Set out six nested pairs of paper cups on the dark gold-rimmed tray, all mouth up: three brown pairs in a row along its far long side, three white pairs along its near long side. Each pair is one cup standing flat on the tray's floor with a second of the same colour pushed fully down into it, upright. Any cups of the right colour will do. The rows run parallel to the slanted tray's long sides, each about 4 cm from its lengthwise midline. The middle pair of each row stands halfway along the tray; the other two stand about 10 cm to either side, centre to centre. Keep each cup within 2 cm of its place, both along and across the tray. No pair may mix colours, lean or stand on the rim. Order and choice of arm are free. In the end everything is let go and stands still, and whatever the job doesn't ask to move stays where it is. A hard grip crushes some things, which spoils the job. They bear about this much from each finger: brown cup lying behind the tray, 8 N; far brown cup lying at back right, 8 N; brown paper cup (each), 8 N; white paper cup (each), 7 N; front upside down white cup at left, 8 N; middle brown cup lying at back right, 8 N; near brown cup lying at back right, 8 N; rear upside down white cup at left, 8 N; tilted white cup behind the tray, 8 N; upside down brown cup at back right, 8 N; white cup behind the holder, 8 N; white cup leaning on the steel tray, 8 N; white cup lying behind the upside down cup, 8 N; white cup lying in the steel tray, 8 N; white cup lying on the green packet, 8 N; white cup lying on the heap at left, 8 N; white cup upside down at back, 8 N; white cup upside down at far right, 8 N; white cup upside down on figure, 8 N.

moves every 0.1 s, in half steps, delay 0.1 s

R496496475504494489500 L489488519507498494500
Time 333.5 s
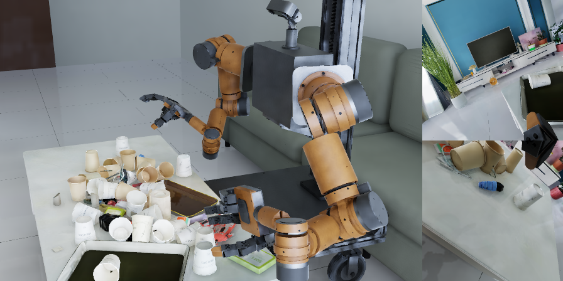C520 R429680821427563476531499405150e514671853 L498680560412536469457469585151e586669556

R495490449508488479500 L478474537515496488500
R495486426510482474492 L466460553520496486493e482496496
R494486411514478469492 L461454567521496482493e483492489
R498486395520470469493 L460450581523500479493
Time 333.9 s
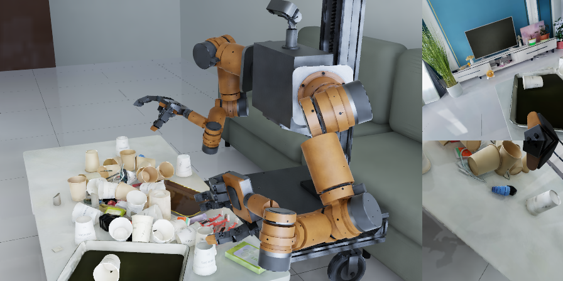C520 R427678808443578475541501409143e513672851 L492674569418549471450464579145e581669557

R501486381523466466493 L452442589525500477493
R506488379526464471492 L452440595525502477486
R510490380526460475493e452510451 L455440599523504477486
R512494385531460479493e442506449 L460440598522506476493
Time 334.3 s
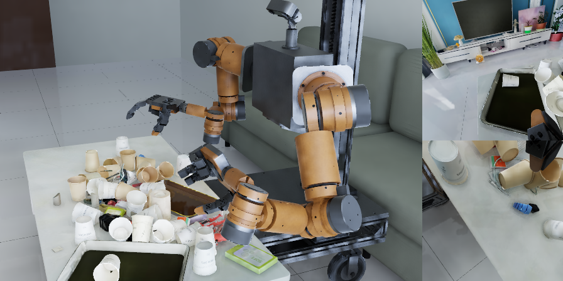C520 R428676783471594482565505424127e508674842 L483662589431570483442460571123e568667560

R515492384533458485493 L464440600519508477493
R518496387532458488492 L467440603517510476493
R521498391532458493493 L468440603515512476494
R521502397535456498493e443494453 L473438603513512477493
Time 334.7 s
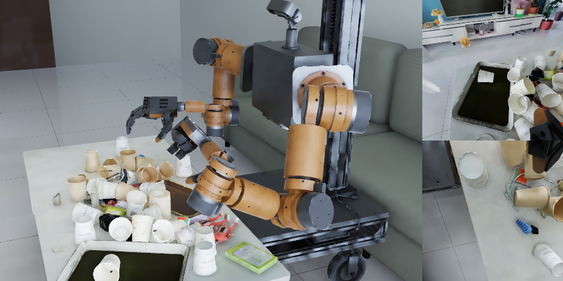C520 R432676758485599502587514452111e499675831 L475649611446584498438462569109e551662566

R523504398534456500494e432490458 L477438604511514476493
R521504401534456506492 L481440604509514476493
R522506404531456507493 L487438606506514477494
R523510408532456512493 L491438605502514477500
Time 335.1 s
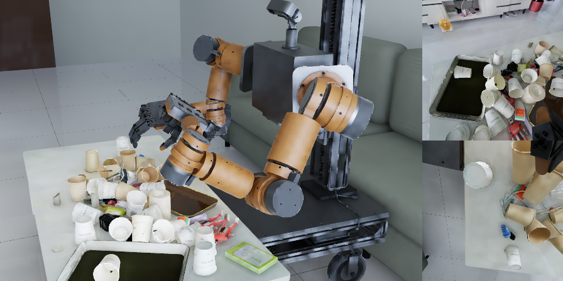C520 R437678735479595524597523490096e488673821 L471637635465593509438469572095e534653575

R523510408531456515493e442478466 L494436604500514477500
R523514413532458518500e437474464 L498444599499514478500
R523514413530456522500 L502454592497512480500
R525518415527456525500 L499494561498506489500
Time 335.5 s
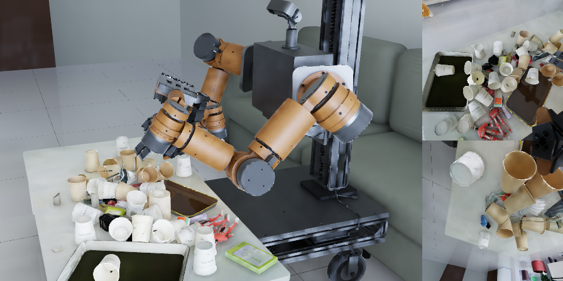C520 R443681715458583536590532530088e478668814 L470625657484598512441481578095e522640586

R523520419526458527500 L497530533499504497500
R521526427525462526500e442460466 L500524513
R518530432519464524500e440456465 L501504503
R500538464513476517500
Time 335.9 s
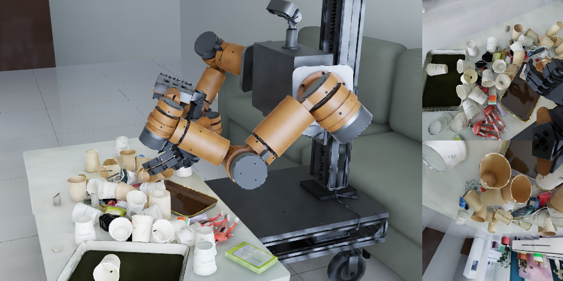C520 R449687697432566532567538563088e469663807 L469627663488599511442484580095e520638591

R488550493505490508500
R492530499503496503500
R497506501
hold
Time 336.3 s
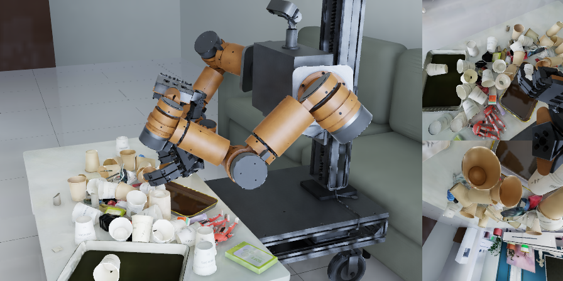C520 R448694695426560529559539570088e465660807 L469627663488599511442484580095e520638591

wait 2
R495512502
R490524505499500502500
R486530508
R486534510503500503500
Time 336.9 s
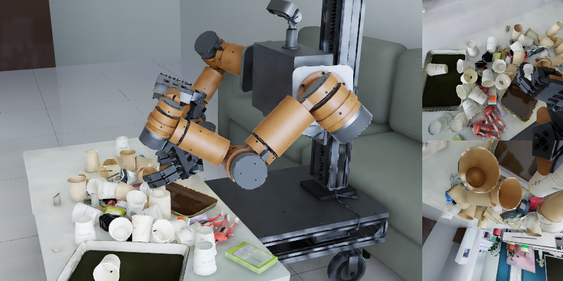C520 R447698695425560529559540570088e465661808 L469627663488599511442484580095e520638591

R488532510
R490530509
R491524507
R493520506
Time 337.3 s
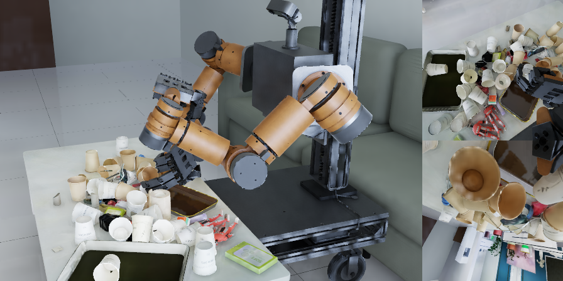C520 R444704697425559530559540571088e465661809 L469627663488599511442484580095e520638591

R494516504
R494514504
R500500500500500500500
R500500500
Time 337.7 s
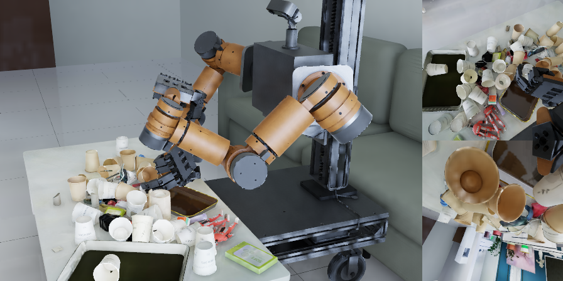C520 R444705697425559529559540571088e465661810 L469627663488599511442484580095e520638591

R497504501
hold
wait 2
R497504501508500496479
R495508502518500492479
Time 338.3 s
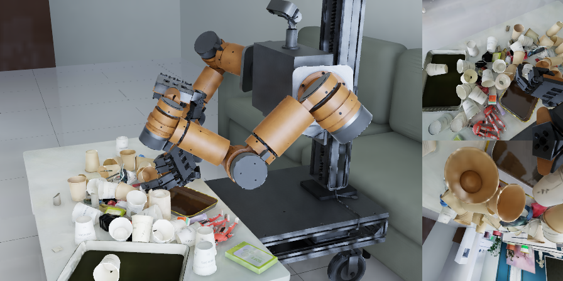C520 R444706697425559530559539571079e464661809 L469627663488599511442484580095e520638591

R494508500514498490514
R496508501509498493516
R492504497
R495500492
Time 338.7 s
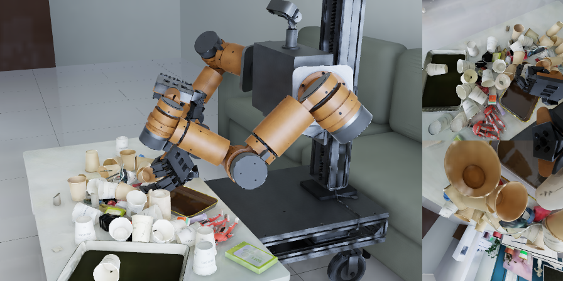C520 R443707697428560535560529575082e463660808 L469627663488599511442484580095e520638591

R498498495500500500486
R501500498500500500486
hold
hold
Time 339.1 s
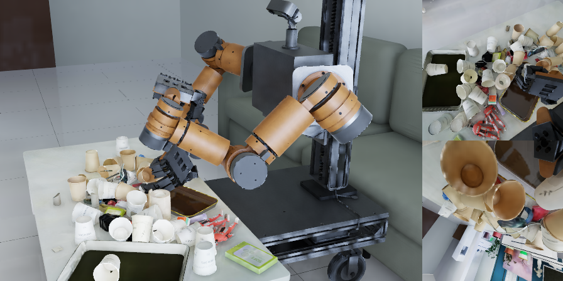C520 R442707696428560535560528575066e463659807 L469627663488599511442484580095e520638591

hold
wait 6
R500472500 L500498506503496491500
R500446500 L500496513509492482500
R508436501490506492500 L499496519513490477500
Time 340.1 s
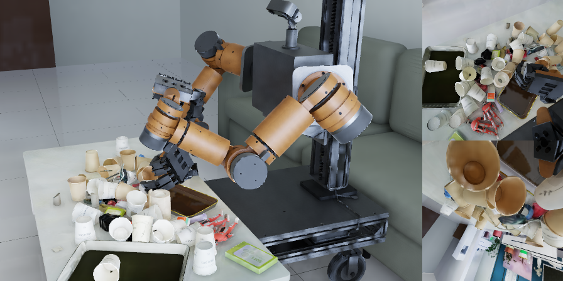C520 R442703696428559535560528575066e462659807 L469627664493599513440485578095e521639592

R515432501481512487500e485486494 L501496522515488471500
R525452503469520480500e504504499 L499494525517486466500
R533470503460524475500 L498492529519484460500
R536488507459526472500 L499492532521484459500
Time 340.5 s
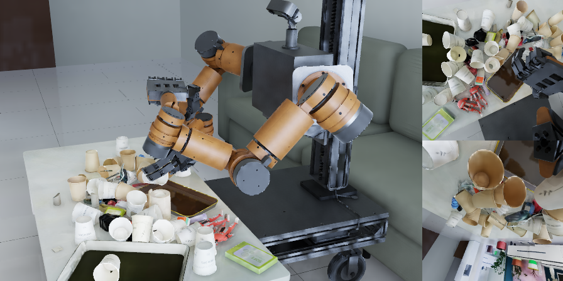C520 R445692696438572532570532564066e461658807 L469625669512596524431491571095e523643595

R536494507458528474500 L499492532521484459500
R536498507458526474500 L500494530518486462500
R537498505459526472500 L499496525516486468500
R536498507461526473500 L501506522513488475500
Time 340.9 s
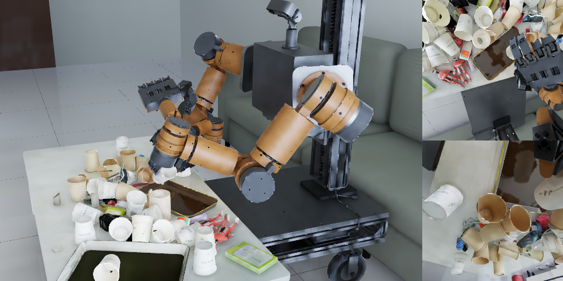C520 R454689698464593511590531532067e473665809 L469623676540581543421507561096e529650601

R538498507459526472500 L502516518509492482500
R536498507459528472500 L501510509503496491500
R537498505459528472500e547506483 L501504503
R538498506459526472500e543504482
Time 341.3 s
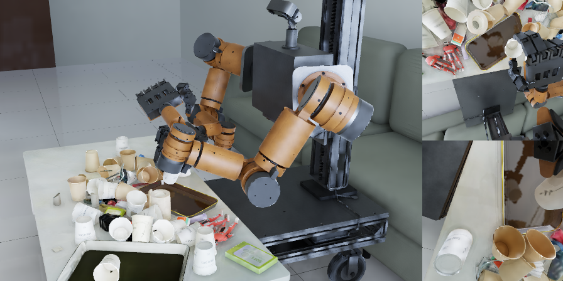C520 R462688699486598484599515503067e485669808 L469625679546573550419512557096e533654604

R538498506458526474500
R535508504462524475500
R532518505466522477500
R519542505481514487500
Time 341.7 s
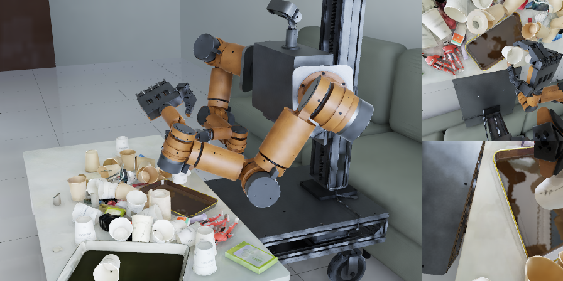C520 R470689700499589454598492482067e496670805 L469625679546574550419512557096e533655604

R508562501497504497500e506496489
R502536501e491496490
R500504500
R500500500
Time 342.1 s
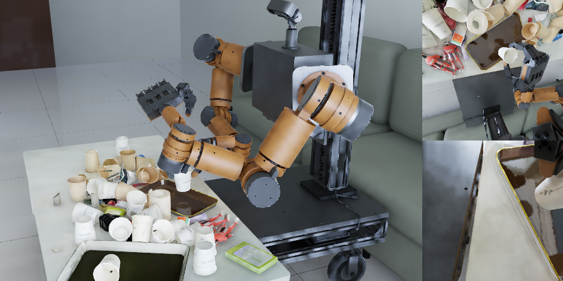C520 R472697700501587450597487479067e500669803 L469625679546574550419512557096e533655604

hold
R499512502
R499524502501500503500
R499528502
R499526502
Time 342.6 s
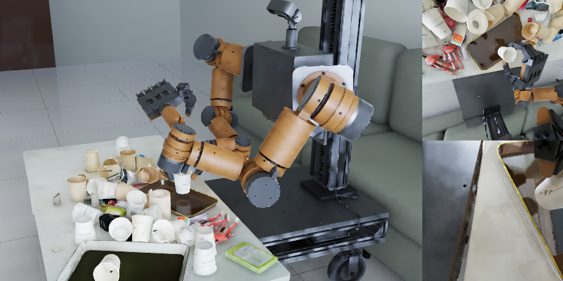C520 R472700700500587450597488478067e500669803 L469625679546574550419512557096e533655604

R499522502e490496492
R500520500e487494489
R501512498
R500510500
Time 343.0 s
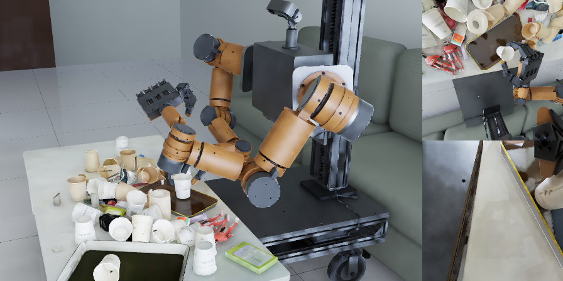C520 R472705700500587450597488478067e500668802 L469625679546574550419512557096e533655604

R500506500
hold
R502500501500500500530
R506500502500500500530
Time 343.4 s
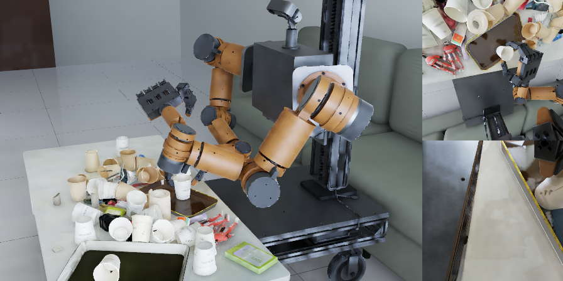C520 R472706700499587450597488478067e500668801 L469625679546574550419512557096e533655604

R510500502500500500507e493496491
R515500501e494494487
R509498499
hold
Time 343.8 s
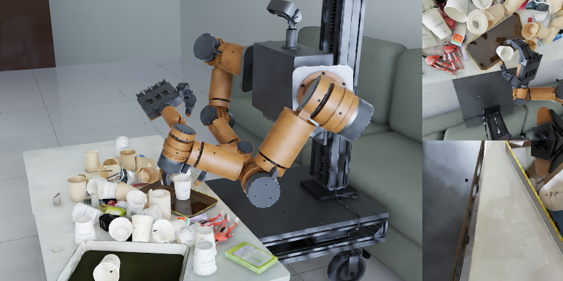C520 R474706701499587451597488478095e499668800 L469625679546574550419512557096e533655604

hold
hold
R501474498
R501446498
R480434514502500501500
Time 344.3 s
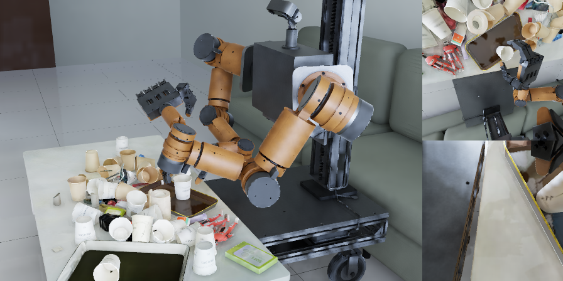C520 R474702701499587451597488478095e497668800 L469625679546574550419512557096e533655604

R459430530504500499500
R433442550507500498500
R412452566511500500500e402494552
R401464572512500502500e404488559
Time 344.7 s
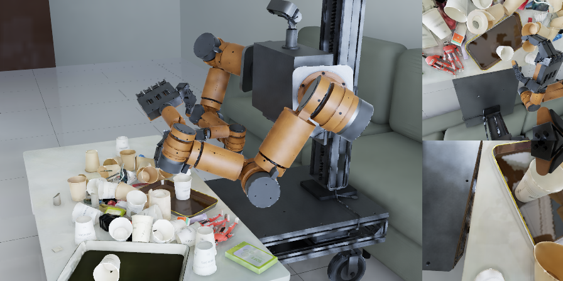C520 R463688709500590456597489478095e484668807 L469625679546574550419512557096e533655604

R400472574512500502500
R398480575513502500500
R396484575513502500500
R392498567515502501493
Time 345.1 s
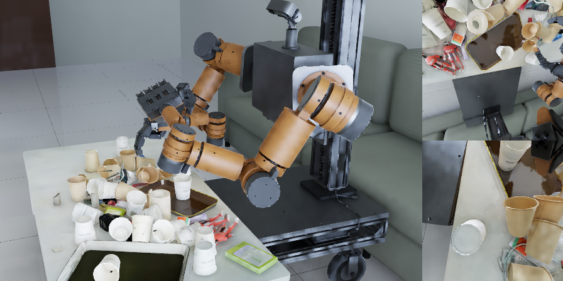C520 R441683726499594465597492477094e465664822 L469625679546574550419512557096e533655604

R387512559515502501493
R384514560514500503500e460468579
R386512562514500503500e469466578
R389510570515502501500
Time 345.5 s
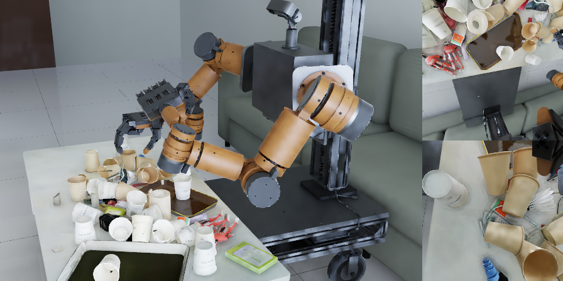C520 R417685738498597476597496477087e454656839 L469625679546574550419512557096e533655604

R392506573515502501500
R395500577514502503500
R398496582514502503500
R404494588515502501500
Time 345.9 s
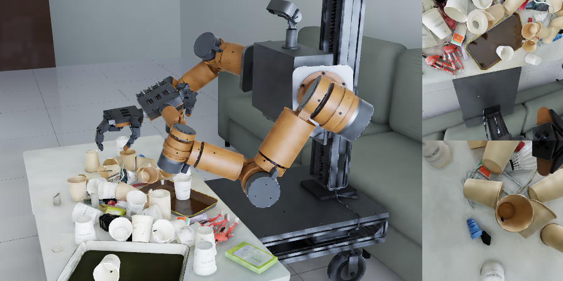C520 R394686754498599486597499476087e448645855 L469625679546574550419512557096e533655604

R408490594515502501500e497448567
R418492591514502503500e503454561
R428498586512502502500
R449520545508500501500
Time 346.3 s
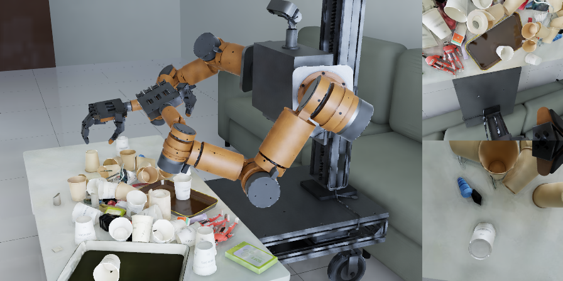C520 R375685773497600497597502476087e446635867 L469625679546574550419512557096e533655604

R468540507506500500500
R486526497
R498504499
hold
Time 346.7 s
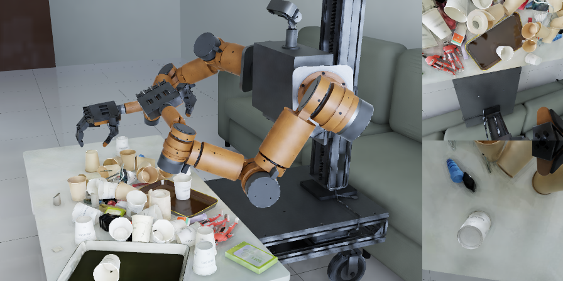C520 R369690777497600500597503476087e446633868 L469625679546574550419512557096e533655604

hold
R498512493
R497522486
R496528482
R494532481502502501500
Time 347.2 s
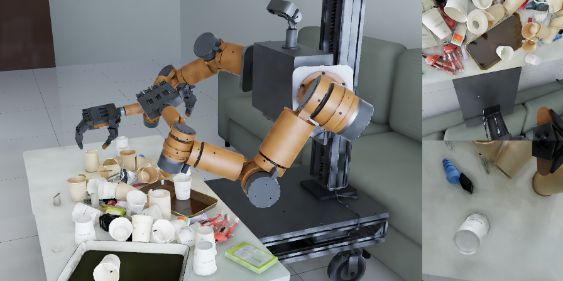C520 R369694775497600500597503475087e446635866 L469625679546574550419512557096e533655604

R494530483
R495526483
R496522488
R495520490
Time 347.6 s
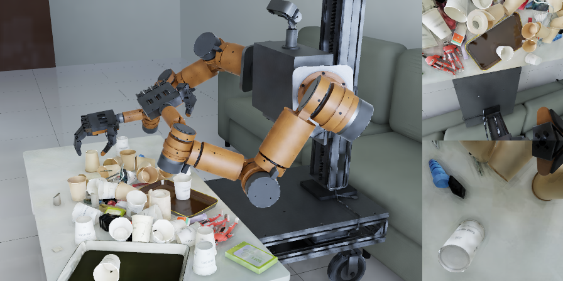C520 R367700771496600501597504475087e445639860 L469625679546574550419512557096e533655604

R497514490
R498510493
R492506497500500500487
R487502500500500500487
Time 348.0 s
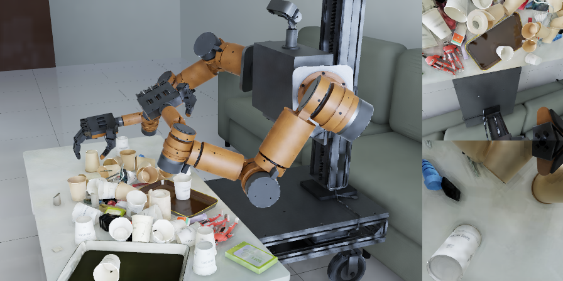C520 R367703770496600501597504475087e445641858 L469625679546574550419512557096e533655604

R492500499500500500483
R498500499500500500484
hold
hold
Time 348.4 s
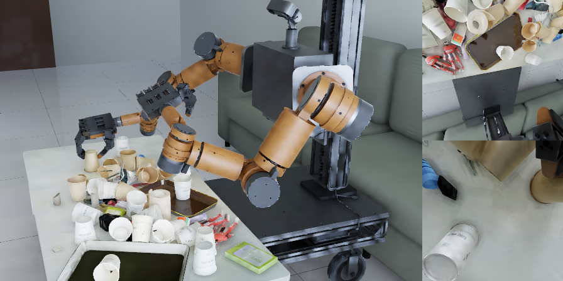C520 R365703770496600501597504475056e445640857 L469625679546574550419512557096e533655604

hold
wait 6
R500474500
R500446500
R514428490498496506500
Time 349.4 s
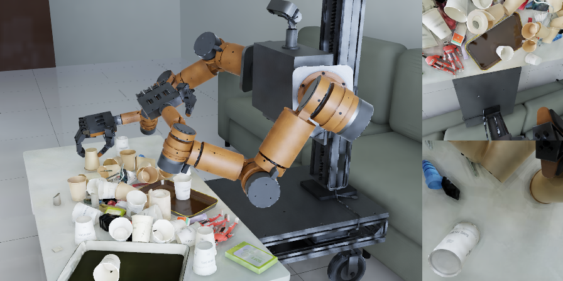C520 R365699770497600502597504475057e445640858 L469625679546574550419512557096e533655604

R528420481498492512500
R555426465497486525500
R578430450496480535500
R589440443496478535500
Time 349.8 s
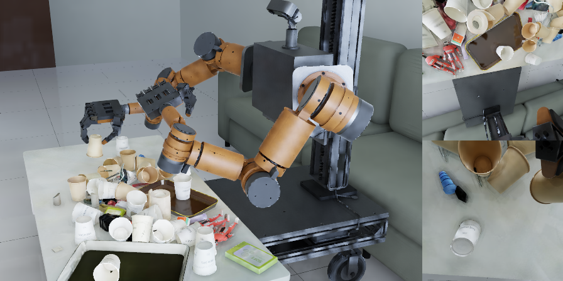C520 R375682763481598499597518483057e445638861 L469625679546574550419512557096e533655604

R592446440497478537500
R594452441496476539500
R597454440496476539500
R597456440496476539500
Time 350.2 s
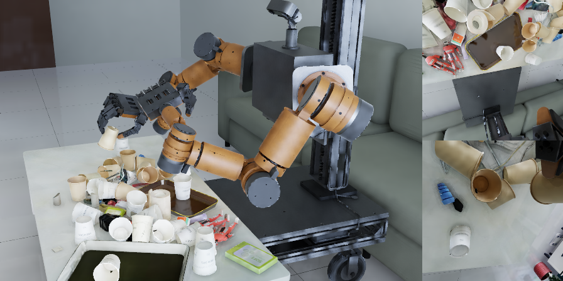C520 R395669750453588490588547499057e447642859 L469625679546574550419512557096e533655604

R597458438496476541500
R597462438496476541500e509530463
R598464436496474541500e508526460
R597464438496476541500
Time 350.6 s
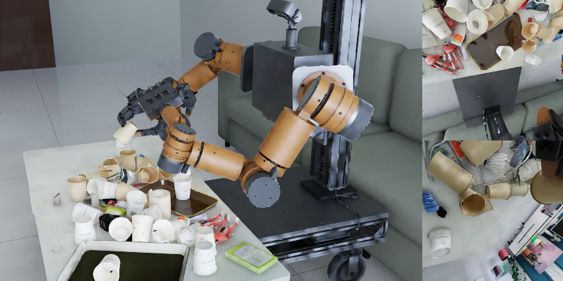C520 R417659736431568476567573512057e448648851 L469625679546574550419512557096e533655604

R598464436496476541500
R601468435495476543500
R601470435495476543500
R599472434497474544500
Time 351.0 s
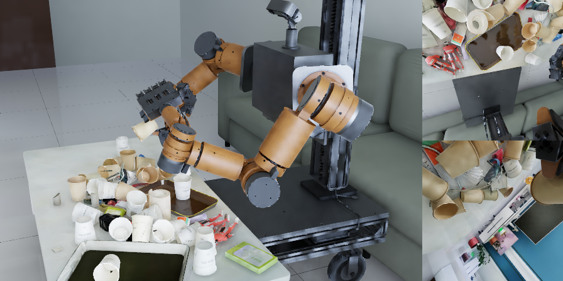C520 R440652722418541460536591519057e448650839 L469625679546574550419512557096e533655604

R599472434497474544500
R601472433495474543500
R601474433495474543500
R591474438496478539500
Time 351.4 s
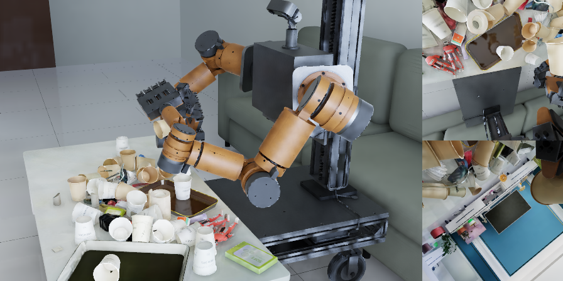C520 R462646707419511442499598520057e445648824 L469625679546574550419512557096e533655604

R583474443495480537500
R549462460496486524500
R518450475498494510500
R506470489e494494504
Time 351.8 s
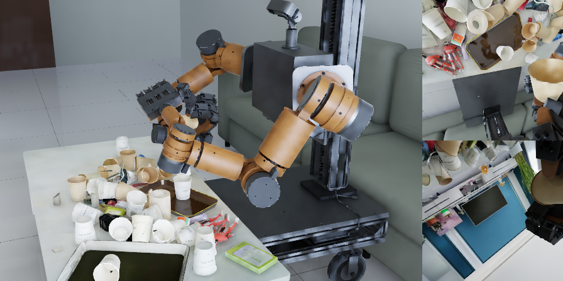C520 R476641697426493433476596516057e444643813 L469625679546574550419512557096e533655604

R501492498e503508510
hold
hold
hold
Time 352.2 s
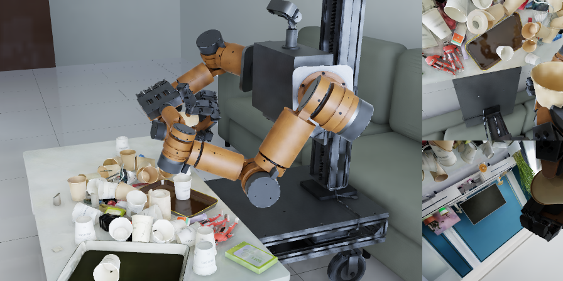C520 R477637696427492432474595516057e443643813 L469625679546574550419512557096e533655604

L503516503499502502500
L506532507499502504500
L505538508
L507540509497502501500
L506534507
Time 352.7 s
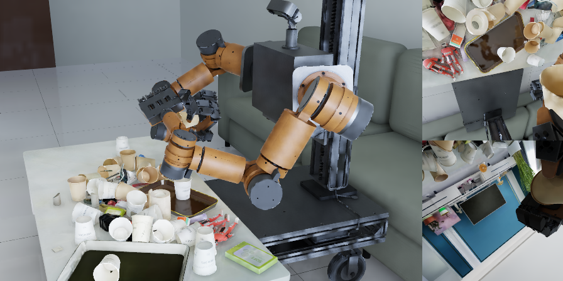C520 R477637696427492432474595516057e443643813 L470632681545575548419511558095e536657605

L502530505
Re505510510 L503524503
Re507512511 L503516503e510510491
L495508509500500500489e501502492
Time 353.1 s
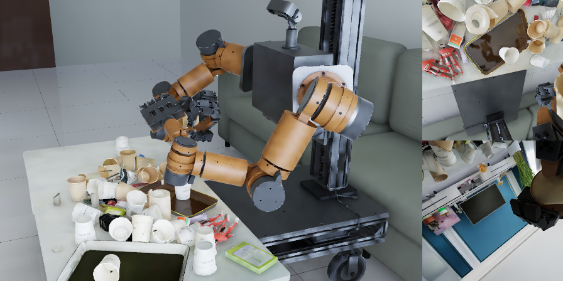C520 R477637696427492432474595516057e444644814 L471637682545576548419511558095e538659606

L489502513500500500489
L495498509502500501481
L499500502500500500481
hold
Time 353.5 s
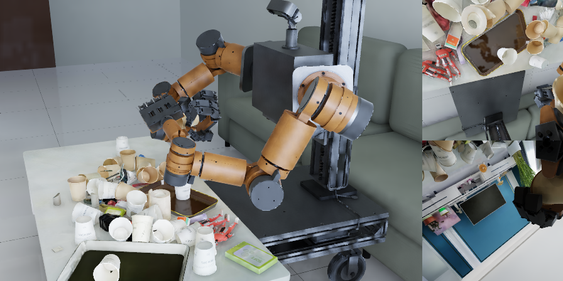C520 R477637696427492432475595516057e444644814 L470638684545576548419511558068e538658606

hold
hold
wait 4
R499502502500500500524
R497504501500500500524
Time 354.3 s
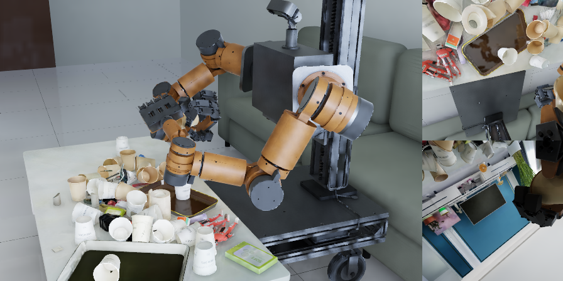C520 R477637696427492432474595516066e444644815 L470638684545575548419511558065e538658606

R497506503500500500506
R497508503
R497506501
hold
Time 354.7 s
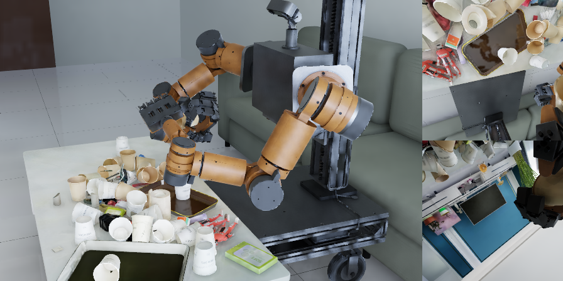C520 R476638696427492432475595516080e444645815 L470638684545575548419511558065e538658606

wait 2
R501484522
R499468542
R491472560502508490500
R485480571502518482500
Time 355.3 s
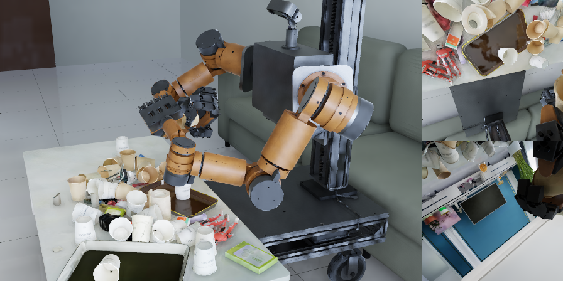C520 R476634703426493433476596516080e443644821 L470638684545576548419511558065e538658606

R478510565505528470500
R474538559506536462500
R478558554505538457500 L496502499491498507500
R478566547504538455500 L492506497482496515500e493496474
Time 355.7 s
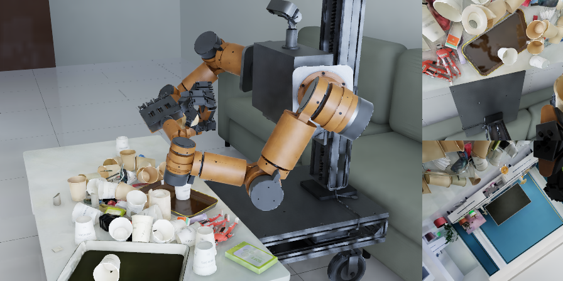C520 R471637717413514453504598521080e452654835 L469638684544577547419511558065e537658605

R479574546505538457500 L489514494475494521500e492496469
R477578545505538457500 L488520491470492525500
R477584545505538457500e611548511 L486528493464492529500
R479590546505538457500e609538506 L484536492460492534500
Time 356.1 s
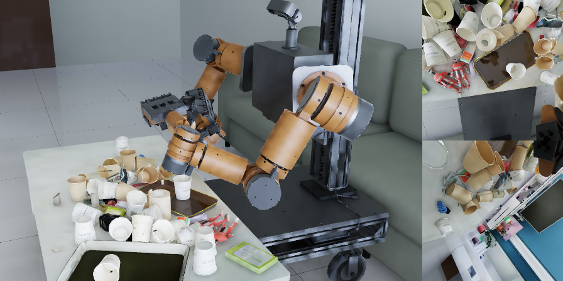C520 R465653727412544481541589517080e473668838 L467642682527591531414508551065e536657600

R476598547505540457500 L483540489459490536500
R477604545504540459500 L484544490458490534500
R480600537505534463500 L484552492458490534500
R480596531503530469500 L484556492457492535500
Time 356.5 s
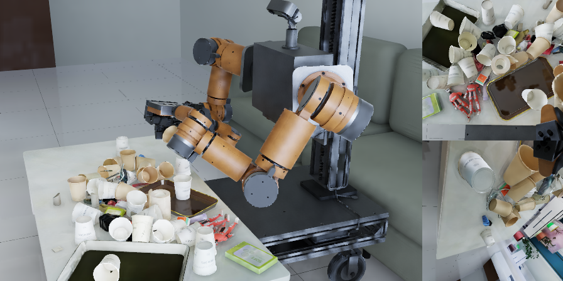C520 R460673736427568505568573504080e492673837 L463651680503600504410501544065e535656596

R481580512502518482500 L486562493458492534500
R483564494503506492500 L484568492458490534500
R489534496 L486576493458490534500
R498506499 L487580495460492534500
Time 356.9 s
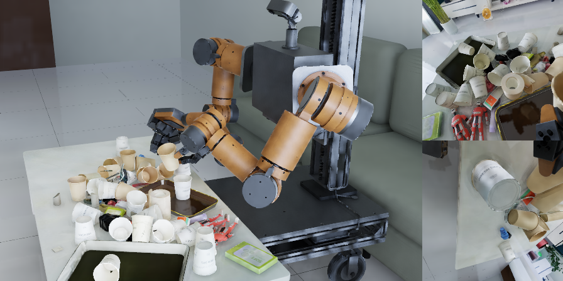C520 R455692739440578517579561495080e499674833 L458667678474590465408488537065e541660597

L491586497464492527500
Re485500494 L493594495470492523500e560532528
Re483498494 L498582499484498513500e546524513
L506572502
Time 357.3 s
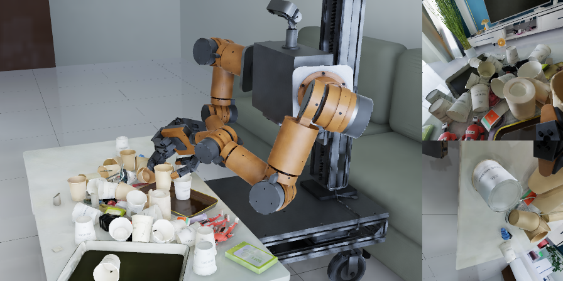C520 R455692739440578517579561495080e498674832 L455685676459571443410477537065e551666601

L503538499
L502510501
hold
hold
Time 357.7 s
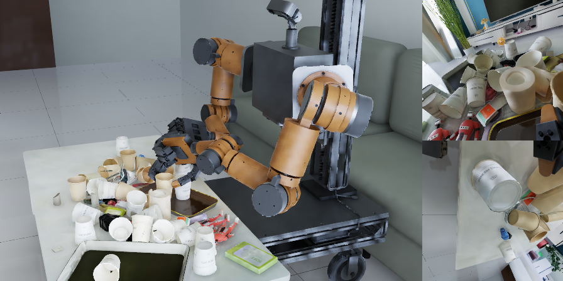C520 R455692739440578517579561495080e498674831 L456692677459571443410478537065e554667600

hold
hold
hold
L502512501498498499500
L502526501
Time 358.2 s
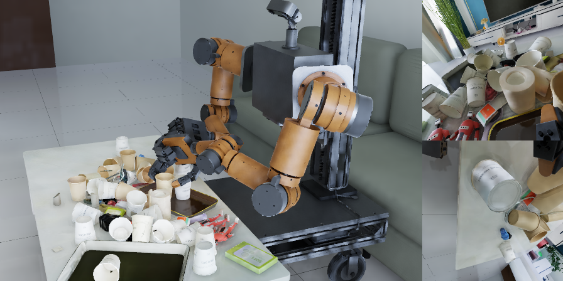C520 R455692739440578517579561495080e498674831 L456693677459571442410478537065e554668600

L503528503
L503528503
L502526501
L500522500
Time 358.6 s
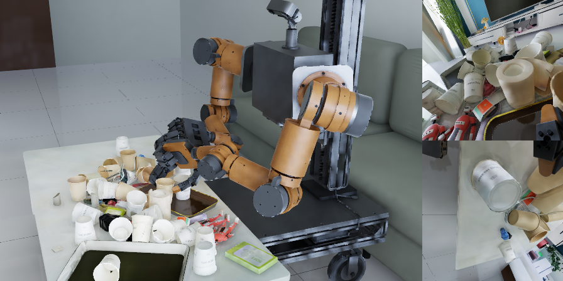C520 R455692739440578517579561495080e498674831 L456698677460570442409478536065e555668600

L500516500
L500512500
L500506500
hold
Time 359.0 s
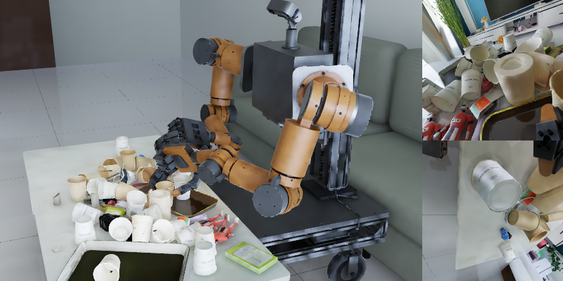C520 R455692739440578517579561495080e498674831 L456702677460571442409478536065e555668600

L503500497498500499539
L506500496498500499539
L508500496500500500511
L511500493
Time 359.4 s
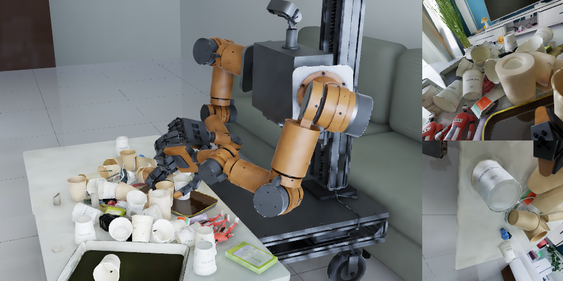C520 R455692739440578517579561495080e498674831 L457702677460570441409479537104e556668600

L507500494
hold
hold
hold
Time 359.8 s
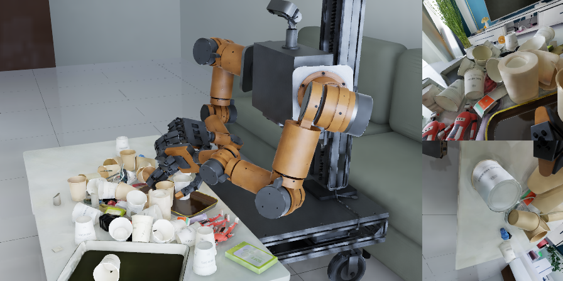C520 R455692739440578517579561495080e498674831 L458702676460570441409479537104e557669599

R495512496 L497480497
R490524492498502499500 L495458492
R489530490 L488442481499498502500
R489534490501502498500 L485432471
R490530492 L474442444502490501500
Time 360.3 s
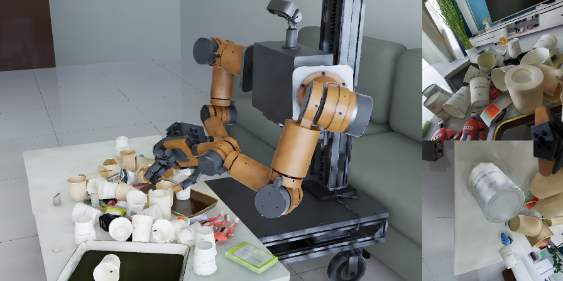C520 R453698738441579517579561494080e498674828 L456692673460570441409479536104e555668599

R491528490 L462454418502482501500e493500491
R493524491e491498478 L458466406499482502500e494500487
R494520493e489498479 L459472402500480500500
R496514494 L463476410500482500500
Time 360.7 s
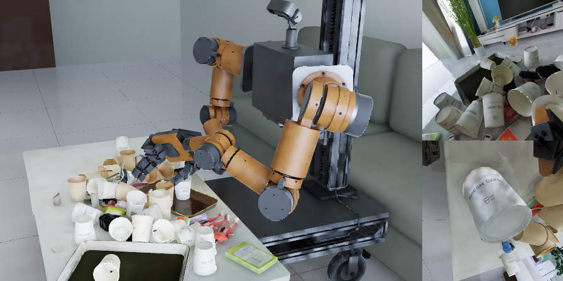C520 R451704736442579517580560493080e497674825 L448682655468570437405478524104e553668596

R499506497 L479486454499492502500
L495498490
L500500500
hold
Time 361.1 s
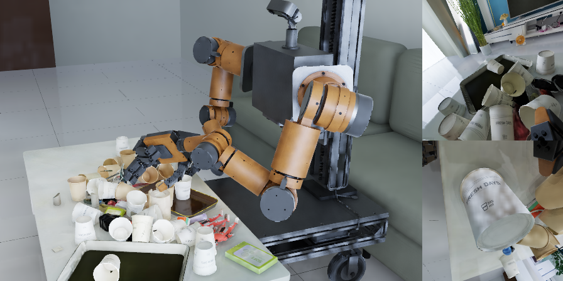C520 R451705735441579517580560494080e497674823 L445680646471570435404478519104e551667593

R496500499
R493500495
R494500498500500500487
R498500499500500500487
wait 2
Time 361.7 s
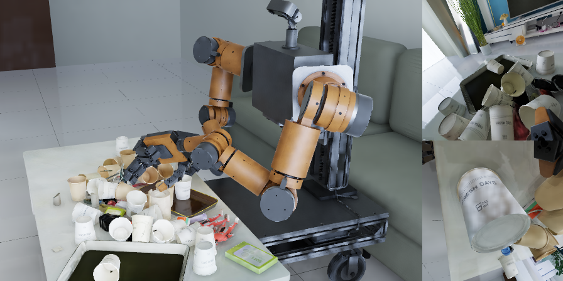C520 R450705735441579517579560494066e496674823 L445680646471570435404478519104e551667593

hold
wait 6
R509476503 L497488486500496500500
R519452507 L493478474500494500500
R524436492491500495500 L488470464500494500500
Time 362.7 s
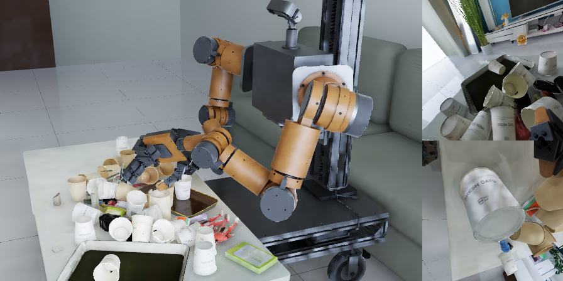C520 R451701735441579518579561494066e496674823 L444678644472570434404478517104e551667593

R526422475485500488500 L485464454500492500500
R518432434471498474500 L486466457500492500500
R509444399458498463500 L488470462500492500500
R506448391456498463500e491482414 L492482480
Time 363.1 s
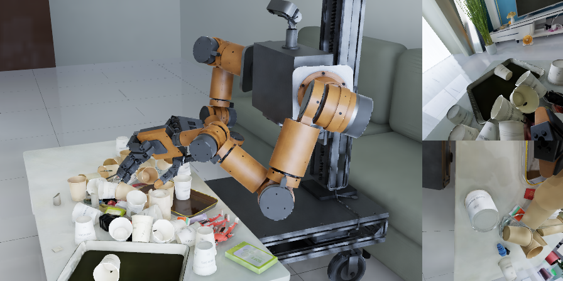C520 R456687725454589503588546485066e497673819 L442671635477570433403479512104e547665591

R503456388456498463500e485476414 L497496497
R503454386458498463500
R503454388456498463500
R502466396459498466500
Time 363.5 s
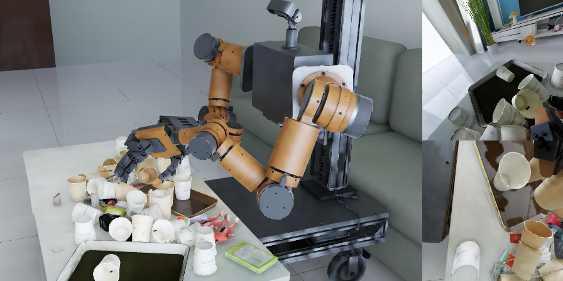C520 R457677700483594470597510476066e495668801 L441670633477570432403478510104e546664591

R502476403463498472500
R499516444480498484500
R497550484 Le494494487
R501536498e501498496 Le494494487
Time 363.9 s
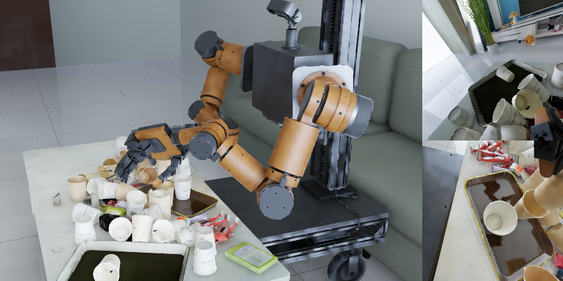C520 R457678684500586450597487478067e486659788 L441670634477570433403479510104e546664591

R502506501
hold
hold
hold
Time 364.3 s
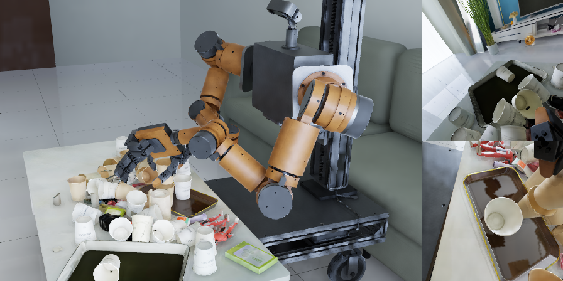C520 R457681684500587450597487478067e486659788 L441670633477570432403478510104e546664590

hold
hold
hold
R495500496
R489500494
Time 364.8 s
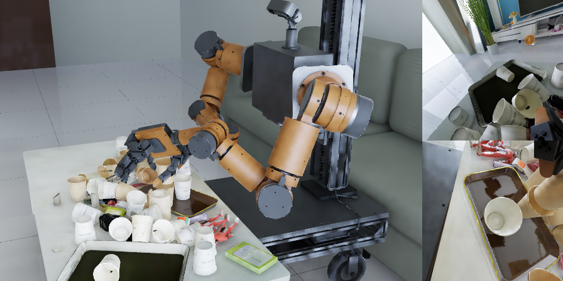C520 R457681684500587450597487478067e486659788 L441670633477570432403478510104e546664589

R493514495497500501500
R498528499
R499536502e498494493
R500540500e497492490
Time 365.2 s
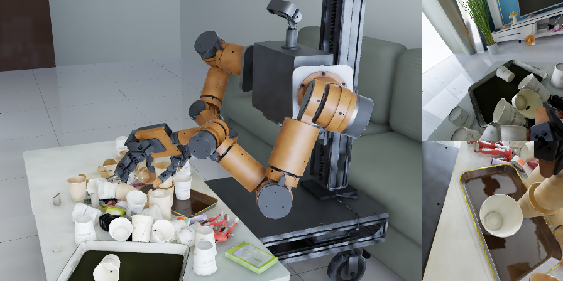C520 R456685683500586449597487478067e487659788 L441670633477570432403478510104e546664589

R498532499
R500530500
R502526501
R502522501
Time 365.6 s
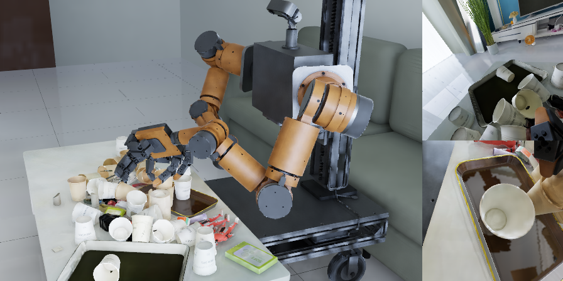C520 R455691683500586449597487478067e488659787 L441670633477570432403478510104e546664589

R500518500
R500512500
R500504500
hold
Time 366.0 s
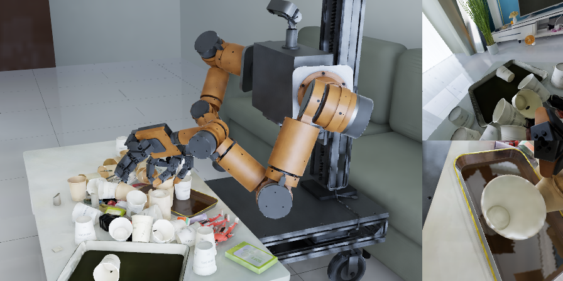C520 R456696683500586449597487478067e489659786 L441670633477570432403478510104e546664589

R503500499500500500530
R504500499500500500530
R511500500500500500508
R515500501e497490486
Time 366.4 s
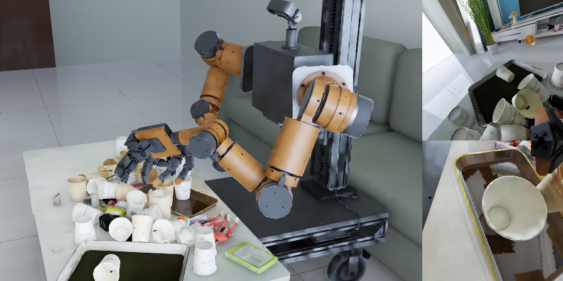C520 R456696683500586449597487478096e489658786 L441670633477570432403478510104e546664589

R509498499
hold
hold
hold
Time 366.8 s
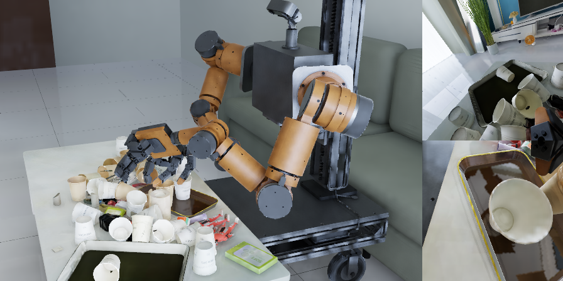C520 R458696683500586449597487478096e488657785 L441670633477570432403478510104e546664589

R500476500
R500452500
R501444520504500501500
R505442538510498502500
R510466572519496501500
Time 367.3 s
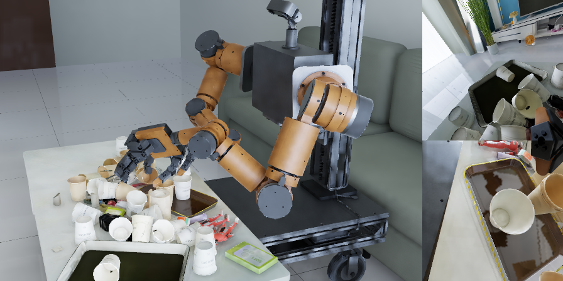C520 R459686686499588453597489478096e482656786 L441670633477570432403478510104e546664589

R513488605527496501500
R512502613529494502500e454512549
R514510612529494502500
R514514614531494503500
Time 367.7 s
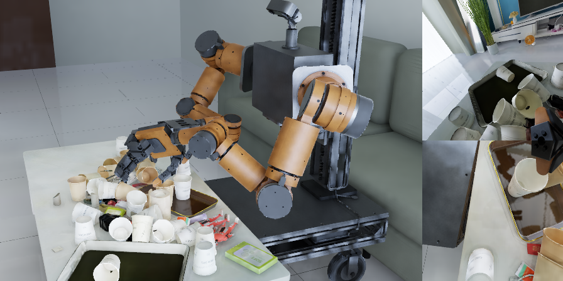C520 R461683709498596472598496480096e472658795 L441670633477570432403478510104e546664589

R516514614531494503500
R516514614531494503500e505532568
R516512614531494503500e517538576
R517516617530496500500
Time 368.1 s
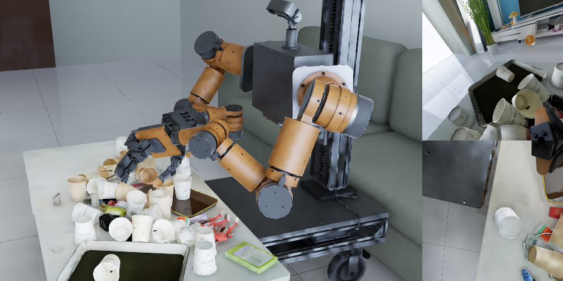C520 R464685731495600494599504484096e469662806 L441670633477570432403478510104e546664589

R516516612530496500500
R514518601529496502500e529528577
R515522593526494503500e572542622
R512542555515498499500
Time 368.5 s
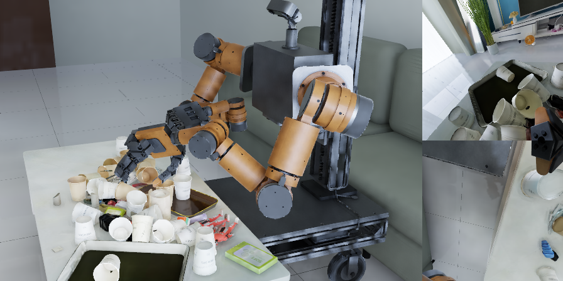C520 R467688758492598520599510490096e473668822 L441670633477570432403478510104e546664589

R508558518507502498500
R502530505e520506527
R499506502e517504519
hold
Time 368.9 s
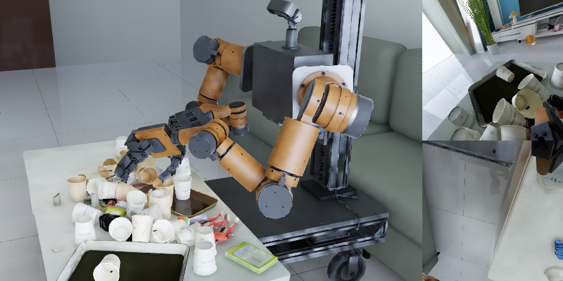C520 R469696763492597525599510491096e481671834 L441670633477570432403478510104e546664589

hold
hold
R503514497
R505526493
R503534492501498503500e518504520
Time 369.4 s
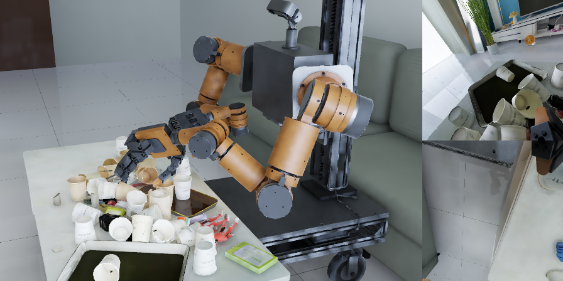C520 R469697762493597525599510490096e481671835 L441670633477570432403478510104e546664589

R503538492e522504521
R501536496
R500530494
R502526494
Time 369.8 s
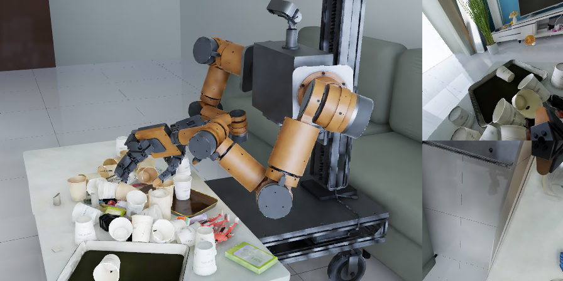C520 R469705760491596525599511491096e484672837 L441670633477570432403478510104e546664589

R502522494
R499518496
R501514498e511502506
R492506497500500500486e505500508
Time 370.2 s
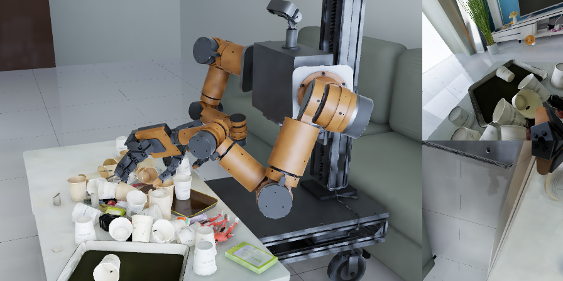C520 R470710759491596525599511491096e485672837 L441670633477570432403478510104e546664589

R482502498500500500486
R488500498500500500481
R498500499500500500482
hold
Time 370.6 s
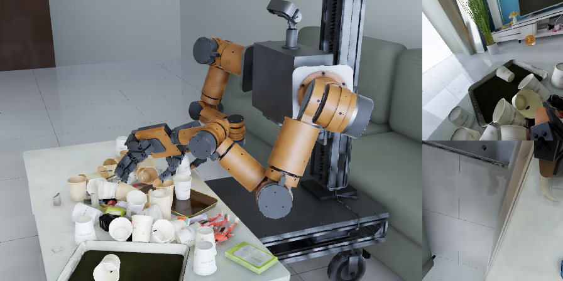C520 R467711759491596525599511491063e485672838 L441670633477570432403478510104e546664589

hold
hold
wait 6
R500474500 L500476511496506501500
R500450500 L502452524492512504500
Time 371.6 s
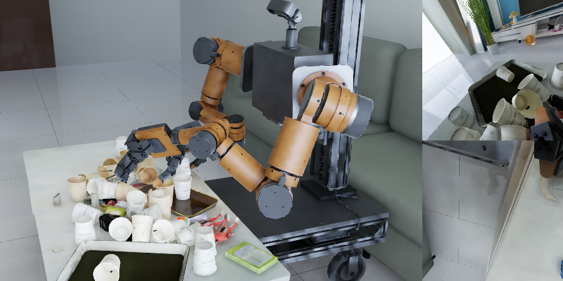C520 R468711759491596525599511491063e485672838 L441670633477570432403478510104e546664589

R487436495503504497500 L502432541486520508500
R473426492507508494500 L503422555482528508500
R442428479511518483500e503502433 L505410568479534511500
R413436470514528473500e494494395 L505402579476538514500
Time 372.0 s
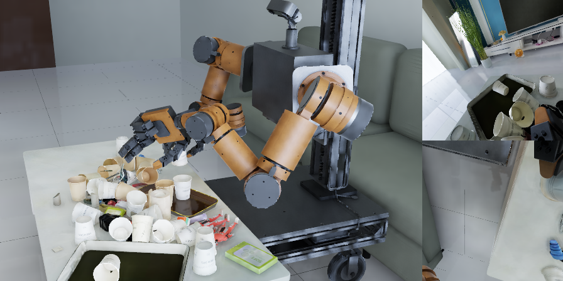C520 R462695758496595532599508487063e483671830 L442654644460559430408476532104e536655590

R412444461506526460500 L509404586474540518500
R415448452501522451500 L512410590472542519500
R428450446490516452500 L516424591471542521500
R442452443482510451500 L518434592472542524500
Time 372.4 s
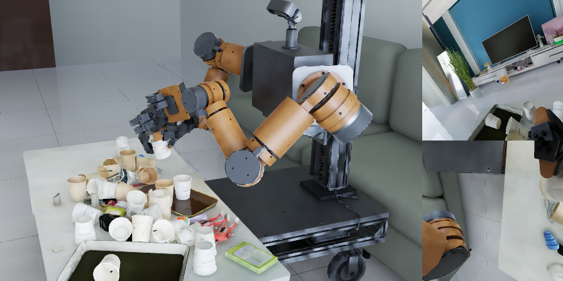C520 R443684750532588535593478470063e476666808 L444634663432536437427475564104e524642593

R455456443475502452500e427450461 L520452590470542523500
R463458439470496455500e426456486 L523464589470542525500
R465462445468492460500 L524482585471542526500
R475464442462490465500 L525496584471540526500
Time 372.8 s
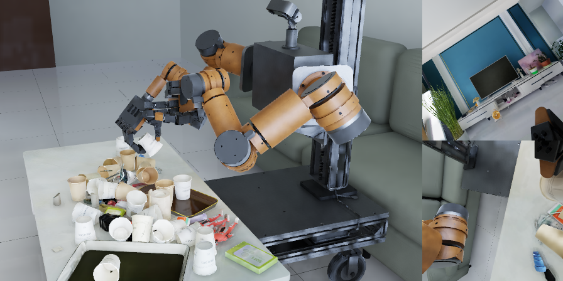C520 R434675737563575519578441479063e463657800 L449624683409507459458482589104e519634597

R481466446459486466500 L525516582471538528500
R484468450458484470500e466496534 L528528581473538528500
R492470457460486475500e472500543 L528548576473538528500e514522520
R495472468465486481500 L526564574470538529500e518530521
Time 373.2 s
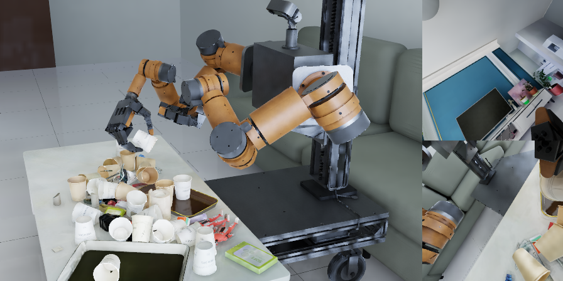C520 R431667724579561506561421510063e457655803 L454628702403478491491499600104e520633600

R515470482476490489500 L519582564474532525500
R534468495489498494500 L510588555477528521500
R522484497e492500516 L487574529487516512500
R504498499e486496520 L466556507497504503500
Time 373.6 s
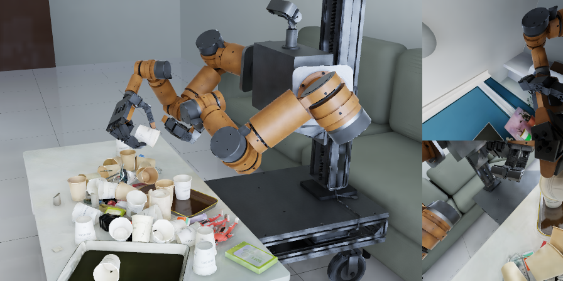C520 R435661721583556501553419525063e457657805 L457643715410461518512517598104e523638603

R499502504 L478530501
L497506501
hold
hold
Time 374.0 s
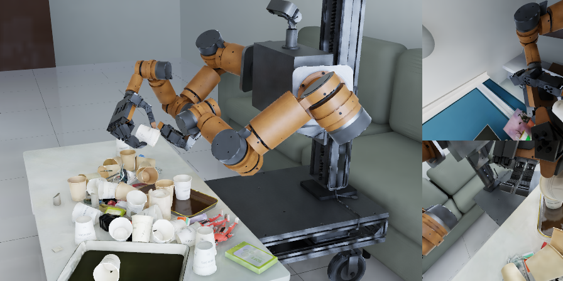C520 R435661720583555501553419526063e455656808 L453650716411460521514519597104e524640604

hold
L490508498
L479516499
L473522499499498496500
L471524498
L473518499
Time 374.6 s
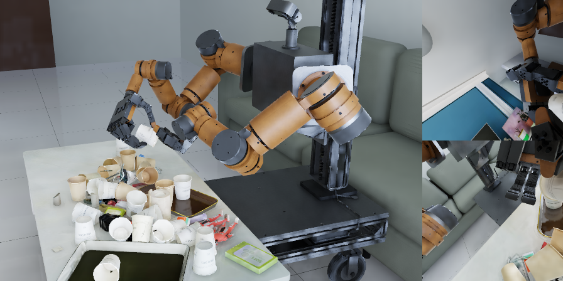C520 R435661720583555501553419526063e455656808 L448654715410461520514519597104e524640605

Re492496510 L475518497
Re491496512 L480516497
L482514498
L485512499
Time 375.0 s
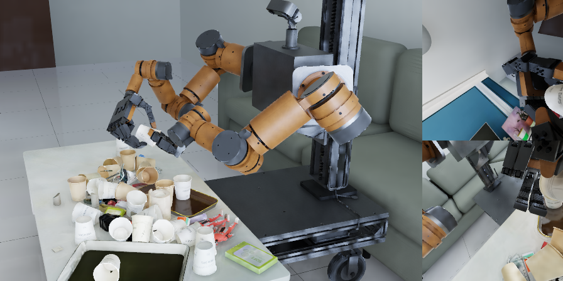C520 R435661721583555501553419526063e454656809 L443657715410461520514519597104e525640607

L489508500
L496506505500498500478
L500506511500498500478
L501504509500500500485
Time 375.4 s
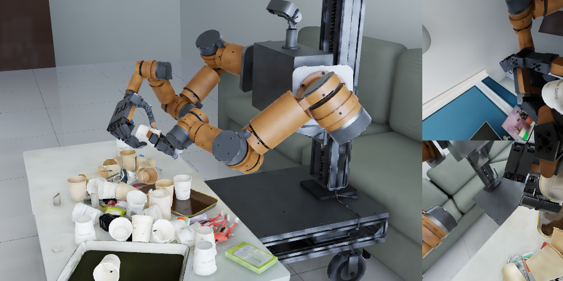C520 R435661720583555501553419526063e454656809 L441659716410461519513519597082e525640609

L499502502500500500485
hold
hold
hold
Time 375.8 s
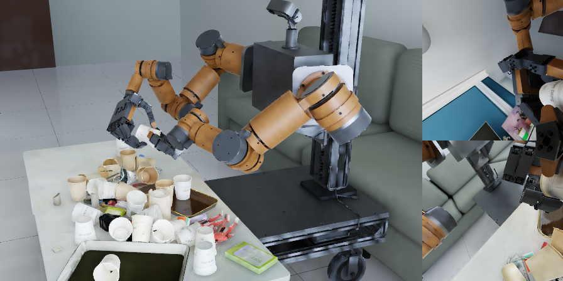C520 R435661720583555501553419526063e454656809 L441659716410461520513519597067e525640610

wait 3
R500500500500500500524
R501498503500500500524
R503496503500500500506
R505494504
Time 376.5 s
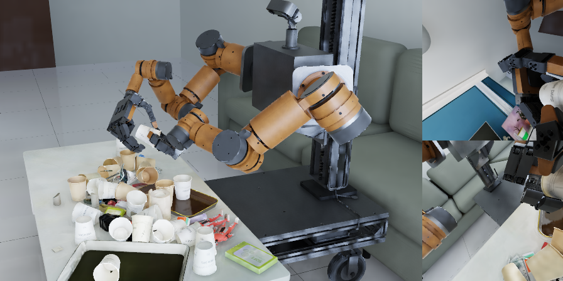C520 R436661721583555501553419526086e454656810 L441660716410461519513519597067e525640610

R503496503 Le494492493
Le494492493
hold
hold
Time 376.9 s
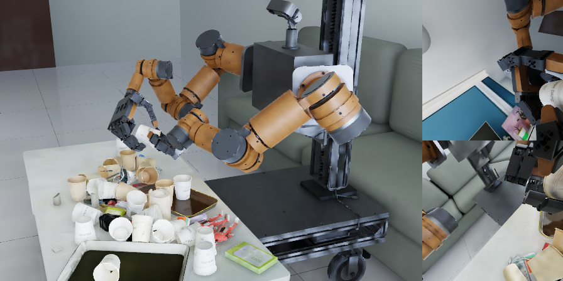C520 R436660721583555501553419526086e454656810 L441660716410461519513519597067e524639609

hold
hold
hold
hold
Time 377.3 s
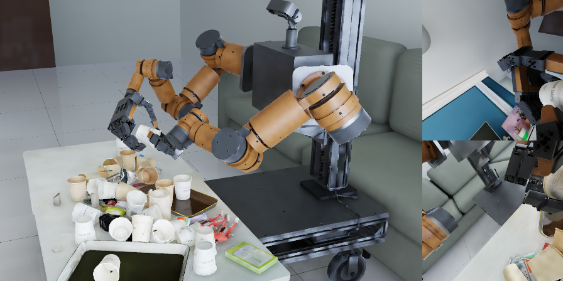C520 R436660721583555501553419526086e453655809 L441660716410461519513519597067e524639609

hold
R486478491
R473456481
R466442477
R465438474
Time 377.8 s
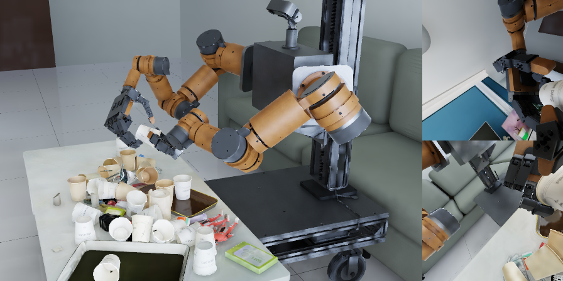C520 R432654719583555501553419525086e450651806 L441660716410461519513519597067e524639609

R480464484 L512494496506496489500
R497492497 L525490494509492480500
L528490493513488475500
L529492491515486469500
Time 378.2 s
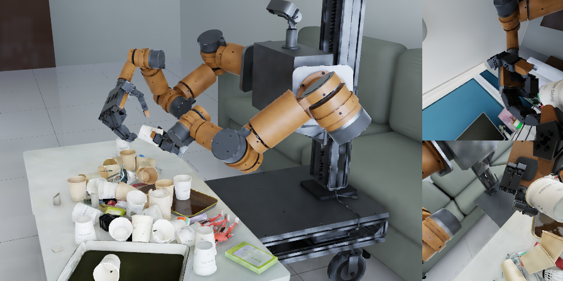C520 R429648716583555501553419526086e446645803 L445658715405471513509512599067e524639608

L530498488518484462500
Re492496510 L529500485521482459500
Re491494512 L527502484522482457500
L526506482522480457500
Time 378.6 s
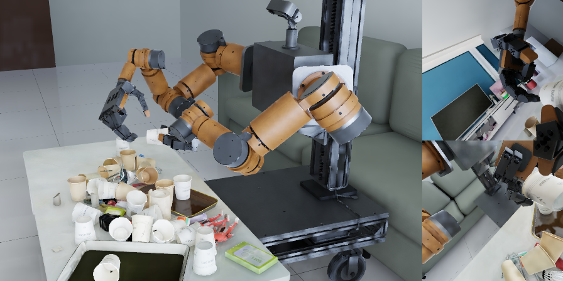C520 R429648716583555501553419526086e446645804 L452658712400501497497496600067e525641607

L524510481522480457500
L524514481522480457500
L522514480522480457500
L520516480522480457500
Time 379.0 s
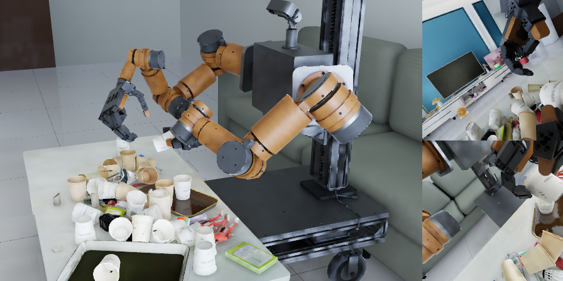C520 R429648716583555501553419526086e445645804 L457661708409538484477483596067e527645606

L519520477522480457500
L517520476523480455500
L517522476523480455500
L517522476522480457500
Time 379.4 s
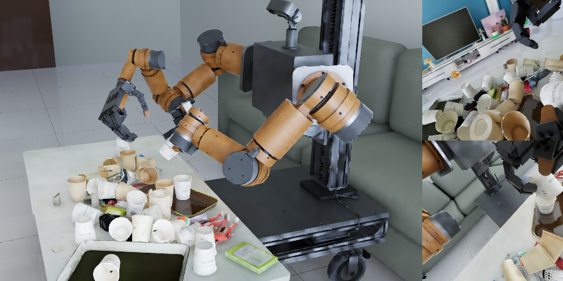C520 R429648716583555501553419526086e445645804 L462665703431570481455479587067e531649604

L515524476522480457500
Re492494510 L515526478522480457500
Re492494510 L515530476523480455500
L515530476523480455500
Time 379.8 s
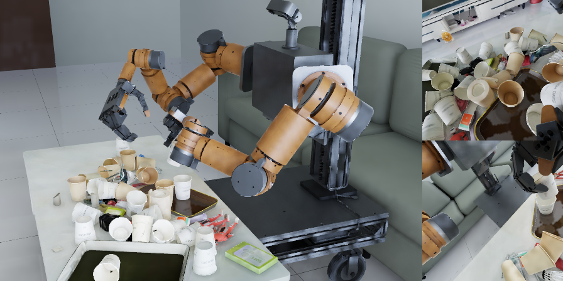C520 R429648716583555501553419526086e445644805 L465670698458590486437483576067e535654602

L513530477521482461500
L509530480518484464500
L507530488512488473500
L502530494509490482500
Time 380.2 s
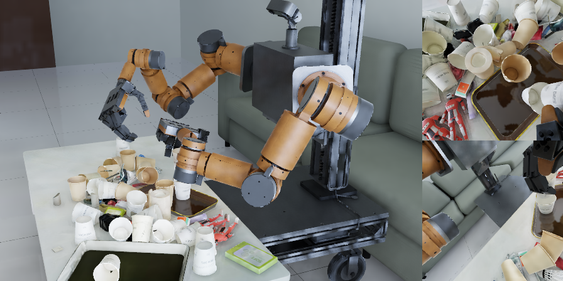C520 R429648716583555501553419526086e444644806 L468677693493600499423495563067e540660601

L501516498506494489500
hold
hold
hold
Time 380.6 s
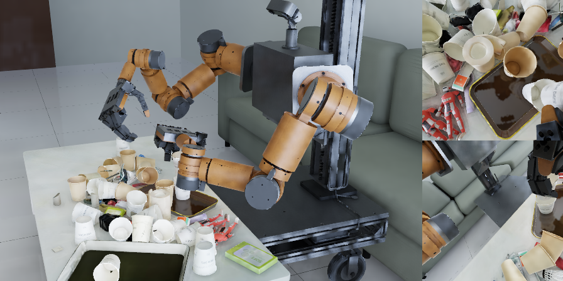C520 R429648716583555501553419526086e444644806 L468680693499600502420498560067e543661601

L502514501499502502500
L502528501499502504500
L502534501
L502538501
L502534501
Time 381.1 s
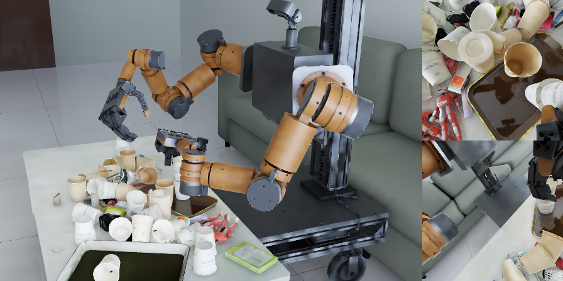C520 R429648716583555501553419526086e444644806 L468686693497600501421497561067e544662602

L502530501
L502526501
L502522501
L500516500
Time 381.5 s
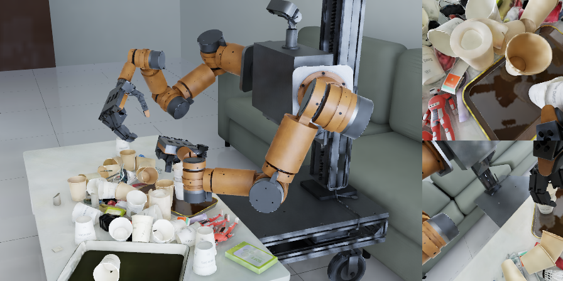C520 R429648716583555501553419526086e444644806 L468692693497600501421497561067e546663604

L500510500
L500506500
hold
L501500498500500500529
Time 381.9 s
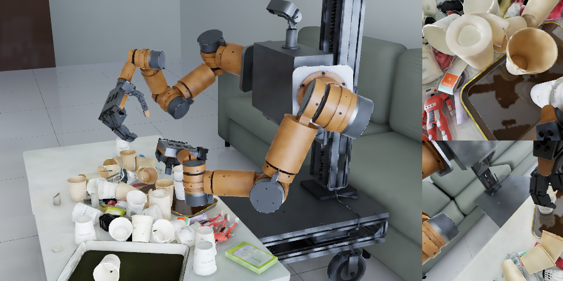C520 R429648716583555501553419526086e444644806 L468694693497600501421497561067e547664604

L504500495500500500529
L507500492500500500507
L508500490
L505500493
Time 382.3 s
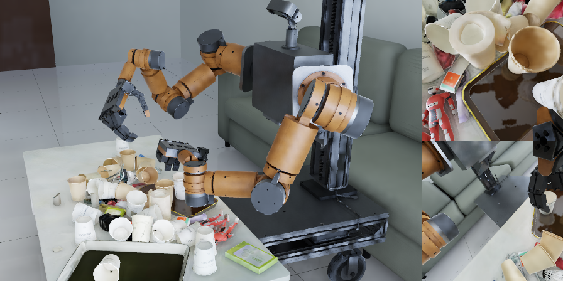C520 R429648716583555501553419526086e444644806 L469694692497600501421497561096e547664603

hold
hold
hold
R499508502505496510500 L500474500
R499518504510494521500 L500446500
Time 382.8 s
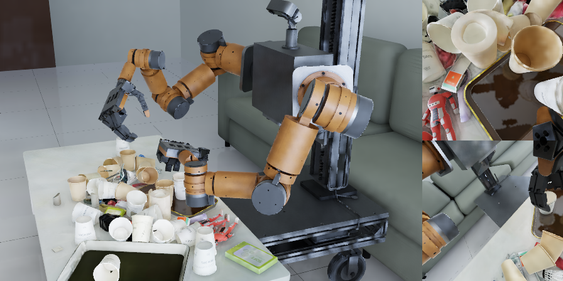C520 R429648716582557502554420525086e444644806 L470693691498600501421497561095e547664602

R500524506514494531500 L488440474497496501500
R501530509518492538500 L479440452497490501500
R503536510520490544500 L464464419497484501500
R503540510521490546500 L453488389496478501500
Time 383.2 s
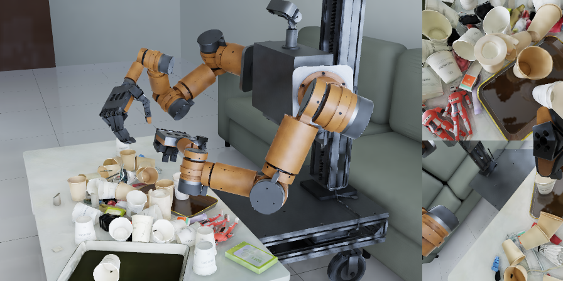C520 R429654718564575514573434520086e445644805 L467681683498600500417498556095e545663595

R503542510523488549500 L452498382494476498500
R503544510524488549500 L450504381494476498500
R501544503523488549500 L450504381494476500500e507500462
R497546497523488549500 L452504382494478498500e506500466
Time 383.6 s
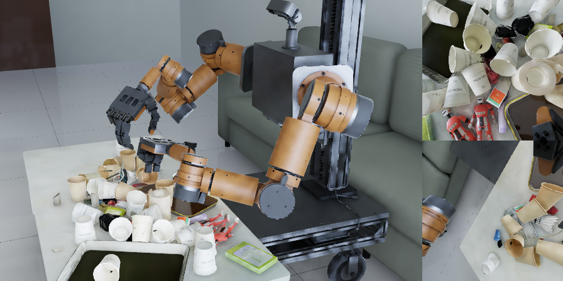C520 R428663720530589533591463518086e448646804 L456680658500600497408501540095e546663582

R500548500524490549500 L452504382496476499500
R503546503524488549500 L452506382496476499500
R506546513523488549500e510512508 L453506385494476498500
R509544522523488549500e509512512 L451504384494476498500
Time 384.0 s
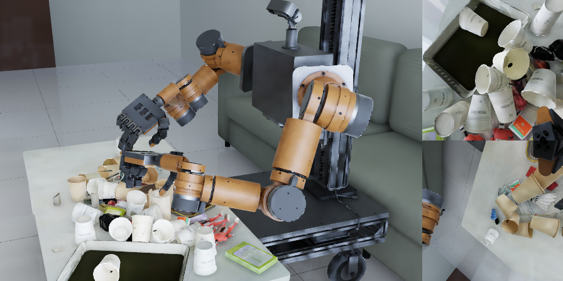C520 R428673720491586550597497522086e452649803 L445681632502600493403504523095e546662574

R506544524523490547500 L455504390496478499500
R508546520521492542500 L458502399496480499500
R512554509514494526500 L466502417496484499500
R513562498507496511500e513510500 L473500435498486499500
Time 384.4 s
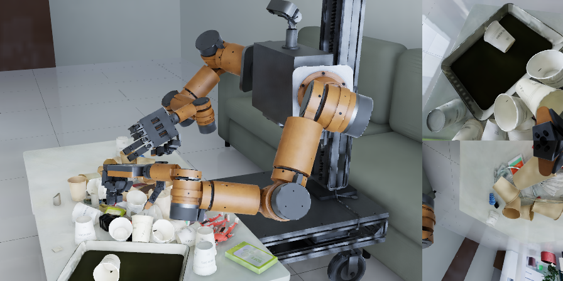C520 R430683725461569561592524531086e456652805 L436682609505599491400506507095e545659568

R509534499e503502499 L485500467498492499500e492498504
R502504501 L496500492e495502509
R500500500
hold
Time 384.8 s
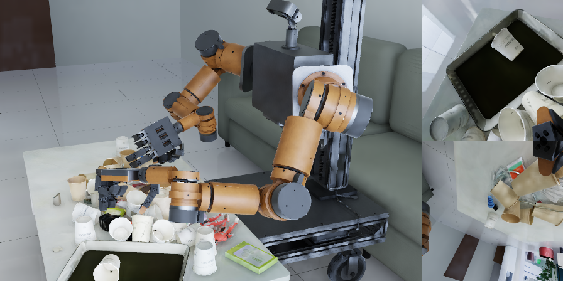C520 R431689724458567562591527532086e457654805 L433682602506599490400506502095e544658568

hold
R503512497 L501478498
R507526494499498502500 L499456496
R510532495 L489474460499492504500
R510536495501500503500 L479498429498484506500
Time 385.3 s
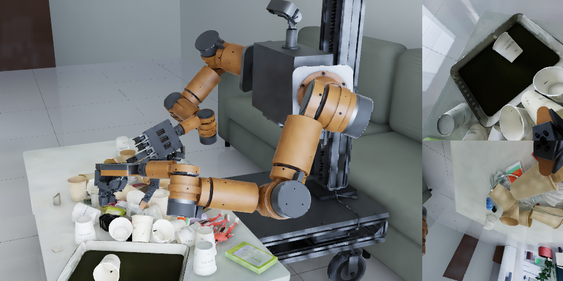C520 R432693723457567561590527533086e458654805 L433677600505599490400505500095e543656566

R510534495 L480518410499480504500
R510532497 L480530399499478504500
R507526498 L483534396497478503500
R504522499 L485532395495476502500
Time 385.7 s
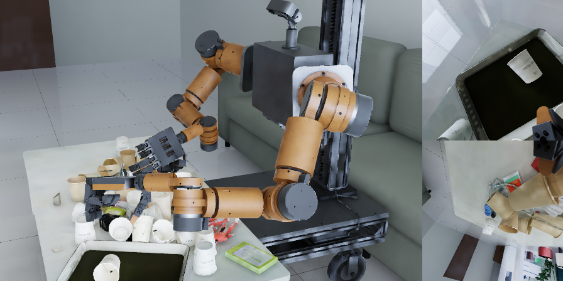C520 R434700723457566561590528533086e461656804 L428681580503599488401501485095e545657564

R503518499 L488534404496478501500
R503514499 L493538414496482501500
R499506497 L498546446497488501500e499512519
R495502496 L504554478e498514529
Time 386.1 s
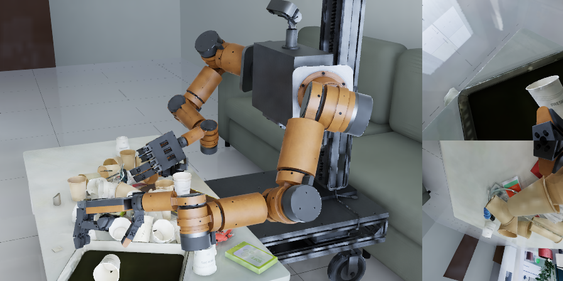C520 R435704722457566562590528533086e462657804 L425689560504599485405499470095e546658563

R497500497500500500481 L502530494
R498500499500500500481 L500506500
hold
hold
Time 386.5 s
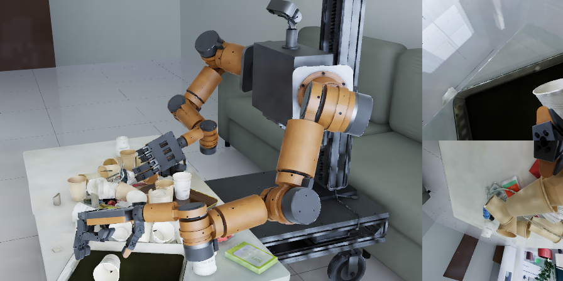C520 R434704722457566562590528533066e462657803 L426695558504599485405499469095e546660566

hold
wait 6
R506480485
R512462468
R517450455489502496500
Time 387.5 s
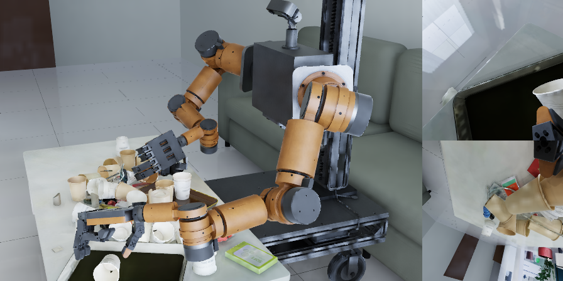C520 R434702721457566562590528533066e462656802 L426695558504599485405499469095e546660566

R517442447481504493500
R511458457468510488500
R505474468454514481500
R499486478452514480500
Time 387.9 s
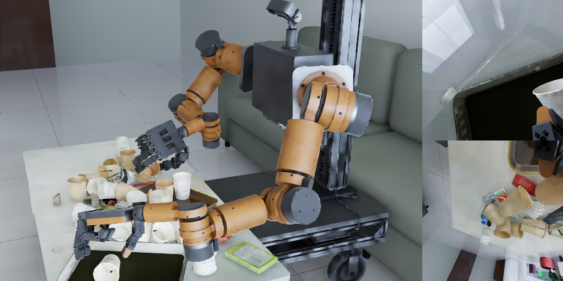C520 R438691710466581548594526522066e464654797 L426695558504599485405499469095e546660566

R497492484451516482500
R497492486454516481500
R497492486454516481500
R497492486452516480500
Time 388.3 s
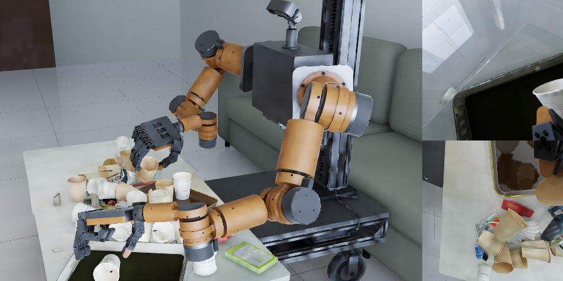C520 R437688705485598516599516501067e464657801 L426695558504599485405499469095e546660566

R497494486452516480500
R496506488457516482500
R498518489461514484500
R498540495477506492500
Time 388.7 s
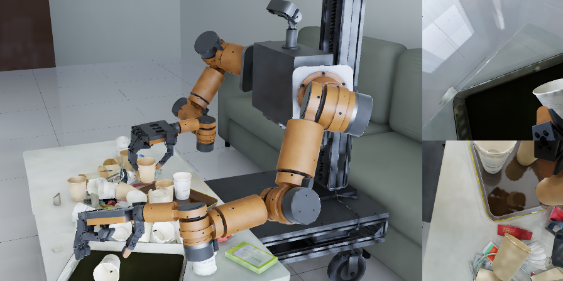C520 R437688701499598479599498486067e467661805 L426695558504599485405499469095e546660566

R499562502
R499538502
R502508501
hold
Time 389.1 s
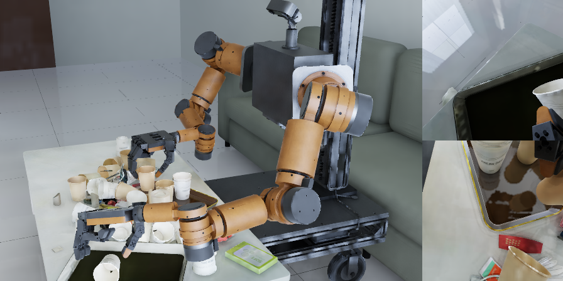C520 R436696701501597474599495485067e469663807 L426695558504599485405499469095e546660566

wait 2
R500512500500494500500
R501524498501488498500
R499528502503490499500
R499526502502494501500
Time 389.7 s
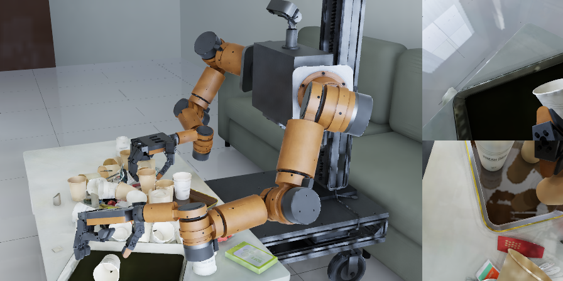C520 R437699700503597474599494491067e468663809 L426695558504599485405499469095e546660566

R500522500
R499518502
R500514500
R500512500
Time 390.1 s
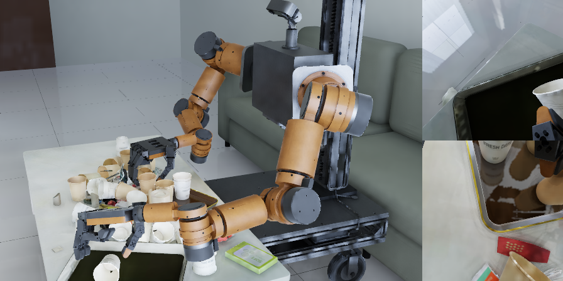C520 R437704701503597475600494492067e468663811 L426695558504599485405499469095e546660566

R500506500
hold
R502500501500500500518
R502500501500500500518
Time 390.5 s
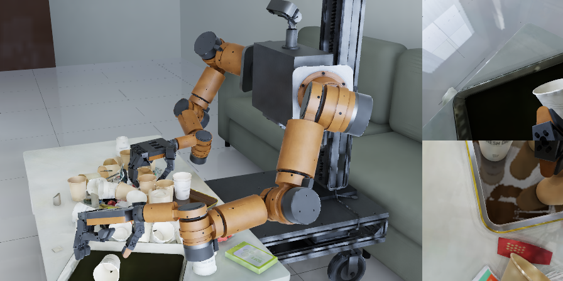C520 R437705701503597475600495492073e468663810 L426695558504599485405499469095e546660566

hold
R504500501
hold
hold
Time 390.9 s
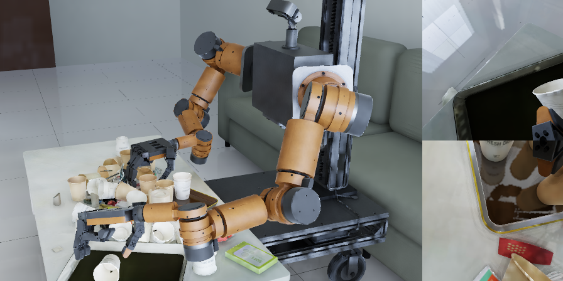C520 R437705701503597475600494492084e469663810 L426695558504599485405499469095e546660566

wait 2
R504484482
R506466466
R503454475506494507500
R499450491513488511500
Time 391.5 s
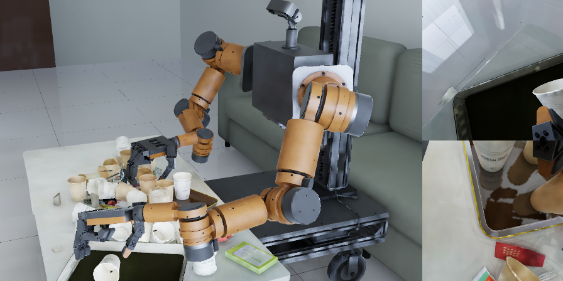C520 R438700697502597477600496493084e468662808 L426695558504599485405499469095e546660566

R486458533523480519500
R475468569531474526500
R468478586533474527500
R468484593535474528500
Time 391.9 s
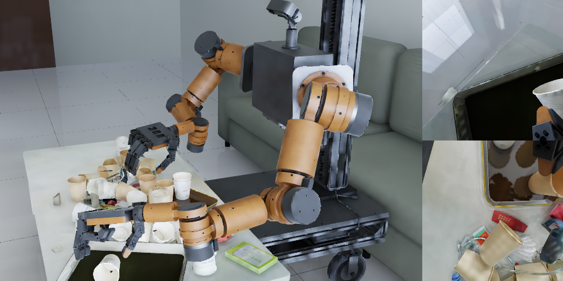C520 R436692704491599493599510508084e459659815 L426695558504599485405499469095e546660566

R467484595534472529512
R467484595534472529512
R467486596535474528500
R467486595535474528500e477448604
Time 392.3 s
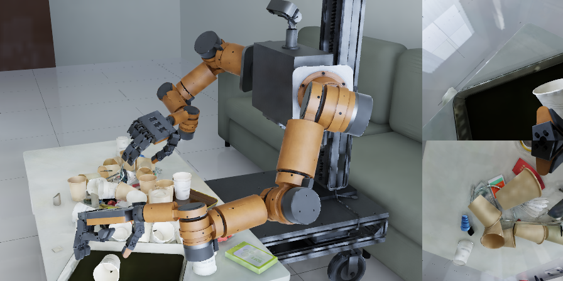C520 R429688727464592517588527538096e446648839 L426695558504599485405499469095e546660566

R467484595536474530500e487444604
R469486597535474528500
R467486596535472528500
R464486598536474530500
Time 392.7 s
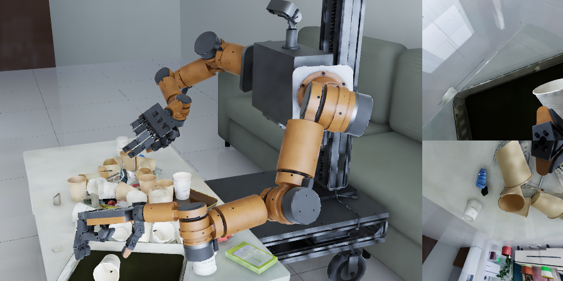C520 R422685747439574530570531564095e443634860 L426695558504599485405499469095e546660566

R464490591533476527500e520432584
R468498582530478524500
R466518558518488515500
R467538533506496507500
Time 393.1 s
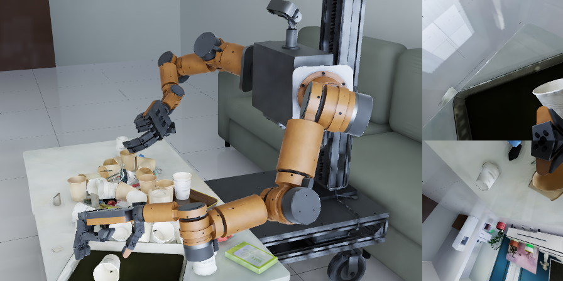C520 R416685765422553532551526582095e445619876 L426695558504599485405499469095e546660566

R479522516504498506500
R494504504
hold
hold
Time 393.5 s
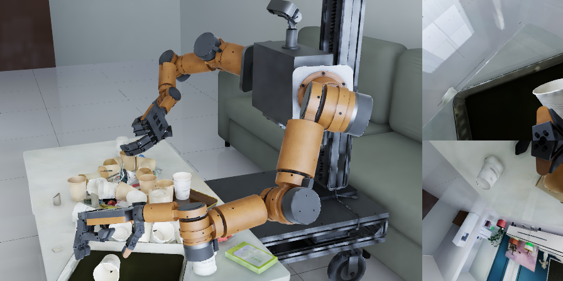C520 R412688769420550532549525584095e446618878 L426695558504599485405499469095e546660566

hold
R492510504
R487522506
R483528506501500498500
R482532508
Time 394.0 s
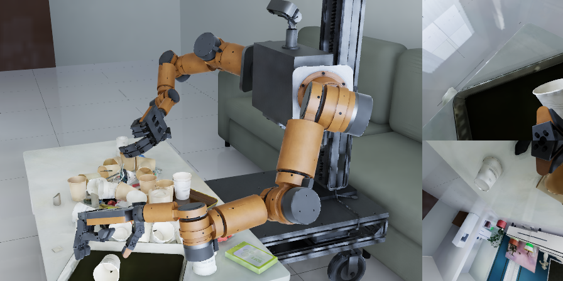C520 R410692769420551532549525583095e446619878 L426695558504599485405499469095e546660566

R482528508
R485526507e504516499
R487522506e504516499
R490520505
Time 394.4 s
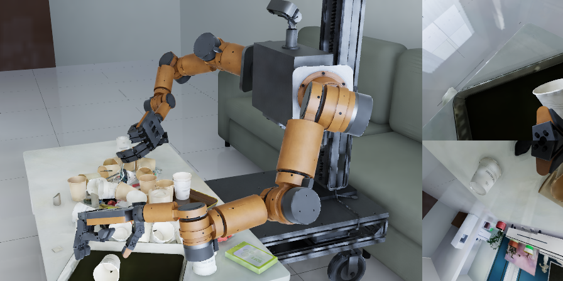C520 R407698771420551532549524584095e446621877 L426695558504599485405499469095e546660566

R490514503
R493510502
R494506493500500500489
R491502484500500500489
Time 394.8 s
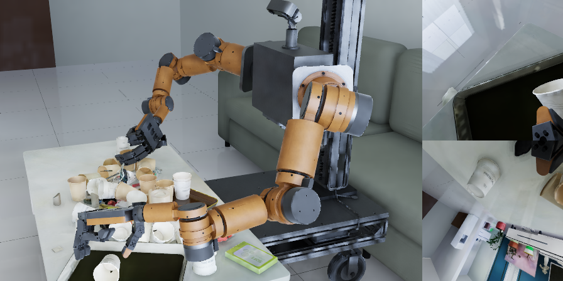C520 R405701772420551532549524584095e446621876 L426695558504599485405499469095e546660566

R496500488500500500482
R499500496500500500483
hold
hold
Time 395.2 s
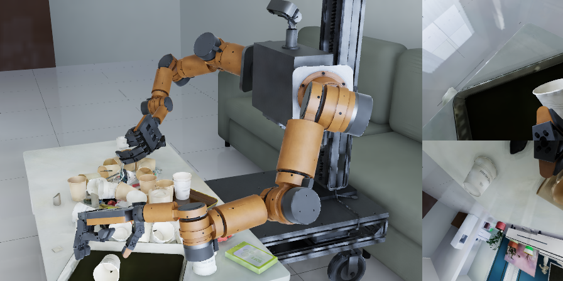C520 R404701769420551532549524584065e445623875 L426695558504599485405499469095e546660566

hold
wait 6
R500472500
R500446500
R500426494
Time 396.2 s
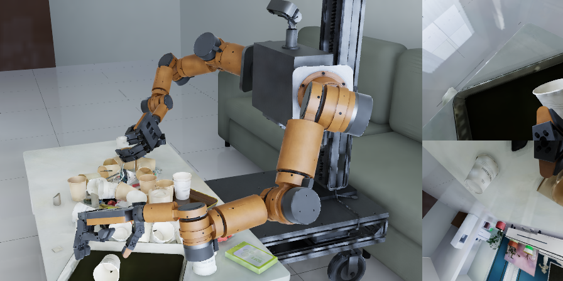C520 R404697769420551532549524584066e445621876 L426695558504599485405499469095e546660566

R502412488
R521430444
R534450402
R550466382498500495500e449540396
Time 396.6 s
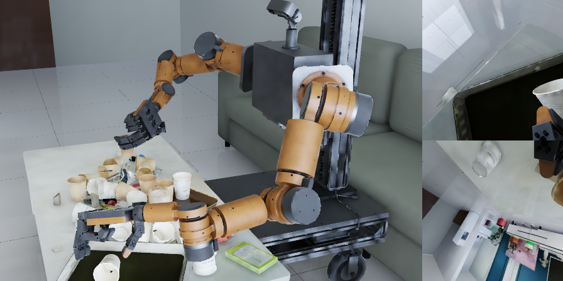C520 R406681761420550533549525583066e444619874 L426695558504599485405499469095e546660566

R554472377496500494500
R559480381494498493500
R560482382494498493500
R560482383496498494500
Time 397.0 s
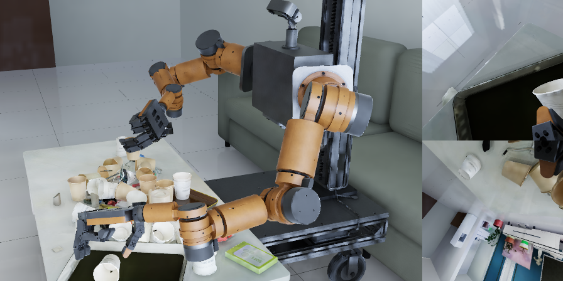C520 R415676739421553532550525583066e436628853 L426695558504599485405499469095e546660566

R562480384493496495500
R563480387493496495500
R565482392496496494500e511498383
R571484394496494494500
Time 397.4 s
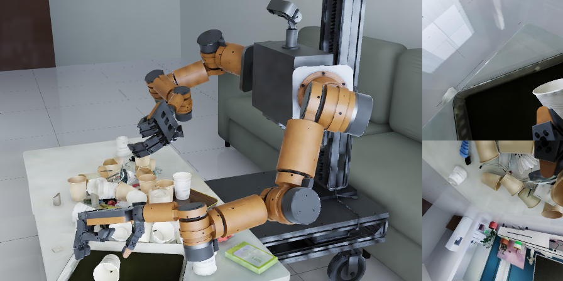C520 R430672711424558528550526582066e435631822 L426695558504599485405499469095e546660566

R573486395495492496500
R576490396497490497500
R580494399499488497500
R584500405500484500500
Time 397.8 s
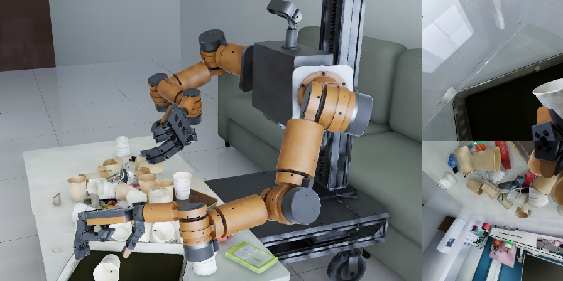C520 R444670691424561523547527584066e440630801 L426695558504599485405499469095e546660566

R588506411502482501500
R591522420502478505500e555510437
R594538428504474512500e558516447
R572566454507474515500
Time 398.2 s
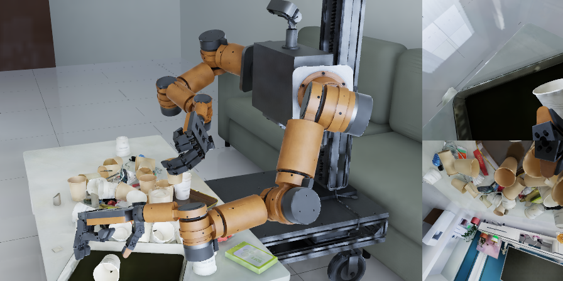C520 R463672671421560512534527590066e450630785 L426695558504599485405499469095e546660566

R548582475506474519500
R521580490502486511500
R504570501
R499540502e513518505
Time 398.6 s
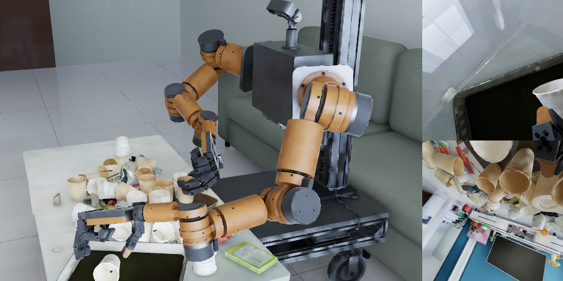C520 R474689664413550500515526595066e460638782 L426695558504599485405499469095e546660566

R499510502e499496496
hold
hold
hold
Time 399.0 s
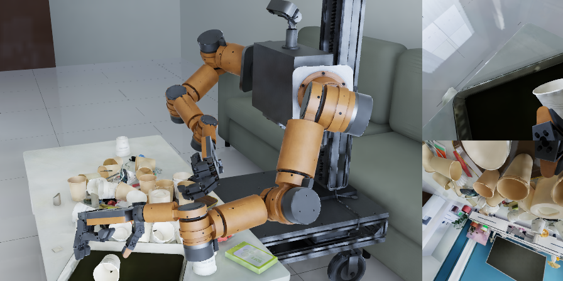C520 R474692664413550500515526595066e461640783 L426695558504599485405499469095e546660566

R500512500
R500526500501500498500
R500530500
R498528499
R499524502
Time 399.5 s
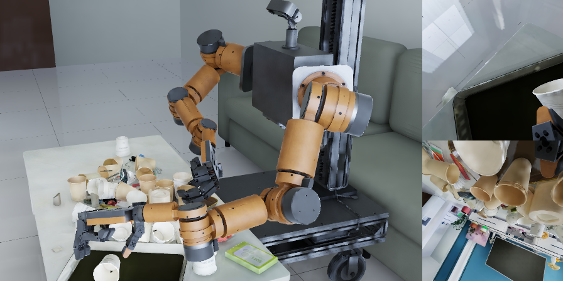C520 R474697664414551500515526595066e463643783 L426695558504599485405499469095e546660566

R499520502
R500516500
R500512500
R500506500e511514506
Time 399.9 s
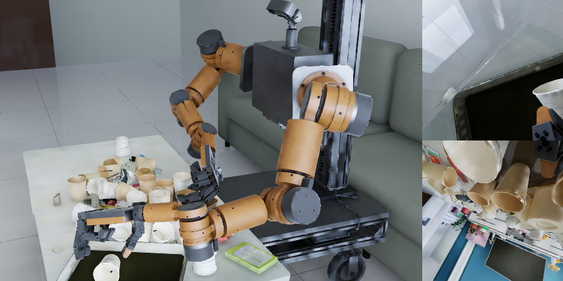C520 R474701664414551500515526595066e465646785 L426695558504599485405499469095e546660566

Re507510505
R503502503501500498530
R501500504500500500530
R498500510500500500508
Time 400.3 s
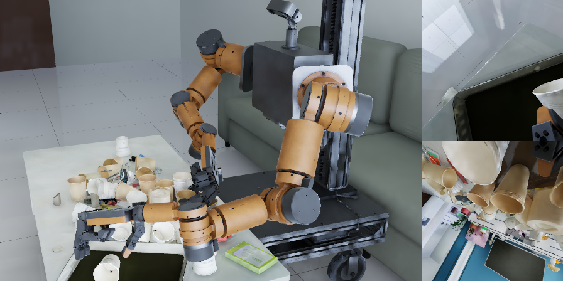C520 R474702664414551500515526595091e466648785 L426695558504599485405499469095e546660566

R501500515
R501500509
hold
hold
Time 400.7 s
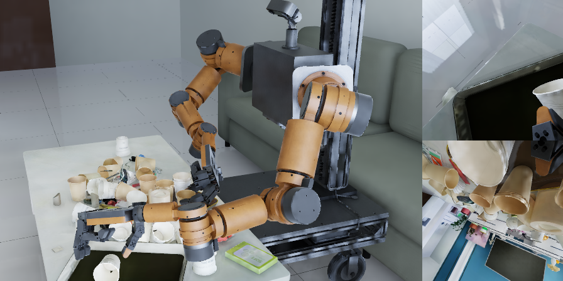C520 R474702666414551500515526596095e464647786 L426695558504599485405499469095e546660567

hold
R500474500 L503512499
R500448500 L503526499502498501500
R497424501496504499500 L501534498
R496408501495510496500 L501538496
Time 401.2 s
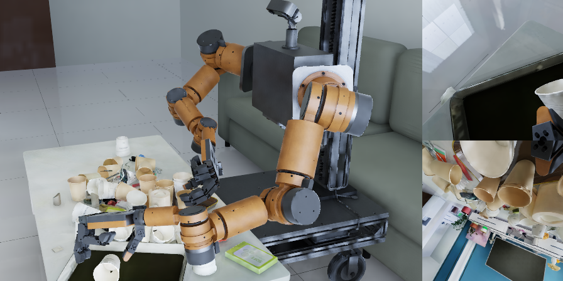C520 R474694666414551501516526595095e461643785 L426699557504599485405499468095e546660568

R460416517494522493500 L503534497
R425424536490534492500 L503530497
R410462554491538488500 L501526498
R403494567496540488500 L501522498
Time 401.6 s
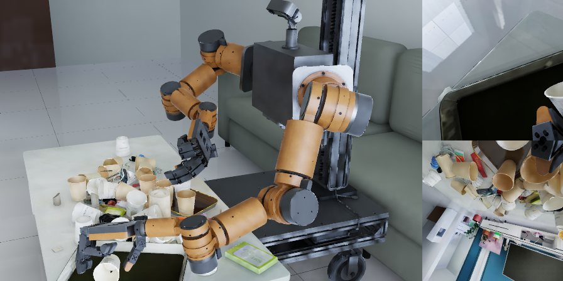C520 R462677672419556515537530588095e454636786 L427706556504599486405499468095e545661570

R406506583502540490500 L503516499
R418510591505538491500 L502512501
R440512595509534493500 L492508499501500498489
R460510596509530493500 L481502499501500498489
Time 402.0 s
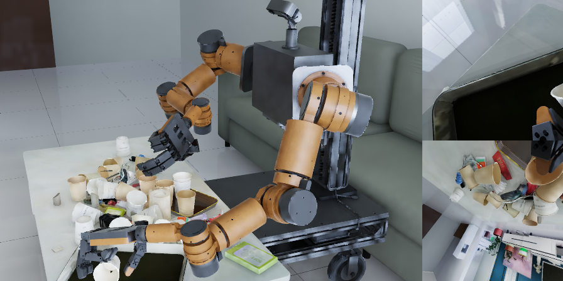C520 R443678691431561539564524573095e450639793 L426710556504599486405500468090e544661572

R481506582508522495500 L487498500500500500482
R495504566510516497500 L497498501502500501482
R500502534505510498500e496494501
R502500505e495492496
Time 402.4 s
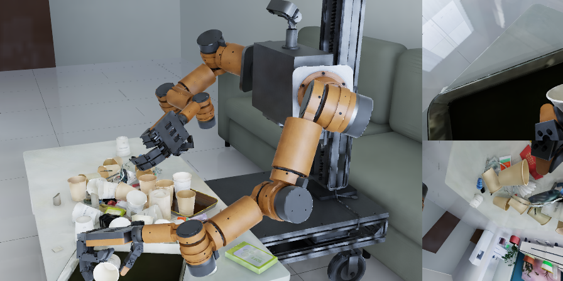C520 R439679708441560554575517563095e449641797 L425710556504599487405500468066e541659572

hold
hold
hold
R482502515501508498500 L500472500
R462504529503516497500 L500444500
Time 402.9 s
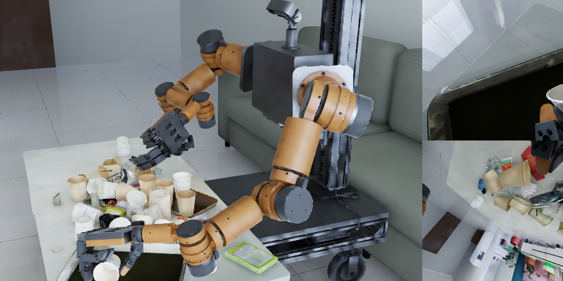C520 R438679709442560555577517562095e448640797 L425708556505599487405500468066e542658571

R446504542503524497500 L500424500
R436504553501530496500 L501408503
R425508564502534494500 L515406533494500498500
R417510574505538493500 L527408565493498495500
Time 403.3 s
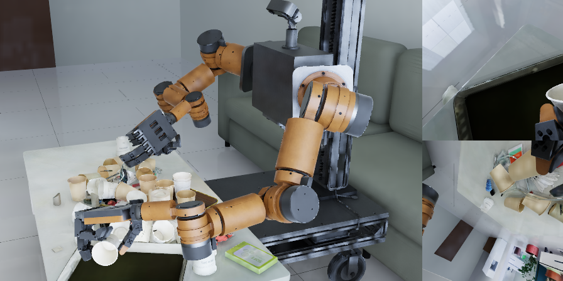C520 R425681719457561567588513546095e446639800 L425690559505599488405501468066e545658565

R417508580503542492494 L537416573490496488500
R420508584501542492494 L545420576485494482500
R422508586503542492500 L554424573476492472500e445462512
R423508587503544492500 L562428574471488464500e410446542
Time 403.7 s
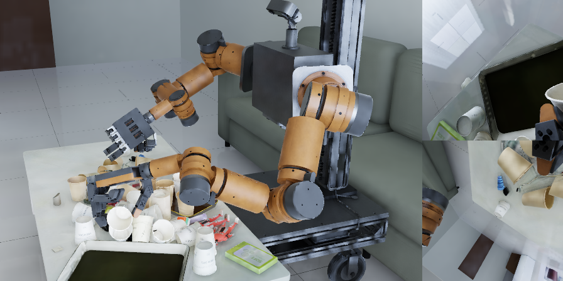C520 R407683737484561578599507515088e443638805 L435672576520596481408512463066e544654560

R426508590501544492500 L563434572467492462500
R430508593501544492500 L569446568466496460500
R439514586500542494500e496506516 L566462563463502461500
R446518578498538495500e502510511 L560474558461508462500e441444598
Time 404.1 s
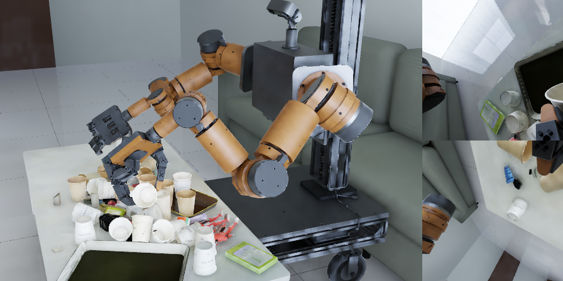C520 R391685758515560579598500481088e440636809 L452661591551577460417530452066e526639572

R475536544499524496500 L553482553459514466500e457456599
R498550512501510498500 L548488556460520468500
R504530501 L536494552459526472500
R502506501 L528498551460532477500
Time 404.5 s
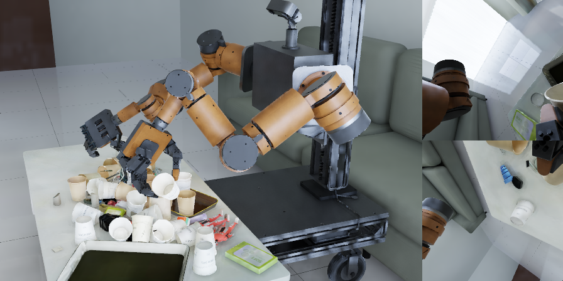C520 R387692766528560575594498466088e441639810 L463659602560544433420536451066e517630590

L519502552462536482500
L510504553462540486500e511508570
L507506558467546492500e518522562
L504512563472548496500
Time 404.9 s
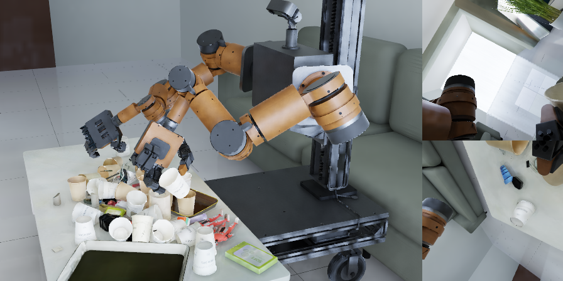C520 R387693766528560575594498466088e442639810 L467659613540512409412534466066e517628605

Re507510498 L501514566475550499500
Re507512498 L500514570478552503500
L503514573485554507500
L503516578488556509500
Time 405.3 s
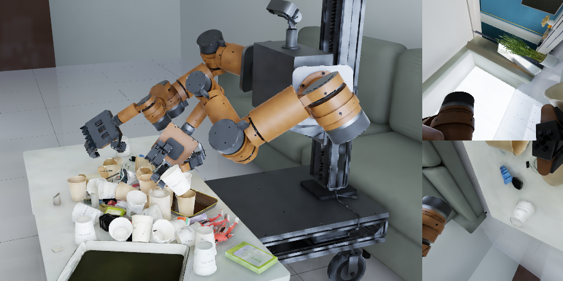C520 R387693765528560575594498466088e442640810 L467661628500494400404529498066e521633610

L509518580493554512500
L515516580500554513500
L522518580503556514500
L526520580509554516500
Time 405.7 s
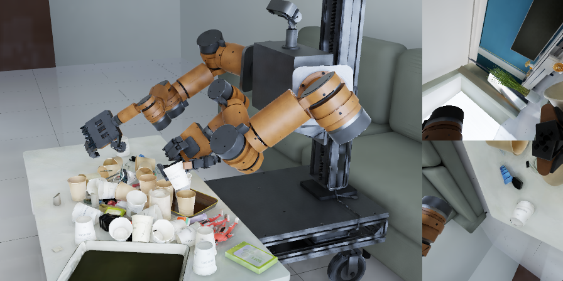C520 R387693765528560575594498466088e442640810 L469665647459489410410520539066e525640606

L535522574514552514500
L540524572517552513500
L544528567521550512500
L550532561524550511500e429368433
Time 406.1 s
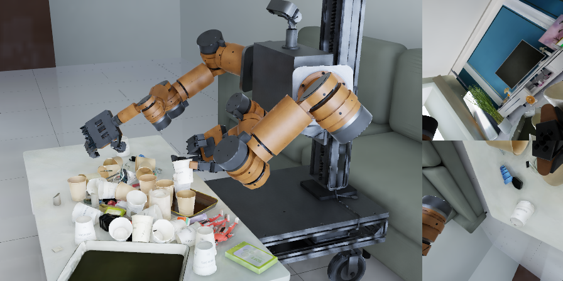C520 R387693765528560575594498466088e443641810 L475668663430491430429505570066e528646595

L547526551524550515500
L549532546527546512500
L538548531524540511500e515514448
L529568515521530506500
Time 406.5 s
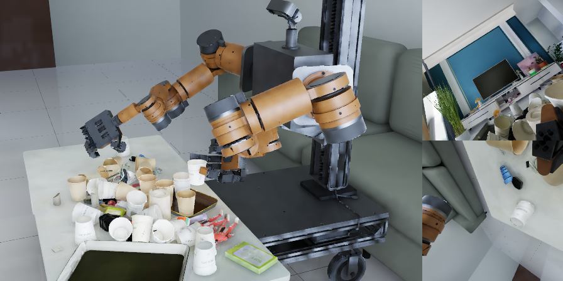C520 R387693765528560575594498466088e443641810 L488677677407498462463479591066e517621584

L516576497511512500500
L505572493e555582465
L503538499e541556475
L500514494
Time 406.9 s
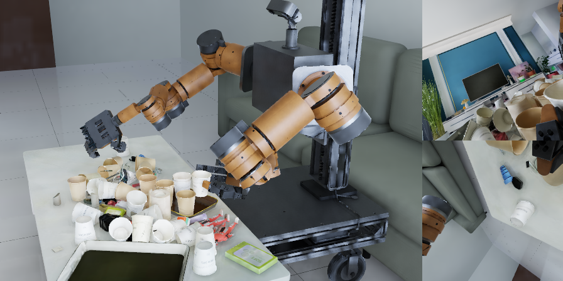C520 R387693765528560575594498466088e443641810 L491690679404498472474472592066e526636573

hold
hold
L502514501
L504526499498502499500
L507530498
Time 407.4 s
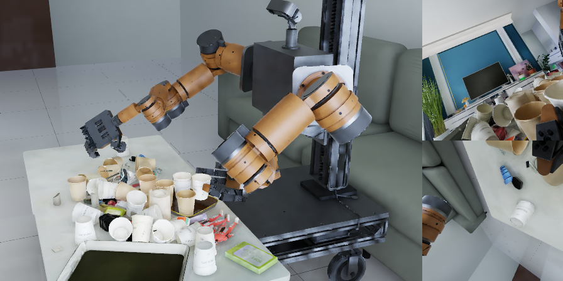C520 R387693765528560575594498466088e443641810 L491694678404499471472472592066e529640572

L504530499e542546484
L504526501e545546480
L502528494
L501518498
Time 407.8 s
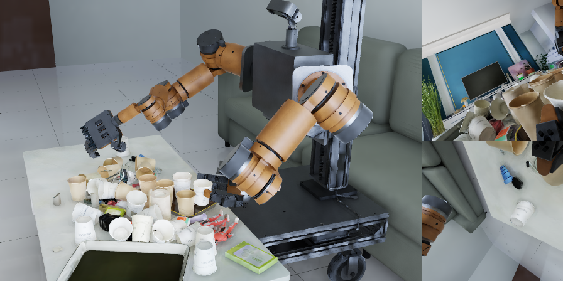C520 R387693765528560575594498466088e443641810 L492700678404499472473473592066e535646570

L500512500
L500506500
Le510510495
L500500500501498498522e513510494
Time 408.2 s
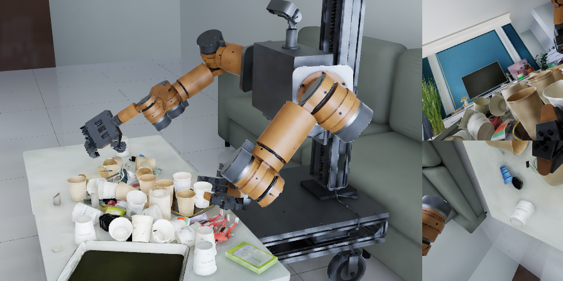C520 R387693765528560575594498466088e443641810 L492702678404499472473473592066e537648570

L501502498501498498522
L501502496500500500506
L501502496
hold
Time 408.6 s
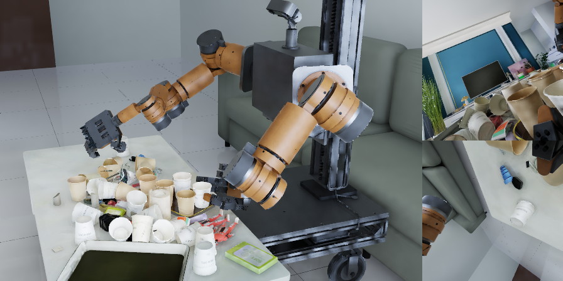C520 R387693765528560575594498466088e443641810 L492702678404500471472473592088e538649569

hold
hold
hold
hold
R503512499 L513478498
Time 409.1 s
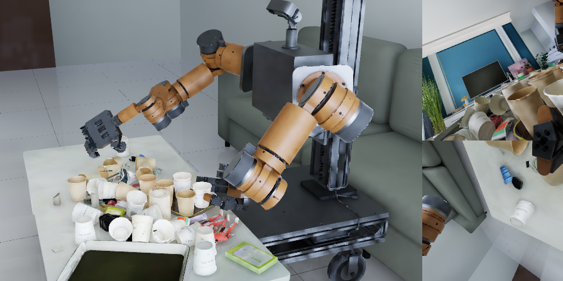C520 R387693765528560575594498466088e443641810 L492702677404500471472473592088e539649569

R506526496 L527456497
R508534495 L538444512497502509500
R511538493 L547436524491504518500
R510534495 L539454538485506531500
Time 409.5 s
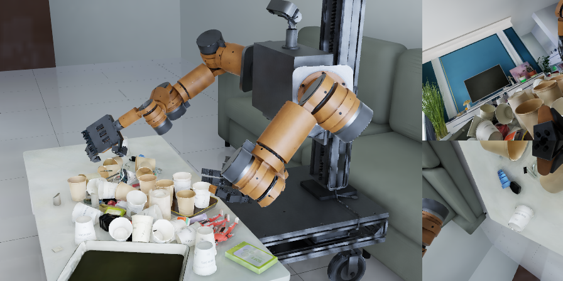C520 R388699764528560575594498466088e444643809 L499692679404494472474474593088e537648570

R508530495 L527474548479508546500
R506526496 L518470521476508547500e519530528
R506522496 L507460492476506547500e509508499
R503516497e516514491 L491446450477506545500
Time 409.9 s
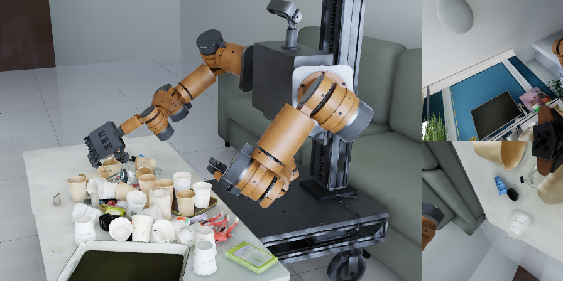C520 R389705763528560575594498466089e446645808 L503684685410462480486482597088e538653578

R503512499e515514493 L481432418478506543500
R501510498501500498491 L473436411483504534500
R494504500501500498491 L473444416487504525500
R496502501500500500487 L480444439489508524500
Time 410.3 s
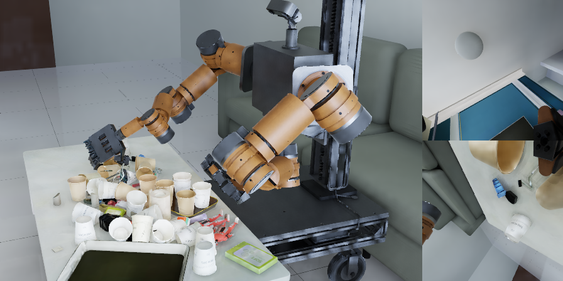C520 R390708763529559575594498466079e449647807 L499671666426433491492495600088e526636575

R499500502500500500488 L485454454491508518500e440390640
L495476479495504509500
L504490508498504506500
Le501506485
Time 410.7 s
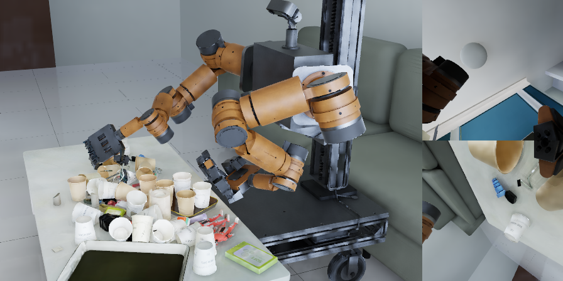C520 R389708763529559575594497466066e449647807 L496663658433425496495499600088e513614597

Le501504481
hold
hold
hold
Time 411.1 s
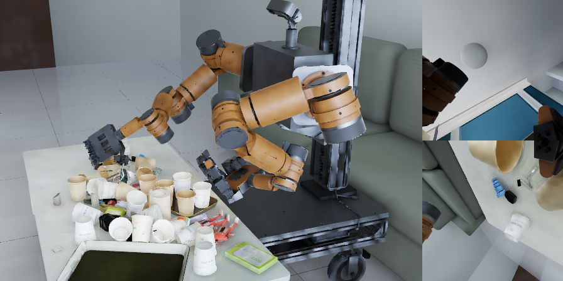C520 R389708763529559575594497466066e449647807 L496663658434425496495499600088e513615596

hold
hold
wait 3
R504478508 L498498487493500508500
R507456515 L496494475485498518500
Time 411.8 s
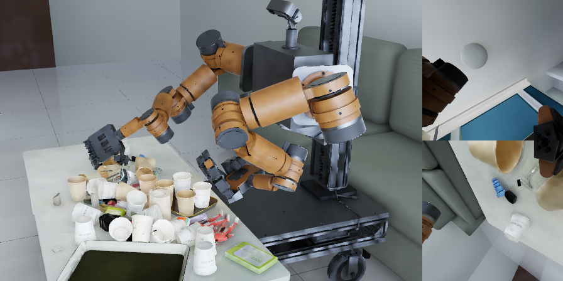C520 R389708763529559575594497466066e449647807 L496663658434425496495499600088e513615596

R515440506491498501500 L493492466478498524500
R525430496485496501500 L494492459473498528500e501500456
R539440463468492499500 L495490456469496533500e503502452
R551452431451488499500 L493490449465496536500
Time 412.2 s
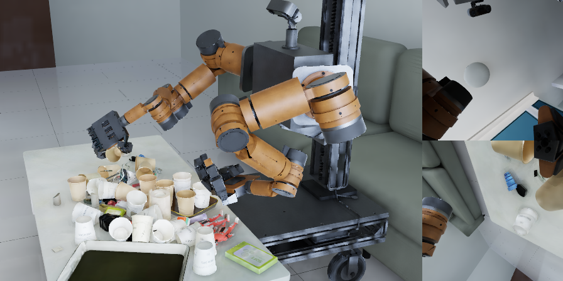C520 R395693763527567570595494469066e445646813 L495661650452413512492518598088e513615590

R553462424449486500500 L498492452463498538494
R555470420449486500500 L501494456460498539494
R548478411449486499500 L504496459461500537500
R538484403451486499500 L504496459462500535500
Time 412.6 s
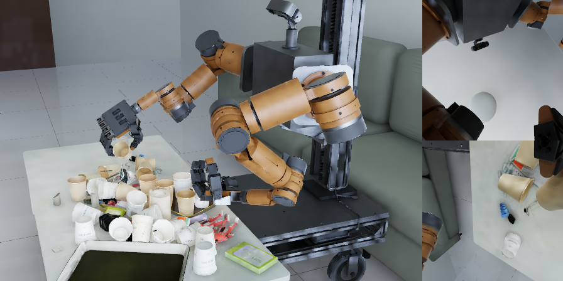C520 R406685744521589540597484484066e447650821 L495659640480410539482543589082e513614585

R535488400453488500500e535536515 L506498462459500536500
R536492396451486499500e540538513 L506502462459502536500
R544490403449486499500 L506504462460502534500
R550488416451488499500 L507506464460502534500
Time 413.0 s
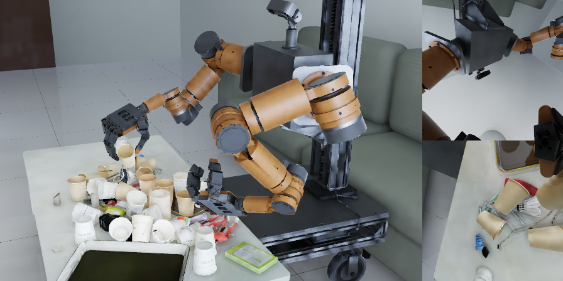C520 R414681721519598503598481501066e454658825 L497659632505425566467561572082e513612582

R558484428451486499500 L507508464460502534500
R565480439451486499500 L507508464458502534500
R565482456457488501500 L506508466461502530500
R563488468461490501500 L503508467466502528500
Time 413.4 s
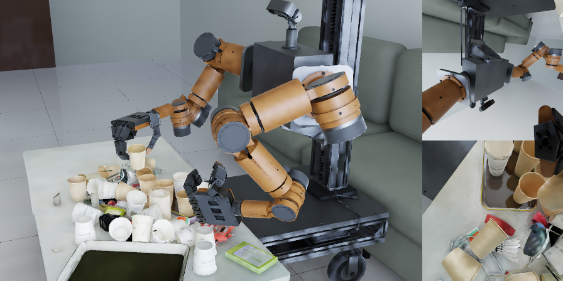C520 R428675704521592466597484519066e464665831 L499661624523454586450570550082e513611579

R533524485480494501500 L501510473470502523500
R506558500 L502508477476502519500
R499534502 L500502487488502509500
R500508500
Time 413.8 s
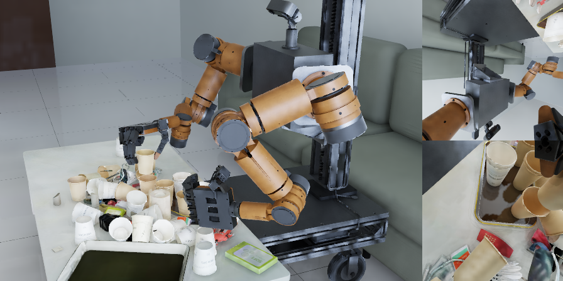C520 R434680701523586455596488524066e470667834 L499662619530477593439570537082e513610578

hold
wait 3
R503514499499500497500 L502506490491500507500
R504528499 L503512480480500514500
R504534499 L500516470472500518500
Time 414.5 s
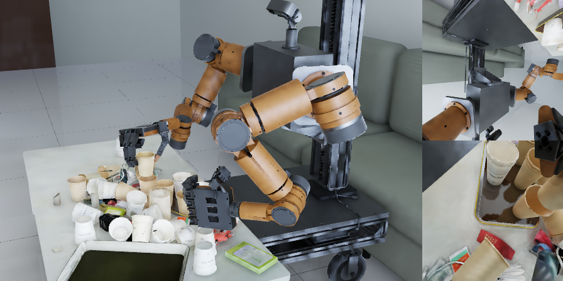C520 R435683701523586455596487524066e470668834 L499663617531484594436570533082e513610577

R504538499 L500518464466500522500
R502534501 L501522456461500526500
R500530500 L500526447456500528500
R500526500 L497526444454500528500e507486469
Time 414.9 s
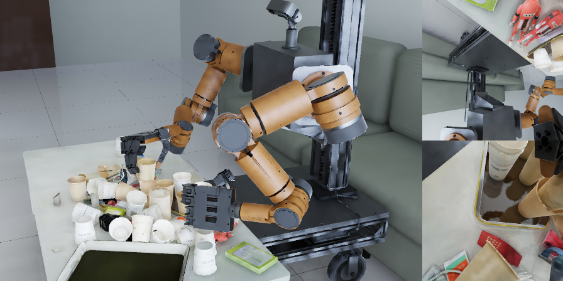C520 R436690701523586455596487524066e470668834 L500668608531518593423563513082e513610575

R500520500 L496526441452498525500e509482463
R500516500 L494522436454496526500
R500512500 L496524437452498525500
R500506500 L496524435451498524500
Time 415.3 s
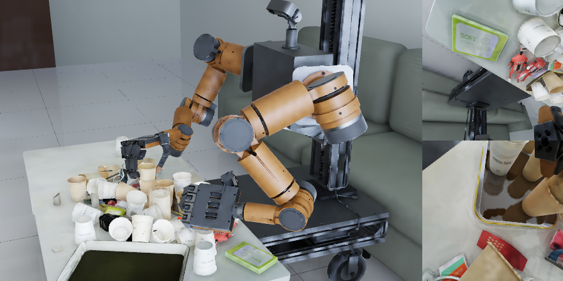C520 R436695701523586455596487524066e470667834 L498674594521558579411546491082e515608569

L495524432452498525500e513490464
R501500503502500501530 L494526430452496525500e517488455
R505500504502500501530 L491522426453494523500
R509500503501500498508 L494528436455496520500
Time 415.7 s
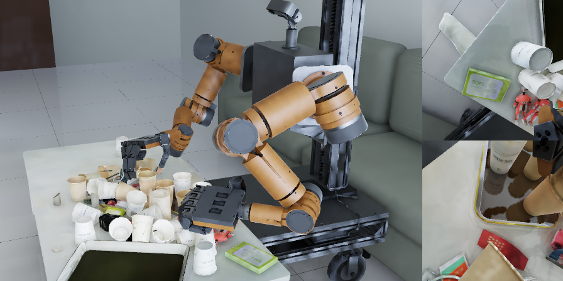C520 R436695701523587456596487524092e470668834 L497680578505586550405520475082e517608563

R512500507 L494532440459498519500e519504466
R507500505 L496542469476498513500e520514469
L498552495490498505500
L500530500
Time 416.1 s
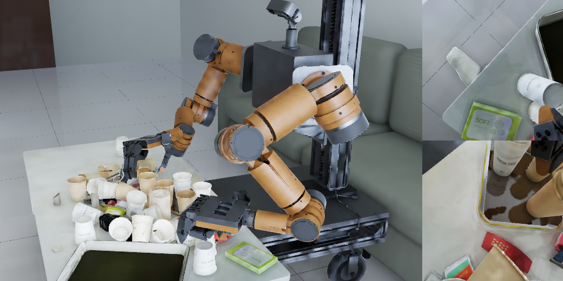C520 R438695702524587456596486524096e471668835 L496688569493596526404501471082e520611558

L502506501
hold
hold
R500474500 L499514504
R500448500 L499526508
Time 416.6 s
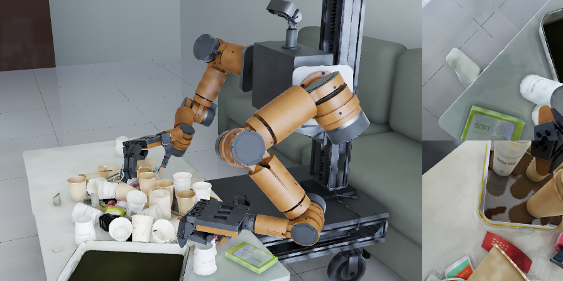C520 R437694702523587456596486524096e471668835 L496691569493596525404501471082e521614558

R499426491496498494500 L498532510501498498500e513504481
R498410482494496487500 L498536510e519500473
R492398465490492475500 L498530506
R487388448485490465500 L500530506
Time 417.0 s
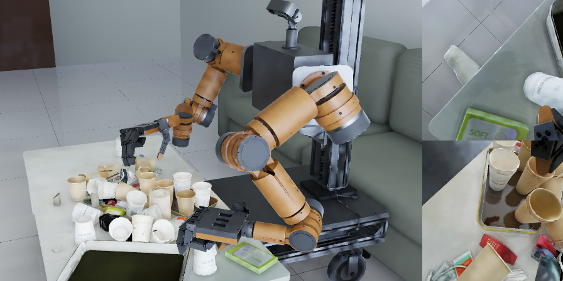C520 R437677699531584455594480527095e469667832 L495698571494596526405502470082e524616555

R483384443483488460500 L502526507e514506484
R484386439482486457500 L502522507e517498476
R480386437484486458500 L499514502
R480386439485486458500 L499512502
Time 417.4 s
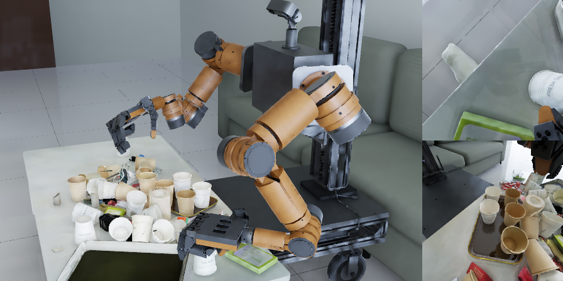C520 R433653686560563451580454540095e458659821 L495704573494596526405502470082e526619553

R482394444484488462500 L493508502499500497491
R486404446486488463500 L487502500499500497491e506484485
R496462464492492476500 L492498499500500500484e512486479
R506516485495496490500 L498498499501500503484
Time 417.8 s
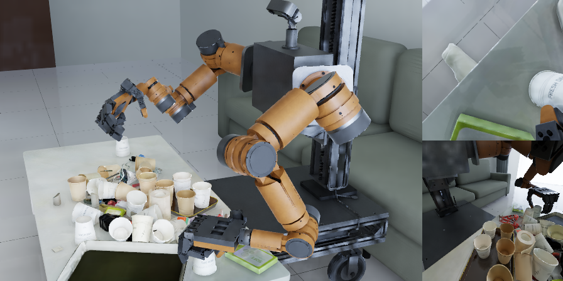C520 R430634675580537452560439552095e447648810 L494705573495597525405503470066e527618551

R506520496498498495500 L500500500
R500504500
hold
hold
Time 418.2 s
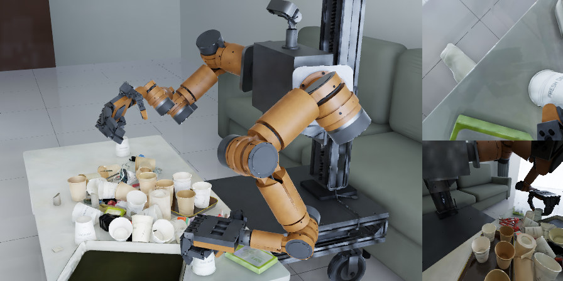C520 R431636673581534453557438554095e449649809 L494705573494596526405502470057e528617550

L500474500
L500448500
L496432482
L494424464e509416469
L463430484514488503500e513434475
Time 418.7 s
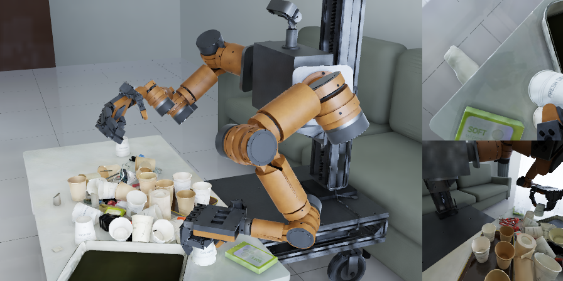C520 R431636673581534453557438554095e449649809 L494693570494596526405502470057e527608548

L433436508530476507500
L433452531540472508500
L441464544545468506500
L450470554545470504500
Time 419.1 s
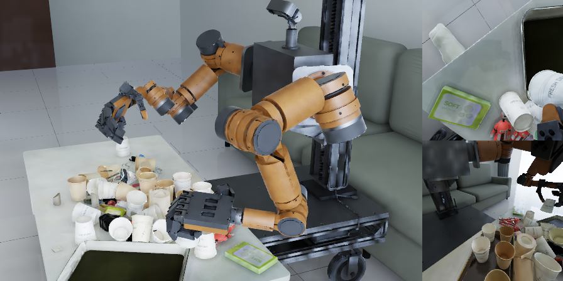C520 R431636673581534453557438554095e449649809 L483682572486589543410506457057e529600546

L456472561547472505500
L460476564549472501500
L461478567549474501500e503536510
L464478570549476501500e502542511
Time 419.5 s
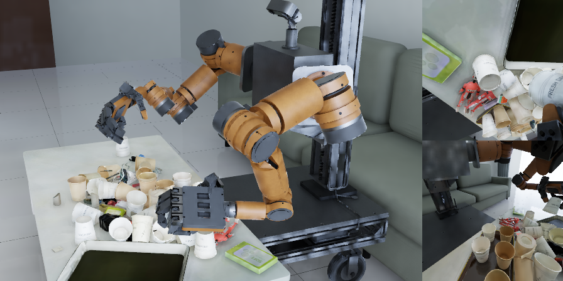C520 R431636673581534453557438554095e449649809 L471675587469564570423526442057e527606549

L466482569550476497500
L468482571550476497500
L469482574550478497500
L472484577550480497500
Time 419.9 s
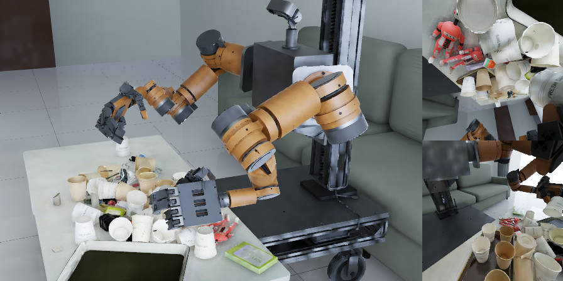C520 R431636673581534453557438554095e449649809 L464671602455534583435550444057e526616555

L472484575551478495500e494554547
L474484576553480494500e497552550
L474484576553480494500
L476486576551482493500
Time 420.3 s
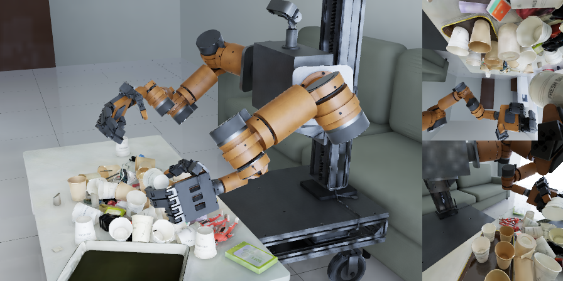C520 R431636673581534453557438554095e449649809 L458667617444506583444570457057e524625564

L478484577551482493500
L479484575552482491500
L479484575552484491500
L479484575550484491500
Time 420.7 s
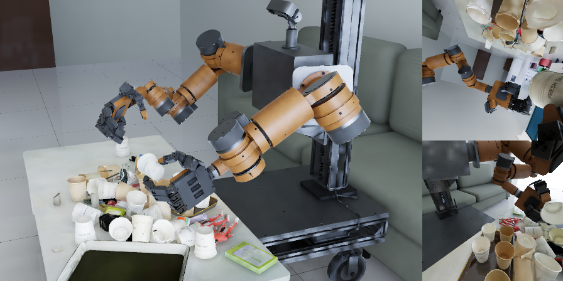C520 R431636673581534453557438554095e449649809 L452663636431475568454587486057e523634581

L478484577551484489500
L480482578553484490500
L481482576554484488500
L479482573552486487500
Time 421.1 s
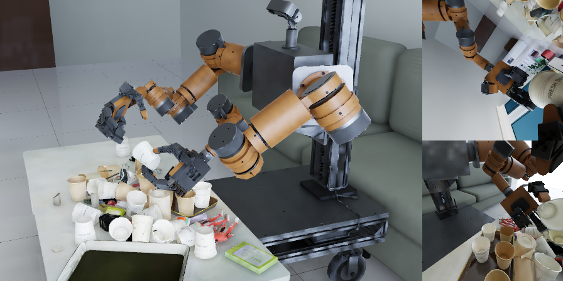C520 R431636673581534453557438554095e449649809 L448660651422459547460591513057e523638595

L479480573552486487500
L484484562547488487500
L486488550543490488500
L488486526531494490500
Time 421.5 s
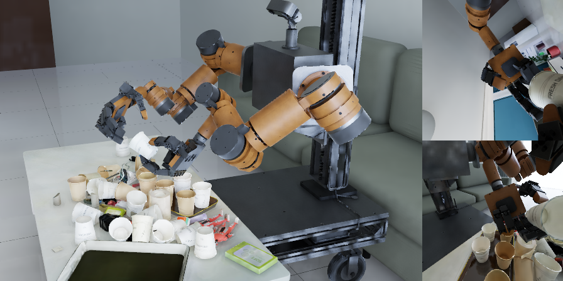C520 R431636673581534453557438554095e449649809 L443655668413453518466581547057e524638610

L494484504522496491500
L496492499512496496500
hold
hold
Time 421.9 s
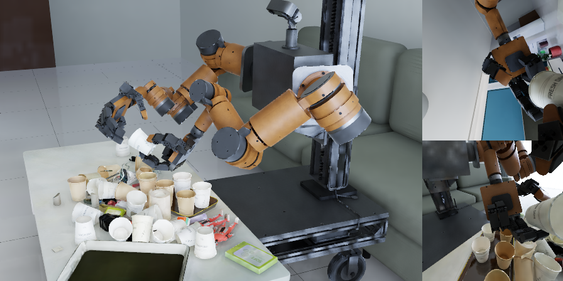C520 R431636673581534453557438554095e449649809 L442653670411455509468575557057e524638612

hold
R503514499
R505528498501500498500
R507536498
R508538501501498498500
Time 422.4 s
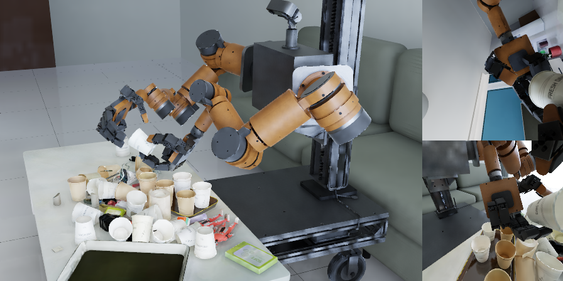C520 R432640673582533453557437554095e451651809 L442653670411455509468575557057e524638612

R510536502
R508532503
R506526502 Le494490493
R506522502 Le492490493
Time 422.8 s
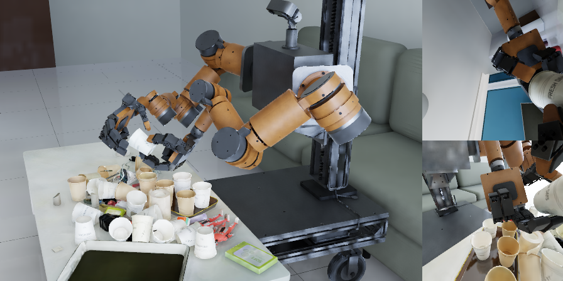C520 R433646673582533453556437554095e454654810 L442653670411455509468575557057e524638612

R506518502
R504514501
R499510496501500498487
R495508492500500500487
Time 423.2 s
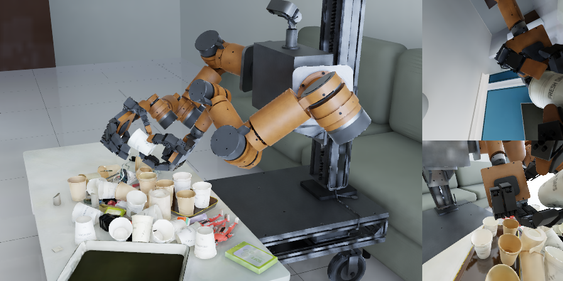C520 R434650674582533453556437554095e456657810 L442653670411455509468576557057e524637611

R496502494500500500485
R499500497500500500486
hold
hold
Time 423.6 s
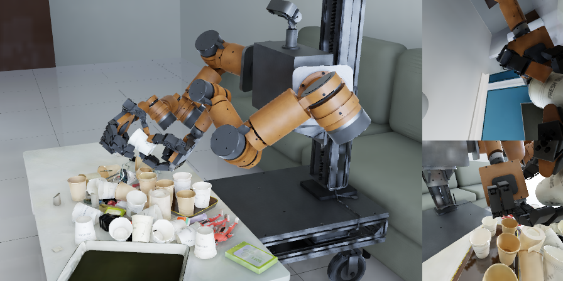C520 R434651673582533454555437554067e457656809 L442653670411455509468575557057e524637611

hold
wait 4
L502498501500500500524
L503498499500500500524
L503496499500500500506
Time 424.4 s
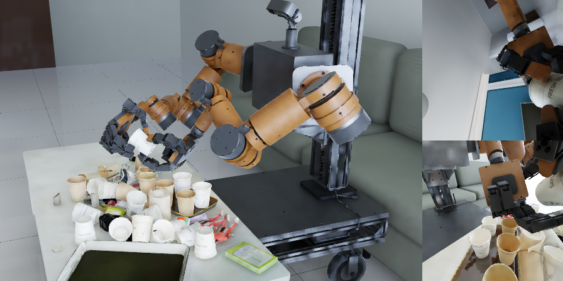C520 R434651673582533454556437554067e457656809 L442653670411455509468575557077e524637611

L503494497
L501496498
hold
hold
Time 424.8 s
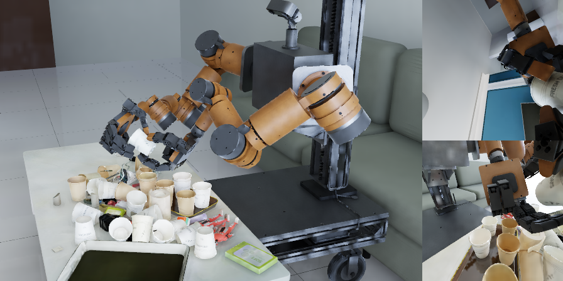C520 R434651673582533454556437554067e457656809 L443652669411455509468576557080e524637611

hold
L519496518
L536492535
L544488542510500495500
L549486541519498490500
L533490521531494479500
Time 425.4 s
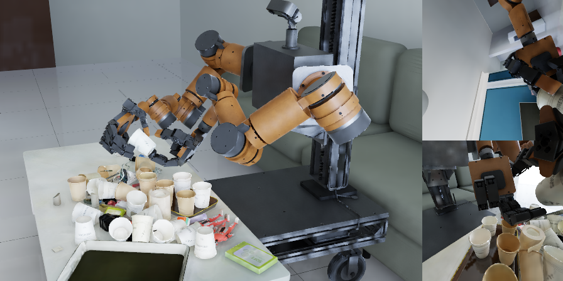C520 R434651673582533454556437554067e457656809 L450650676410458505469573561080e525637616

L518492502542492473500
L509494493544492472506e491502478
L507496488547492470506e489502471
L504492484544490472500
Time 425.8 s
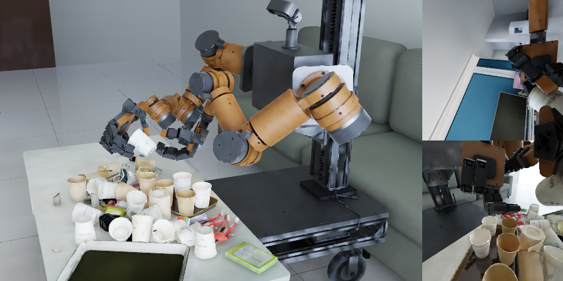C520 R434651673582533454556437554067e457656809 L455649677403479490479556581086e525638615

L503496486544490472500
L505496487547492470500
L506498485545490470500e501518473
R499502521509504503500 L504498484544490472500e502518471
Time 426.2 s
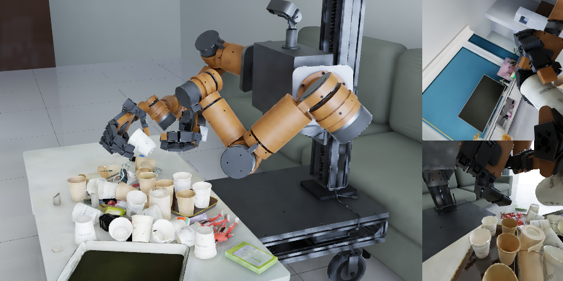C520 R434651673582533454556437554067e456656810 L456647675402507480483528595086e526642612

R497506544520506509500 L504496484544492472500
R491502565525508513500 L505498487542492473500
R483494581526510516500 L504498489539492476500
R479486597529510519500 L503500491531492479500
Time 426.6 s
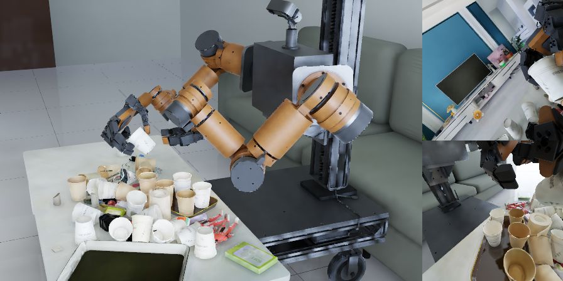C520 R432652684577546455563434540067e450652817 L457646672408534481479499598086e527646608

R474482606530512522500 L503500492525494484500e508514484
R473480609528514523500 L501500496514498492500e501506479
R472480611526514522500 L499502496
R477484611525514526500
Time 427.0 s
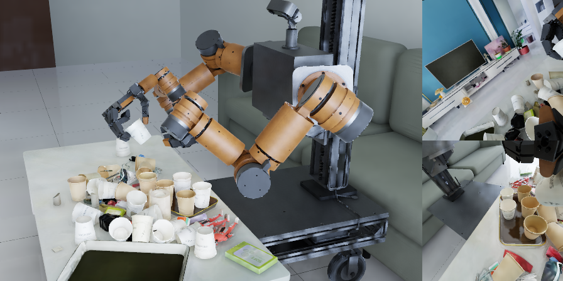C520 R426649708563568462577439518067e443646827 L458646670412546484475486596086e529649606

R478488611526516529500
R497514601526520533500
R512536590523522541500e755706355
R549580548515524529500e744656432
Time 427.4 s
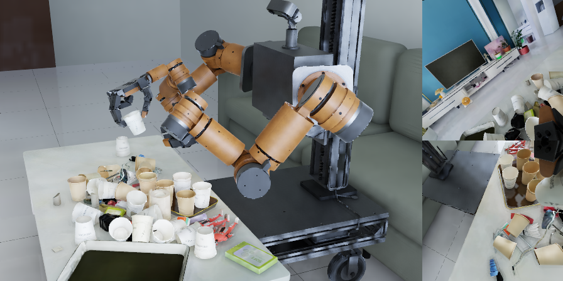C520 R422648730536589471592462497067e451653827 L458646670412546484476486596086e529649606

R568616523514528526500e679584523
R576612485511516523500 Le496498488
R571602464508510520500 Le497498486
R565596458505510517500
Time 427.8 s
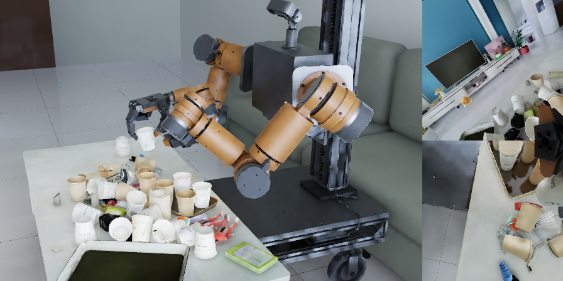C520 R435669731512596473596482479067e485673823 L458646670412546484476486596086e528649605

R562592452503508514500e521500482
R556580452502506511500e507496469
R549568454501504509500
R534560466500504506500
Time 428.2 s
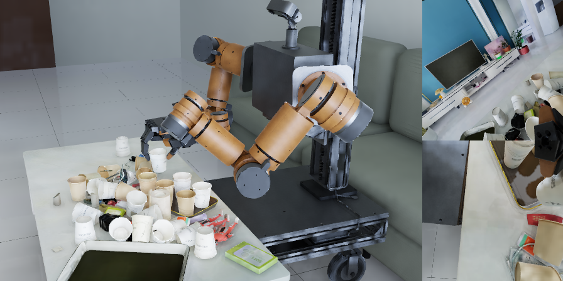C520 R448688721501596474596491473067e492673820 L458646670412546484476487596086e528649605

R522552476501502504500
R510528489e491496484
R503504499e484496492
hold
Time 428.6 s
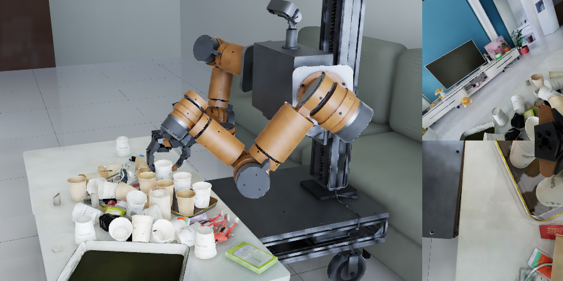C520 R452696717499596474596493471067e494673816 L458646670412546484476487596086e528649604

hold
hold
R500512500501500503500 L501490498509498493500
R500524500 L501478496519496488500
R502526501 L503474492527496484500
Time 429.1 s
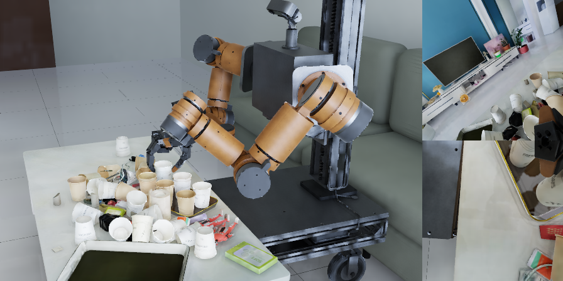C520 R452698717498597474596495471067e493672815 L458644670414550486474482595086e528649605

R503526499e485496494 L505474491531494479500
R502524501e481496493 L503476491539492476500
R500518500 L504478489544492473500
R500514500 L505488487544492472500
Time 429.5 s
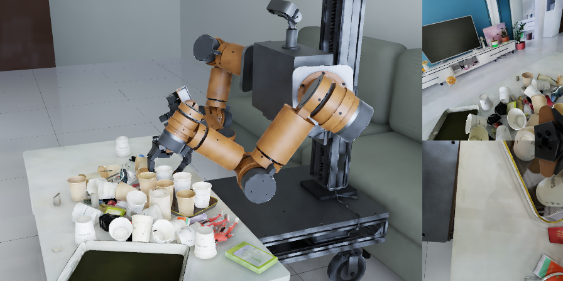C520 R452703717498597474596495471067e492672815 L459638668425566498465463586086e530652607

R500510500 L505496487545492470500
R500506500 L507506488545490470500e537536503
Re481494493 L506512489544490472500e544540501
R502500501499500502522e478494490 L506524489542494473500
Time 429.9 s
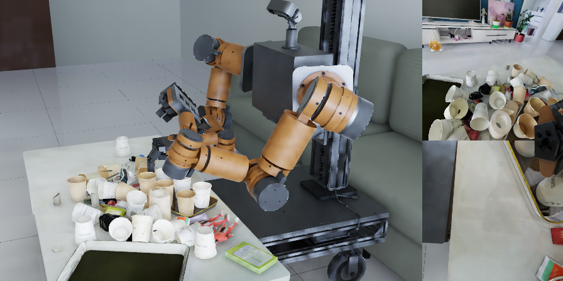C520 R452705717497597474596495471067e492672815 L460637666439577516451446568086e536657609

R503498499501498503522 L504526489539494476500
R507500498500500500506 L496530492528494481500
R509500499 L489534496520496486500e523518489
R506500500 L494518498511498493500e514512484
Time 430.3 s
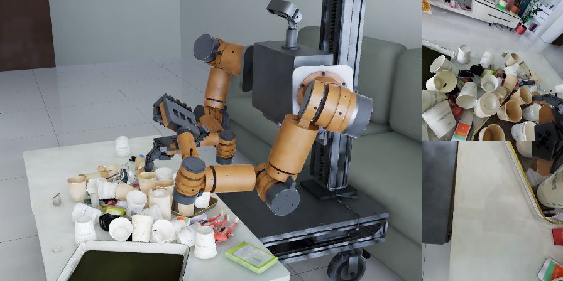C520 R453705717497597474596495471089e489671813 L460642664452580536437440550086e544663613

Re492498497 L503508499
Re491498497
hold
hold
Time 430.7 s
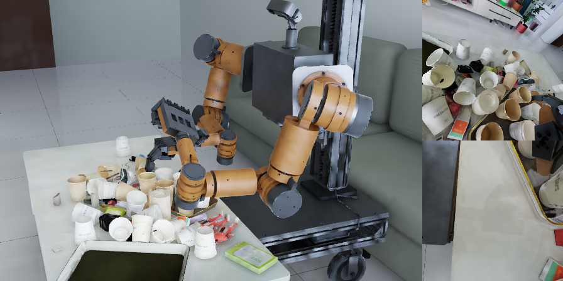C520 R454705717497597474596495471089e489671813 L460645663454579540435439546086e546664611

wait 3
R500474506
R500448513
R476440525500506500500
R453440534503512499500
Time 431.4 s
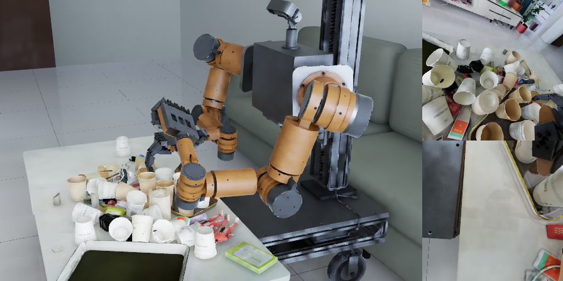C520 R453698719497597475595496470089e486671814 L460645663454579540435439546086e546664611

R420462543504522495500
R392482550504530495500e453484489
R386492554505532493492e451482488
R386494556505532493492
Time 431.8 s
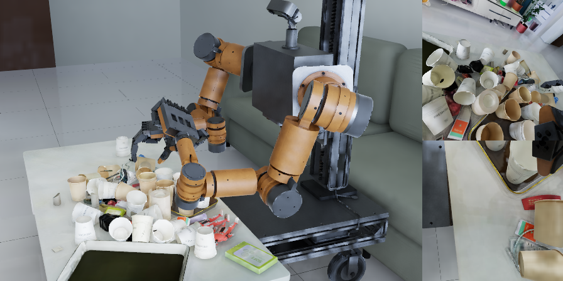C520 R434691730496598479588494453085e479669813 L460645663454579540435439546086e546664611

R386496561503534491500
R387498563502534488500
R396502558498532487500
R405506555497530486500
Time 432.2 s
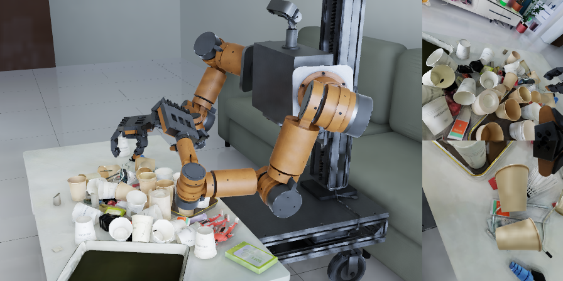C520 R409691743499598482572488432080e470665812 L460645663454579540435439546086e546664611

R439528533499518491500
R468548512499508497500
R485530505
R497506503
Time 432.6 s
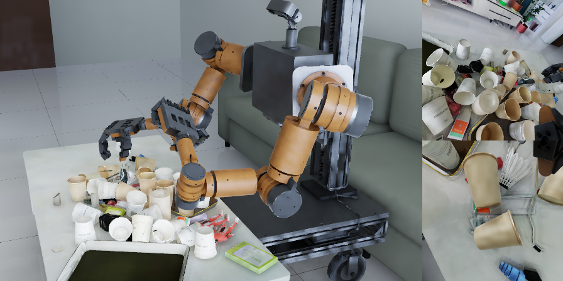C520 R397698749502598481563483424080e467663811 L460645663454579540435439546086e546664611

hold
hold
R501514498
R499526497
R497534497
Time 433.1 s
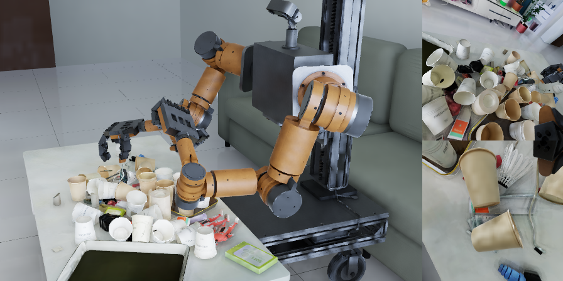C520 R397700749502598480563483424080e468664811 L460645663454579540435439546086e546664611

R497538497502498501500
R498534499
R498532499
R497528497
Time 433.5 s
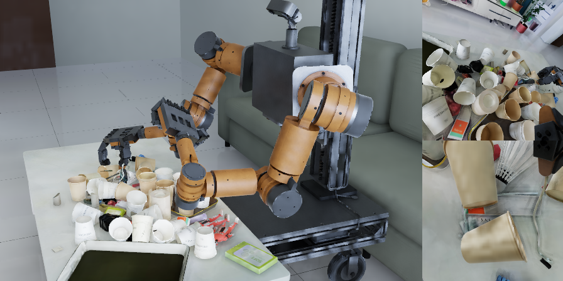C520 R396708749502598481563484424080e469664811 L460645663454579540435439546086e546664611

R498522499
R498516499e492496499
R498514499e492494499
R495506502500500500492
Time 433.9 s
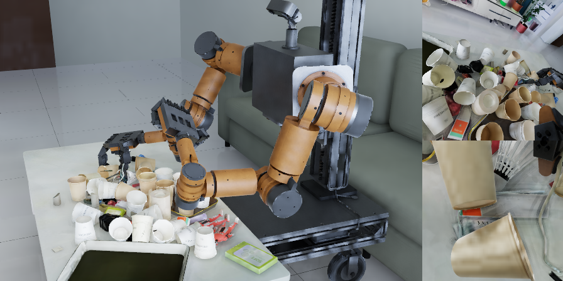C520 R396712748503598481563483424080e469664810 L460645663454579540435439546086e546664611

R494502504501500498492
R497500503500500500487
R497500501500500500488
hold
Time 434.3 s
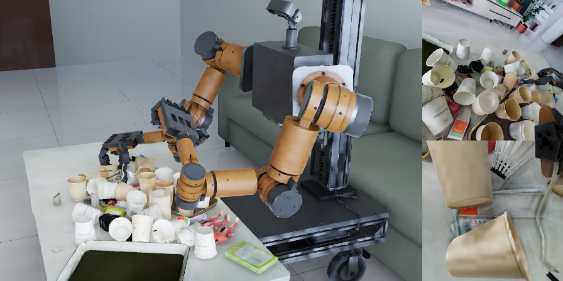C520 R395713749503598481563483424059e468664811 L460645663454579540435439546086e546664611

hold
hold
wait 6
R500476500
R500452500
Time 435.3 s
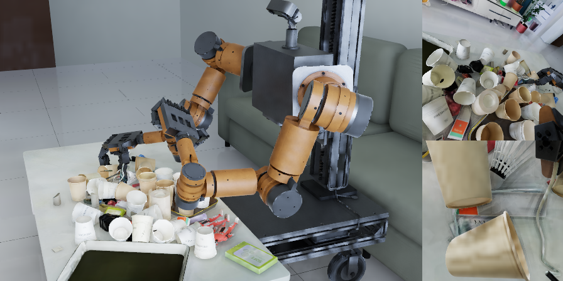C520 R395712749503598482563484424059e468664811 L460645663454579540435439546086e546664611

R507436488494496500500
R515426476491492497500
R534432448482480491500
R550440422471470487500
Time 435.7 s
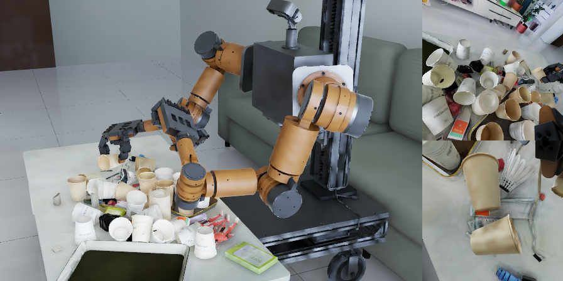C520 R398698744507597477567478429059e465662812 L460645663454579540435439546086e546664611

R558452417467468486500
R560460411468468484500
R560462411468466484500
R560462411467466486500
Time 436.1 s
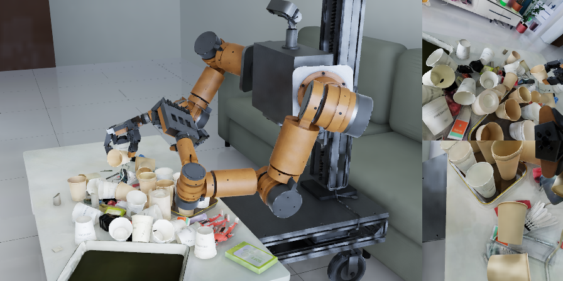C520 R411687725527587458578455457059e464663816 L460645663454579540435439546086e546664611

R561464414469466485500
R562462412468466484500
R560462411468466484500
R559466413469466485500
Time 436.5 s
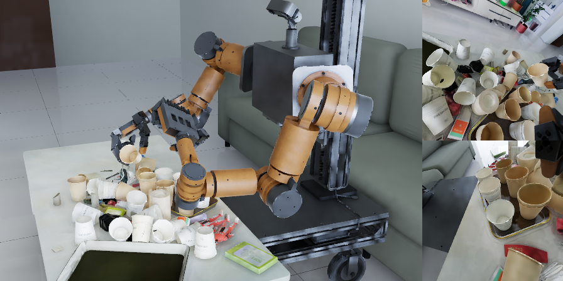C520 R425678704550569448578438493059e464664818 L460645663454579540435439546086e546664611

R558464412468466484500
R559464413468466484500
R555464424473472488500
R553466432476476489500
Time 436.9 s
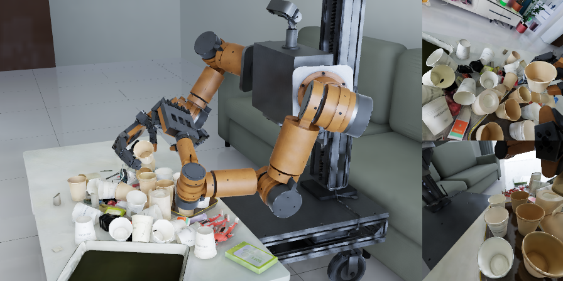C520 R439670684571549449567432529059e463663817 L460645663454579540435439546086e546664611

R549466458486486493500
R546466485496494499500
R528478493
R505494498
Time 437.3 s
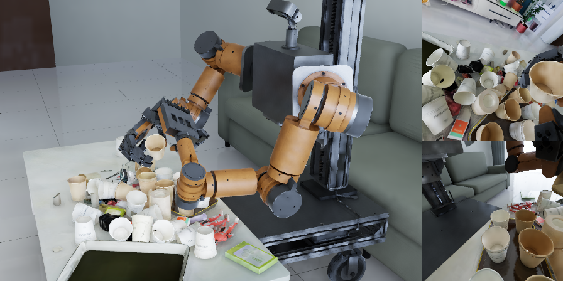C520 R449663677578541452561433541059e464662813 L460645663454579540435439546086e546664611

hold
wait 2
L487510502497498501500
L473520503493496502500
L470524502493496502500
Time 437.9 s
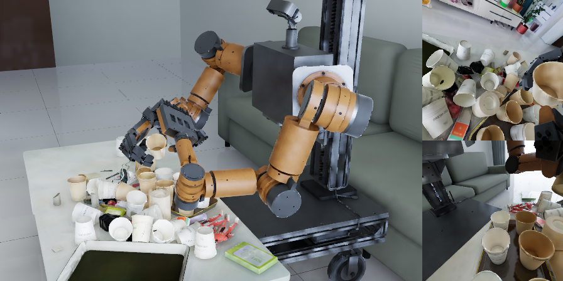C520 R449663677578541452561433542059e464662812 L457647663453580538435440546086e545664610

L468526501495498502500e487494478
L472522500e486494476
L478520501
L483514500
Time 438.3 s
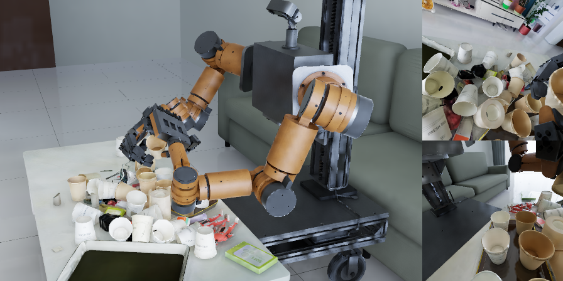C520 R449663677578541452561433542059e464662812 L451652664451580534435440547086e542662607

L487510500
L490502505500500500495
Re490494505 L493494508500500500495
Re490494505 L496494505500500500485e499500491
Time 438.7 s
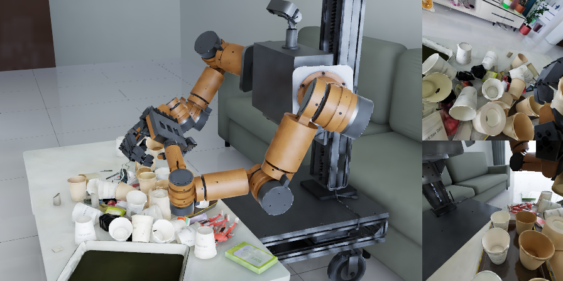C520 R449663676578541452561433542059e464662812 L448653664451580534435440547081e540660607

L499498502500500500485e502502488
hold
hold
hold
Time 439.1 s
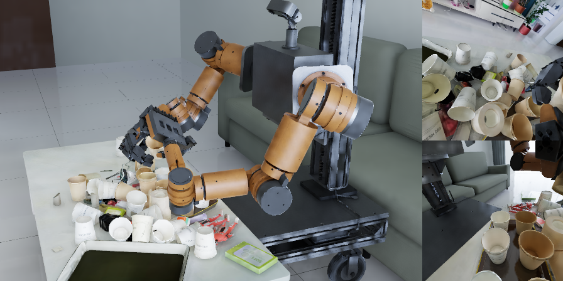C520 R449663676578541452561433542059e463662813 L448653665451580534435440547066e540660606

hold
hold
hold
hold
R501498503500500500539
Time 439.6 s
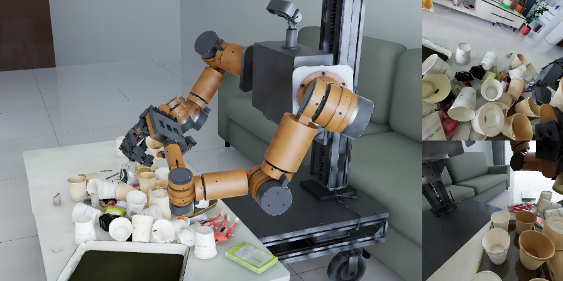C520 R449663676578541452561433542059e463661813 L448653665451580534435440547066e540660606

R505498504500500500539
R506496507500500500510
R507494509
R505496504
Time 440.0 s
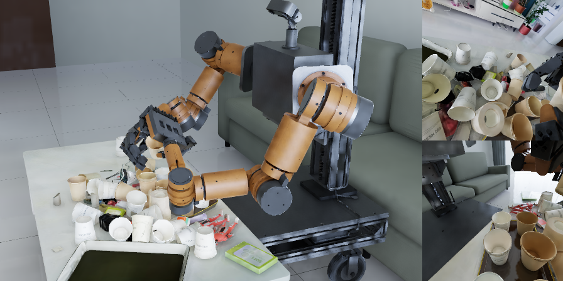C520 R450662678578541452561433542097e463662813 L448653665451580534435440547066e540660606

hold
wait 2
R488482504
R476464508
R473458526503502503500
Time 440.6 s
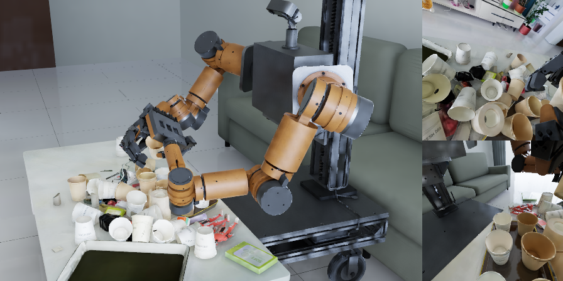C520 R450660678578541452561432541096e462661814 L448653665451580534435440547066e540660606

R473456544504504506500
R485490571510506508500
R495524594515508512500
R482546589516510514500 L514510497489502500500
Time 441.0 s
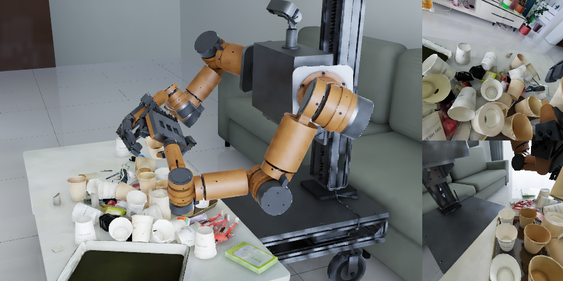C520 R444654691573548452566434535096e455658821 L448653665451580534435440547066e540661605

R465560579518510515500 L531518492478502501500e519516466
R444552543519508513500 L545526489468504501500e523520455
R427542507517508511500 L555534488458506499500
R434524489510506508500 L561538484451506499500
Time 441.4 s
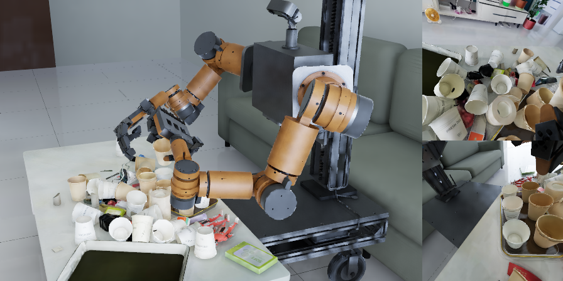C520 R435666704564562455575437521096e455658831 L456657663453586519436452560066e543663599

R446514478507504505500 L570544483447508500500
R471506485 L563550485451506501500
R493498495 L556556486457506501500
L532562493476504502500
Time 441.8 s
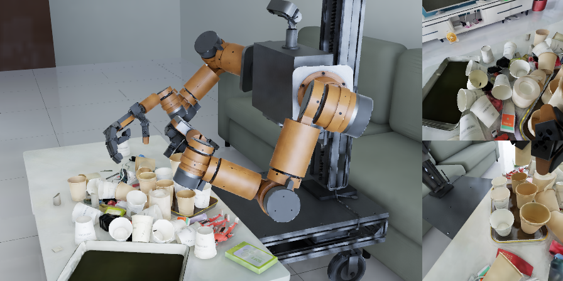C520 R426669701561566457578439516096e451655827 L470668660454588488439479577066e546665589

L507564498493500502500
L504538499
L503508499
hold
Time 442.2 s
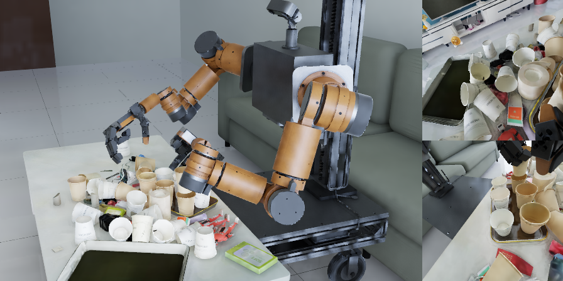C520 R426669701561566457578439516096e451655827 L473678659453586482440484578066e550667588

hold
R489514519507502505500 L499514502502502501500
R478526537512506509500 L501528503
R469536555517508511500 L504534501
R462542569521508512500 L504536501
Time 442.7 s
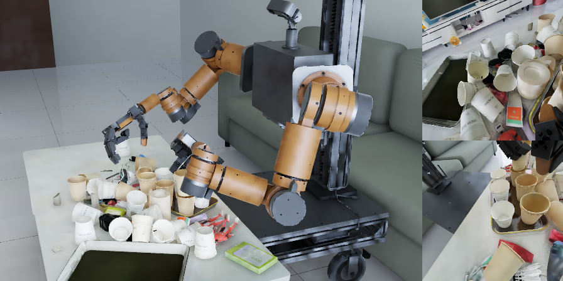C520 R422673707557572460581442510096e451655830 L473681659452586483441483579066e552668588

R456544584525510513500 L502534501
R454548596530512517500 L502532501
R457544601530510517500 L502526501
R459540606531510515500 L500520500
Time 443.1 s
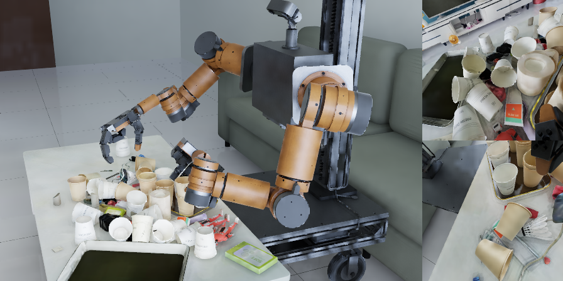C520 R412683726544585472587452492096e450653838 L473689659452586483441483579066e555669589

R462532610531512515494 L500516500
R466528611531510515494 L502512501
R467522614533510514500e511498540 L502506501
R468516616533510514500e512500538
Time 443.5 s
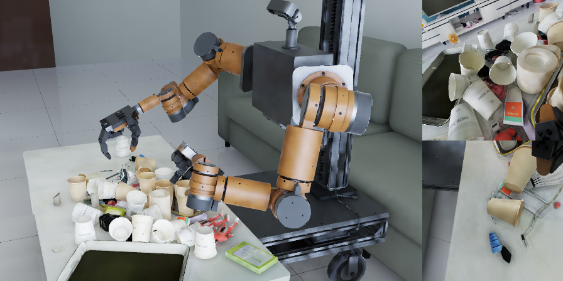C520 R404689751531595492591468474089e450651848 L473692659453586483441483579066e556670589

R475508614531510514500 L501500498500500500530
R476504617533510514500 L502500494500500500530
R481498616532508512500 L503500491500500500508
R484492620532508512500 L505500487
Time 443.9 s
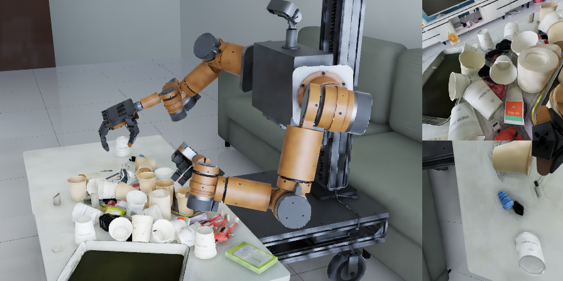C520 R398691778521597515591486461090e451649857 L474692659453586483441483579096e556670589

R486484619533510514500e518494538 L503500492
R489478617534510512500e521498535
R495482607531508509500
R496484599528508510500
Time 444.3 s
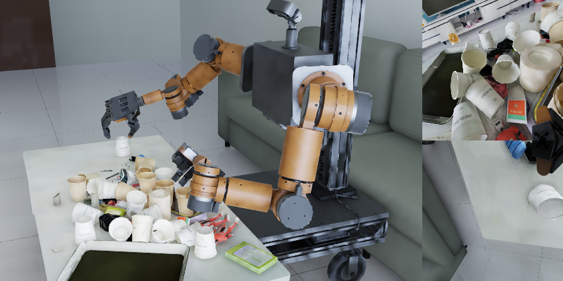C520 R395687804514591539589506454090e454646866 L474692657453586483441483579096e557670588

R499512561519506507500
R500540528510502502500e526516512
R502526513e521516506
R502508505
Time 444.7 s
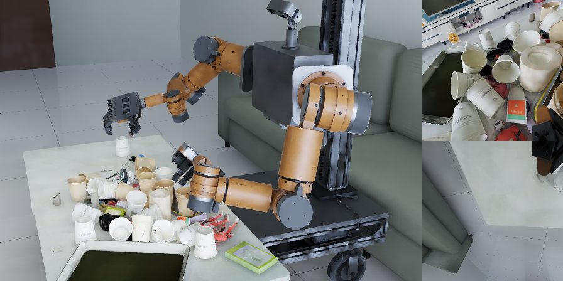C520 R394690816511586550587516452090e457645870 L474692657453586483441483579096e557670588

hold
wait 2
L500474500
L501446498
L495426492495504509500
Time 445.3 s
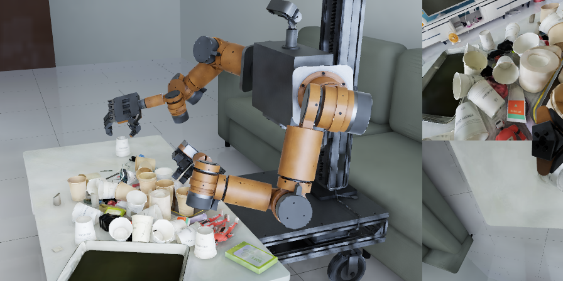C520 R395691816512586550587516452090e457646871 L474688657453587483441484579096e555669587

L491412488490508516500
L476420466480516527500
L460430445469524538500
L459440444468526540500
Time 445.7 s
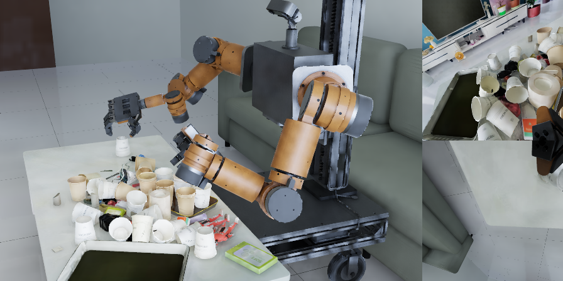C520 R395691816512586550587516452090e457646871 L471671652438576478452485586096e545662582

L460450447471526538500
L463458450470526536500
L462464452468528535500
L463470455470530536500
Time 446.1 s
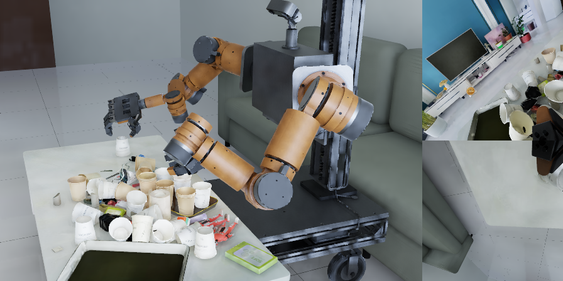C520 R395691816512586550587516452090e457646871 L463661642417551479472494596096e536652573

L465474455471530534500
L466480458469530531500
L468482460469530531500
L470484461467532531500
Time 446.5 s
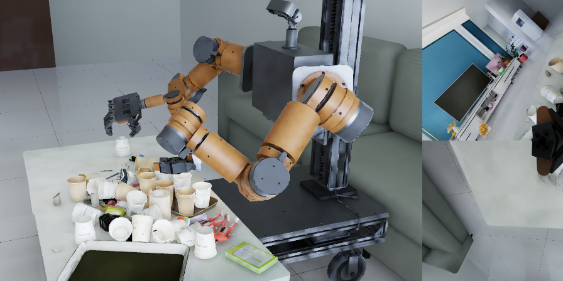C520 R395691816512586550587516452090e457646871 L455655631402519495498516599096e530641565

L471486464468534529500
L473490464469534527500
L474492465467532526500
L474494467467534526500
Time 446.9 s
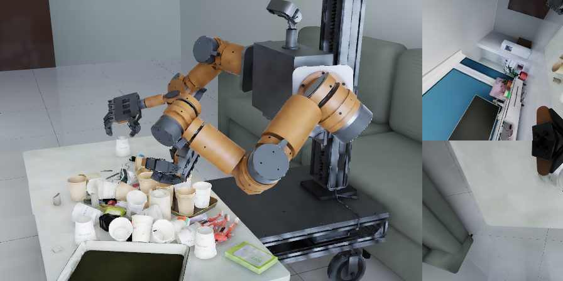C520 R395691816512586550587516452090e457646871 L448652624402498521518542589096e528632559

L475498470466536524500
L477502470465534521500
L479502471465534521500
L481506472463534519500
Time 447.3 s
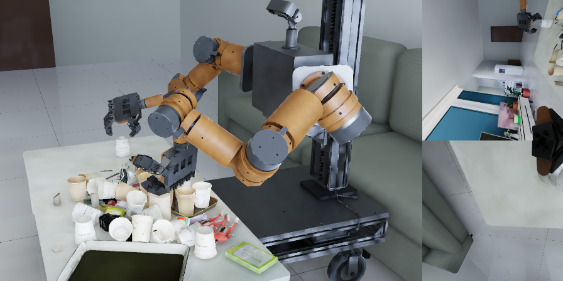C520 R395691816512586550587516452090e457646871 L443652617414490550531569566096e527624556

L481508472462534516500
L481512472461534513500
L482514472459534513500
L484516473460534511500e488488515
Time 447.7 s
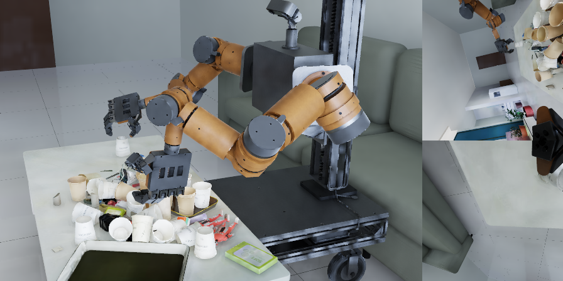C520 R395691816512586550587516452090e457646871 L439655611433500574535588532096e525618555

L482520472459534508500e487494519
L482526472457532506500
L485528471456530505500
L488532470454530502500
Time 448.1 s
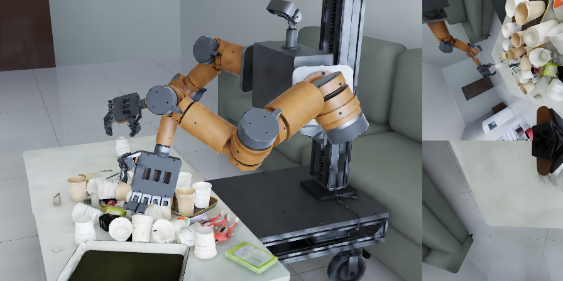C520 R395691816512586550587516452090e457646871 L436660605455524586533594491096e522615559

L488538468453530500500e486510531
L488546470452526497500e486522539
L489556472453524495500
L492566482460520494500
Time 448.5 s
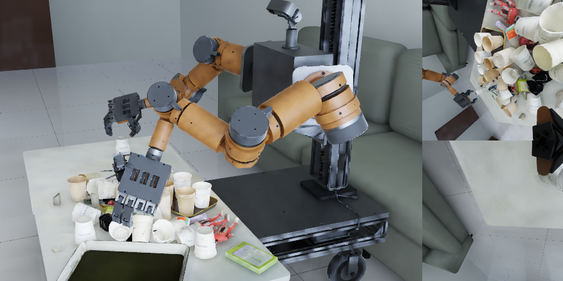C520 R395691816512586550587516452090e457646871 L433670597474556579527582450095e520616565

L495576492464514493500
L495570509480508497500e497548548
L494562521e505554538
L499536515
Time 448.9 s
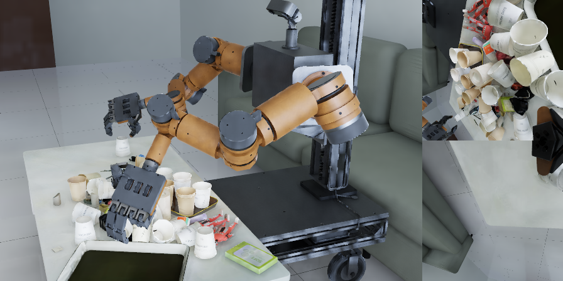C520 R395691816512586550587516452090e457646871 L431683596483572567524569431096e518622574

L502508505
hold
hold
L498512506503500499500
L495524513
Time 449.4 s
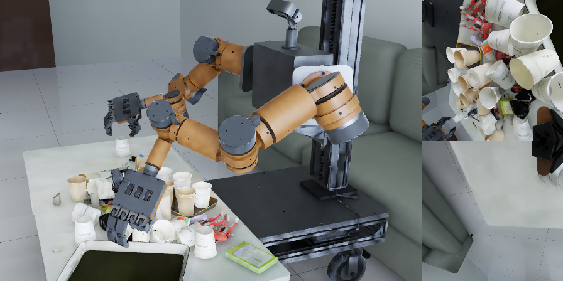C520 R395691816512586550587516452090e457646871 L431688598483572567524569432096e519625577

L494530517
L495532519503502499500
L495530519
L496528518e503524527
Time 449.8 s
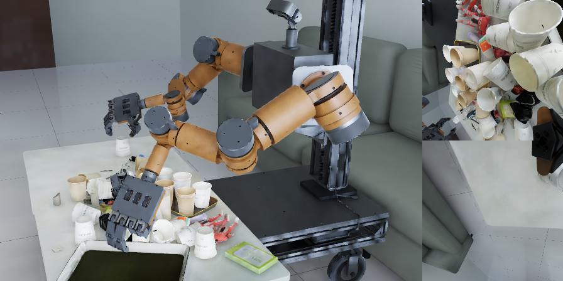C520 R395691816512586550587516452090e457646871 L430694601484571569524570433096e519627581

L496522516e504524525
L499520515
L498516510
L497512508
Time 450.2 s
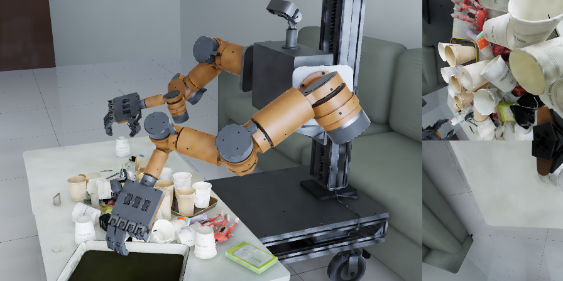C520 R395691816512586550587516452090e457646871 L429699604484571569524570433096e519631585

L500510500500500500486
L501510492500500500486
L500506494500500500485
L501502498500500500486
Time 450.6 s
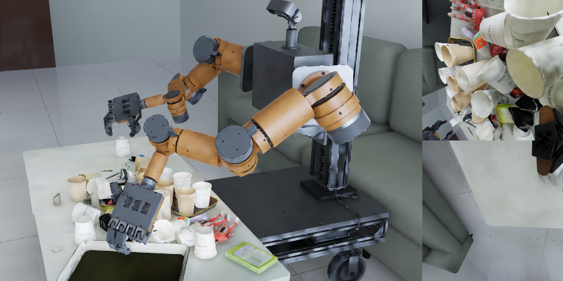C520 R395691816512586550587516452090e457646871 L429701604484571569524570433075e519631586

hold
hold
hold
hold
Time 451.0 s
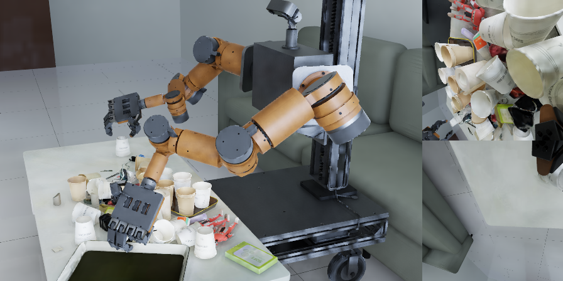C520 R394691816512586550587516452090e457646871 L429701604484571569524570433068e519631585

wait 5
L500472500
L500444500
L482424502497506508500
L471410504493512512500
L453400513485522522500
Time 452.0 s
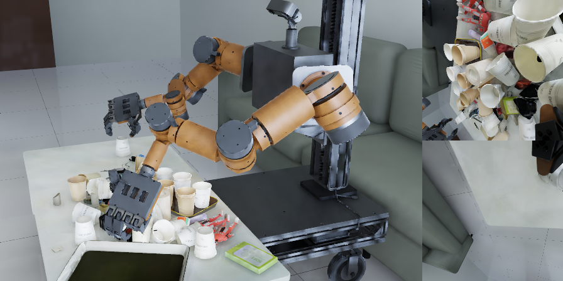C520 R394691816512586550587516452090e457646871 L427688604484572568520570431067e518628583

L437394522480532531500e499494491
L443400534479536533500e503504491
L447404547479538533500
L460412558478542530500
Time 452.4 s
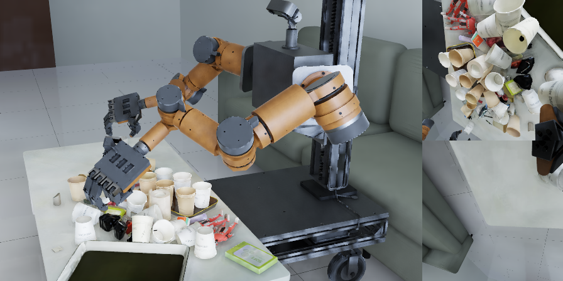C520 R394691816512586550587516452090e457646871 L414666611484578561485559421067e518625580

L471420566478544530500
L487432576477544528500e509514486
L499440583476544525500e510520489
L514456588478546524500
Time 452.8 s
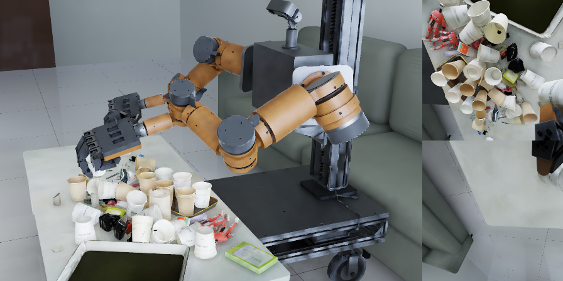C520 R394691816512586550587516452090e457646871 L409649627485585551446537424067e519625576

L528464591479548522500
L545478593476548519500
L556488591476548519500e513510477
L573504586477548515500e517512470
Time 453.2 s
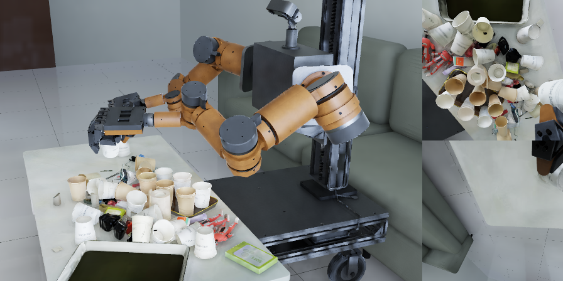C520 R394691816512586550587516452090e457646871 L417642648488591540417513446068e521625571

L587520583479548511500
L595528571477546511500
L599534560478544509500
L603540550481542506500
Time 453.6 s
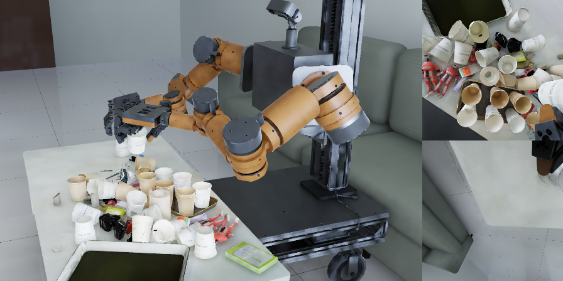C520 R394691816512586550587516452090e457646871 L437646666492596527402497480067e524625564

L606546541482540504500
L608550531480538503500
L608552520480536501500
L608556512483534500500e517494472
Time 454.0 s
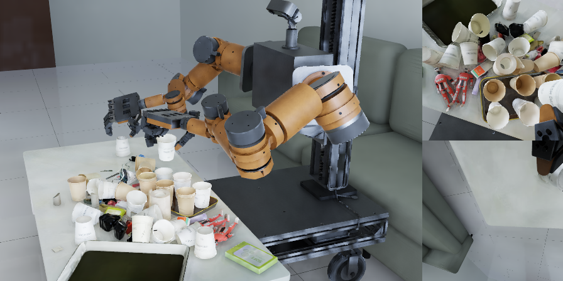C520 R394691816512586550587516452090e457646871 L458655674495599516401494508067e526621557

L607560505484534498500e518500475
L598562500486528497500
L585558495488524498500
L550562497494514498500
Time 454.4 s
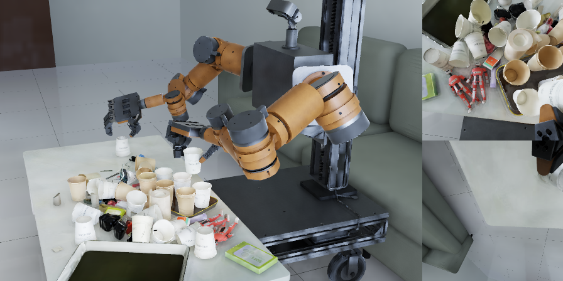C520 R394691816512586550587516452090e457646871 L484670676498600503407497536067e530620552

L511562498
L504536499
L503508499
hold
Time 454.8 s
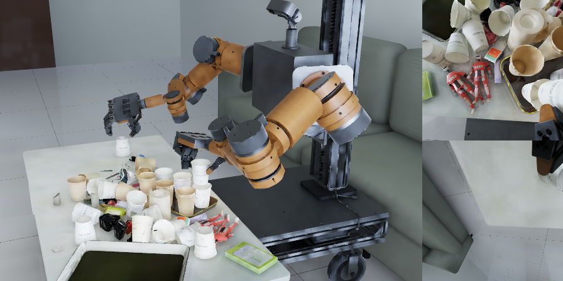C520 R394691816512586550587516452090e457646871 L488679676499600501408498540068e532626552

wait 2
L501514503500502500500
L503528503
L504536501
L506538502
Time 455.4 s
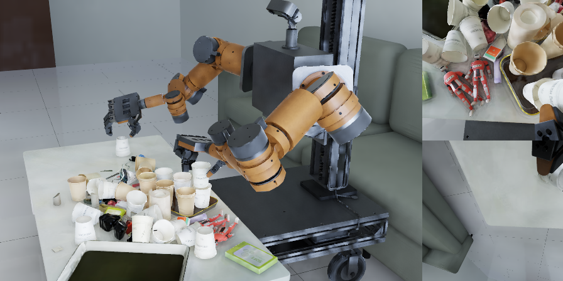C520 R394691816512586550587516452090e457646871 L488682676499600501409498541068e533628552

L504536501
L502532501
L500526500
L500522500
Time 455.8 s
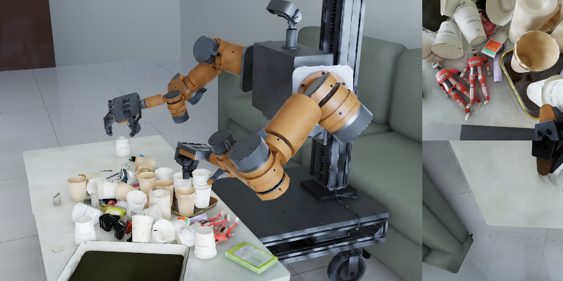C520 R394691816512586550587516452090e457646871 L489690676499600501409498541068e536634553

L500516500
L500512500
L500506500
hold
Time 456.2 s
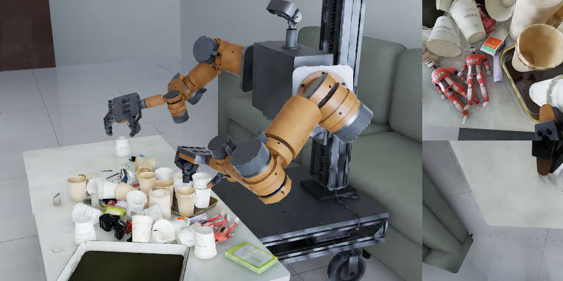C520 R394691816512586550587516452090e457646871 L489694676499600501409498541068e538637554

L503500499500502500522
L504500495500502500522
L507500492500500500505e514508492
L510500491e516510491
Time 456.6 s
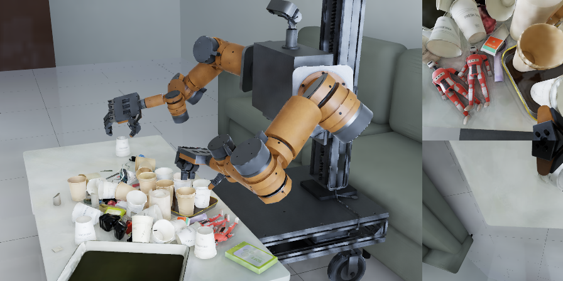C520 R394691816512586550587516452090e457646871 L490694675498600501409498542089e538637553

L506502496
hold
hold
hold
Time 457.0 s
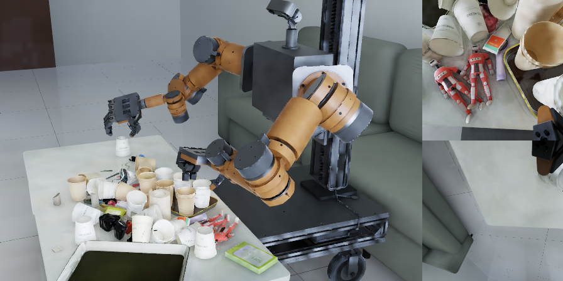C520 R394691816512586550587516452090e457646871 L491694675499600502409498541088e540638552

R500514500 L497474503
R500528500 L493448506
R502534501499500497500 L479426518504502508500
R502538501 L468412529506504513500
R500536500e518518498 L456406544509506522500
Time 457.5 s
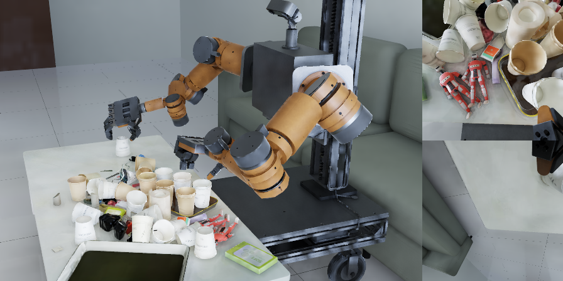C520 R394697816512586549587515452090e459647871 L487682677496600503409495542088e535632553

R500532500e518520496 L446402555514508533500
R502528501 L449398558517510534508
R502522501 L453396559517510536508
R502518501 L459394555516508538510
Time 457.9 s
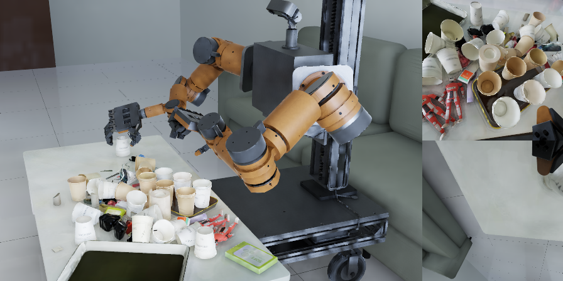C520 R394703816512586549587515452090e461650870 L476659689472595515417468546096e530631559

R502514501 L464390551516508538508
R492508504500500500490 L472394547515508535500
R483502506500500500490 L479400546515506533500
R488500504500500500481 L483454545511504521500
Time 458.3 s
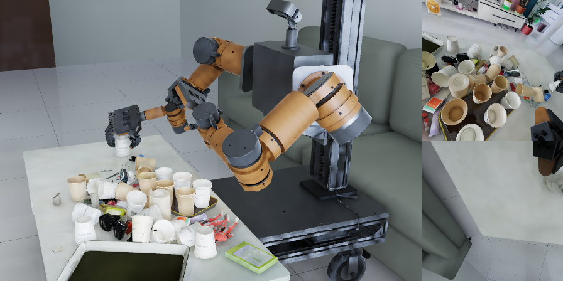C520 R394706816513586549587514452079e462650870 L469635700447580528433441545105e527635568

R497500501500500500481 L488508545505502510500
R500498500 L495510526
L500502506e507516511
Le507512505
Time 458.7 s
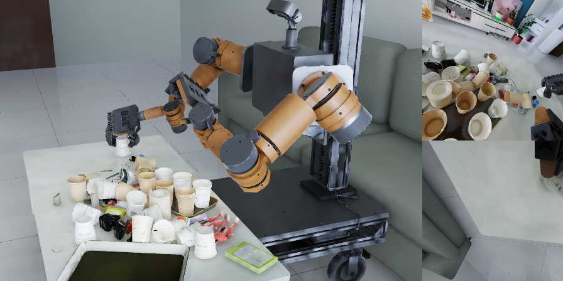C520 R393706817513586549587514452060e461649871 L467633707442575532439434544105e527639576

hold
hold
hold
hold
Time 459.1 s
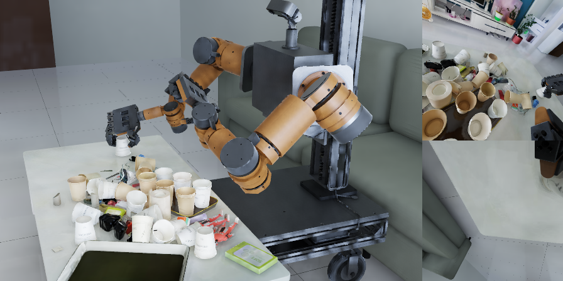C520 R393706817513586549587514452060e461649871 L467633707442575532439434544105e527641576

hold
hold
hold
R500474500
R500448500
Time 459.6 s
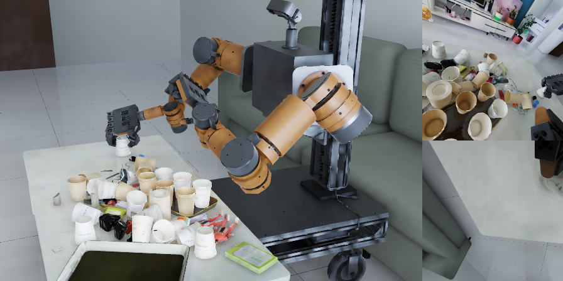C520 R393704817513586549587514452060e461649871 L467633707442575532439434544105e527641576

R499446478489498494500
R498448459481496489500
R499460438466494481500
R504474420455492473500e501502503
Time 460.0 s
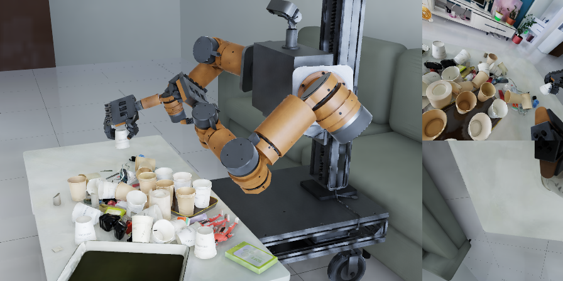C520 R393694810518590539588503453059e459647871 L467633707442575532439434544105e527641576

R510472425455492473500e508506507
R520472428453492472500
R532470437453490470500
R541470445455490471500
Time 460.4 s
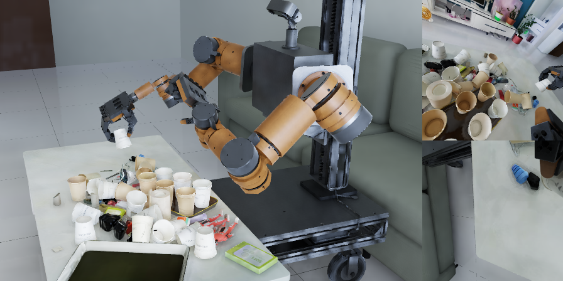C520 R397688793538592508588467466059e460646874 L467633707442575532439434544105e527641576

R552470446455492473500
R560470447453492470500
R571470447453490470500
R578470445455492471500
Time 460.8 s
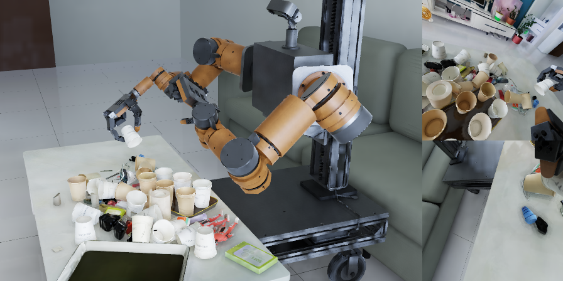C520 R409681780558579479579439490059e466646880 L467633707442575532439434544105e527641576

R583470441455492471500
R587466436453490470500
R587466436453490470500
R583464437455492471500e542518501
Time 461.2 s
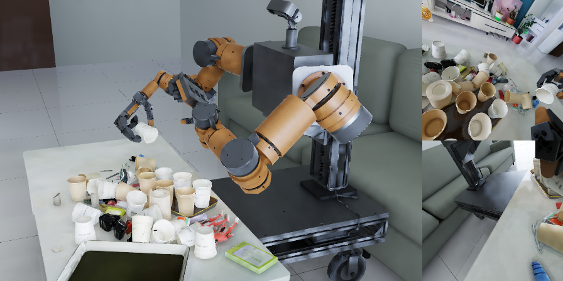C520 R428673766576552460562425521059e476651882 L467633707442575532439434544105e527641576

R573470435456492469500e527514495
R562478435455490471500
R556478433455490471500
R553480432456490469500
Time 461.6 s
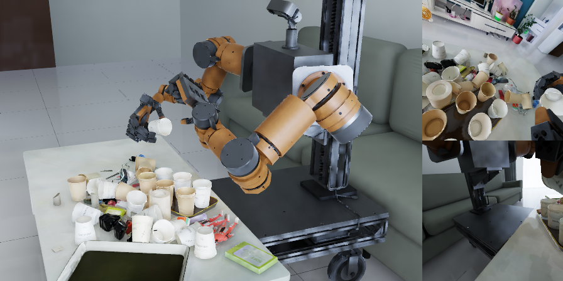C520 R444665751587517454542426552059e482656879 L467633707442575532439434544105e527641576

R553478432453490470500
R553476430455490471500
R551478431461490473500
R549476435462492475500
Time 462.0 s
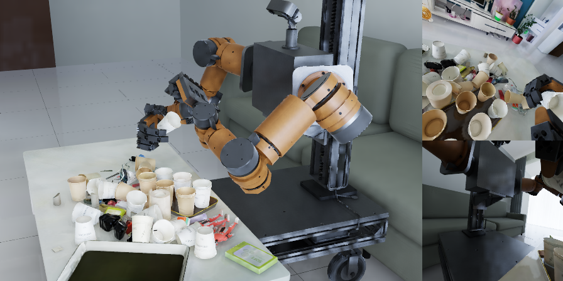C520 R454660738590484460524440576060e479659872 L467633707442575532439434544105e527641576

R534468447476496485500e514536439
R523462455491496495500e530534453
R509474476
R502492494
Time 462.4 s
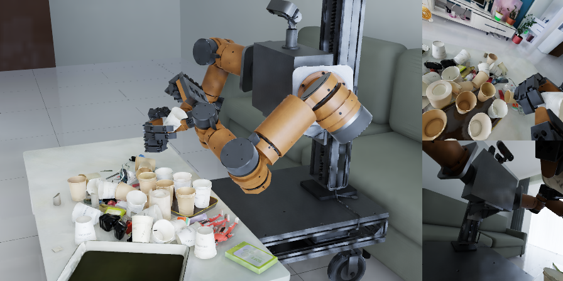C520 R462653725589466468513453587060e480666859 L467633707442575532439434544105e527641576

hold
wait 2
L496512511
L494524523498500499500
L494530528
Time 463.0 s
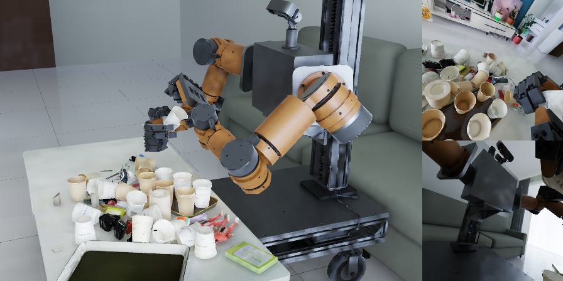C520 R462652725589466469513454588060e480667858 L466635709442575531439434544105e528642578

L492530527498498499500
L494526523
L497524520
L497520514e516526525
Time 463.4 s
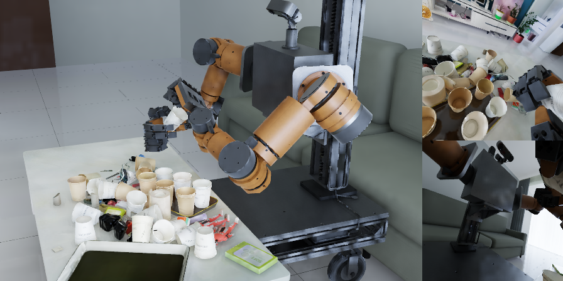C520 R462652725588466469513454588060e480667858 L465641715442575530438435544105e528645584

L498514510e516524521
L494500511500500500480
L491490514500500500480
L495492509500500500482
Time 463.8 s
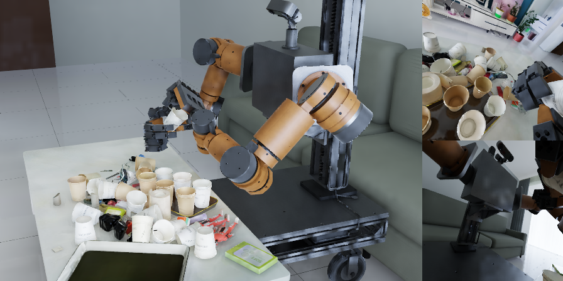C520 R462652725588466469513454588060e480667858 L464643717442576530438435544085e530648588

L499498502500500500482
hold
hold
hold
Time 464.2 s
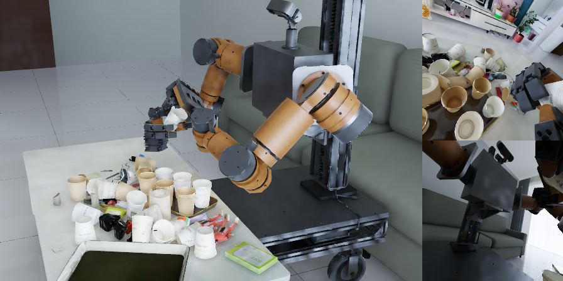C520 R462652725588466469513454588060e480667858 L463642718442576530438435544067e529647589

hold
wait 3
R501500504500500500540
R500500506500500500540
R501498509500500500511
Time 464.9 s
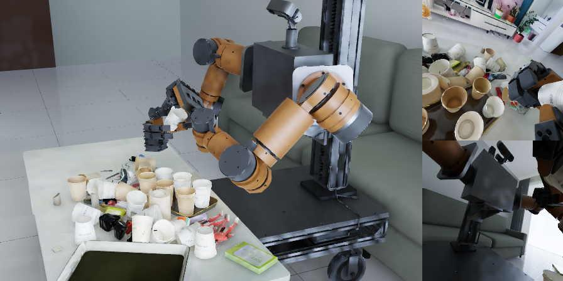C520 R462652725588466469513454588093e480667859 L463642718442576530438435544067e529647589

R504496512
R502498507
hold
hold
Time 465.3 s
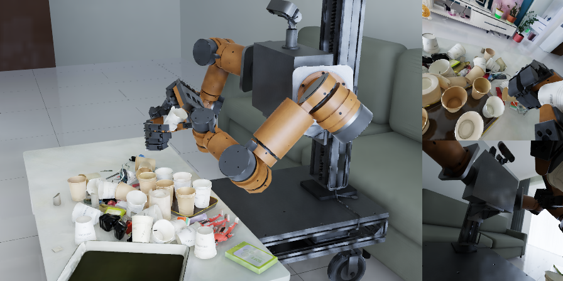C520 R462652727589466469513454588099e480666861 L463642718442576530438435544067e529647589

hold
R483484506
R464470512
R446460519500504500500
R433454525
R423470536500512500500
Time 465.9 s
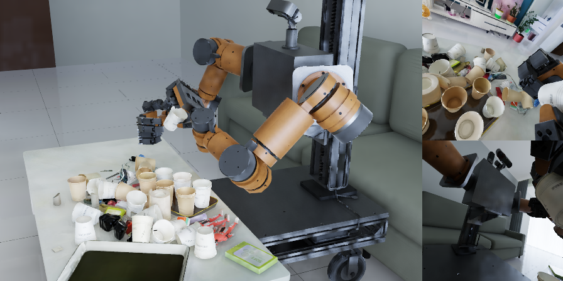C520 R453645730588465467514453587099e477664863 L463642718442576530438435544067e529647589

R417492546501522503500e527502520
R430498545500522500500 L495514496499494491500
R444502537500518500500 L490526492496488482500
R471500521498508499500 L484536490494482475500
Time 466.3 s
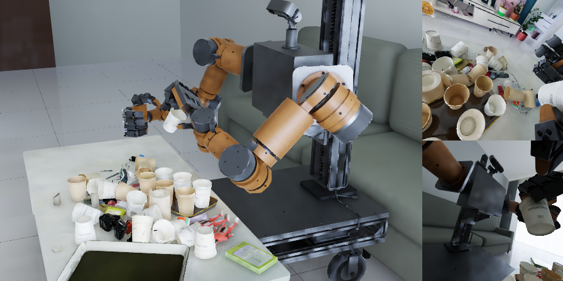C520 R437642739583466455526453584099e479663867 L462645717445579527433439542067e529646589

R494500504 L481542489494478470500
L479550488492476463500
L475556487490472458500
L473558486490470458500
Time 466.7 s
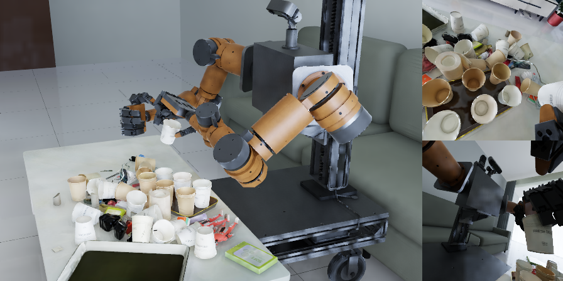C520 R435642741582465454528454584099e479663868 L457656714465593514412462530067e525641590

L473558486492470459500
L477562487492474463500
L480566491493478468500e489478541
L489566496496488482500
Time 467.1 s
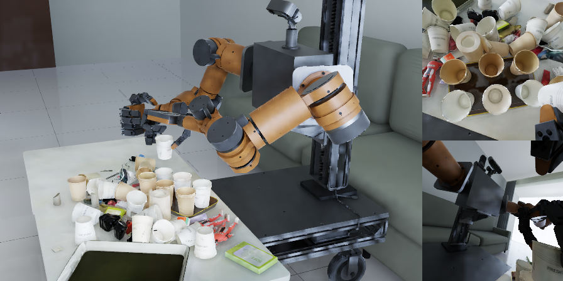C520 R435642741582465454528454584099e479663868 L451670710493600503401493511067e521634597

L497562501
L502538501
L503508499
hold
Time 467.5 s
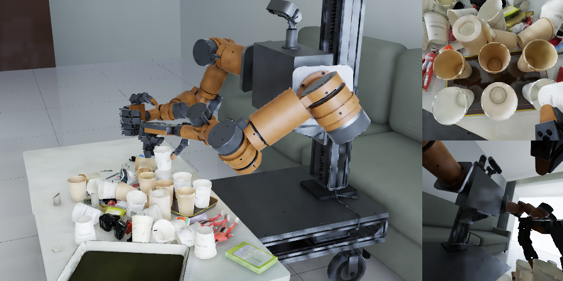C520 R435642741582465454528454584099e479663868 L451680710498600501400498508067e522637600

hold
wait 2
L500514500499500504500
L500528500500500506500
L500534500
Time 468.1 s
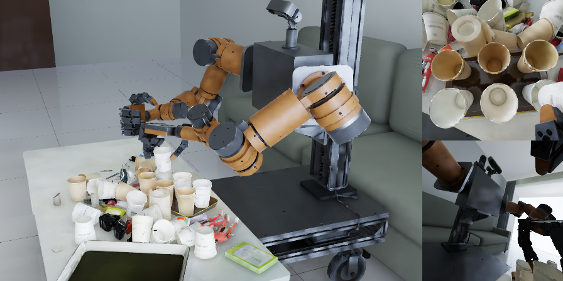C520 R435642741582465454528454584099e479663868 L450682710496600501400496508067e524638601

L500538500
L500534500
L500530500
L500524500
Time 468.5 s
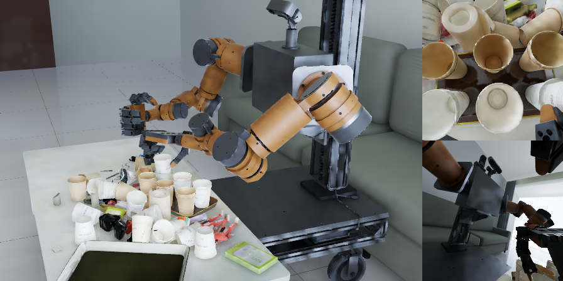C520 R435642741582465454528454584099e479663868 L450689710495600501400495508067e527644602

L502522501
L502516501
L500512500
L500506500
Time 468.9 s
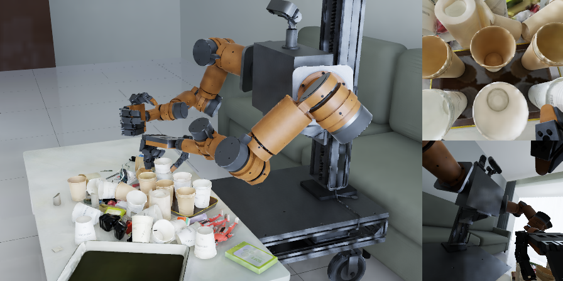C520 R435642741582465454528454584099e479663868 L450693710495600501400495508067e529647604

hold
L500500500499500502517
L501500498499500502517
L503500499
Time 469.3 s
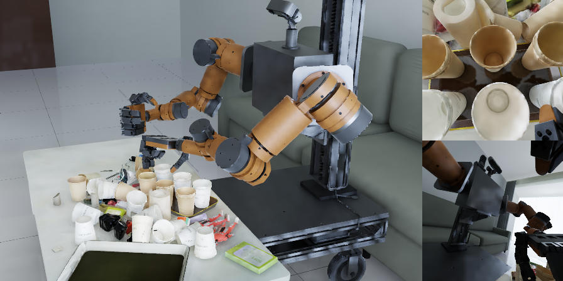C520 R435642741582465454528454584099e479663868 L450694710495600501400495508082e530647604

L503500499
hold
hold
hold
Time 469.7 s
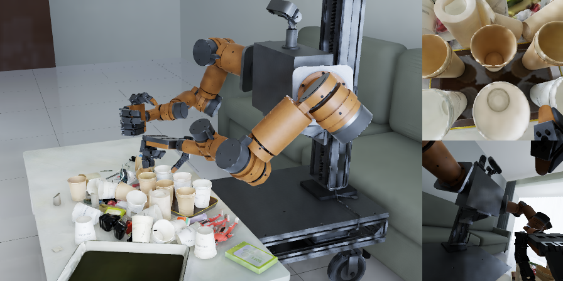C520 R435642741582465454528454584099e479663868 L451694710495600501400495508084e530647604

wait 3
L509480510
L519460518
L511446506500496500500
L498438493500492500500
L467454456500488500500
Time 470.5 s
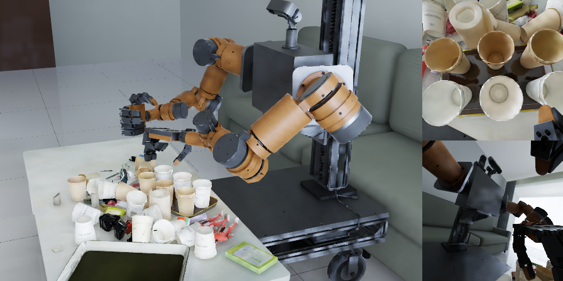C520 R435642741582465454528454584099e479663868 L453685711495600501400495505083e527644602

L438474420500484500500
L433480405500482500500
L433482403500480500500
L436480400499480502500
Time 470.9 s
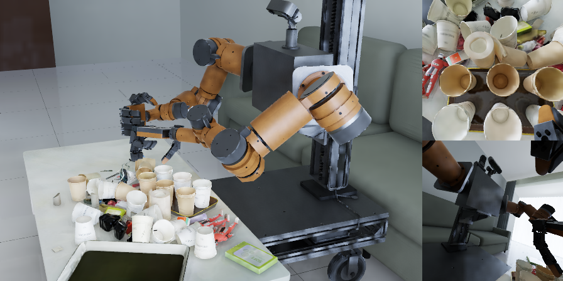C520 R435642741582465454528454584099e479663868 L441679694495600500400496492083e524640594

L441478400499482502500
L446478408500484500500
L453478414500484500500
L464482429500486500500
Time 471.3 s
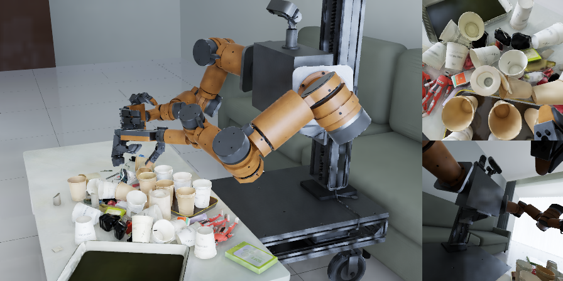C520 R435642741582465454528454584099e479663868 L428674673495600499402495479083e523636584

L473484441500490500500
L486490469
L496498492
L500500500
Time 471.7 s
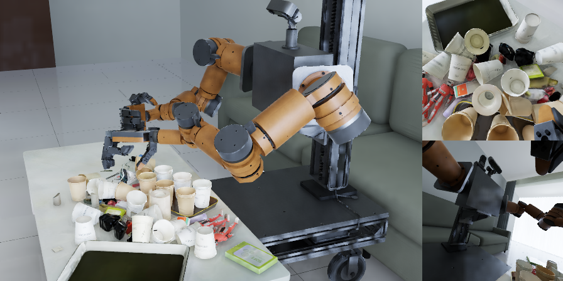C520 R435642741582465454528454584099e479663868 L424671663495600499404495473083e522633579

hold
hold
hold
hold
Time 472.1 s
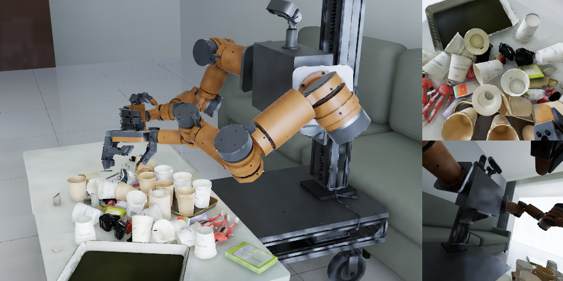C520 R435642741582465454528454584099e479663868 L424671663495600499404495473083e522633579

hold
hold
hold
hold
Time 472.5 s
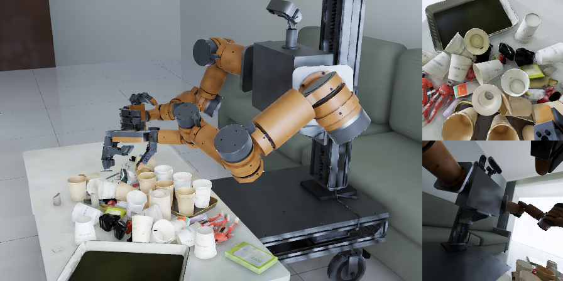C520 R435642741582465454528454584099e479663868 L424671663495600499404495473083e522633579

hold
hold
hold
hold
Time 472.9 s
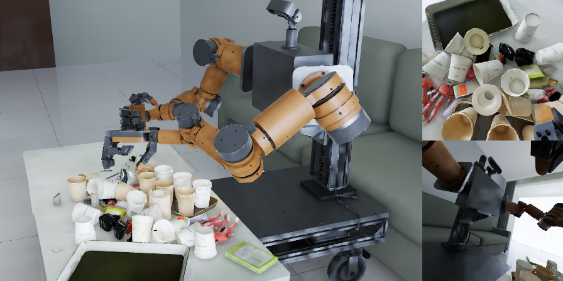C520 R435642741582465454528454584099e479663868 L424671663495600499404495473083e522633579

done
